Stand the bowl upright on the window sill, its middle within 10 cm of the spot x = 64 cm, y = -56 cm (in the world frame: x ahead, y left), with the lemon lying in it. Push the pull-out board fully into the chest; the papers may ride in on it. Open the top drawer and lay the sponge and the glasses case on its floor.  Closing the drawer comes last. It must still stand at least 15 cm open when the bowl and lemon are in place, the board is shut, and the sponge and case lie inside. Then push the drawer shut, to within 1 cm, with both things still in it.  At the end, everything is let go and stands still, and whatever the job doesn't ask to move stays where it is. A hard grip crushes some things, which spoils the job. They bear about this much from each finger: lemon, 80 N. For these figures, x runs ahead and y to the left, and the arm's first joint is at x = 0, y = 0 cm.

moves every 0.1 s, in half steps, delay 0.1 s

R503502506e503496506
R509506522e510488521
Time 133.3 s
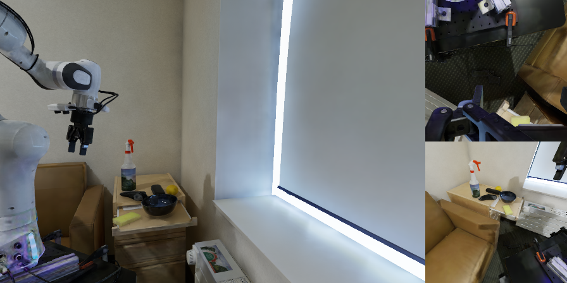C507 R373546496488598484422500562088e346449397

R519512546504500498500e524476548
R531524577e538464581
R545536607504498498500e555454619
R557552632503498497500e573450655
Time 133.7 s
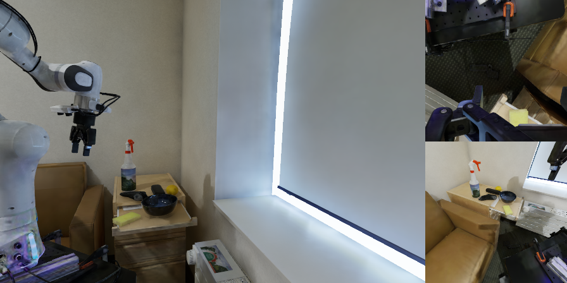C507 R375548502489599488422499562088e347447401

R565572651503496497500e586454688
R570596664503496497500e595466713
R574620671503498497500e600486728
R576642670501498496500e600510737
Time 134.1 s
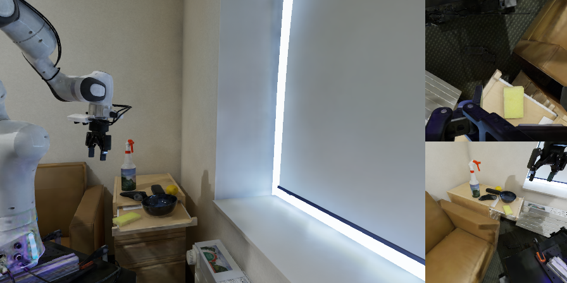C507 R384557521492600494421498561088e356442421

R576660664501498496500e596534738
R573672653503498494500e587558730
R568678637504498493500e578576713
R563676619503496491500e569590691
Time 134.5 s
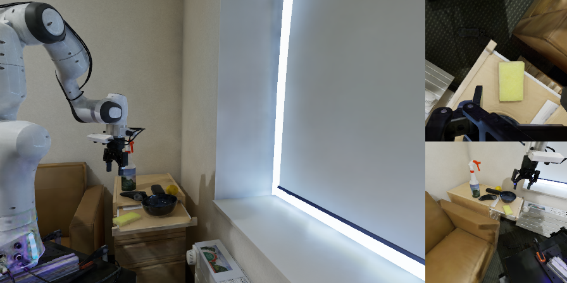C507 R394579542495600497420498560088e369445450

R554664599503496491500e557594666
R546644583504498493500e545590635
R537616566504498493500e532578605
R528580549503500494500e521558573
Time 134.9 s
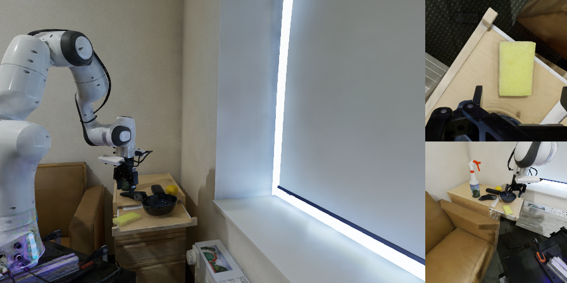C507 R400602553498600499419499558088e377455472

R519544535e511538544
R515518528
R512504522
R510500518
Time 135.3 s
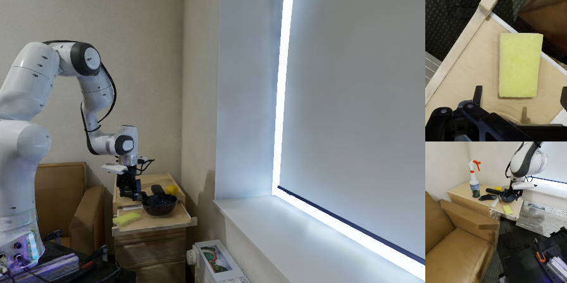C507 R402610557498600499418499558088e379461480

R510502513
R509502511
R507504510
R504504507
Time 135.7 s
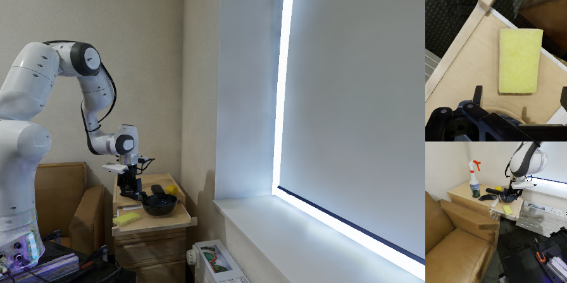C507 R403609558499600500418500558088e379461480

R503504503
hold
hold
hold
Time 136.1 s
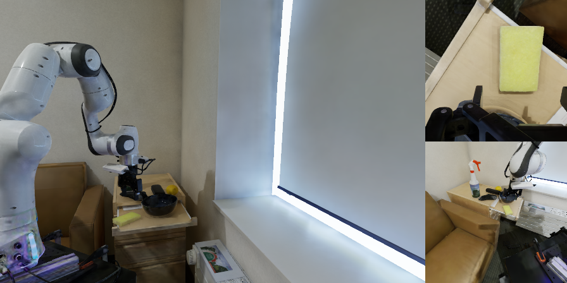C507 R403610559500600500419500558088e379462481

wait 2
R490522499
R482546499500498500500
R476570499
R475586501
R483586500
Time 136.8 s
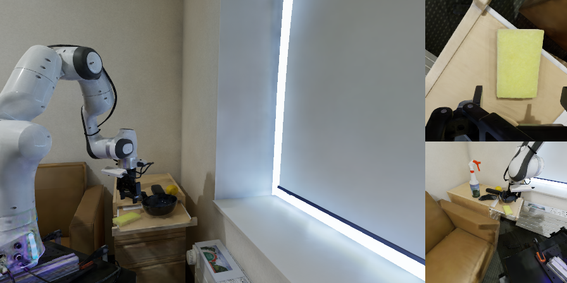C507 R402614559500600500418500558088e379464483

R492576503
R499562504
R502540507
R503532508
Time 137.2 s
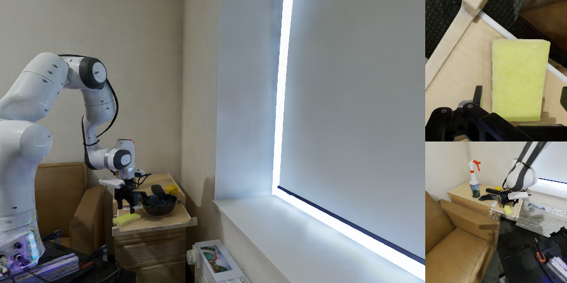C507 R399627558500600499418500557088e380471489

R502526507
R503524506
R502524504
R502522504
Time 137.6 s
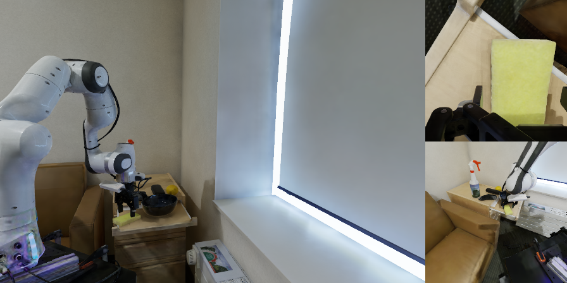C507 R399631558500600499418500557088e381474492

R502522504
R502522504
R502518504
R502512504
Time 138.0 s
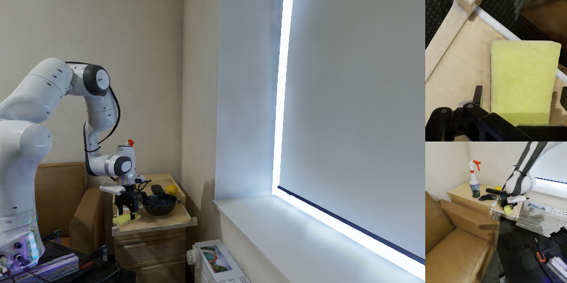C507 R399634558500600499418500557088e381476493

R502506504
R500502503
R501502501
hold
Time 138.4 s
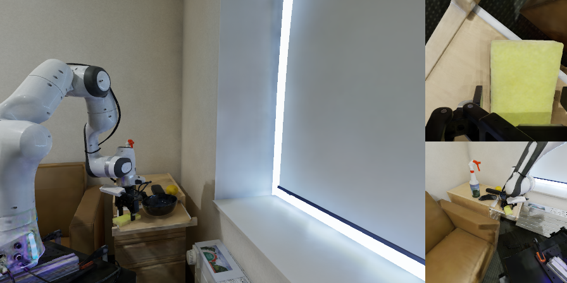C507 R399635559500600499418500557088e381477494

hold
hold
hold
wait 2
R500498500500498500460
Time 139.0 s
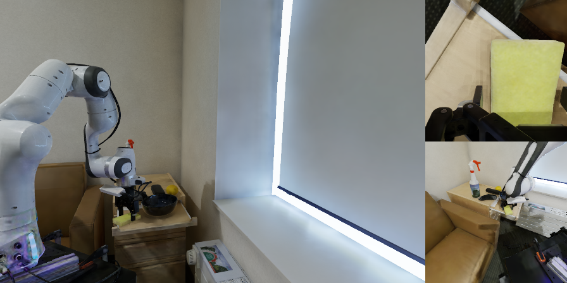C507 R399635559500600500418500558088e381478494

R500498500500498500460
R500498500500498500460
R500498500500498500460
R500498500500500500460
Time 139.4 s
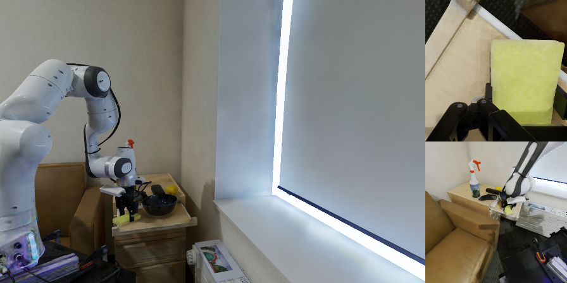C507 R399635559500600500418500557064e381478494

R499498499500500500460
R481468490500500500460
R464438480500500500460
R439434483500484500490
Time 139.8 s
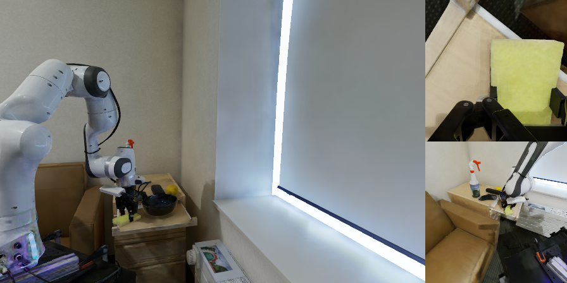C507 R399634559500600500418500557059e380477494

R419436480499470501490
R405452484499458501490
R399468487496450502490
R402478489496446502490
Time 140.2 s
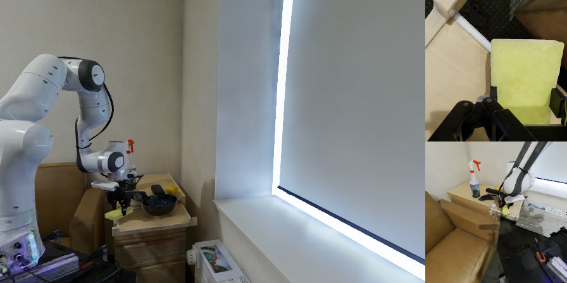C507 R387628560501600502411500545059e376472491

R404484494496446502490
R407484493496444502490
R408484495496444502490
R408484498496444502490
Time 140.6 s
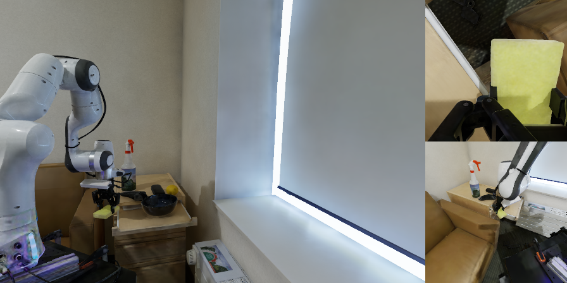C507 R372628562500600502402500520059e371472492

R409484499494444500490
R411486503496444499490
R414486506496446499490
R441488504493460499490
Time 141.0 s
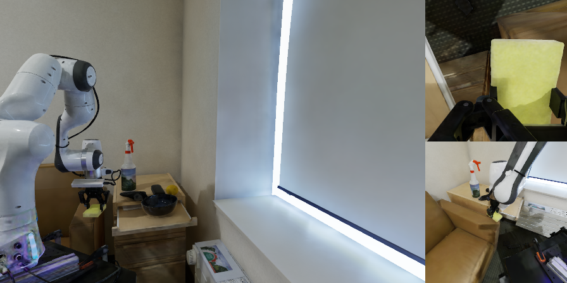C507 R357627563500600503400500492059e367472492

R449498504493464499490
R458506504493464499490
R463512504494466500490
R473522502494476500490
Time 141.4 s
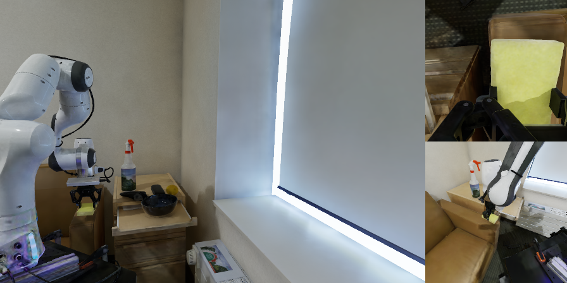C507 R348626564500600502403500474059e365472493

R484528499494486500490
R493530499496492499490
R496528502496494499490
R497526503496496499490
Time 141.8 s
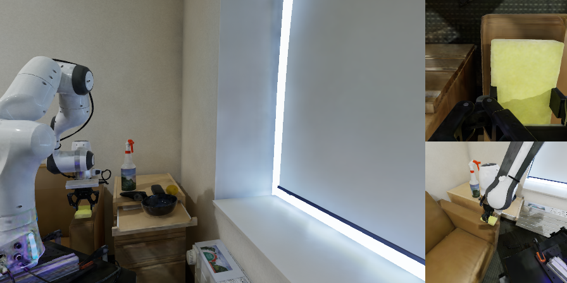C507 R346630564500600501405500469059e364475494

R499524504
R499522504
R499522504
R500514506
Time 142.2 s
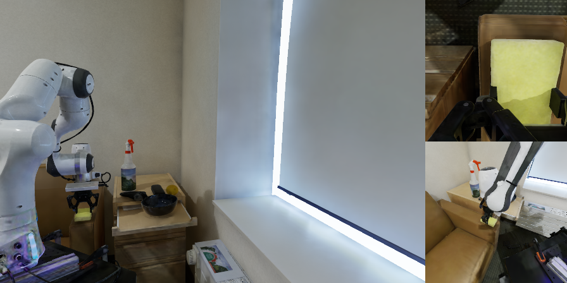C507 R345633564500600500405500468060e364477496

R500510506
R500504506
R502502504
R502500504
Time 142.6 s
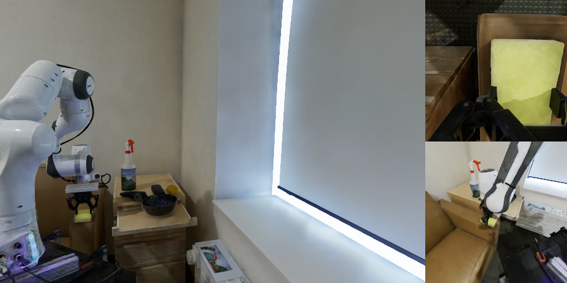C507 R345634564500600500405500468060e363478497

hold
hold
hold
hold
hold
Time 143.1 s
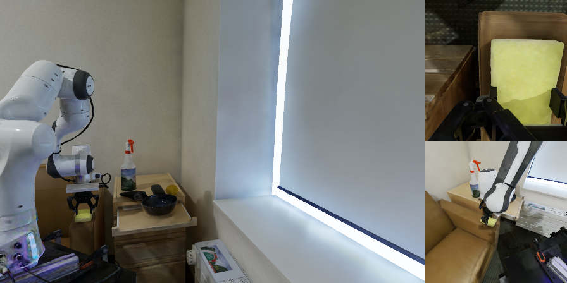C507 R345634565500600500405500468060e363479497

hold
hold
R501500499500498500529
R500500497500498500529
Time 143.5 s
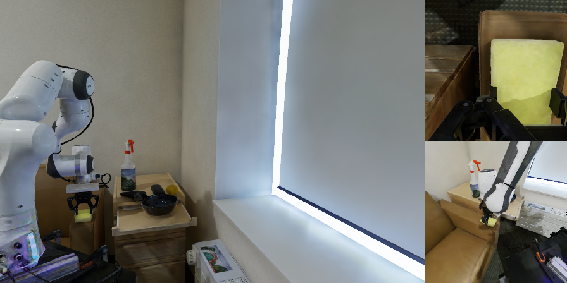C507 R345634565500600500406500467060e363479497

R509456503500502500529
R516412507503504500523
R540404522506514500514
R560410530510524501505
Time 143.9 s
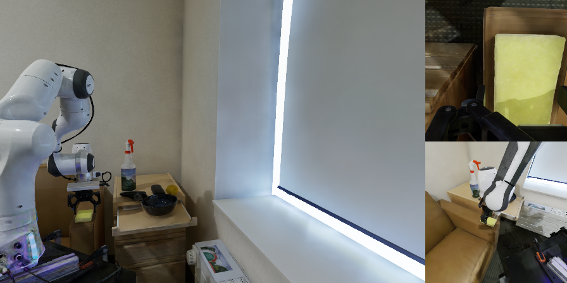C507 R346631567501600501406501467086e364477496

R574432527511530503500
R578454522511534503500
R577468524511536503500
R573470531516536504500
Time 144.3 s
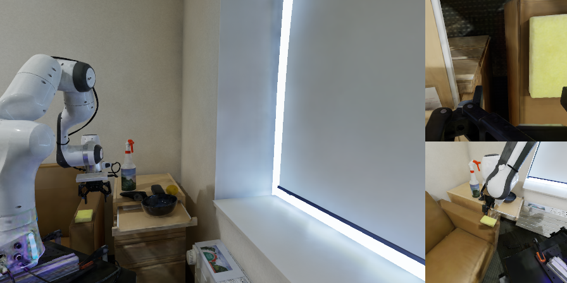C507 R358622574502600507403504478089e367472493

R570470540518536504500
R570468545518536504500
R572468549518536504500
R572468552520538505500
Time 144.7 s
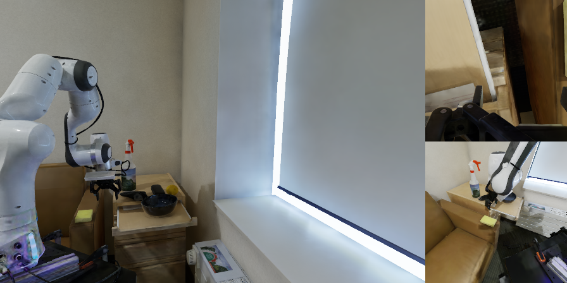C507 R370619580504599513400505493089e369472492

R572470552520538505500
R573474554520538505500
R572478555520536505500
R573482556520536505500
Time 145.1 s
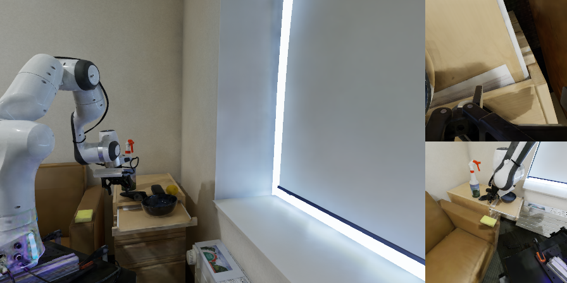C507 R381615586507598519400505507089e371472492

R573486559520536505500
R575486561520536505500
R576488562521536504500
R576486562521536504500
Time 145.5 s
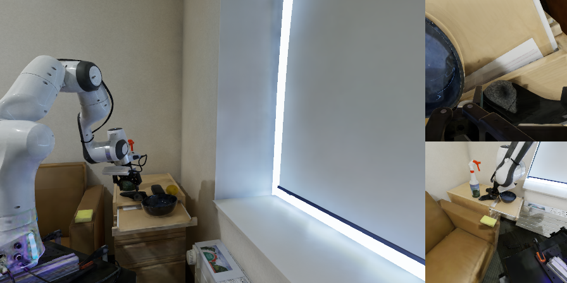C507 R394611594511596526403504524089e373474493

R578486563521538504500
R578486563521538504500
R578486563521536504500
R579488565521536504500
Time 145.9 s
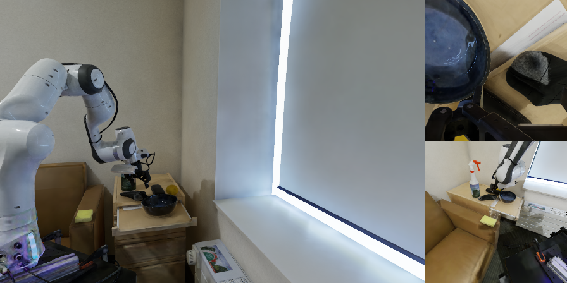C507 R406608602515594531408502540089e375477495

R579488565521536504500
R581488566523536502500
R581488566523536502500
R581486566523536502500
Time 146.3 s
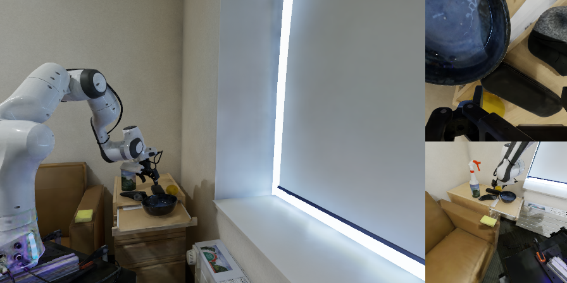C507 R418605609521591535415498553089e376482498

R576488565523534502500
R568490559520530502500
R559494551517526502500
R540498539513520504500
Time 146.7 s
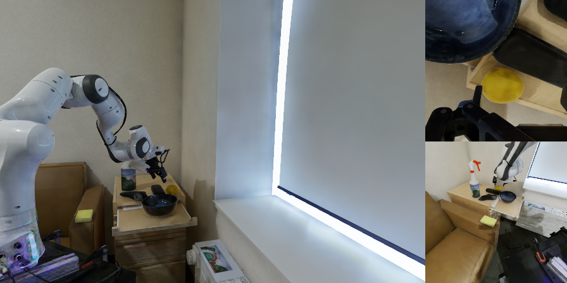C507 R429602616526588539423494564089e378487500

R533498532511518503500
R532498528510518504500
R532498525510518504500
R529498522509516503500
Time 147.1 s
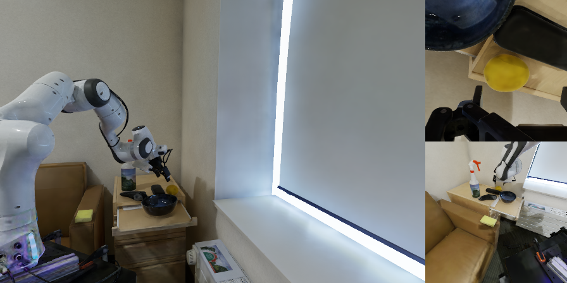C507 R433601620529586541427492568089e378490502

R527500518507516504500
R526500516507514504500
R524500515507514504500
R524500515504514504500
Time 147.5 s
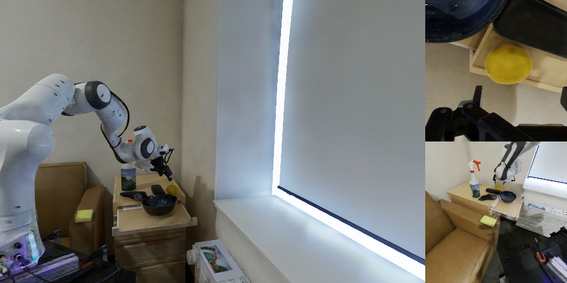C507 R436601623530585543430490570089e378493503

R520502511504514504500
R517502508504512504500
R511504505504510504500
R510504504503508506500
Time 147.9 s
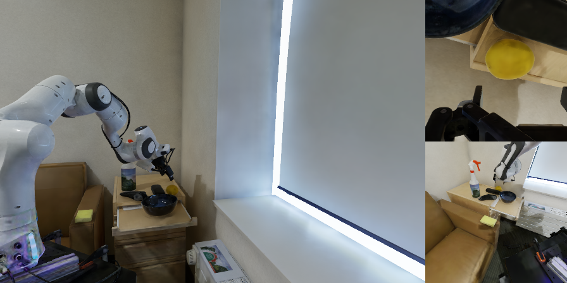C507 R438600624531585543431489572089e379494503

R509504503502508504500
R510502501502508504500
R510502501502508504500
R507502501501506501500
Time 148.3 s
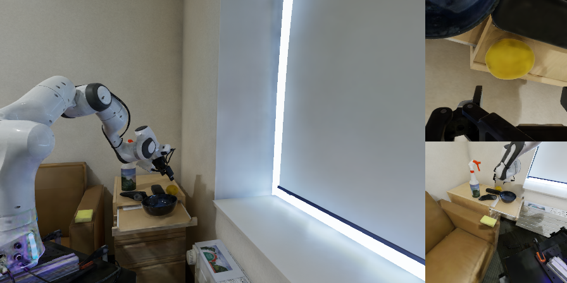C507 R439601624531585543433488573089e379495503

R504502501
hold
hold
hold
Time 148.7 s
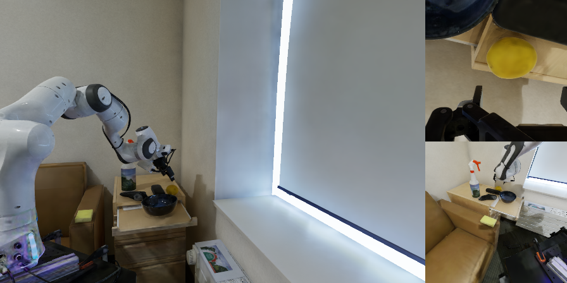C507 R439601624532585543435487574089e379495504

hold
hold
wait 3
R500524500
R501546501
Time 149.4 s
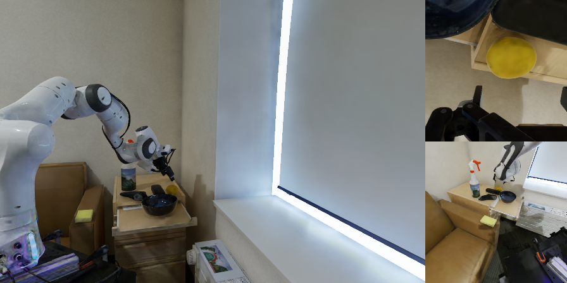C507 R439601624532585542434487574089e379496504

R504566507
R509578517
R516574527
R522562532
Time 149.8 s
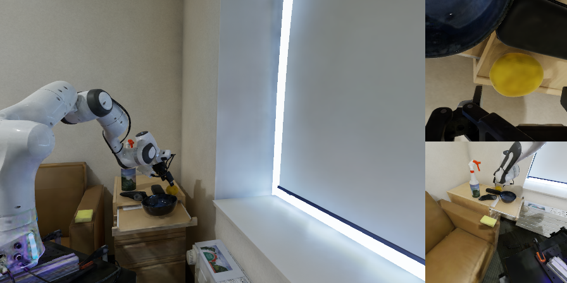C507 R439608624532586541435489575089e379500505

R525548535
R520530528
R519522526
R515518522
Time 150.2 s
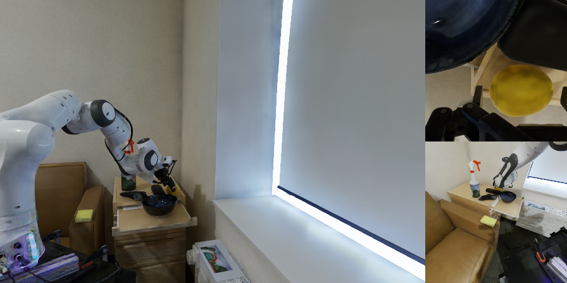C507 R441617626532585541434489575089e381510507

R513518521
R515518519
R513518518
R514518517
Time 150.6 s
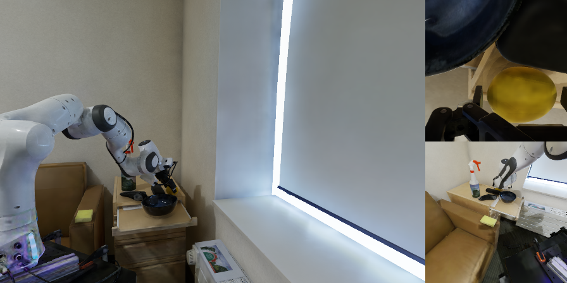C507 R442620628533585541434489575089e382515507

R514518517
R512514514
R510508513
R509504508
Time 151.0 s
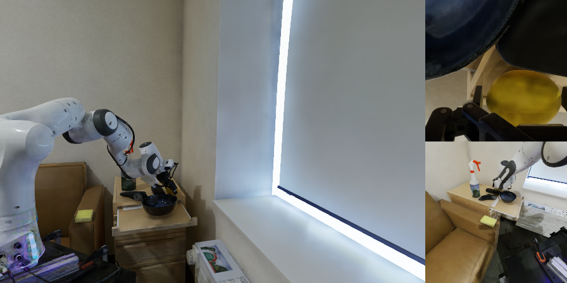C507 R443622630533585541434489575089e382519507

R507500507
R507500507
R507500504
R506500503
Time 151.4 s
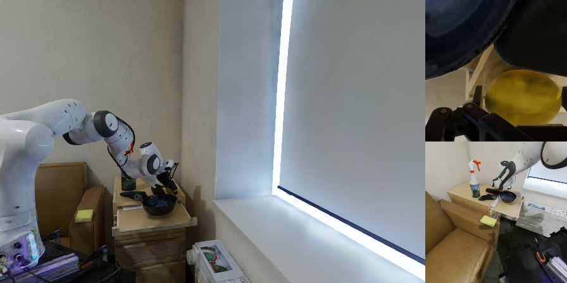C507 R443623630533585542434489575089e383520507

R504502501
hold
hold
hold
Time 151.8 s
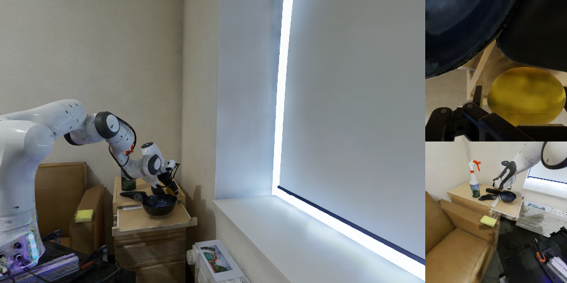C507 R444623631532585542435487575089e384521507

hold
hold
hold
hold
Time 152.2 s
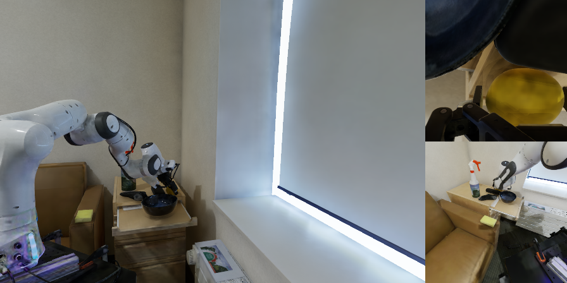C507 R444623631532585542435487575089e384521507

R500498500500498500460
R500498500500498500460
R500498500500500500460
R501496499500500500460
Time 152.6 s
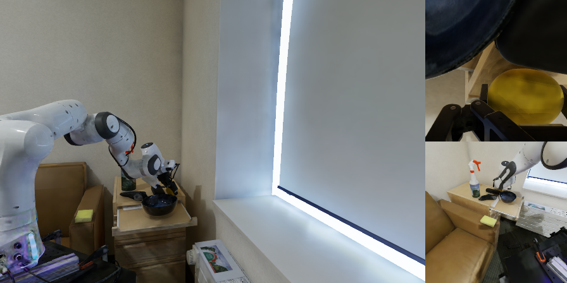C507 R444623631532585543434487574073e384521507

R501500496500500500460
R501500496500500500460
R494464486500500500460
R485428475
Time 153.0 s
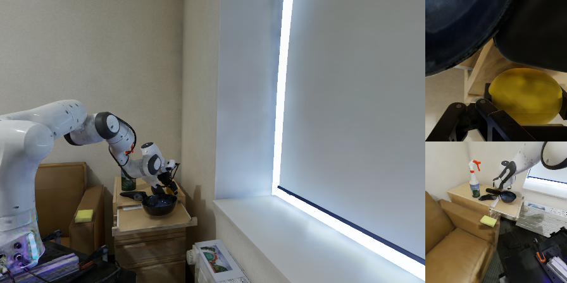C507 R444623631532585543434487574070e384520507

R479412455496494502490
R472402440492486503490
R467420419483474506490
R467442405477466506490
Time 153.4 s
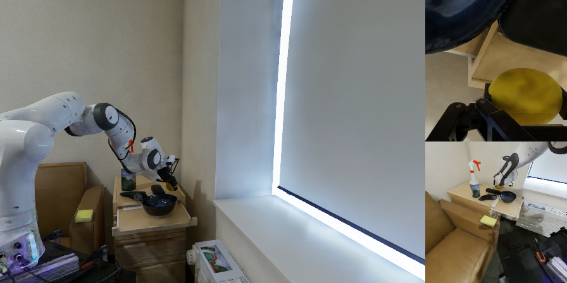C507 R443614628530586542431489572070e384510506

R469462393473460508490
R471476389470456508490
R469480387468456508490
R468478389468456508490
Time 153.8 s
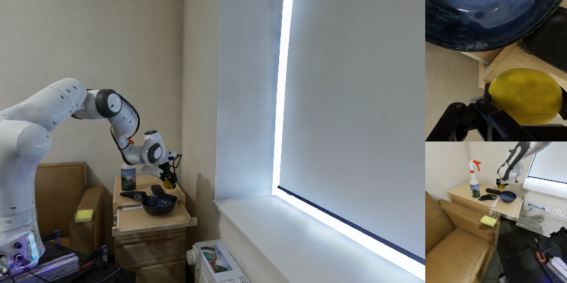C507 R441610617520591537418495558070e390496500

R464478390468456508490
R462476392469454506490
R464480393469454506490
R467482393469454506490
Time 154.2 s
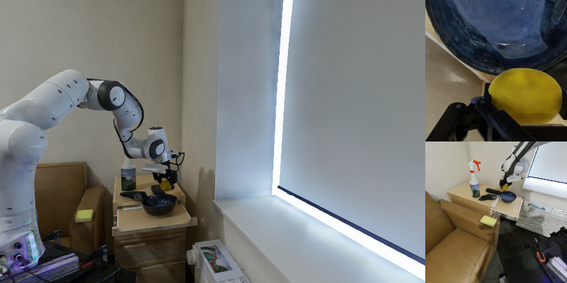C507 R439609605510596526407499538070e396488495

R470492402469456506490
R473500410469456506490
R476524424479468505490
R477546437486482503490
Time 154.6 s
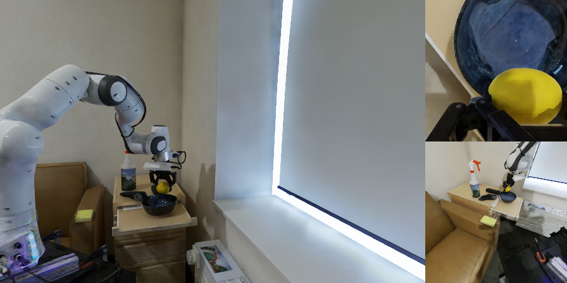C507 R437610593502599513401500516070e399484491

R479562452493492502490
R482566469
R488562486
R494544494
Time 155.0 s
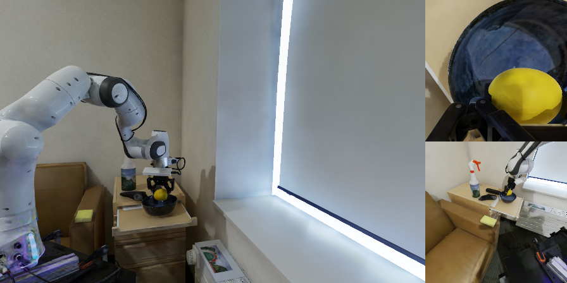C507 R435618586500600508401499510070e400485491

R499536499
R501530501
R504528504
R506526506
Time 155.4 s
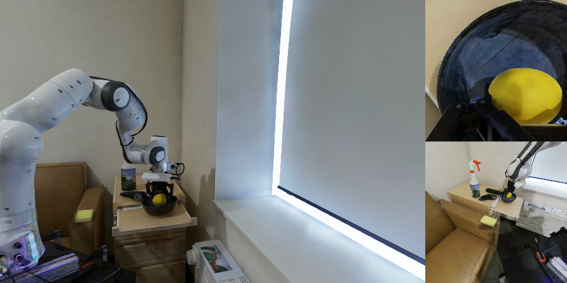C507 R434623585499600508401498510070e401488492

R506526506
R507526507
R507526507
R507524507
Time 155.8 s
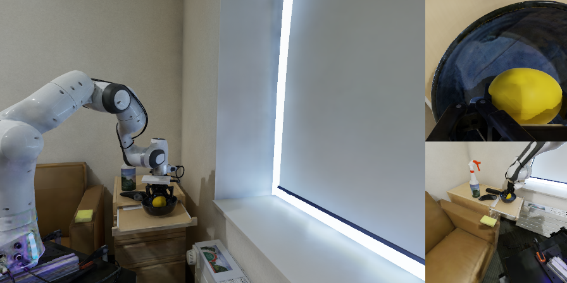C507 R433626585499600508401498510070e401490492

R506518508
R506512508
R506506508
R504504507
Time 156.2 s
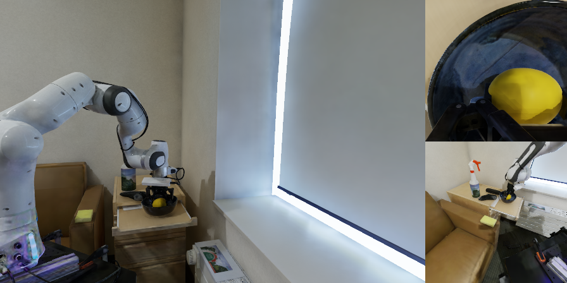C507 R434628585499600508401498510070e402492493

R506504506
R504504504
R500504503
hold
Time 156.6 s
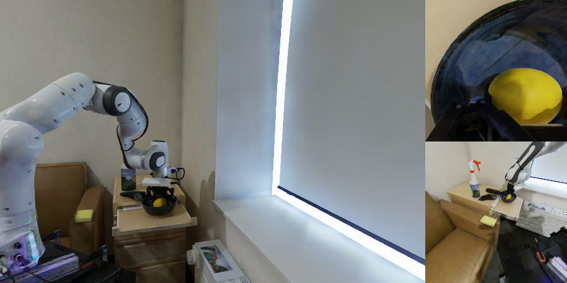C507 R434629586500600509400499510070e401492493

hold
hold
hold
hold
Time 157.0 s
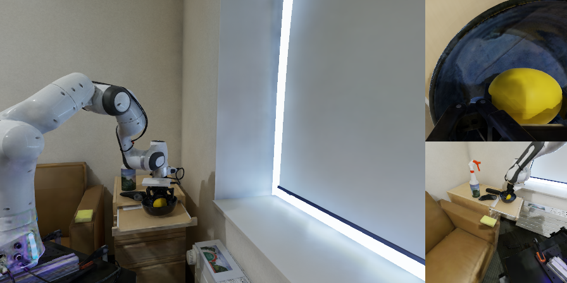C507 R434629586501600509400500509070e401492494

R499502499499502501519
R499500499499502501519
R494460497500500500519
R489418495499500499513
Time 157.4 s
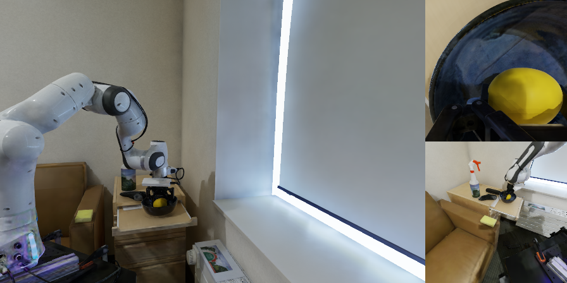C507 R434629586501600509400500509080e400492494

R464398485498488490505
R437390467494476483500
R411400448490466476500
R401410436489464471500
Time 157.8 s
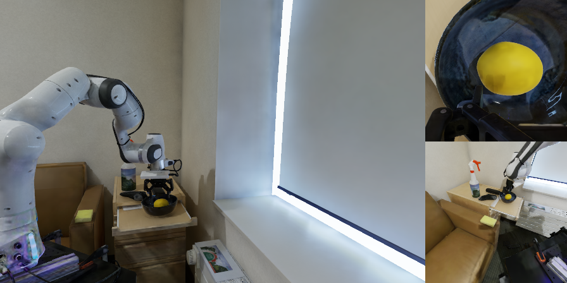C507 R431618589506599511400505502089e396485492

R399416429489462468500
R404418427492462468500
R408418426492462470500
R411418425492462470500
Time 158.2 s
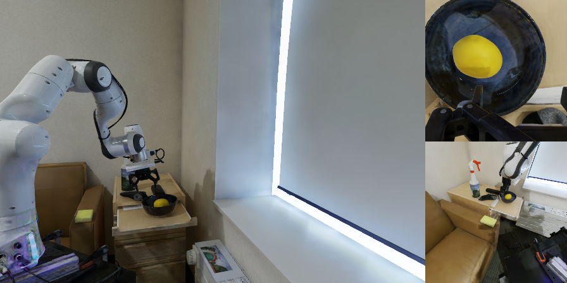C507 R416608585520598509404521482089e383472489

R441436435495474479500
R469458445497486489500
R493476455498494496500
R509488464
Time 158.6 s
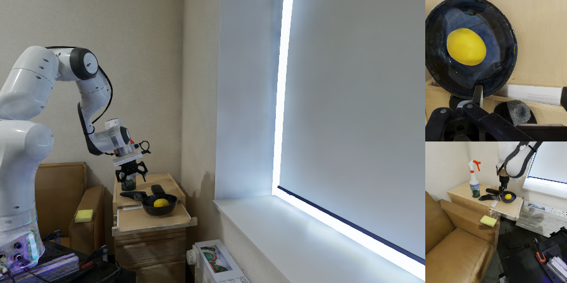C507 R405600580528595511410530469089e374464484

R509492470
R504492476
R500492480
R500490486
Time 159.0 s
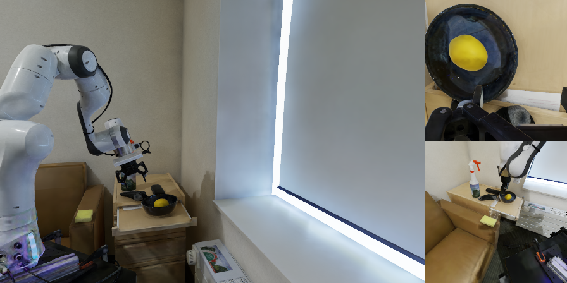C507 R407599578529595510410531469089e374463483

R500492492
R500496497
hold
R497504503
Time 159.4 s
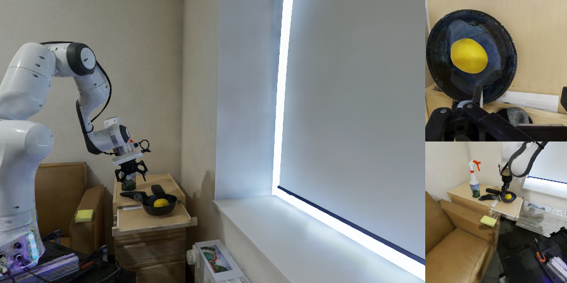C507 R407598576529595511410531468089e374461481

R497504503
R499504504
R499504504
R500504503
R500504503
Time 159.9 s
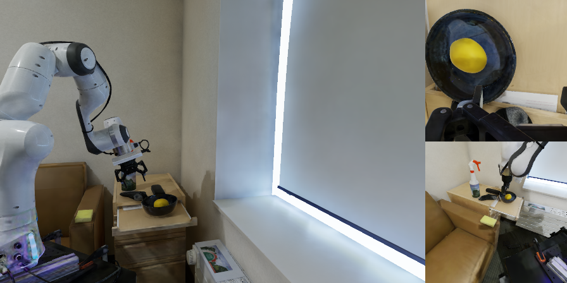C507 R406598576529595511410531468089e374461481

R502504504
R502504504
R509530505500500500460
R514558508500500500460
R520582511500500500460
R527596515499502499463
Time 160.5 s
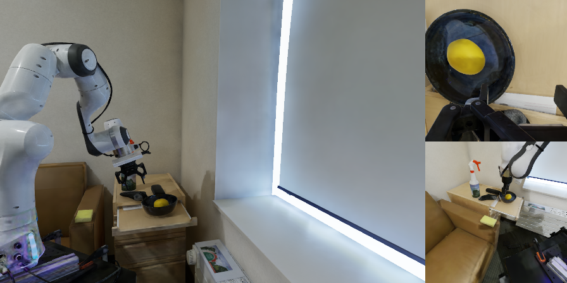C507 R407601575528595511410530468073e375463483

R530594521500502497472
R529582525501502499481
R526568525503502497490
R522544524
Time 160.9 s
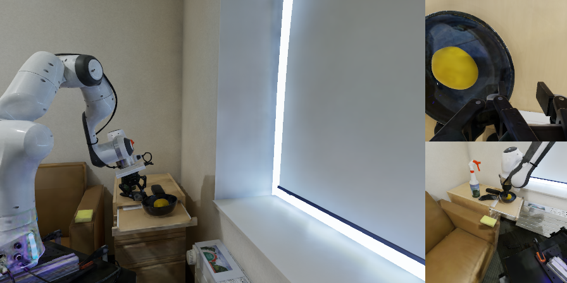C507 R409613575528596510410529467041e377470489

R520534522
R519526521
R517524519
R516524518
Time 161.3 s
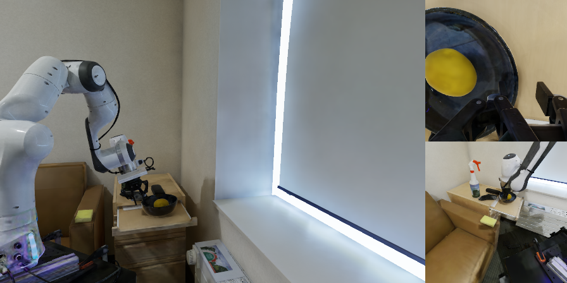C507 R411619576527596510410529467040e378474493

R516524515
R516524515
R516524515
R514520517
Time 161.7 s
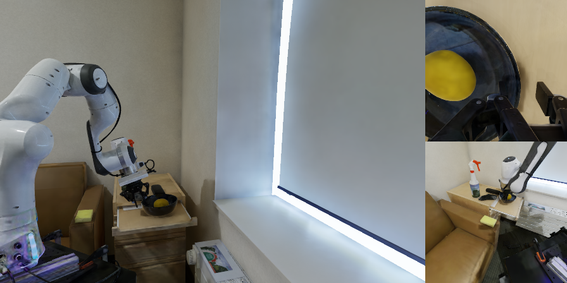C507 R412623577527596510410529467040e378477494

R513514515
R512510514
R512506514
R510502513
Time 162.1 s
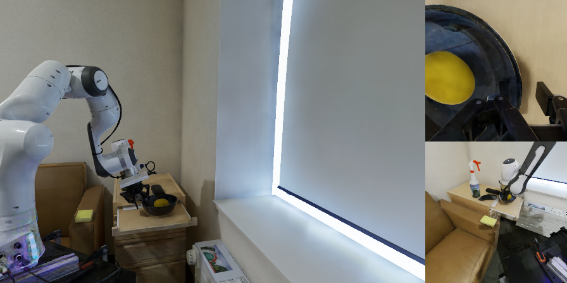C507 R412625577527596510410529467040e379479495

R510502513
R510502513
R509502511
R503504508
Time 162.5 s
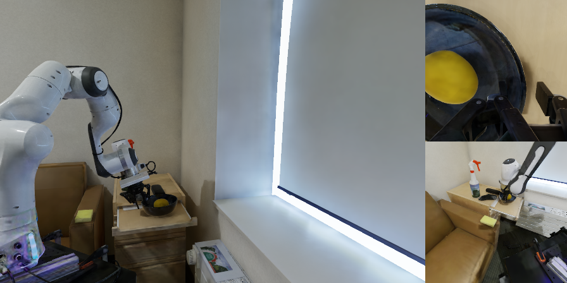C507 R413625578528595510410530468040e379479496

R500502506
hold
hold
hold
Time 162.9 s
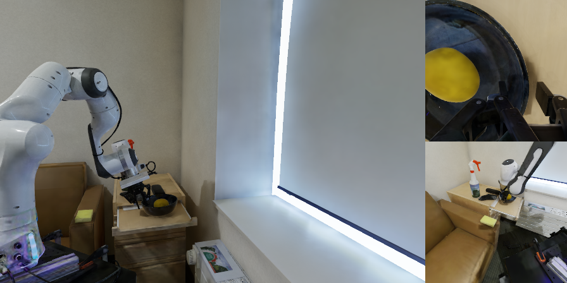C507 R414625579529595511410531468040e378480496

hold
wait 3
R500498497500500500460
R500498497500500500460
R500498497500500500463
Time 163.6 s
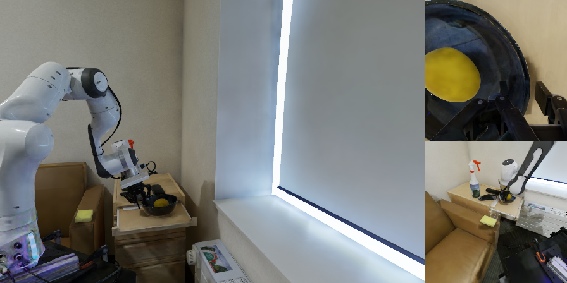C507 R414625579529595511410531468033e378480496

R500498497500500500472
R500498497500500500481
R500498497500500500490
R500496497500500500493
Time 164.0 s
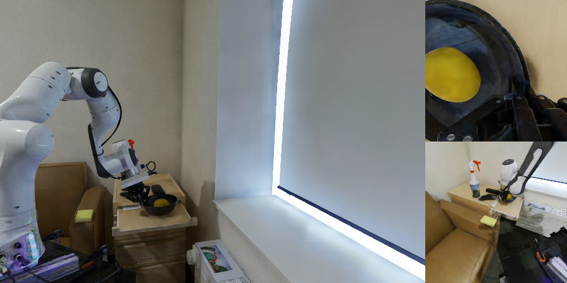C507 R414625579529595511410531468008e378480496

R500496497500500500493
R507466490500500500493
R517438483
R535410464
R554384449
R564382439
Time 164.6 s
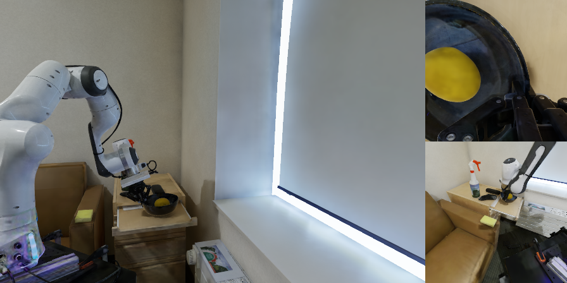C507 R415624578529595510410531469008e378479495

R565388432
R558402428
R551412430
R550418434
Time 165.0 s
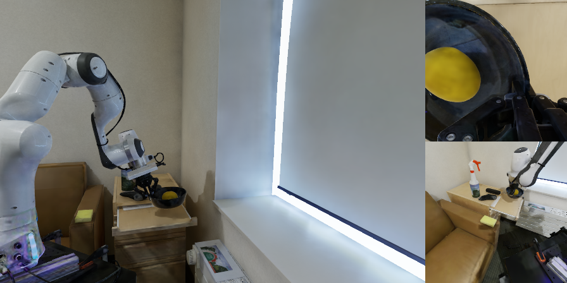C507 R427611568530595510410532471008e382468486

R548418438
R552422439
R552424439
R555430439503494503493
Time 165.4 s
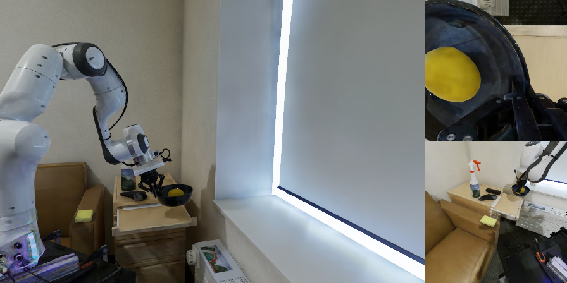C507 R437604559530595509410531470008e385463479

R555436439503496503493
R557444438503496503493
R558450439504494501493
R558456442504494501493
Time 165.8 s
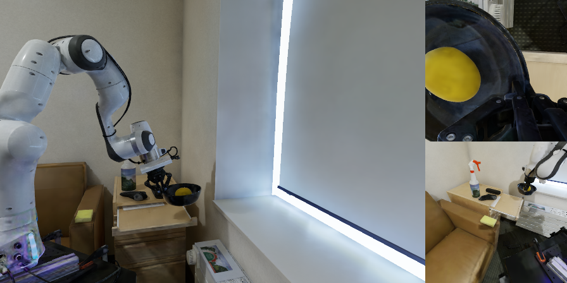C507 R447600548530595508410531470008e388459472

R561460445504494501493
R565462449504496501493
R570462453504496501493
R574462460506494500493
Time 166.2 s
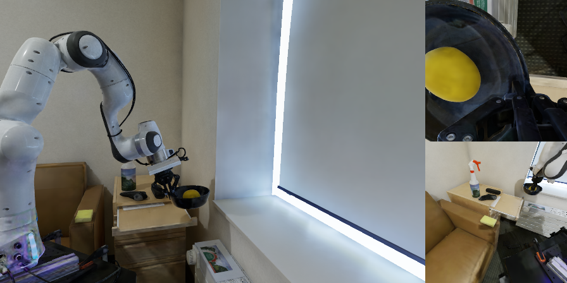C507 R457599538529595507409530470008e392458468

R578462464506494500493
R580464471506494500493
R586466477504494498493
R592466488506494497493
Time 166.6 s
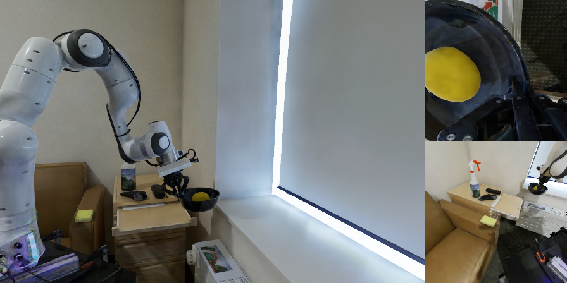C507 R468599530528596507409529470008e397458464

R599470495506494497493
R603476499506496497493
R605482501504496498493
R606484499504496498493
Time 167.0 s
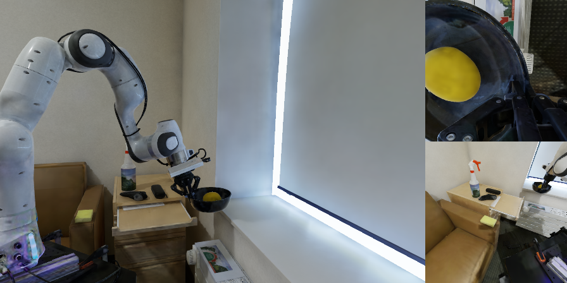C507 R481597524529595508410530470008e402459461

R607484498
R607484498
R609482496
R609482496
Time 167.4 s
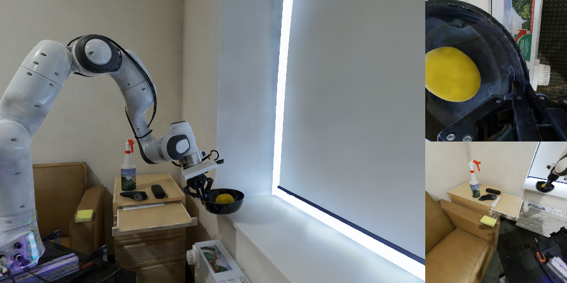C507 R495598520530595509410531470008e409463459

R607482498
R609482499
R609482499
R610480498
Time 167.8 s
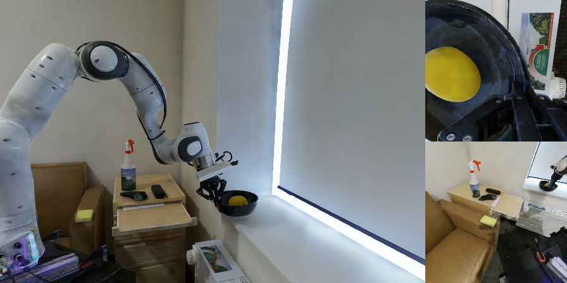C507 R508598516530595509410531470008e415467457

R610480498
R610482498504496501493
R603484502504494501493
R584484508504494501493
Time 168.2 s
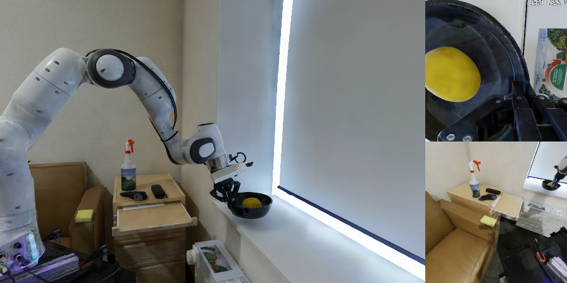C507 R520598512530595508410531470008e421472455

R567496514504496501493
R551504519
R541508520504496501493
R533502521504496501493
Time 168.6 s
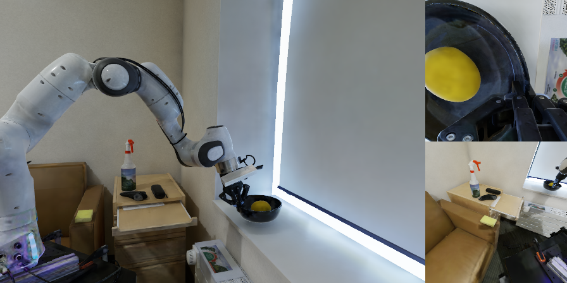C507 R529601510529595508410531470008e426478454

R527498521504496501493
R524494521503496500493
R523492519504496498493
R520492519504496498493
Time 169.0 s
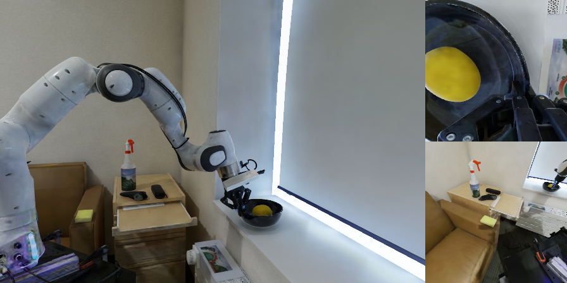C507 R531605510529595508409530470008e428481454

R520494519504496498493
R519500518504496498493
R519502518504496498493
R519502518504496498493
R519500518504494498493
R517500517504494498493
R516500518504496498493
R516500518504496498493
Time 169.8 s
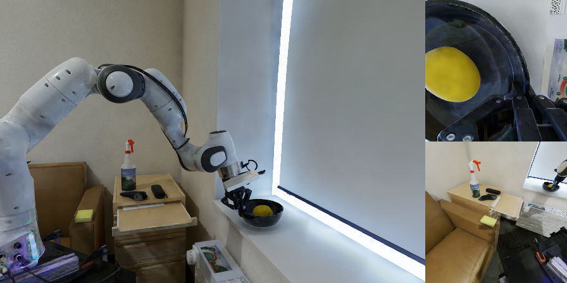C507 R531605510529595508410530470008e428482454

R514500517
R512500514
R506498511
R502498507
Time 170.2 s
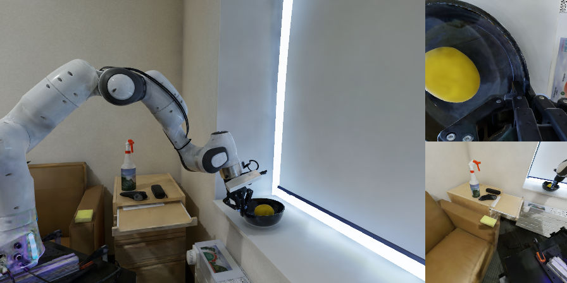C507 R533605512529595510410531469008e429484455

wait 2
R497498500
R497498500
R497498500
R497498500
R497498497
R497498497
R497498497
R497498497
R497498497499500501540
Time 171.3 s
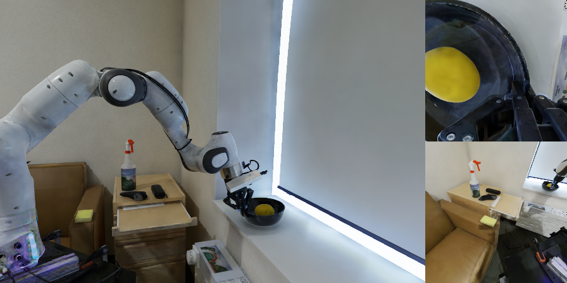C507 R534606513529595510410531469007e430484455

R497496497499500501540
R483454492499500501540
R466418484497500503540
R444386474500502508540
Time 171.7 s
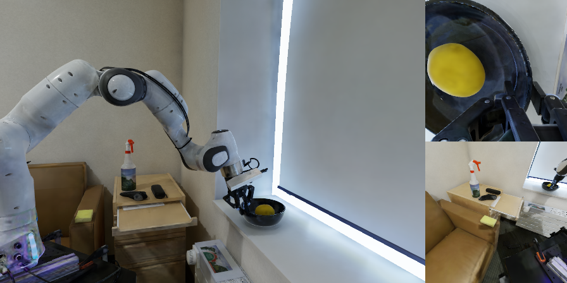C507 R534604514530595511411533469026e429484455

R421370463503504514540
R404368453505504521540
R391372446503506525537
R408416451499504521528
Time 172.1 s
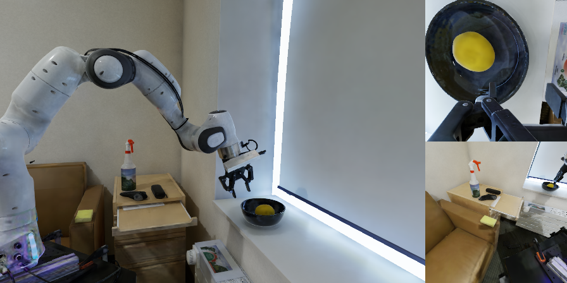C507 R530582513529594517409532473065e422470449

R430460460496502516520
R447498471495500511511
R459520480495500511500
R467524482496500510500
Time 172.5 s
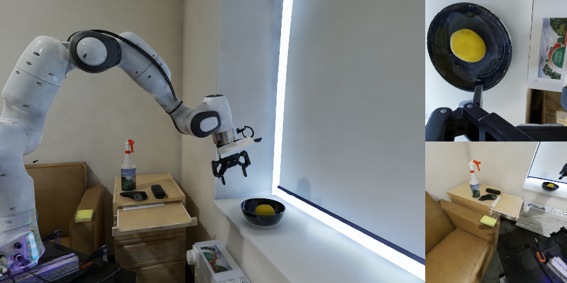C507 R523572510525595518408529474089e415462444

R474518484495500509500
R483510486496500507500
R490502490
R494496494
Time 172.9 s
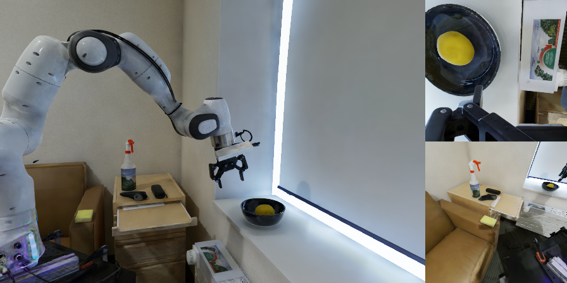C507 R520575508522596517407525473089e415462444

R497494497
R497496500
hold
hold
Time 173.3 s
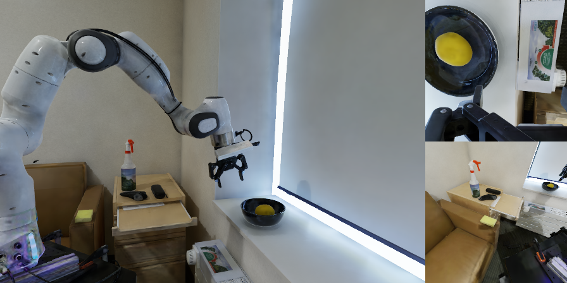C507 R520574508521596516407525473089e414461444

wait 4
R500506500e501502501
R489522497502502507500e507506501
R474548495503504517500e514514503
R456576494505506527500e526524505
R439606494506508537500e537536508
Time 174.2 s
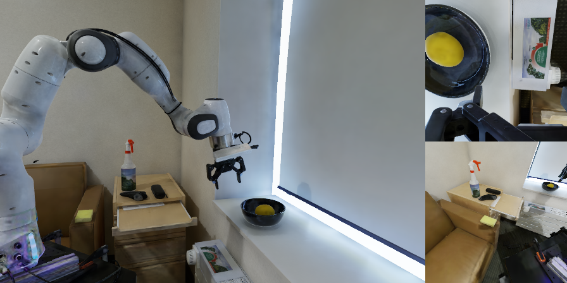C507 R516577507516597517405520475089e415462444

R422630497508510547500e547548509
R402646503511512555500e555560512
R387652511517514560500e563568513
R370650520521514565500e564576514
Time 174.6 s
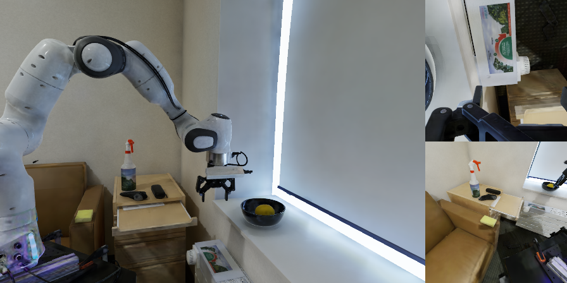C507 R501594507492597522402496481089e419466444

R359642528525516569500e564584514
R351630540530518570500e564590514
R351614551534520571500e561596514
R357596562538522570500e558600514
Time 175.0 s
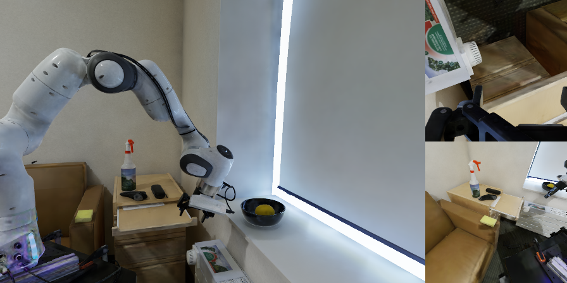C507 R476613512459583538409462486089e427476445

R370580569541526567500e555604514
R387566575542530563500e551608516
R407554577544534558500e546610516
R428546575544536553500e541610515
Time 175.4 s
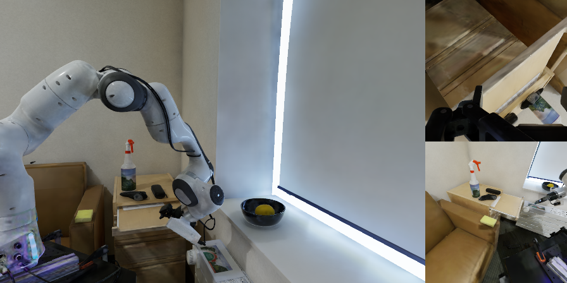C507 R453621523442553562426435485089e434487446

R451540569542538546500e536610515
R469538561538538539500e530606515
R483538553533536535500e524600515
R494540541529534528500e519594515
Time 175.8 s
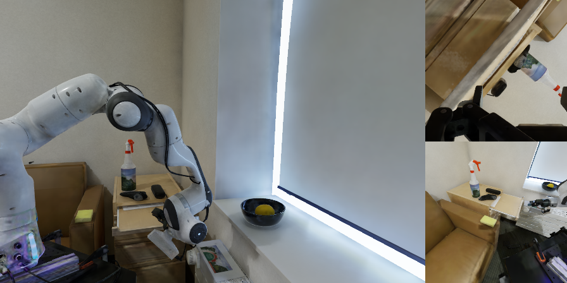C507 R443622535448521583440422482089e439499447

R501542531523532522500e514586514
R505542521517526517500e509574514
R503542514512520514500e506562514
R502538507507512510500e503550514
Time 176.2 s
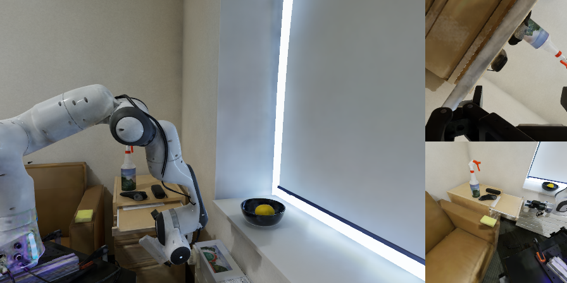C507 R444623541464503593445418481089e441508447

R499536501502504507500e502538513
R494534497
R493534496
R491532495496496502500
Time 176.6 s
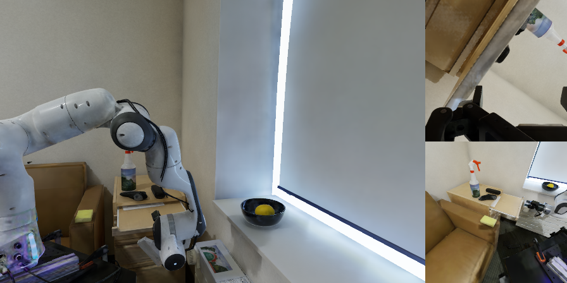C507 R445624542469499595446418481089e441512447

R491534495496494502500
R490530496496496502500
R491522497
R493512499
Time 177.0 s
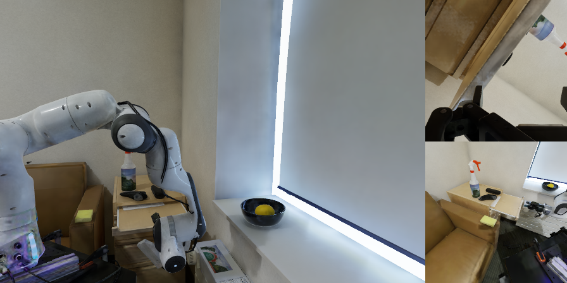C507 R444627541468500595446418482089e441513448

R499504499
hold
R503496497
R500496497
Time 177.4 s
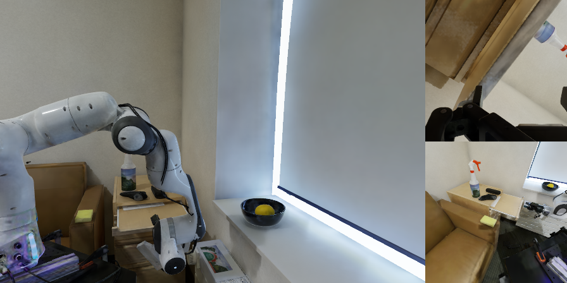C507 R444629541468500595446417482089e441514449

R499496499
R497496497
R497496497
R499496499
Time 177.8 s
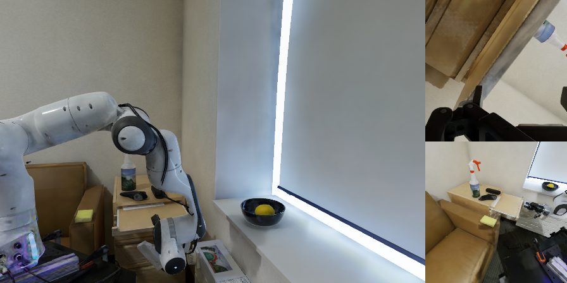C507 R444629541468500595447417482089e441514449

R499496499
R499496499
R496496513
R491496527
R485496541
R483498553
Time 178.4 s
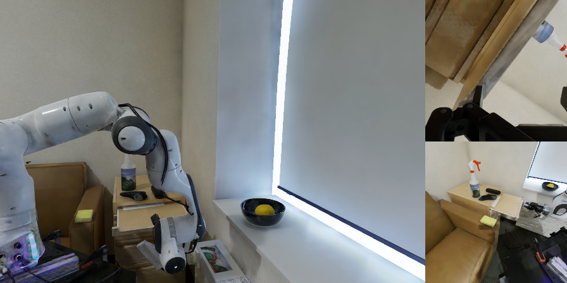C507 R443628542467500594447417481089e441514449

R484504557
R487510560
R486516570496504499500
R482516585
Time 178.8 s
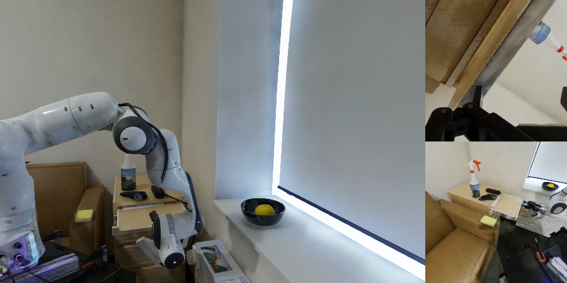C507 R440626548465498594448417479089e440514452

R475516601
R471514611
R470514615
R471514614
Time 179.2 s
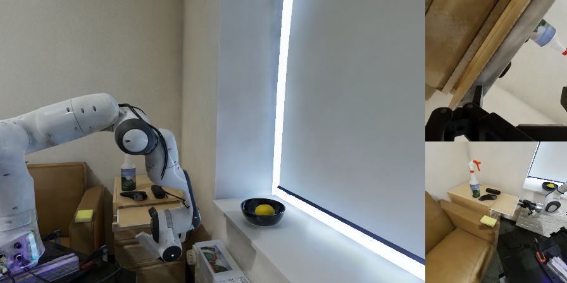C507 R436626559465499594448417480089e438516457

R471516611
R473516609
R473516609
R473516609
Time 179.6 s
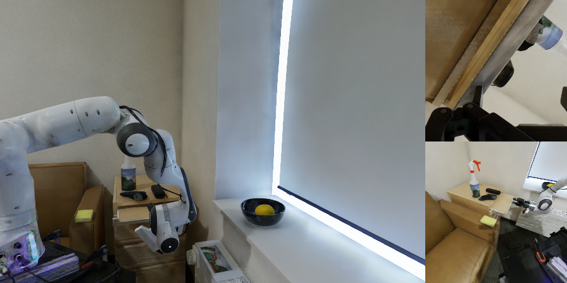C507 R431626572465499594447417479089e436518464

R473516609
R471516611
R474516608497506500500
R475518604497506500500
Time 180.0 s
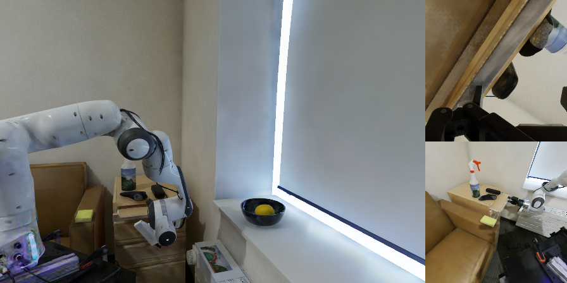C507 R427626585465499594447418479089e433521470

R485518580496506502500
R487518571496506502500
R489518564496506502500
R491518558497506500500
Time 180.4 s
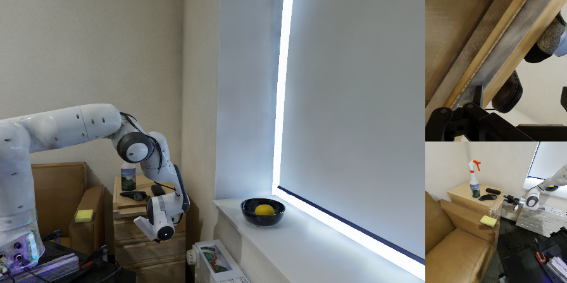C507 R423626595464499593448417479089e429524475

R493518557497506500500
R494518552497506500500
R495518548496508502500
R498518540496508502500
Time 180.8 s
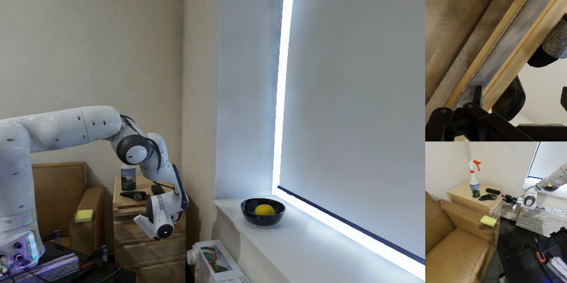C507 R421626600464499593448418478089e428526477

R499518538496508502500
R499518538496506502500e479516524
R498518540496506499500e477516527
R495518540496506499500
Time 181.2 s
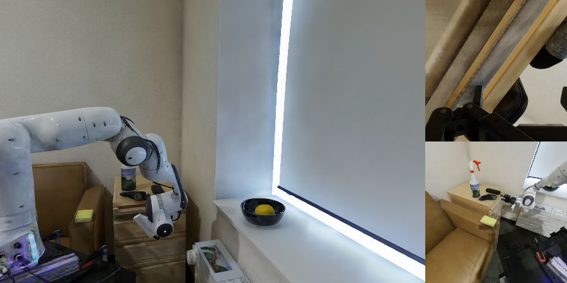C507 R421626603464498593448417479089e426527479

R496518533496506499500
R499518527496506499500
R502518521494506500500
R503520517494506500500
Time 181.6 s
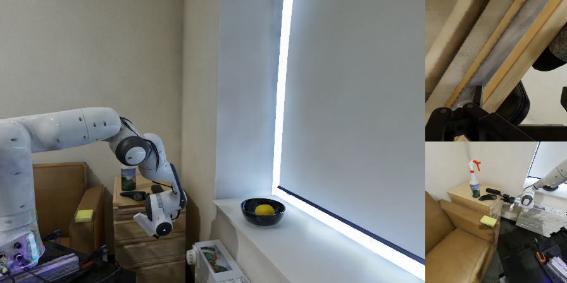C507 R420626605465498594448417479089e425527481

R503520517494506500500
R503520517494506500500
R502518516
R500514511
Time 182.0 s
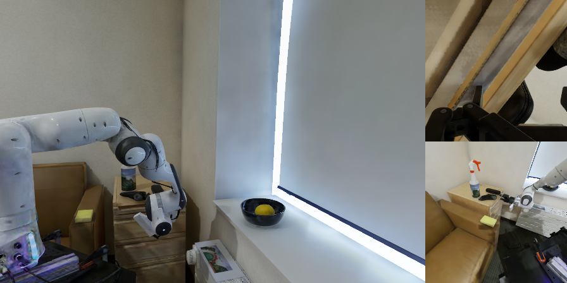C507 R420627606466499594448417481089e424528481

R499510507
R499504504
R497500503
R494498503
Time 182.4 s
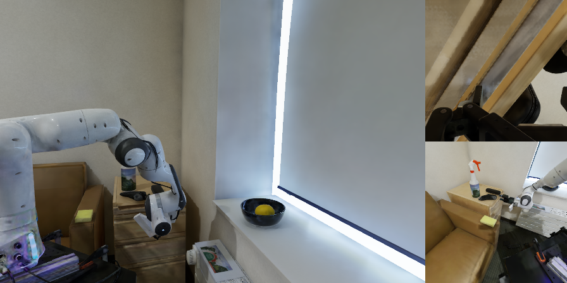C507 R421629607467501595447417482089e424529482

R494498503
R494498503
R494498503
R494498503
R494498503
R494498503
R494498503
R500508489496498513500
R505518474492498526500
R505524472488498536500
R508528469488498538500
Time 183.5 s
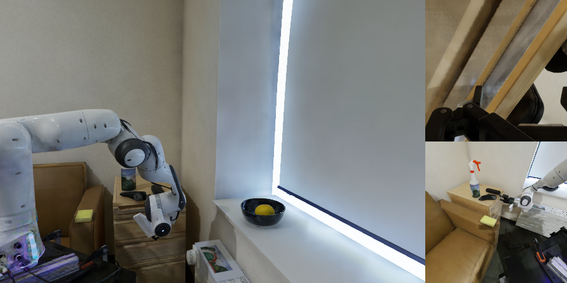C507 R421630607468501595454413485089e424530482

R508526474488498541500
R507524479490498543500
R505522483490498543500
R504520484488496544500e496522502
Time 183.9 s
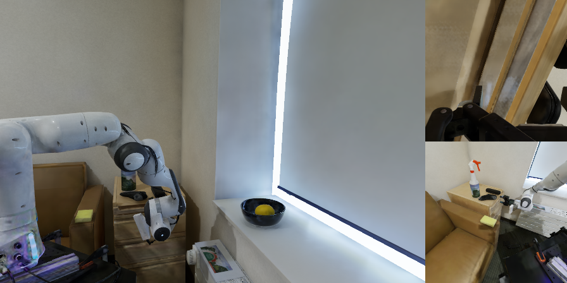C507 R421635605468502595473404493089e423533481

R503520489488496544500e493522504
R501518490490496543500
R500508492495496531500
R501500490500498520500
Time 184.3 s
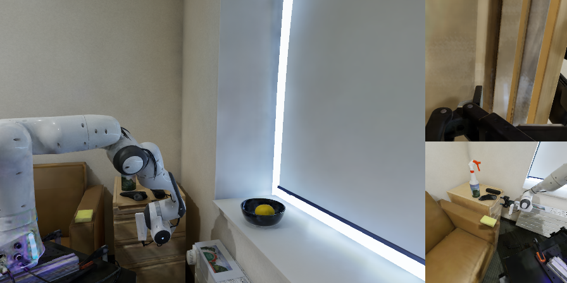C507 R421639605468503595494400501089e422536482

R503496489504498510500
R504492487506498506500
R503490494504498504500e493496507
R500488500504496504500e489496512
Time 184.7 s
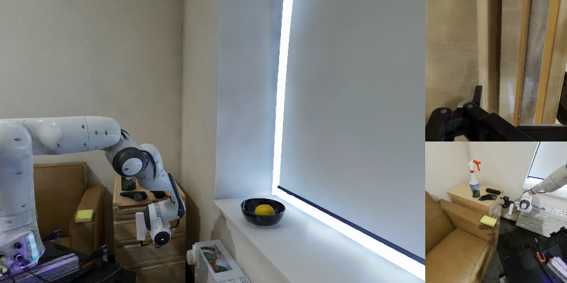C507 R421640605468502595499400502089e421538483

R497490506
R495488511
R496488513
R499488510
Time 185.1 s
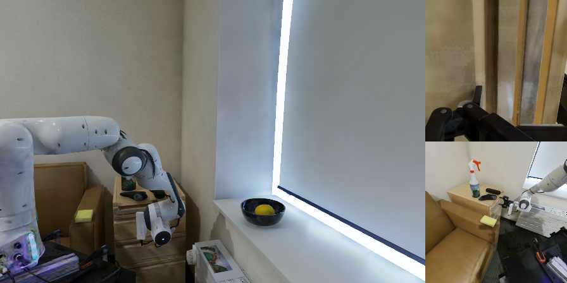C507 R420639607467501594500400501089e419538484

R503492506
R506496500
R506500494e494496506
R507500493e496496504
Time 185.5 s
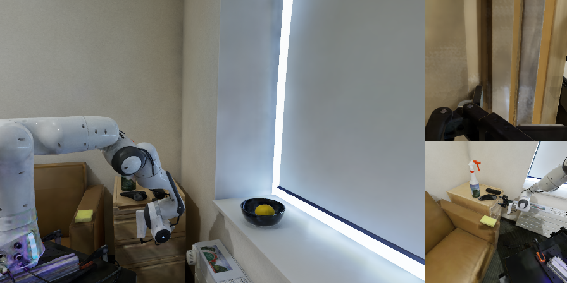C507 R419638609466501594500400501089e418538486

R505500491
R505500491
R504500493
R503500494
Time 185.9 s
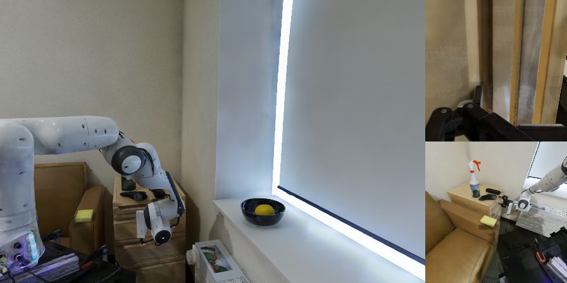C507 R420638609467500594500400500088e418538486

R500498497
R497494500
R496494502
R496494502
R497494500
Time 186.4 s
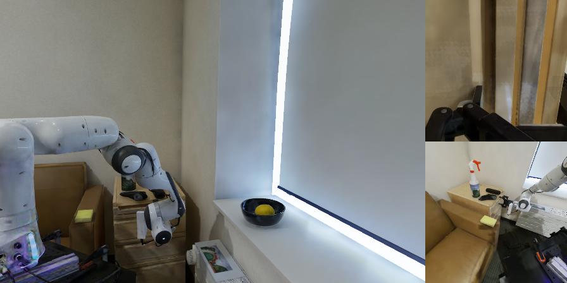C507 R420639608467501594500400501088e418538486

R497496500
R499496499
R500498497
R501498496
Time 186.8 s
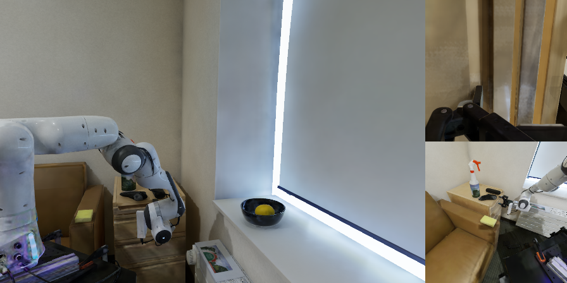C507 R420638609466500594500400501088e418538486

R501498496
R501498496
hold
hold
hold
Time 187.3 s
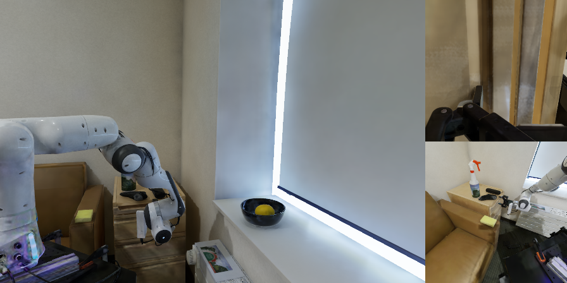C507 R420638608466501594500400501088e418537486

hold
hold
hold
hold
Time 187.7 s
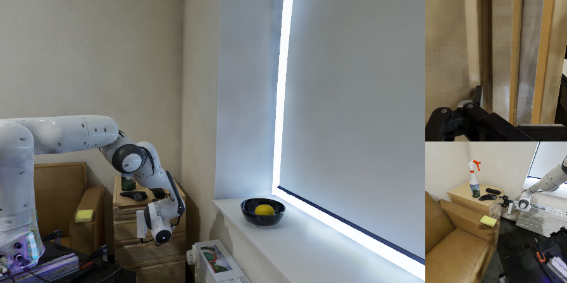C507 R420638608466501594500400501088e418537486

hold
hold
hold
R499492501501502499468
R499484501501502499468
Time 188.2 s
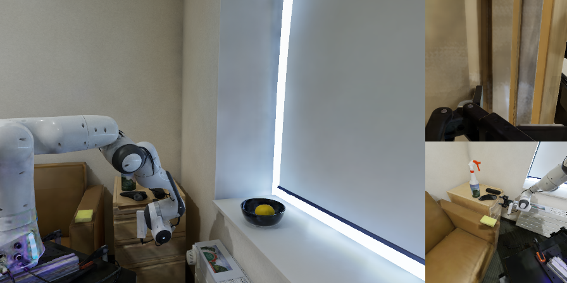C507 R420638608466501594501400501087e418537486

R499484501501502499470
R500488500501500499479
R499486501503500500488
R497476506
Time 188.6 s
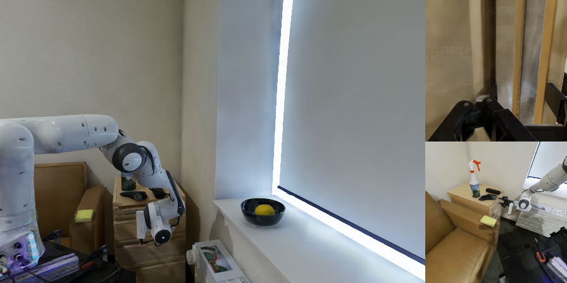C507 R420639607467503594500400503058e418536486

R497472509506500500500
R497472509506500500500e495486509
R501474499506500500500e499482504
R503474489506498500500
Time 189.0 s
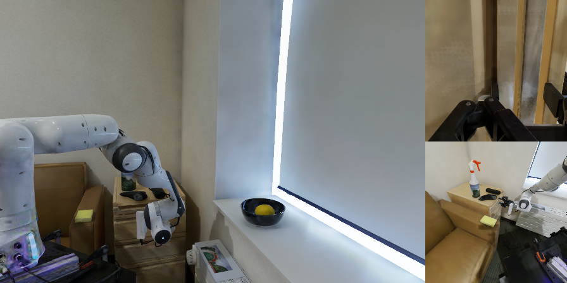C507 R420639607468503595500400503056e418536486

R507474479506498500500
R509474470506498500500
R512474467506498500500
R512474464506498500500
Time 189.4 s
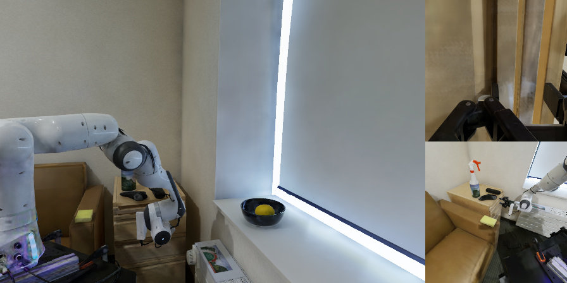C507 R421639605468503595500400503056e419535486

R509474473506498500500
R505474483506498500500
R503474491506498500500
R501482496506496500500
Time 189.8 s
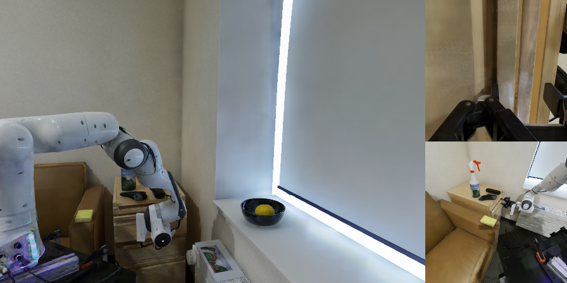C507 R422639601468503595500400503056e420534484

R500488497506496500500e493498507
R500494497506496500500e490504510
R500500500506496500500
R499506501
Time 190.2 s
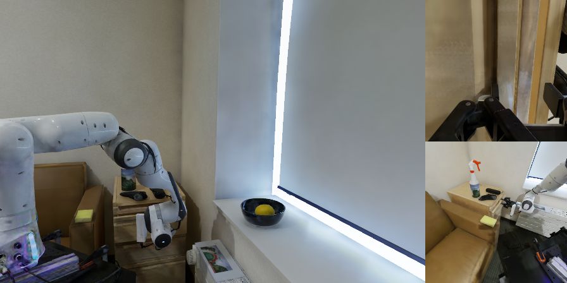C507 R423639600468502595500400502056e420533485

R499512504
R499514504
R499514504
R499514504
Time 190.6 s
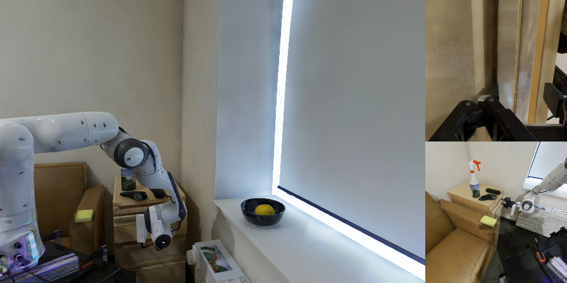C507 R423639600468501595500400501056e420534485

R499514504
R499514504
R500514506
R500514506
R499514507
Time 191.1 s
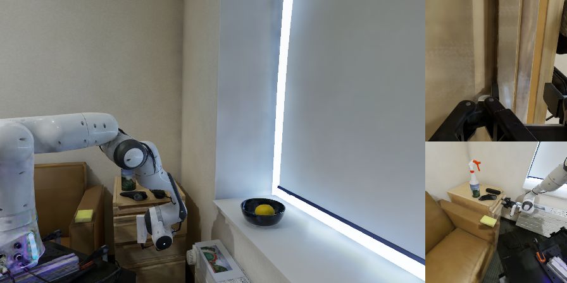C507 R423639600467499594500400499056e419535485

R500514506
R501514501
R501514499
R503512497
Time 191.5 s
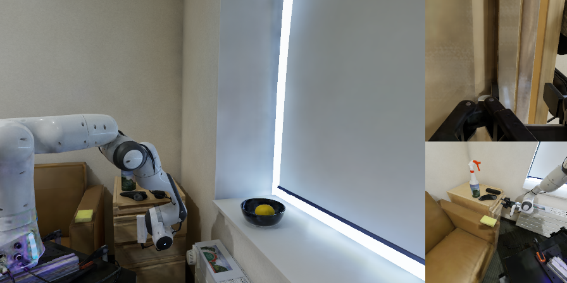C507 R422640601466498594501400498056e419536486

R503512497
R503510497
R503508497
R501506499
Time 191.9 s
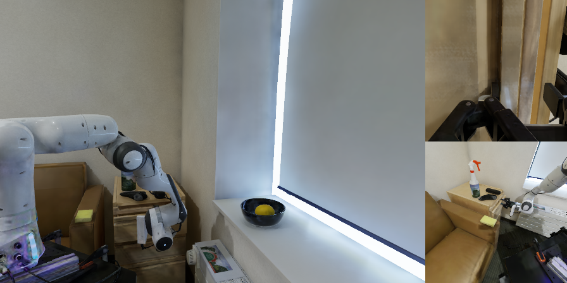C507 R422640601466499594500400499056e419537486

hold
hold
hold
R500512500500500500460
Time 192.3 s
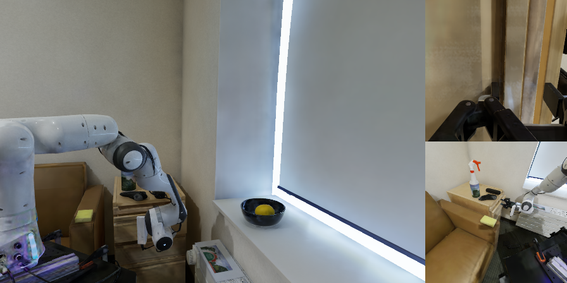C507 R423641601467500594500400500056e419537486

R500524497500500500460
R500524497500500500460
R500520497500500500460
R500512500500500500465
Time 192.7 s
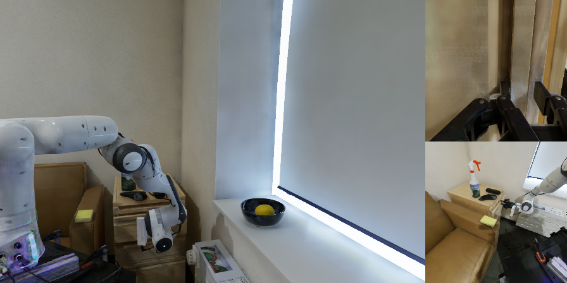C507 R423643600467500594500400501031e418538486

R501506501500500500474
R508504480500500500481
R518504459500500500481
R524504434500500500481e518480487
R532504412e528474480
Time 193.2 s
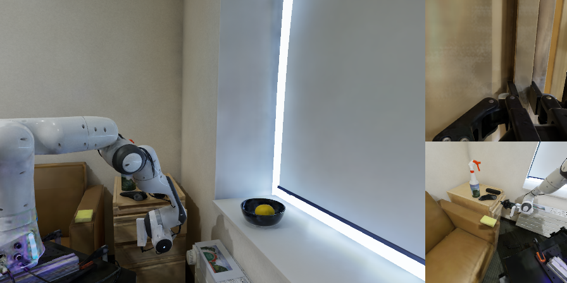C507 R423644600467500594500400500020e418539485

R540504392
R543504383
R546504377
R545504375
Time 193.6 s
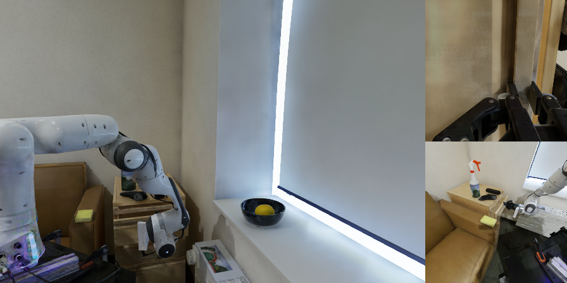C507 R425644592465499594500400499020e420537484

R547504373
R547504373
R545504375499506499490
R546504377497506497490
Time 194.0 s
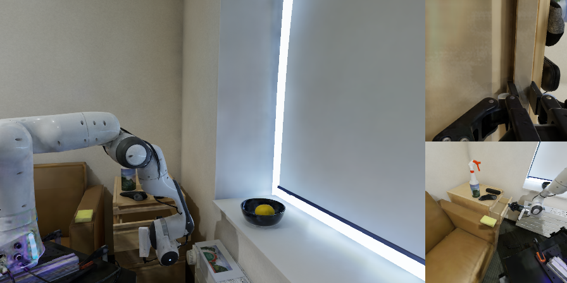C507 R431644577464499593501400499020e426534479

R544504379497506497490
R546504380497506497490
R543504386497506497490
R540504394497506497490
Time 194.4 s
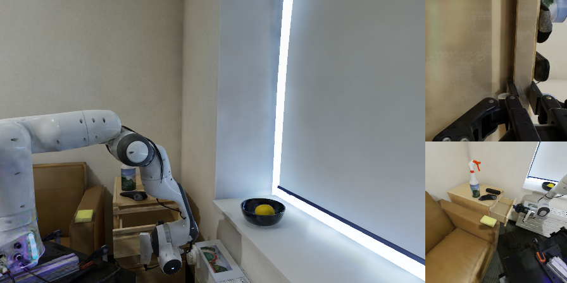C507 R435644564464499593501400499020e429532474

R536504407497506497490
R528504430497506497490
R524504440497506497490
R521504446497506497490
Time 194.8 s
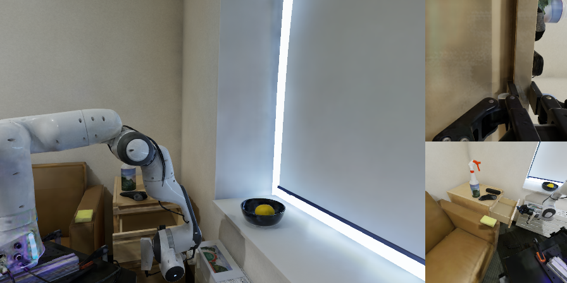C507 R438644554464499593501400499020e432531470

R521504446497506497490
R521504446497506497490
R521504446497506497490
R521504446497506497490
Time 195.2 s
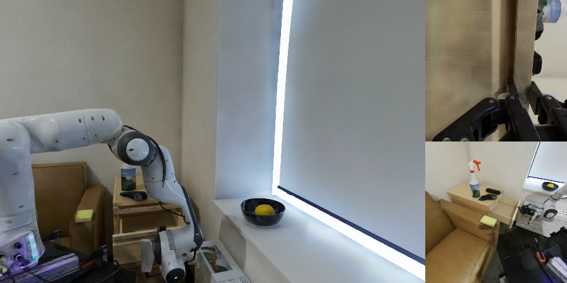C507 R439644551464499593501400499020e433531469

R521504446497506497490
R522504449497506497490
R519504454497506497490
R518504461497506497490
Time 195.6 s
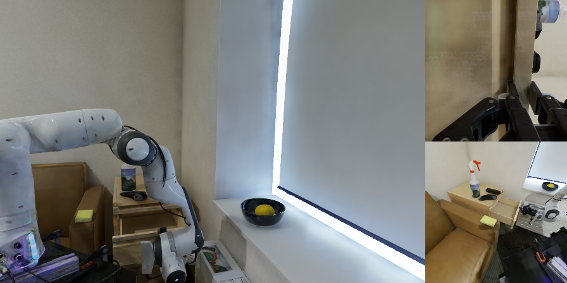C507 R440644548464499593501400499020e433530468

R516504466497506497490
R513504469497506497490
R513504469497506497490
R513504469497506497490
R513504469497506497490
R513504469497506497490
R513504469497506497490
R513504469497506497490
R513504469497506497490
R513504469497506497490
R513504469497506497490
R513504469497506497523
R515504467497506497523
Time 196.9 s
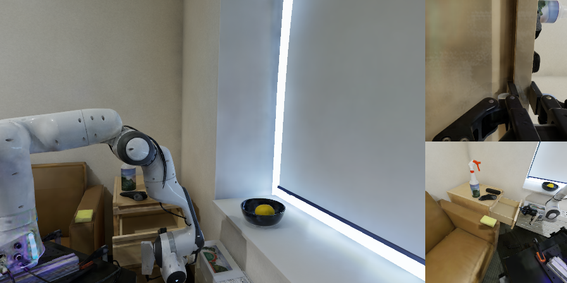C507 R441644548464499593501400499020e433530468

R515504467497506497523
R511496474500506500515
R508490466503504500507
R508490455
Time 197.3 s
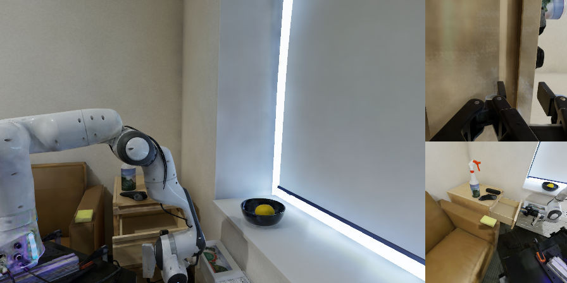C507 R444646544466502594500400502043e434530466

R509490442
R513486435
R506482453507498501500
R499478475507498501500
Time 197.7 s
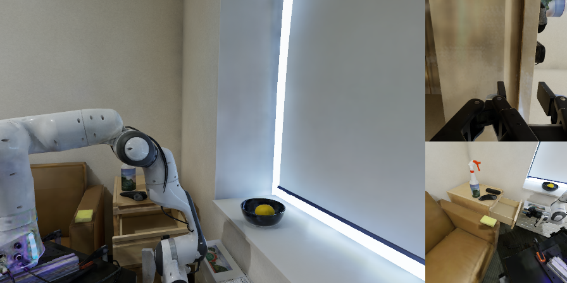C507 R446648536468503595500400503043e436530463

R490450493504488487500
R483424503501480473500
R481400515498472462500
R479390524492470456500
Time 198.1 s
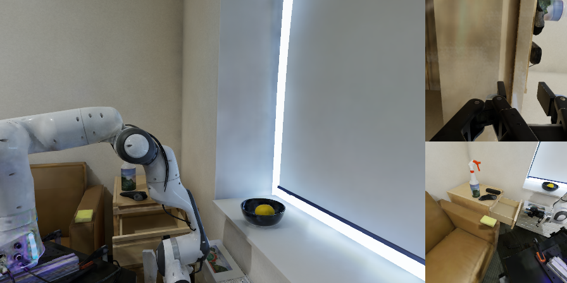C507 R448645532465505594493400502043e436526462

R473400543489470454500
R463414556486470454500
R453432569488470455500
R451446575488472458500
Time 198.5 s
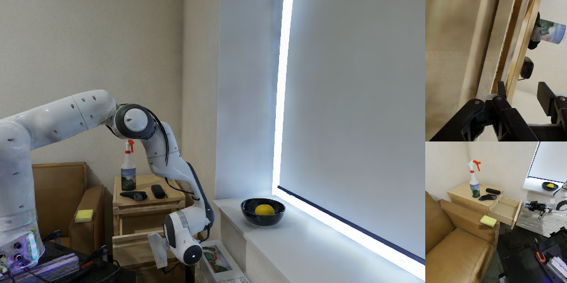C507 R448632539456517588471404504043e432510469

R452456576489474459500
R455460573491474461500
R459460572491476461500
R462460572491476461500
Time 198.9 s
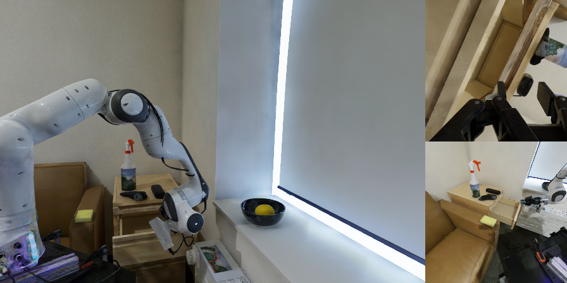C507 R443626552450532581452412505043e423499477

R463460573491476461500
R463460573491474461500
R465460574491474461500
R466460576491474461500
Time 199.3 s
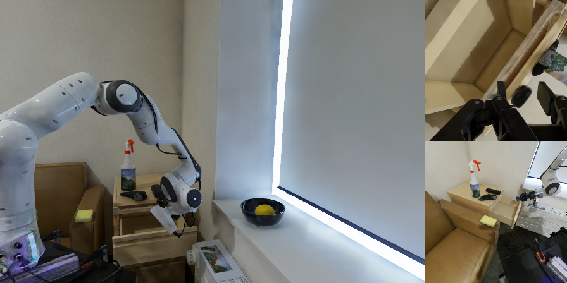C507 R439621564449545573436423503043e415492483

R471462580492474459500
R471464583494474461500
R472464584492476462500
R474466585492476462500
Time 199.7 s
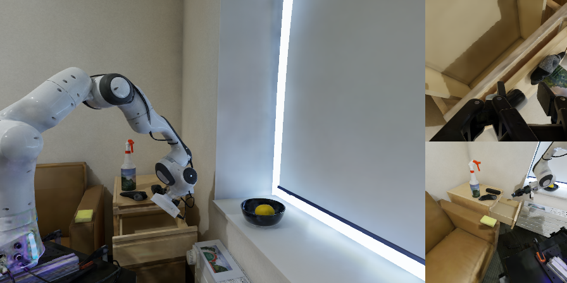C507 R435616576452558566422438498043e405486488

R474466585491476463500
R475466587489476462500
R476466588488478463500
R475468590489478465500e448504528
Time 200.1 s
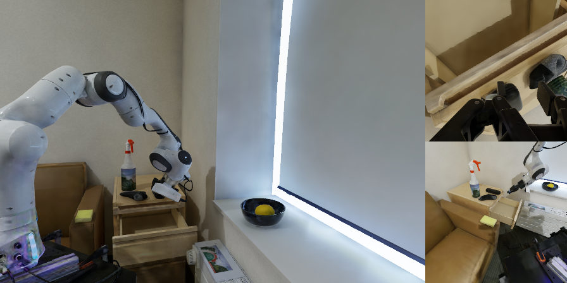C507 R432611588457570557412454490043e397484492

R475468590489480465500e450510529
R476468591491480463500
R476470591491480463500
R477474594491478463500
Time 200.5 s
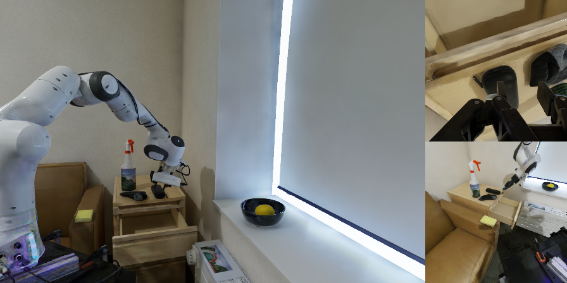C507 R429605600466580550406471482043e389484495

R478480590491480466500
R482490582491482469500
R486498572492486473500
R493506554495490482500
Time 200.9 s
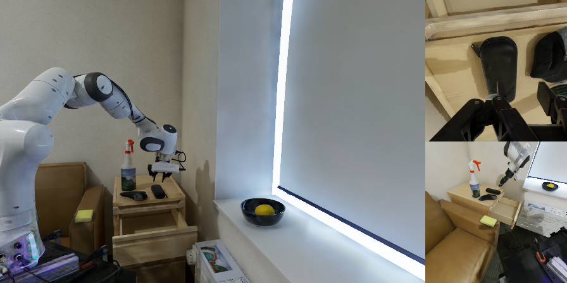C507 R426599611475587543405486473043e382486499

R494508547495492485500
R497508541495494487500
R497506541495494487500
R492504540495494487500
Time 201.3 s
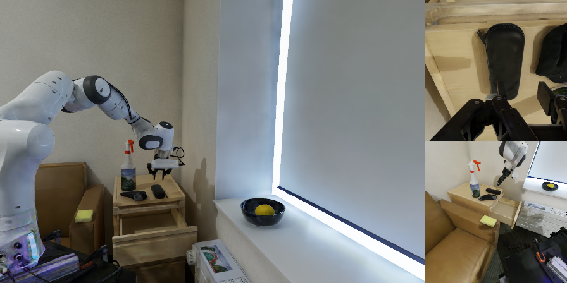C507 R425599616479589541405492469043e380489501

R489504537496494490500
R488504536496494490500
R488506533496494490500
R489506531497496492500
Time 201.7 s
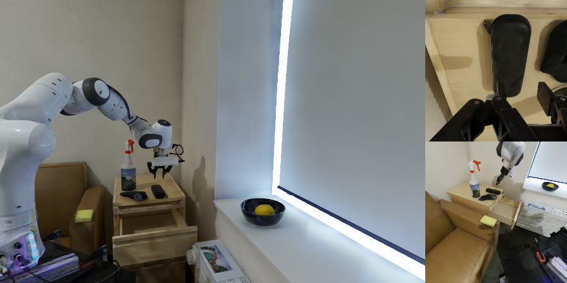C507 R425597620484590540406498467043e378491502

R489508526497496494500
R491510521
R493510516
R493510513
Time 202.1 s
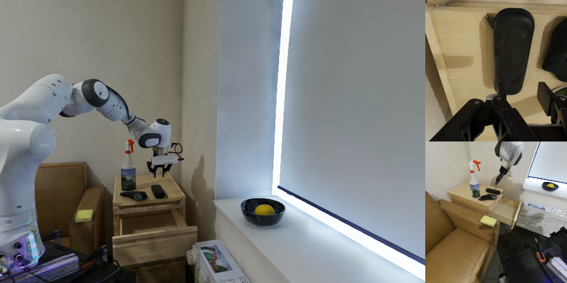C507 R424597622485591539406500465043e377492503

R490510513
R490510513
R490508510
R493508507
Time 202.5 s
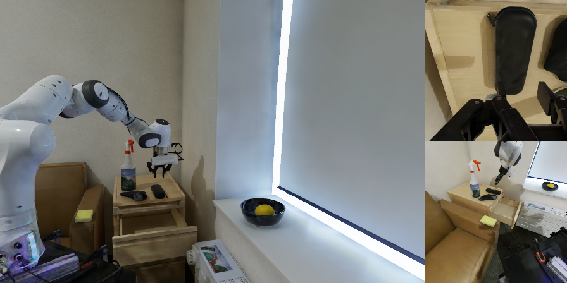C507 R424598623486591539406501465043e377493503

R494504503
hold
R500498497
R501496496
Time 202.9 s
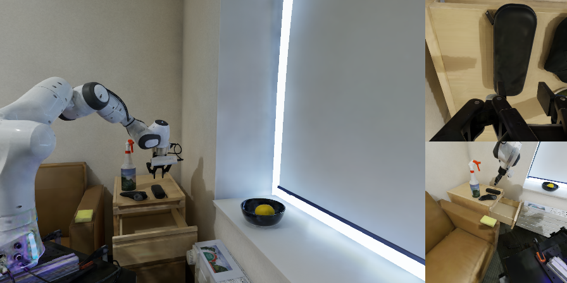C507 R423599624486591538406501465043e377495504

R500496497
hold
hold
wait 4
R502524504503500503540
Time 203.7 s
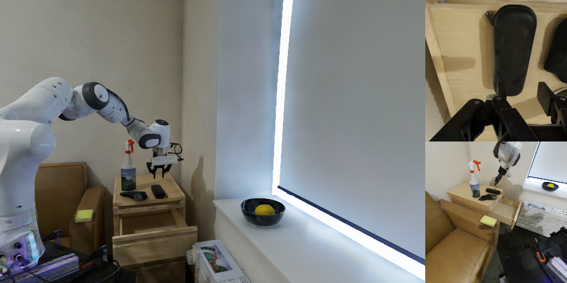C507 R424599623486591538406500465043e377495504

R507550510506498503540
R509576517507498504540
R512592528511496503535
R512572531513496501526
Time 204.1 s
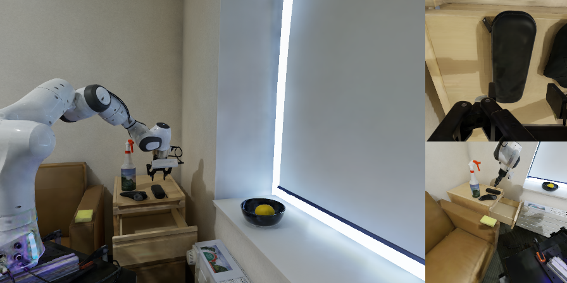C507 R423604623484591537406498465066e378498504

R509566539513498498518
R505556544511498497509
R502550547511498497500
R502538541510500496500
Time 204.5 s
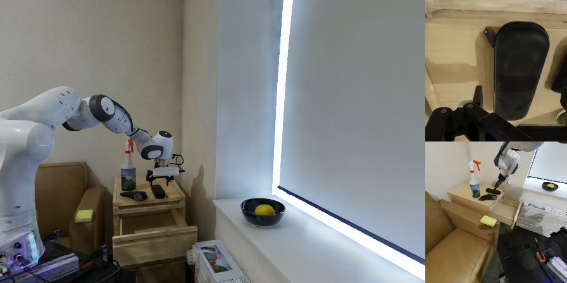C507 R424613624482591538407496464088e381506506

R504536537510502496500
R504532537508502497500
R504530534508502497500
R505528532508504497500
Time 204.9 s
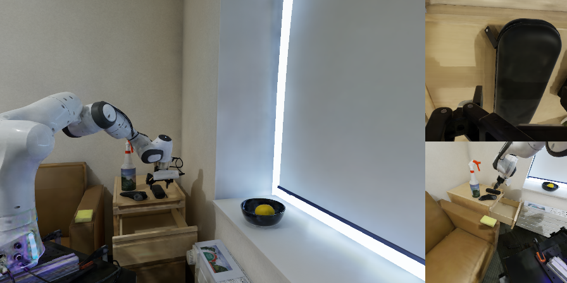C507 R423618627482591538407498462088e382513507

R505528530508504497500
R505526527508504497500
R505526527508502497500
R505522527507502498500
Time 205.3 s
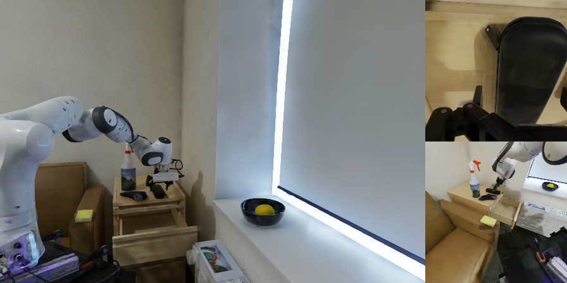C507 R422621629482590539407498462088e382517507

R505518524507504498500
R505512521507504498500
R506510517507502498500
R505506515507502498500
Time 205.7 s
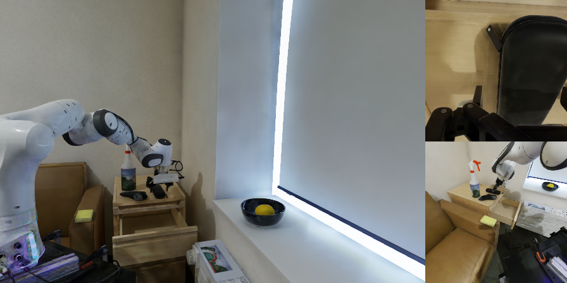C507 R422623630482590539407498463088e383520507

R506506514507502498500
R505506515506502497500
R505506513506502497500
R503506511
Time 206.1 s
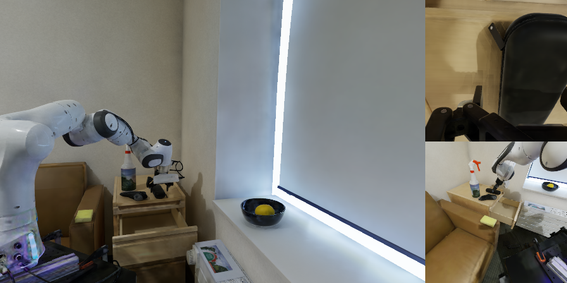C507 R423623631483590540407499463088e383521507

R502504507
R502500504
hold
hold
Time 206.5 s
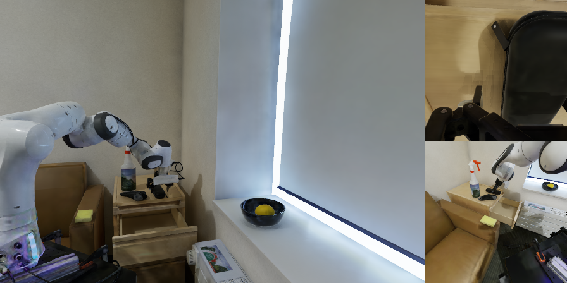C507 R423624632484589542407500464088e383523507

hold
hold
hold
hold
R500500497500500500460
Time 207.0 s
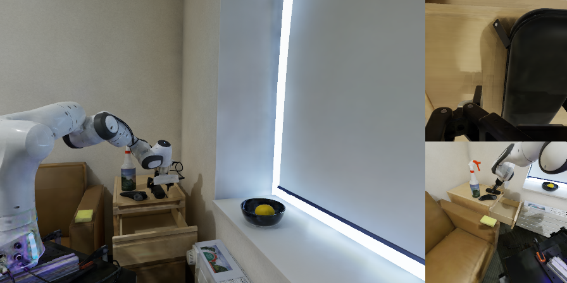C507 R423624632484589542407500464088e383523507

R500500497500500500460
R498500496500500500460
R498498496500498500460
R498498496500498500460
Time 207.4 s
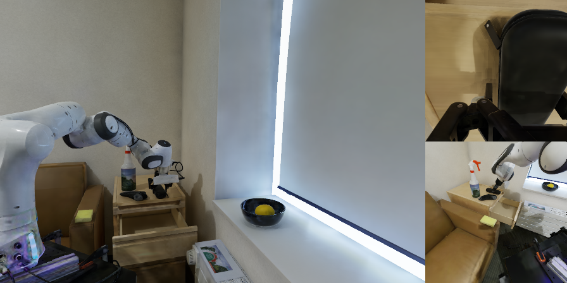C507 R423624632484589542407500464064e383523507

R498498496500498500460
R505458480500498500460
R511418463500498500460
R517402436
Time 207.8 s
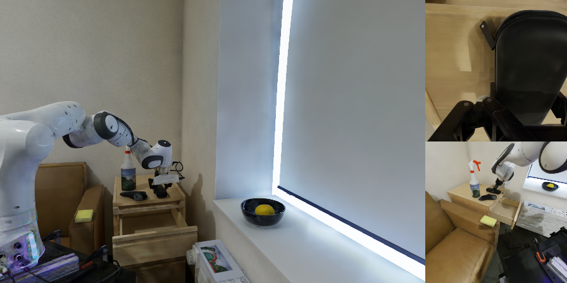C507 R424623632484589543407501464059e383520507

R515398415497500503490
R512424395
R507454382494502503490
R506478375
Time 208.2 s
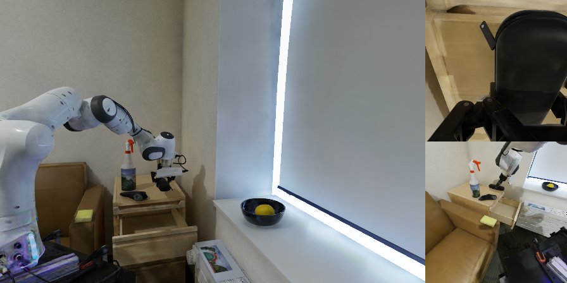C507 R430611624484589544407501464059e383505505

R504488377496502502490
R505488380
R506484384500502503490
R506482387
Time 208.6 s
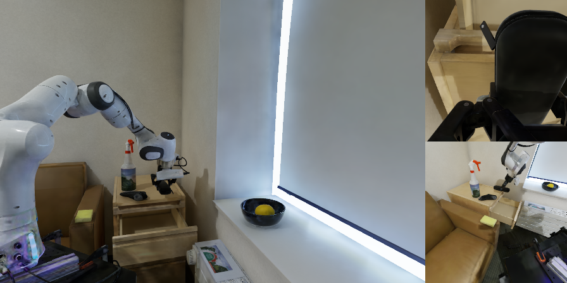C507 R433611610485589542406501465059e382494502

R508484388502502504490
R508498394
R508510402500502503490
R505532419499502501490
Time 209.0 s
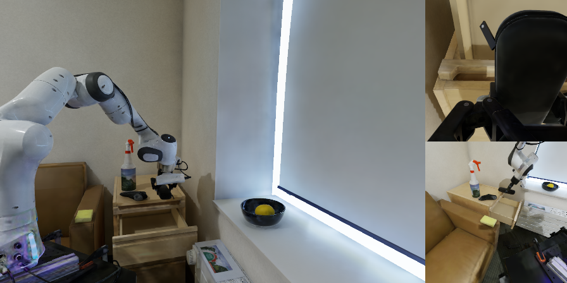C507 R436613594485589543406500466059e385485497

R503550433
R500566453497500497490
R502578469
R505588480497500497490
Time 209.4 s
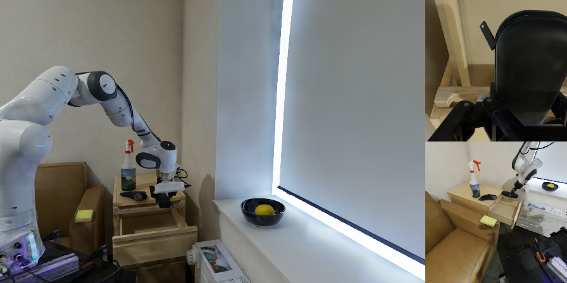C507 R437621583485590541406499467059e387485496

R508594486
R515596493497500497490
R520596497
R520598508498502496490
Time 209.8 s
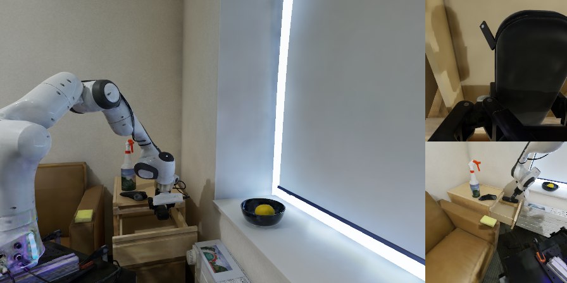C507 R436633578485591539406499466059e389491499

R517598517
R511594538503502497490
R504590556507500498490
R499582574508500500490
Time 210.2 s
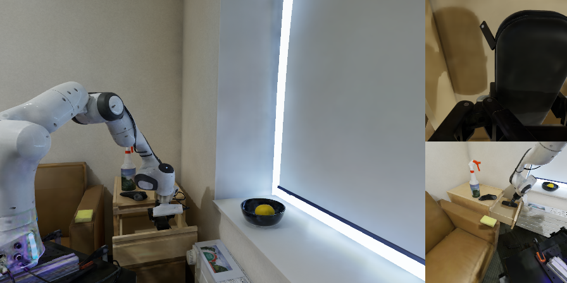C507 R436647577486592537406498467059e391501502

R498574584511502500490
R503552569508502500490
R504544568508504500490
R504536565506506500490
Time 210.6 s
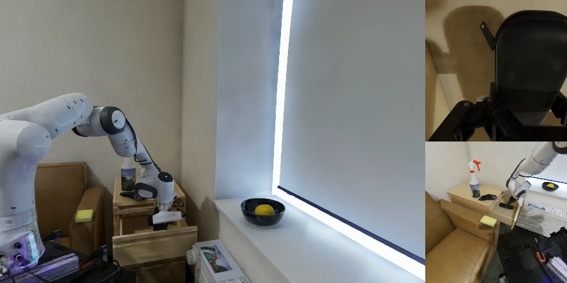C507 R433658585484591539406499465059e392515504

R501530562506506500490
R500528555504504498490
R498528545
R499528538
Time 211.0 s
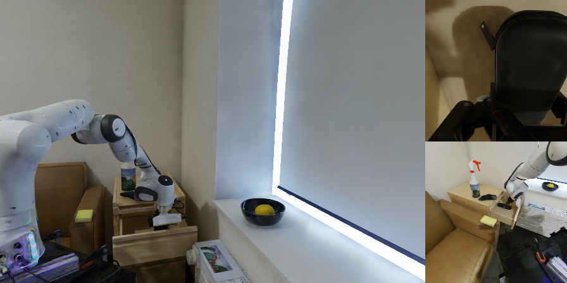C507 R433662591484589542406499466059e391521505

R502528532
R505526530
R506524525
R506524525
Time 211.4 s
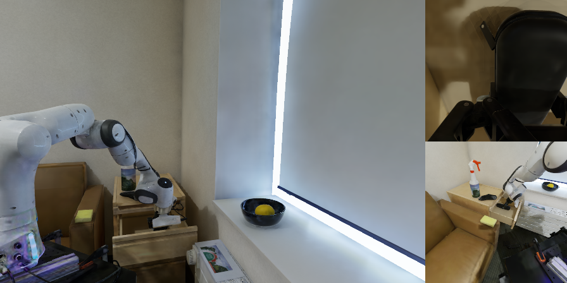C507 R431665594484589543406499466059e391526505

R505522524
R505516521
R506512517
R506508514
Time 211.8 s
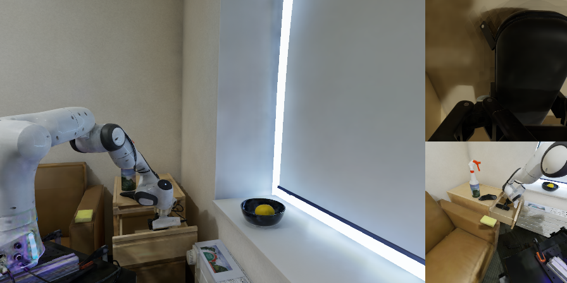C507 R431667596484589543406500466059e390529505

R507506513
R507504513
R507504513
R504504510
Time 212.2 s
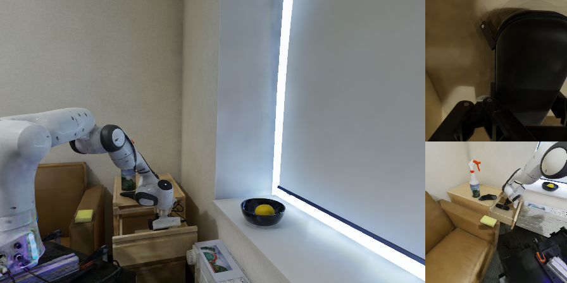C507 R431668596484589543406500466059e390530504

R502504507
R500504503
hold
hold
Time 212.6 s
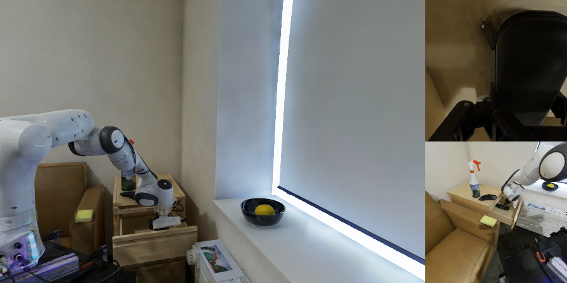C507 R432668598486589542406501467059e389532505

hold
hold
hold
hold
R499498499500500503530
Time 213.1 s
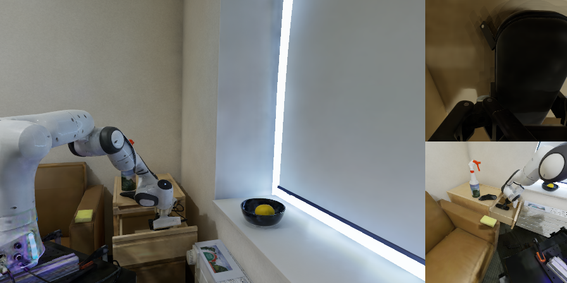C507 R432668598486590542406501467059e389533505

R499498499500500503530
R497456472494500500530
R495416448489500497523
R455390434482500496514
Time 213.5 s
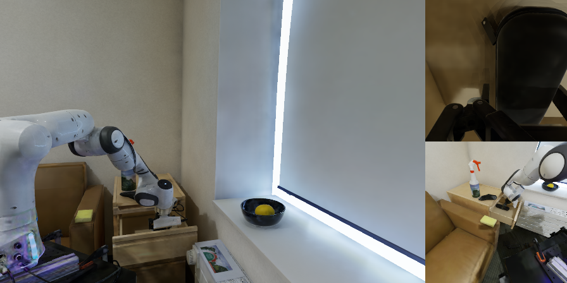C507 R433667597486590542406501467079e389530505

R414376428479500496506
R412404435482500496500
R394412429480500495500
R385416420479500493500
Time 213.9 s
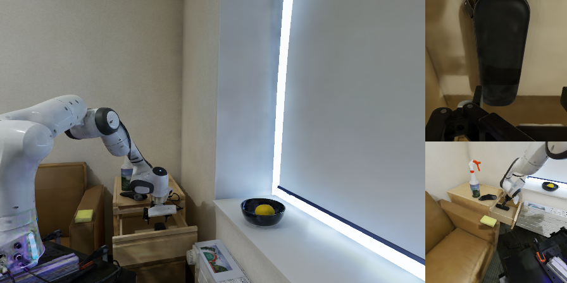C507 R425653594487592537406500467089e383514507

R377410415477500492500
R368400415479500491500
R404420427484502493500
R404418427484502493500
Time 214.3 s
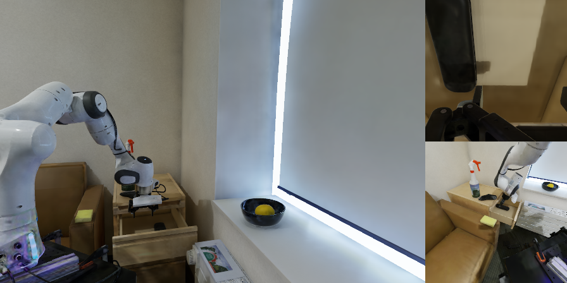C507 R408643589489595529406500466089e370500506

R404416421483502495500
R392408419481502493500
R375400419481502493500
R404422430486502495500
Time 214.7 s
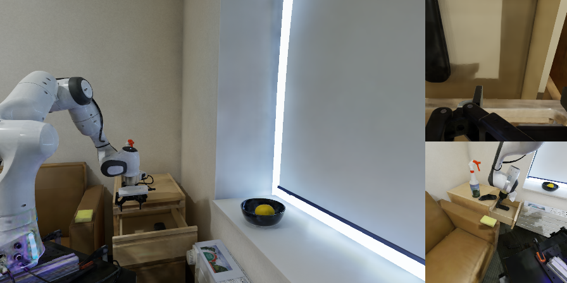C507 R396634585492597523406500466089e360489503

R401422427484502496500
R401420421483502498500
R389412419480502498500
R374404418479502499500
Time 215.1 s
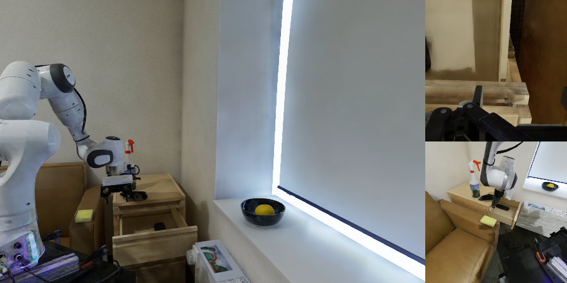C507 R378622580497599516406503466089e345478494

R367400417479502499500
R367402414480502500500
R371404412480502500500
R374408412479502499500
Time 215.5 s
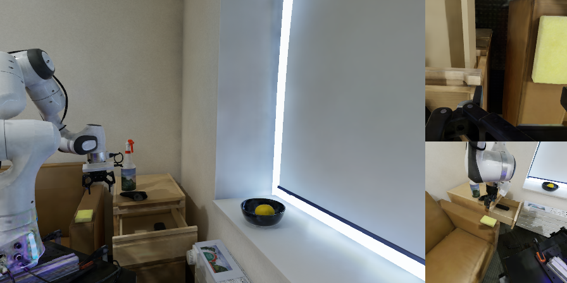C507 R358608574501600508406503466089e334469483

R416436425484502502500
R455462440489502503500
R490488449490502504500
R509500456490502504500
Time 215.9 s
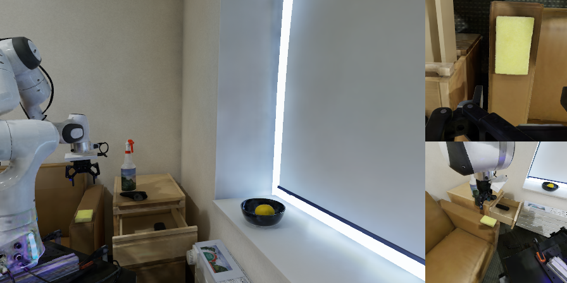C507 R344598570502600504406503466089e329463473

R508502460493502504500
R501500465493500504500
R495498470494500506500
R494494480
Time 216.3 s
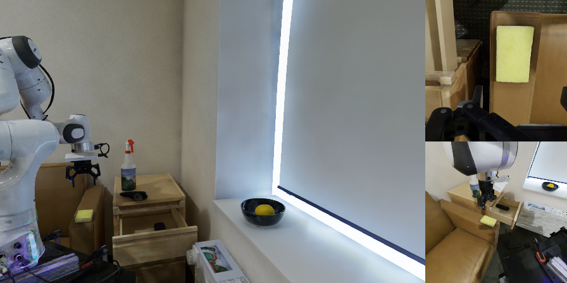C507 R346599566502600501406502467089e330462473

R494494489
R496496496
hold
hold
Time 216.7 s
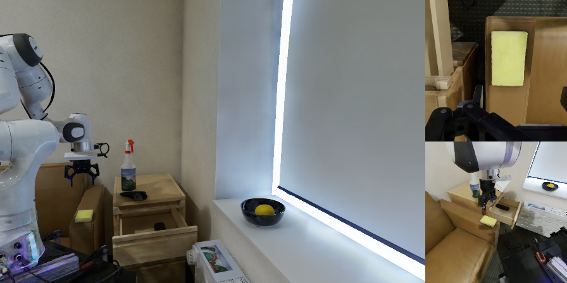C507 R345597564500600500405500468089e332460472

R500504503
R500506503
R500504503
R503504503
R503504503
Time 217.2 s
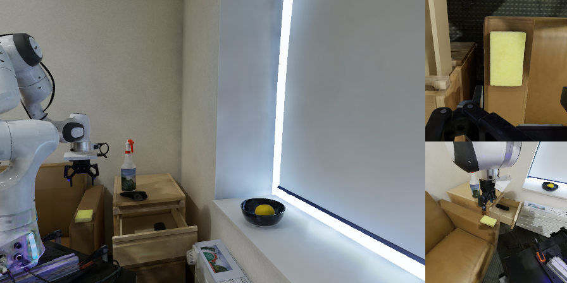C507 R344598564500600500406499467089e332460471

R502504504
R502502504
R502502504
R502502504
R502532504
R500560506
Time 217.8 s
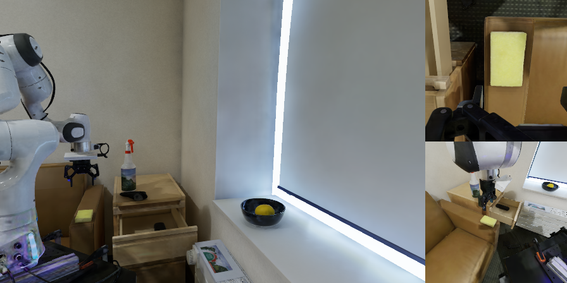C507 R345598564499600499406499467089e332460472

R502586507
R506602514
R506608520504500496500
R506608523504500496500
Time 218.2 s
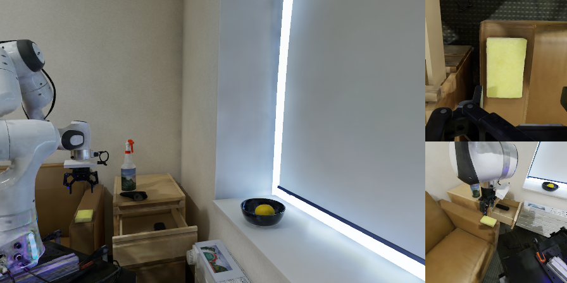C507 R344608562498600498406498466089e330465477

R505576524506500497500
R503568525506500497500
R502560527507500498500
R501558525507502498500
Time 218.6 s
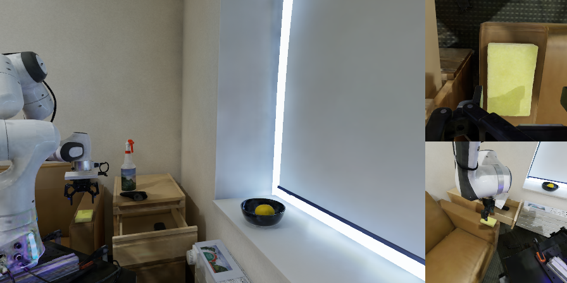C507 R345620562500600497406499466089e328472483

R503544523507502498500
R505540521507502498500
R503536523507502498500
R502532521507502498500
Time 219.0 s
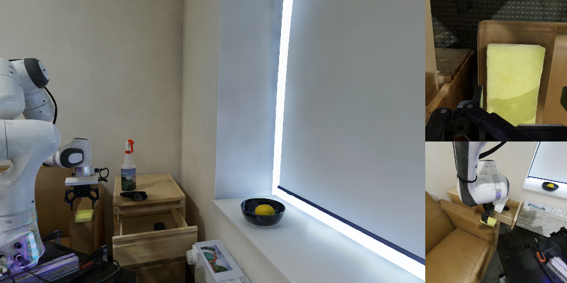C507 R345626562500600497406499466089e327477486

R503530520507500498500
R503528520507500498500
R503528520507502498500
R505526521506502497500
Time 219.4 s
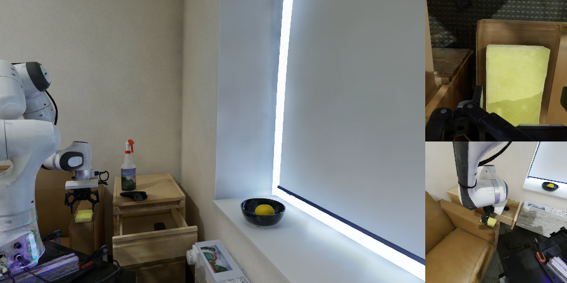C507 R344631562499600497406498466089e327480488

R505526521506502497500
R503520520507502498500
R503514520507502498500
R505510518507502498500
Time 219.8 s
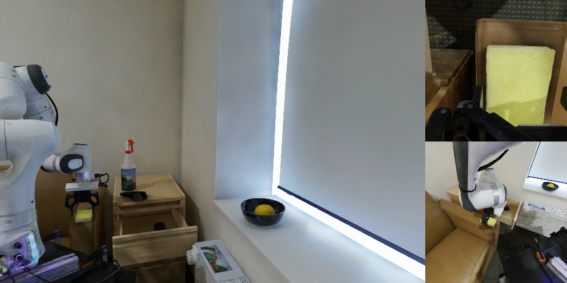C507 R344633562500600497406499466089e327482489

R505506518507502498500
R503504517507502498500
R503504517507500498500
R503506514
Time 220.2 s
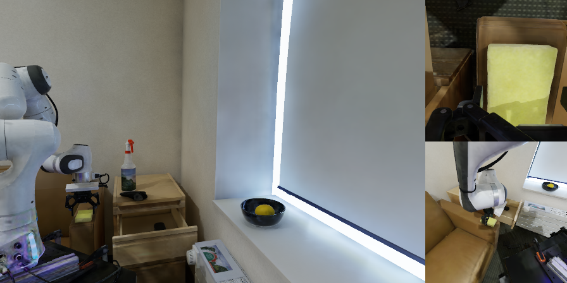C507 R345634563500600498406499466089e327482490

R503504508
R502504504
hold
hold
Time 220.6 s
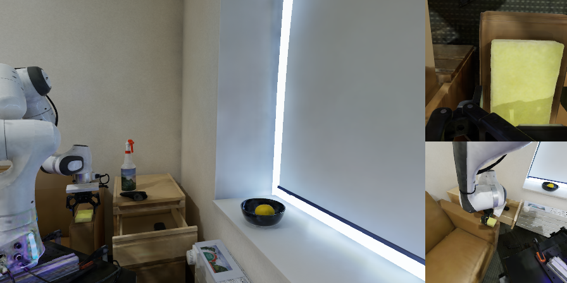C507 R345635565500600500406500466089e326483490

hold
hold
R500498500500500500460
R500498500500500500460
R500496500500500500460
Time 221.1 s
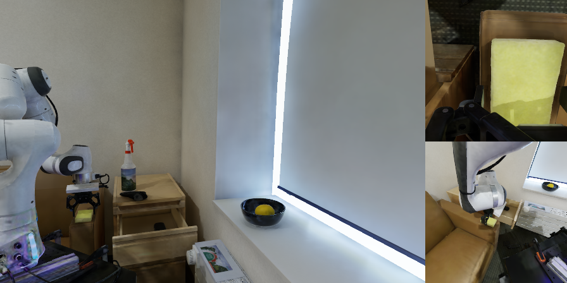C507 R345635565500600500406500466082e326483490

R500496500500500500460
R501496499500500500460
R500496497500500500460
R518462493499500501460
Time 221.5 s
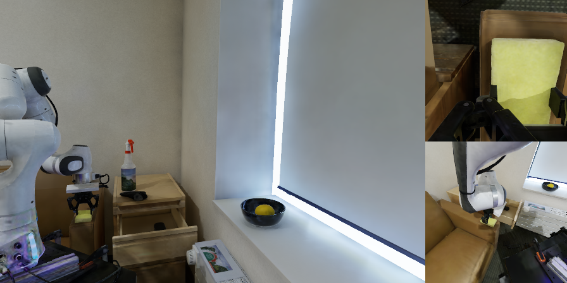C507 R345635565500600500406500466059e326483490

R535428487500500500460
R560426483
R577434474
R586458466494500503490
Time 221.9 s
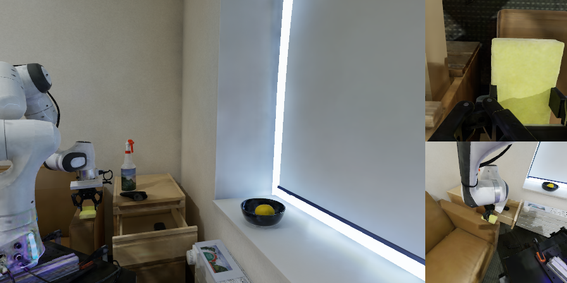C507 R351629567501600503406502467059e328480489

R591480463492500503490
R594492465492500503490
R593496470492498503490
R589496474494498503490
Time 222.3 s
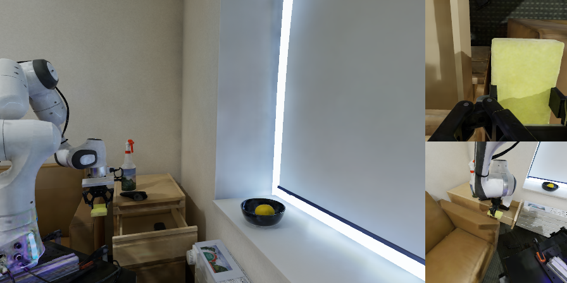C507 R364626565502600503406502467059e334477490

R586496477494498503490
R586498477494500503490
R584500478496500504490
R584506481496500504490
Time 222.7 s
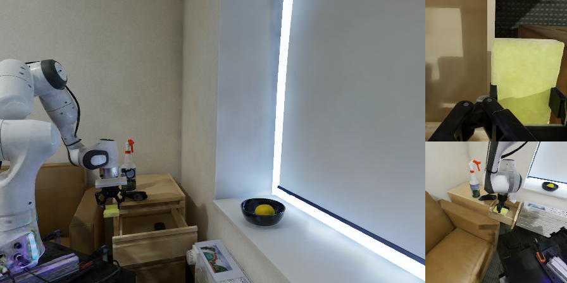C507 R381627564502600502406503467059e342477493

R585510484496500504490
R583520488496500504490
R581530494496500504490
R575546500494498506490
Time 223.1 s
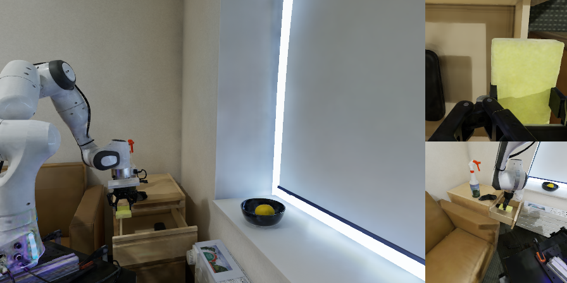C507 R396627561503600502406503467059e349478496

R569558503494498506490
R560572507496500504490
R553584509497500506490
R544592512
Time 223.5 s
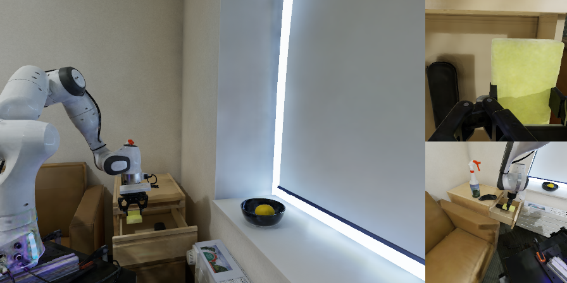C507 R408634561502600501406502467059e356484500

R541598515
R534602516
R529606516
R517602517
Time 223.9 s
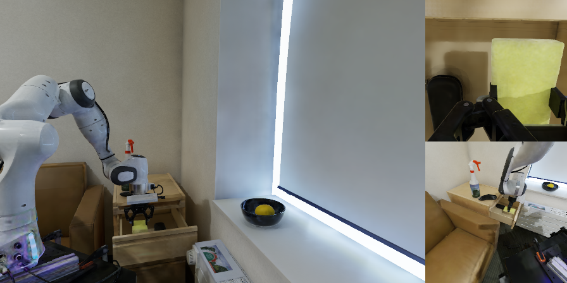C507 R414646561500600500406500467059e362495505

R510592515
R506580514
R505554515
R505544515
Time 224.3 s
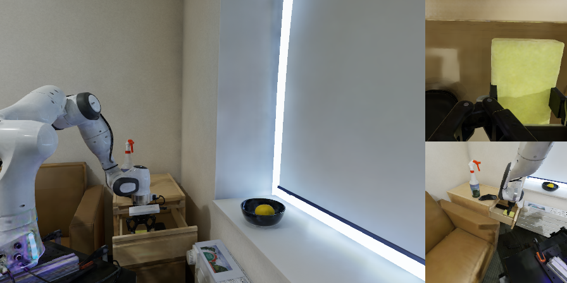C507 R415659561499600499406499467059e365505508

R505536515
R503534514
R503532511
R503530508
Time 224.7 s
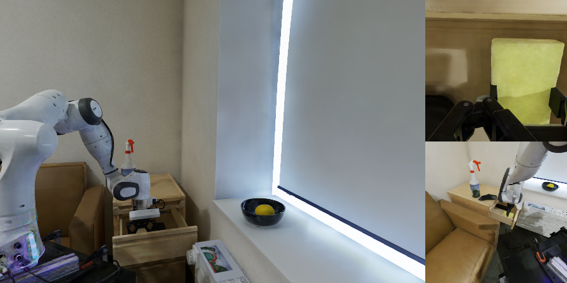C507 R415663562500600499406499467059e366509509

R503530508
R503528508
R503528508
R503522508
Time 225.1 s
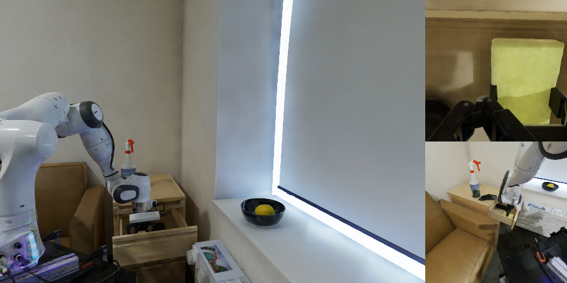C507 R415667562499600499406499467059e366513509

R503516508
R503510508
R503508508
R503506506
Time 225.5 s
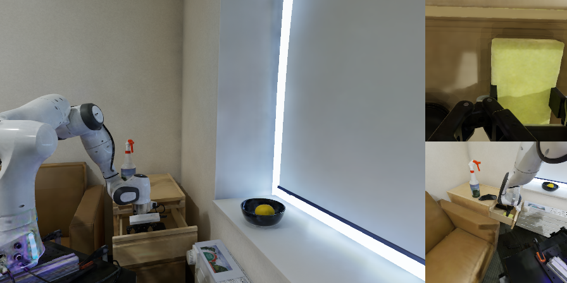C507 R415669562500600499406499467059e367514509

R502504504
hold
hold
hold
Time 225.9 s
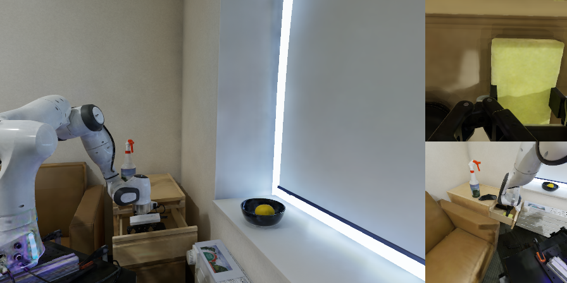C507 R416669563500600500406500467059e367515509

hold
hold
R501498499499500499530
R501498499499500499530
R501450499500500500530
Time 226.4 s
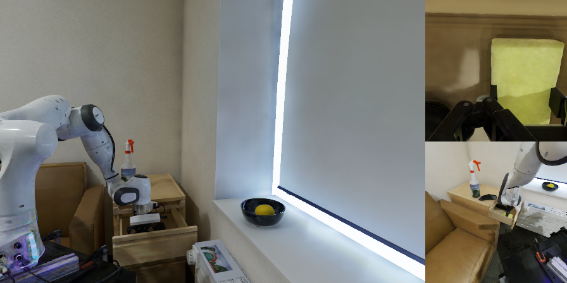C507 R416669563500600500406500467059e367515509

R500404500503500500523
R500358494504500501514
R495326485503500503505
R487358473
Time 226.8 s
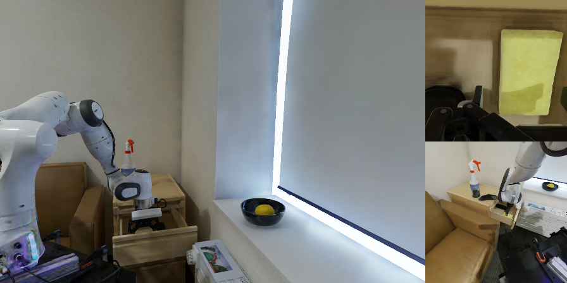C507 R418661566501600503406502467089e367509508

R492370437503500508500
R499382402506500511500
R513400382507500513500
R519410382509500511500
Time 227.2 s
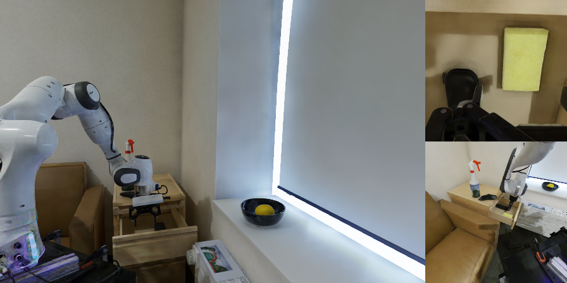C507 R421643562501600508406503467089e367493504

R504432409507500510500
R500446414509500508500
R497454414510498507500
R501466404511498508500
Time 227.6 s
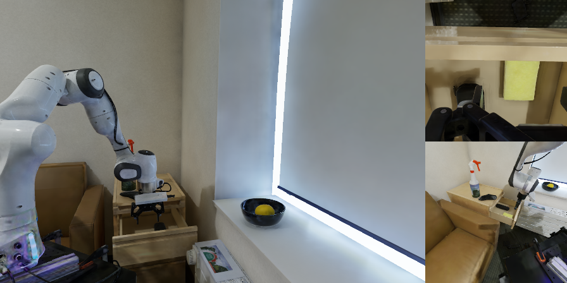C507 R426636550498599512405502468089e375482498

R506472395511498508500
R509488398511498508500
R509500404513498510500
R501526424514498508500
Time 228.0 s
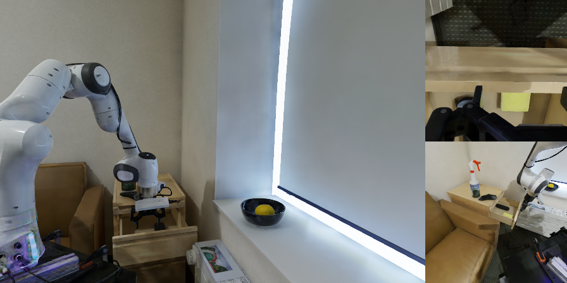C507 R430635537495598518405501468089e384477493

R497546442516498507500
R494566463514498505500
R491584478513498507500
R491596495513496507500
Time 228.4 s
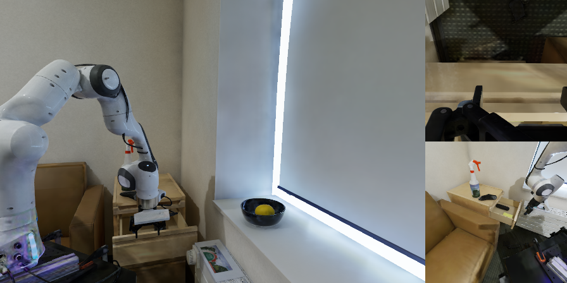C507 R431640528493596525405501468089e393478490

R493602504514496508500
R493602516516496507500
R492600526516498507500
R485572550514498505500e488574538
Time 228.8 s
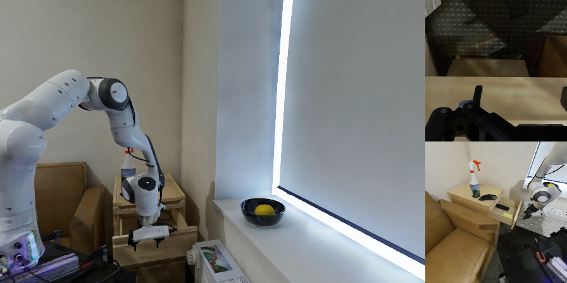C507 R430656526489594531405500467089e399490493

R480546570511498505500e467556540
R479522577507498501500
R478506575
R477500567
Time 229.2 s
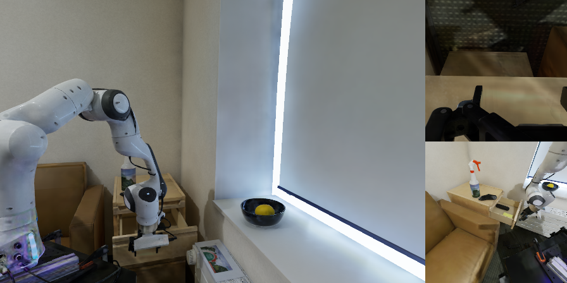C507 R428663534487592536406500466089e399499497

R481498557
R484500557e450516527
R479500571e447520527
R472500587501500501500
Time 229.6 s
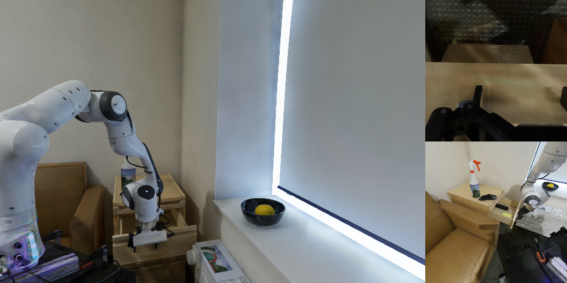C507 R425663541488592537406501467089e395500500

R463500603
R461500610
R461500610
R460500611501500501500
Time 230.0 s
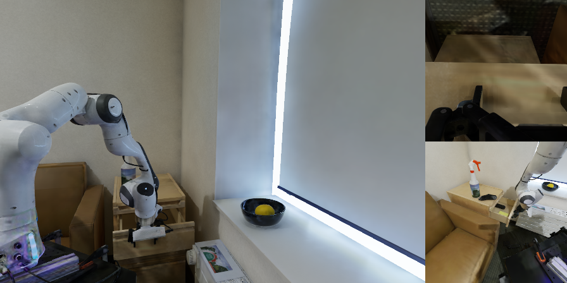C507 R421663553488592538406501467089e388503503

R460500611
R460502611
R460502611503500503500
R460502611
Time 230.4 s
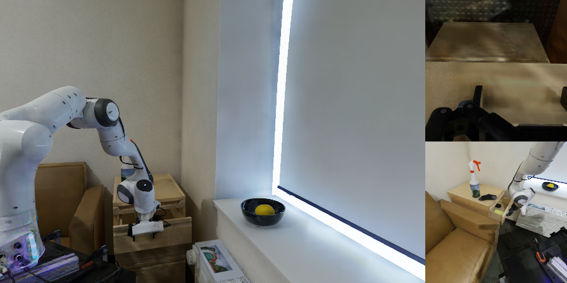C507 R416663567487591538406501467089e384507505

R460502611
R460502608
R461502604
R469502581
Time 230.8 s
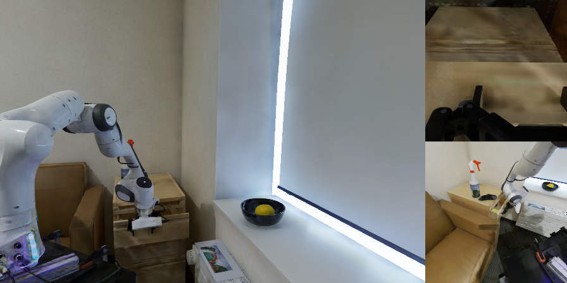C507 R412663580486591539406500467089e380512507

R472504573
R476504566
R479504560
R480504556
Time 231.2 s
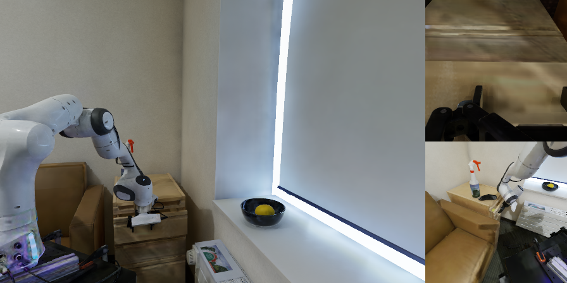C507 R409663589486591540406500467089e377516508

R480504550
R483502544
R485502536
R485502533
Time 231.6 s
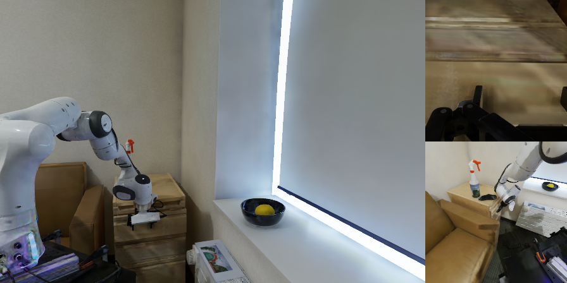C507 R407663594487591540406501467089e375519509

R485502533
R484500534
R482500536
R482500533
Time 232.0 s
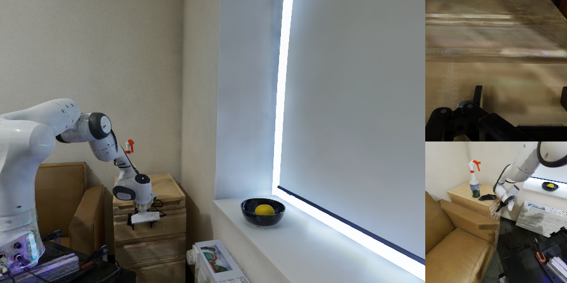C507 R407663596487591540405501467089e374520509

R484500526
R485500522
R486500517
R488500516
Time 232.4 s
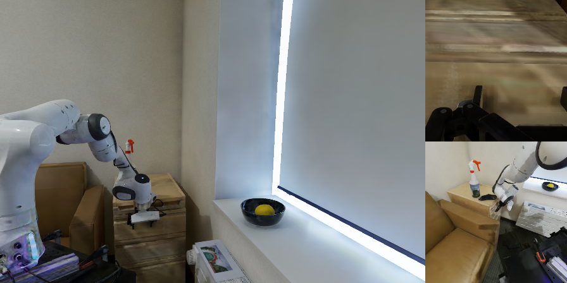C507 R406663598488591540405501468089e373521509

R488498516
R486498514
R488498513
R488498513
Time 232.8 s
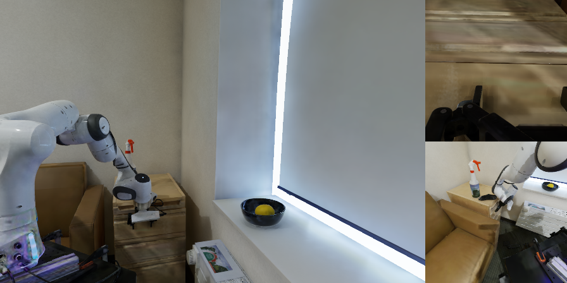C507 R406664598488591539406501467089e372522509

R488498513
R488496513
R488496513
R488496513
R488496513
R488496513
R488496513
R496486504e507486498
R511460483e515450495
R530426448e528400488
R545388407e540348475
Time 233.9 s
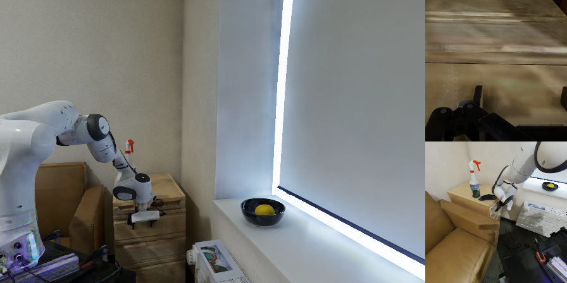C507 R407663598488592538406501467089e372520509

R548364366e547308459
R535362342e547300448
R507384354500496506500e537326447
R482420386499494507500e523370456
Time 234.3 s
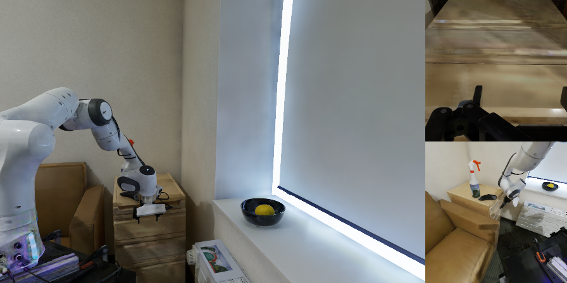C507 R417649588490591540405503469089e377506507

R469450417499494507500
R466472440499494504500
R471484450497494503500
R478488457
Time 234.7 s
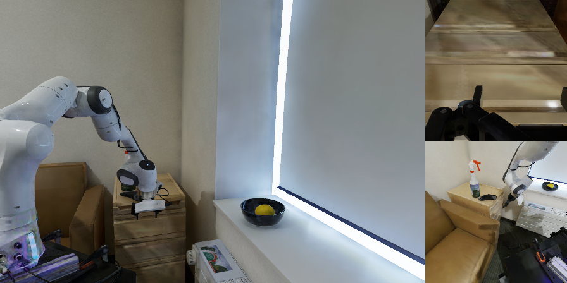C507 R416643581488591540405501469089e379495504

R484486459
R488486463
R491490466
R495498470
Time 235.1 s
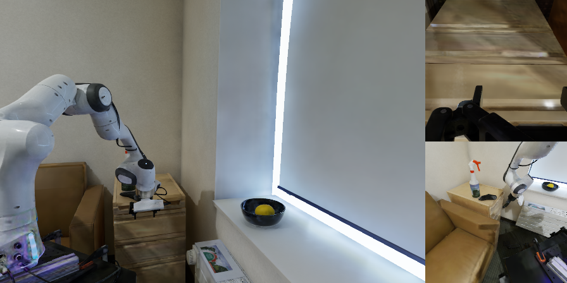C507 R414641579486591540405500467089e379493503

R498506479
R500508489
R500508497
R500506503
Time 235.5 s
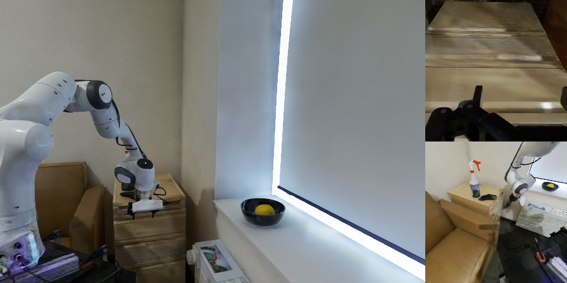C507 R414640576486591539406499467089e379490501

R503506506
R504504504
R504504504
R504504504
R504504504
R504504504
R504504504
R504504504
R504506504
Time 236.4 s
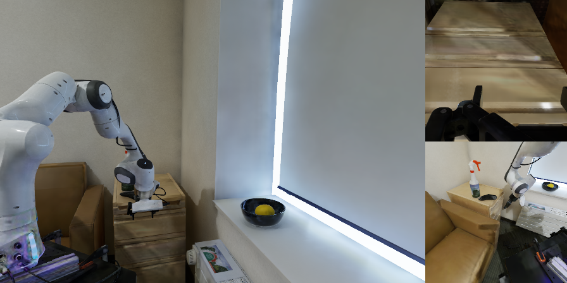C507 R413641575485591539406499466089e379491501

R504506501
R504506501
R503506500
R503504500
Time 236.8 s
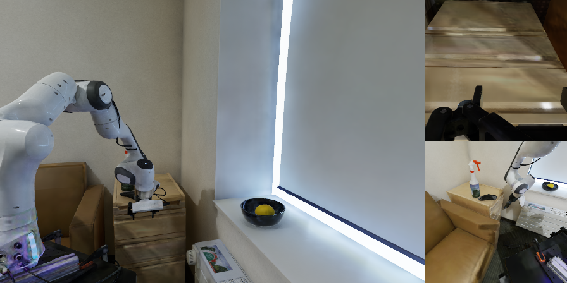C507 R414641576486591540406500466089e379491502

hold
hold
hold
hold
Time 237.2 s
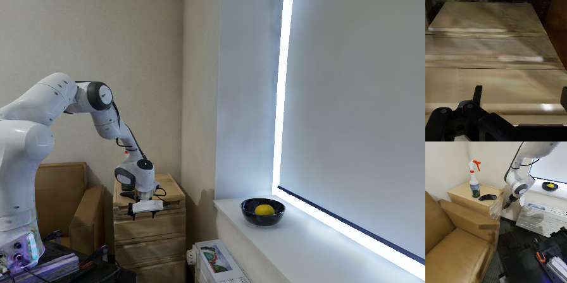C507 R414641576486591539406500467089e380492502

hold
hold
hold
hold
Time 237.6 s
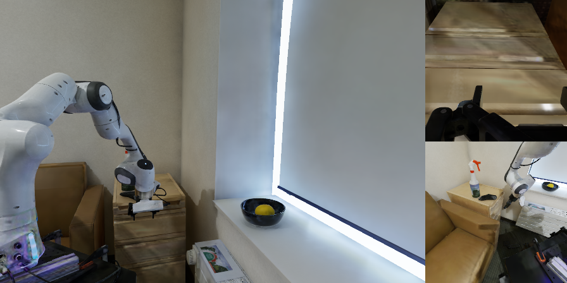C507 R414641576486591539406500466089e379492502

hold
hold
hold
hold
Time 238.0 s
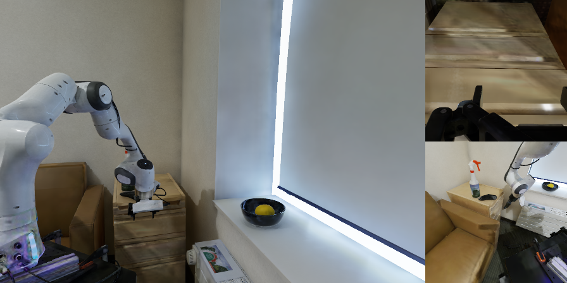C507 R414641576486591539406500466089e379492502

hold
hold
hold
hold
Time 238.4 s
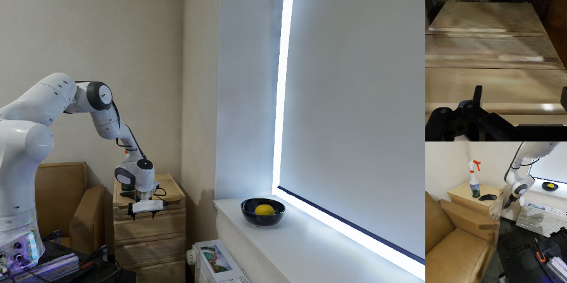C507 R414641576486591539406500467089e379492502

done
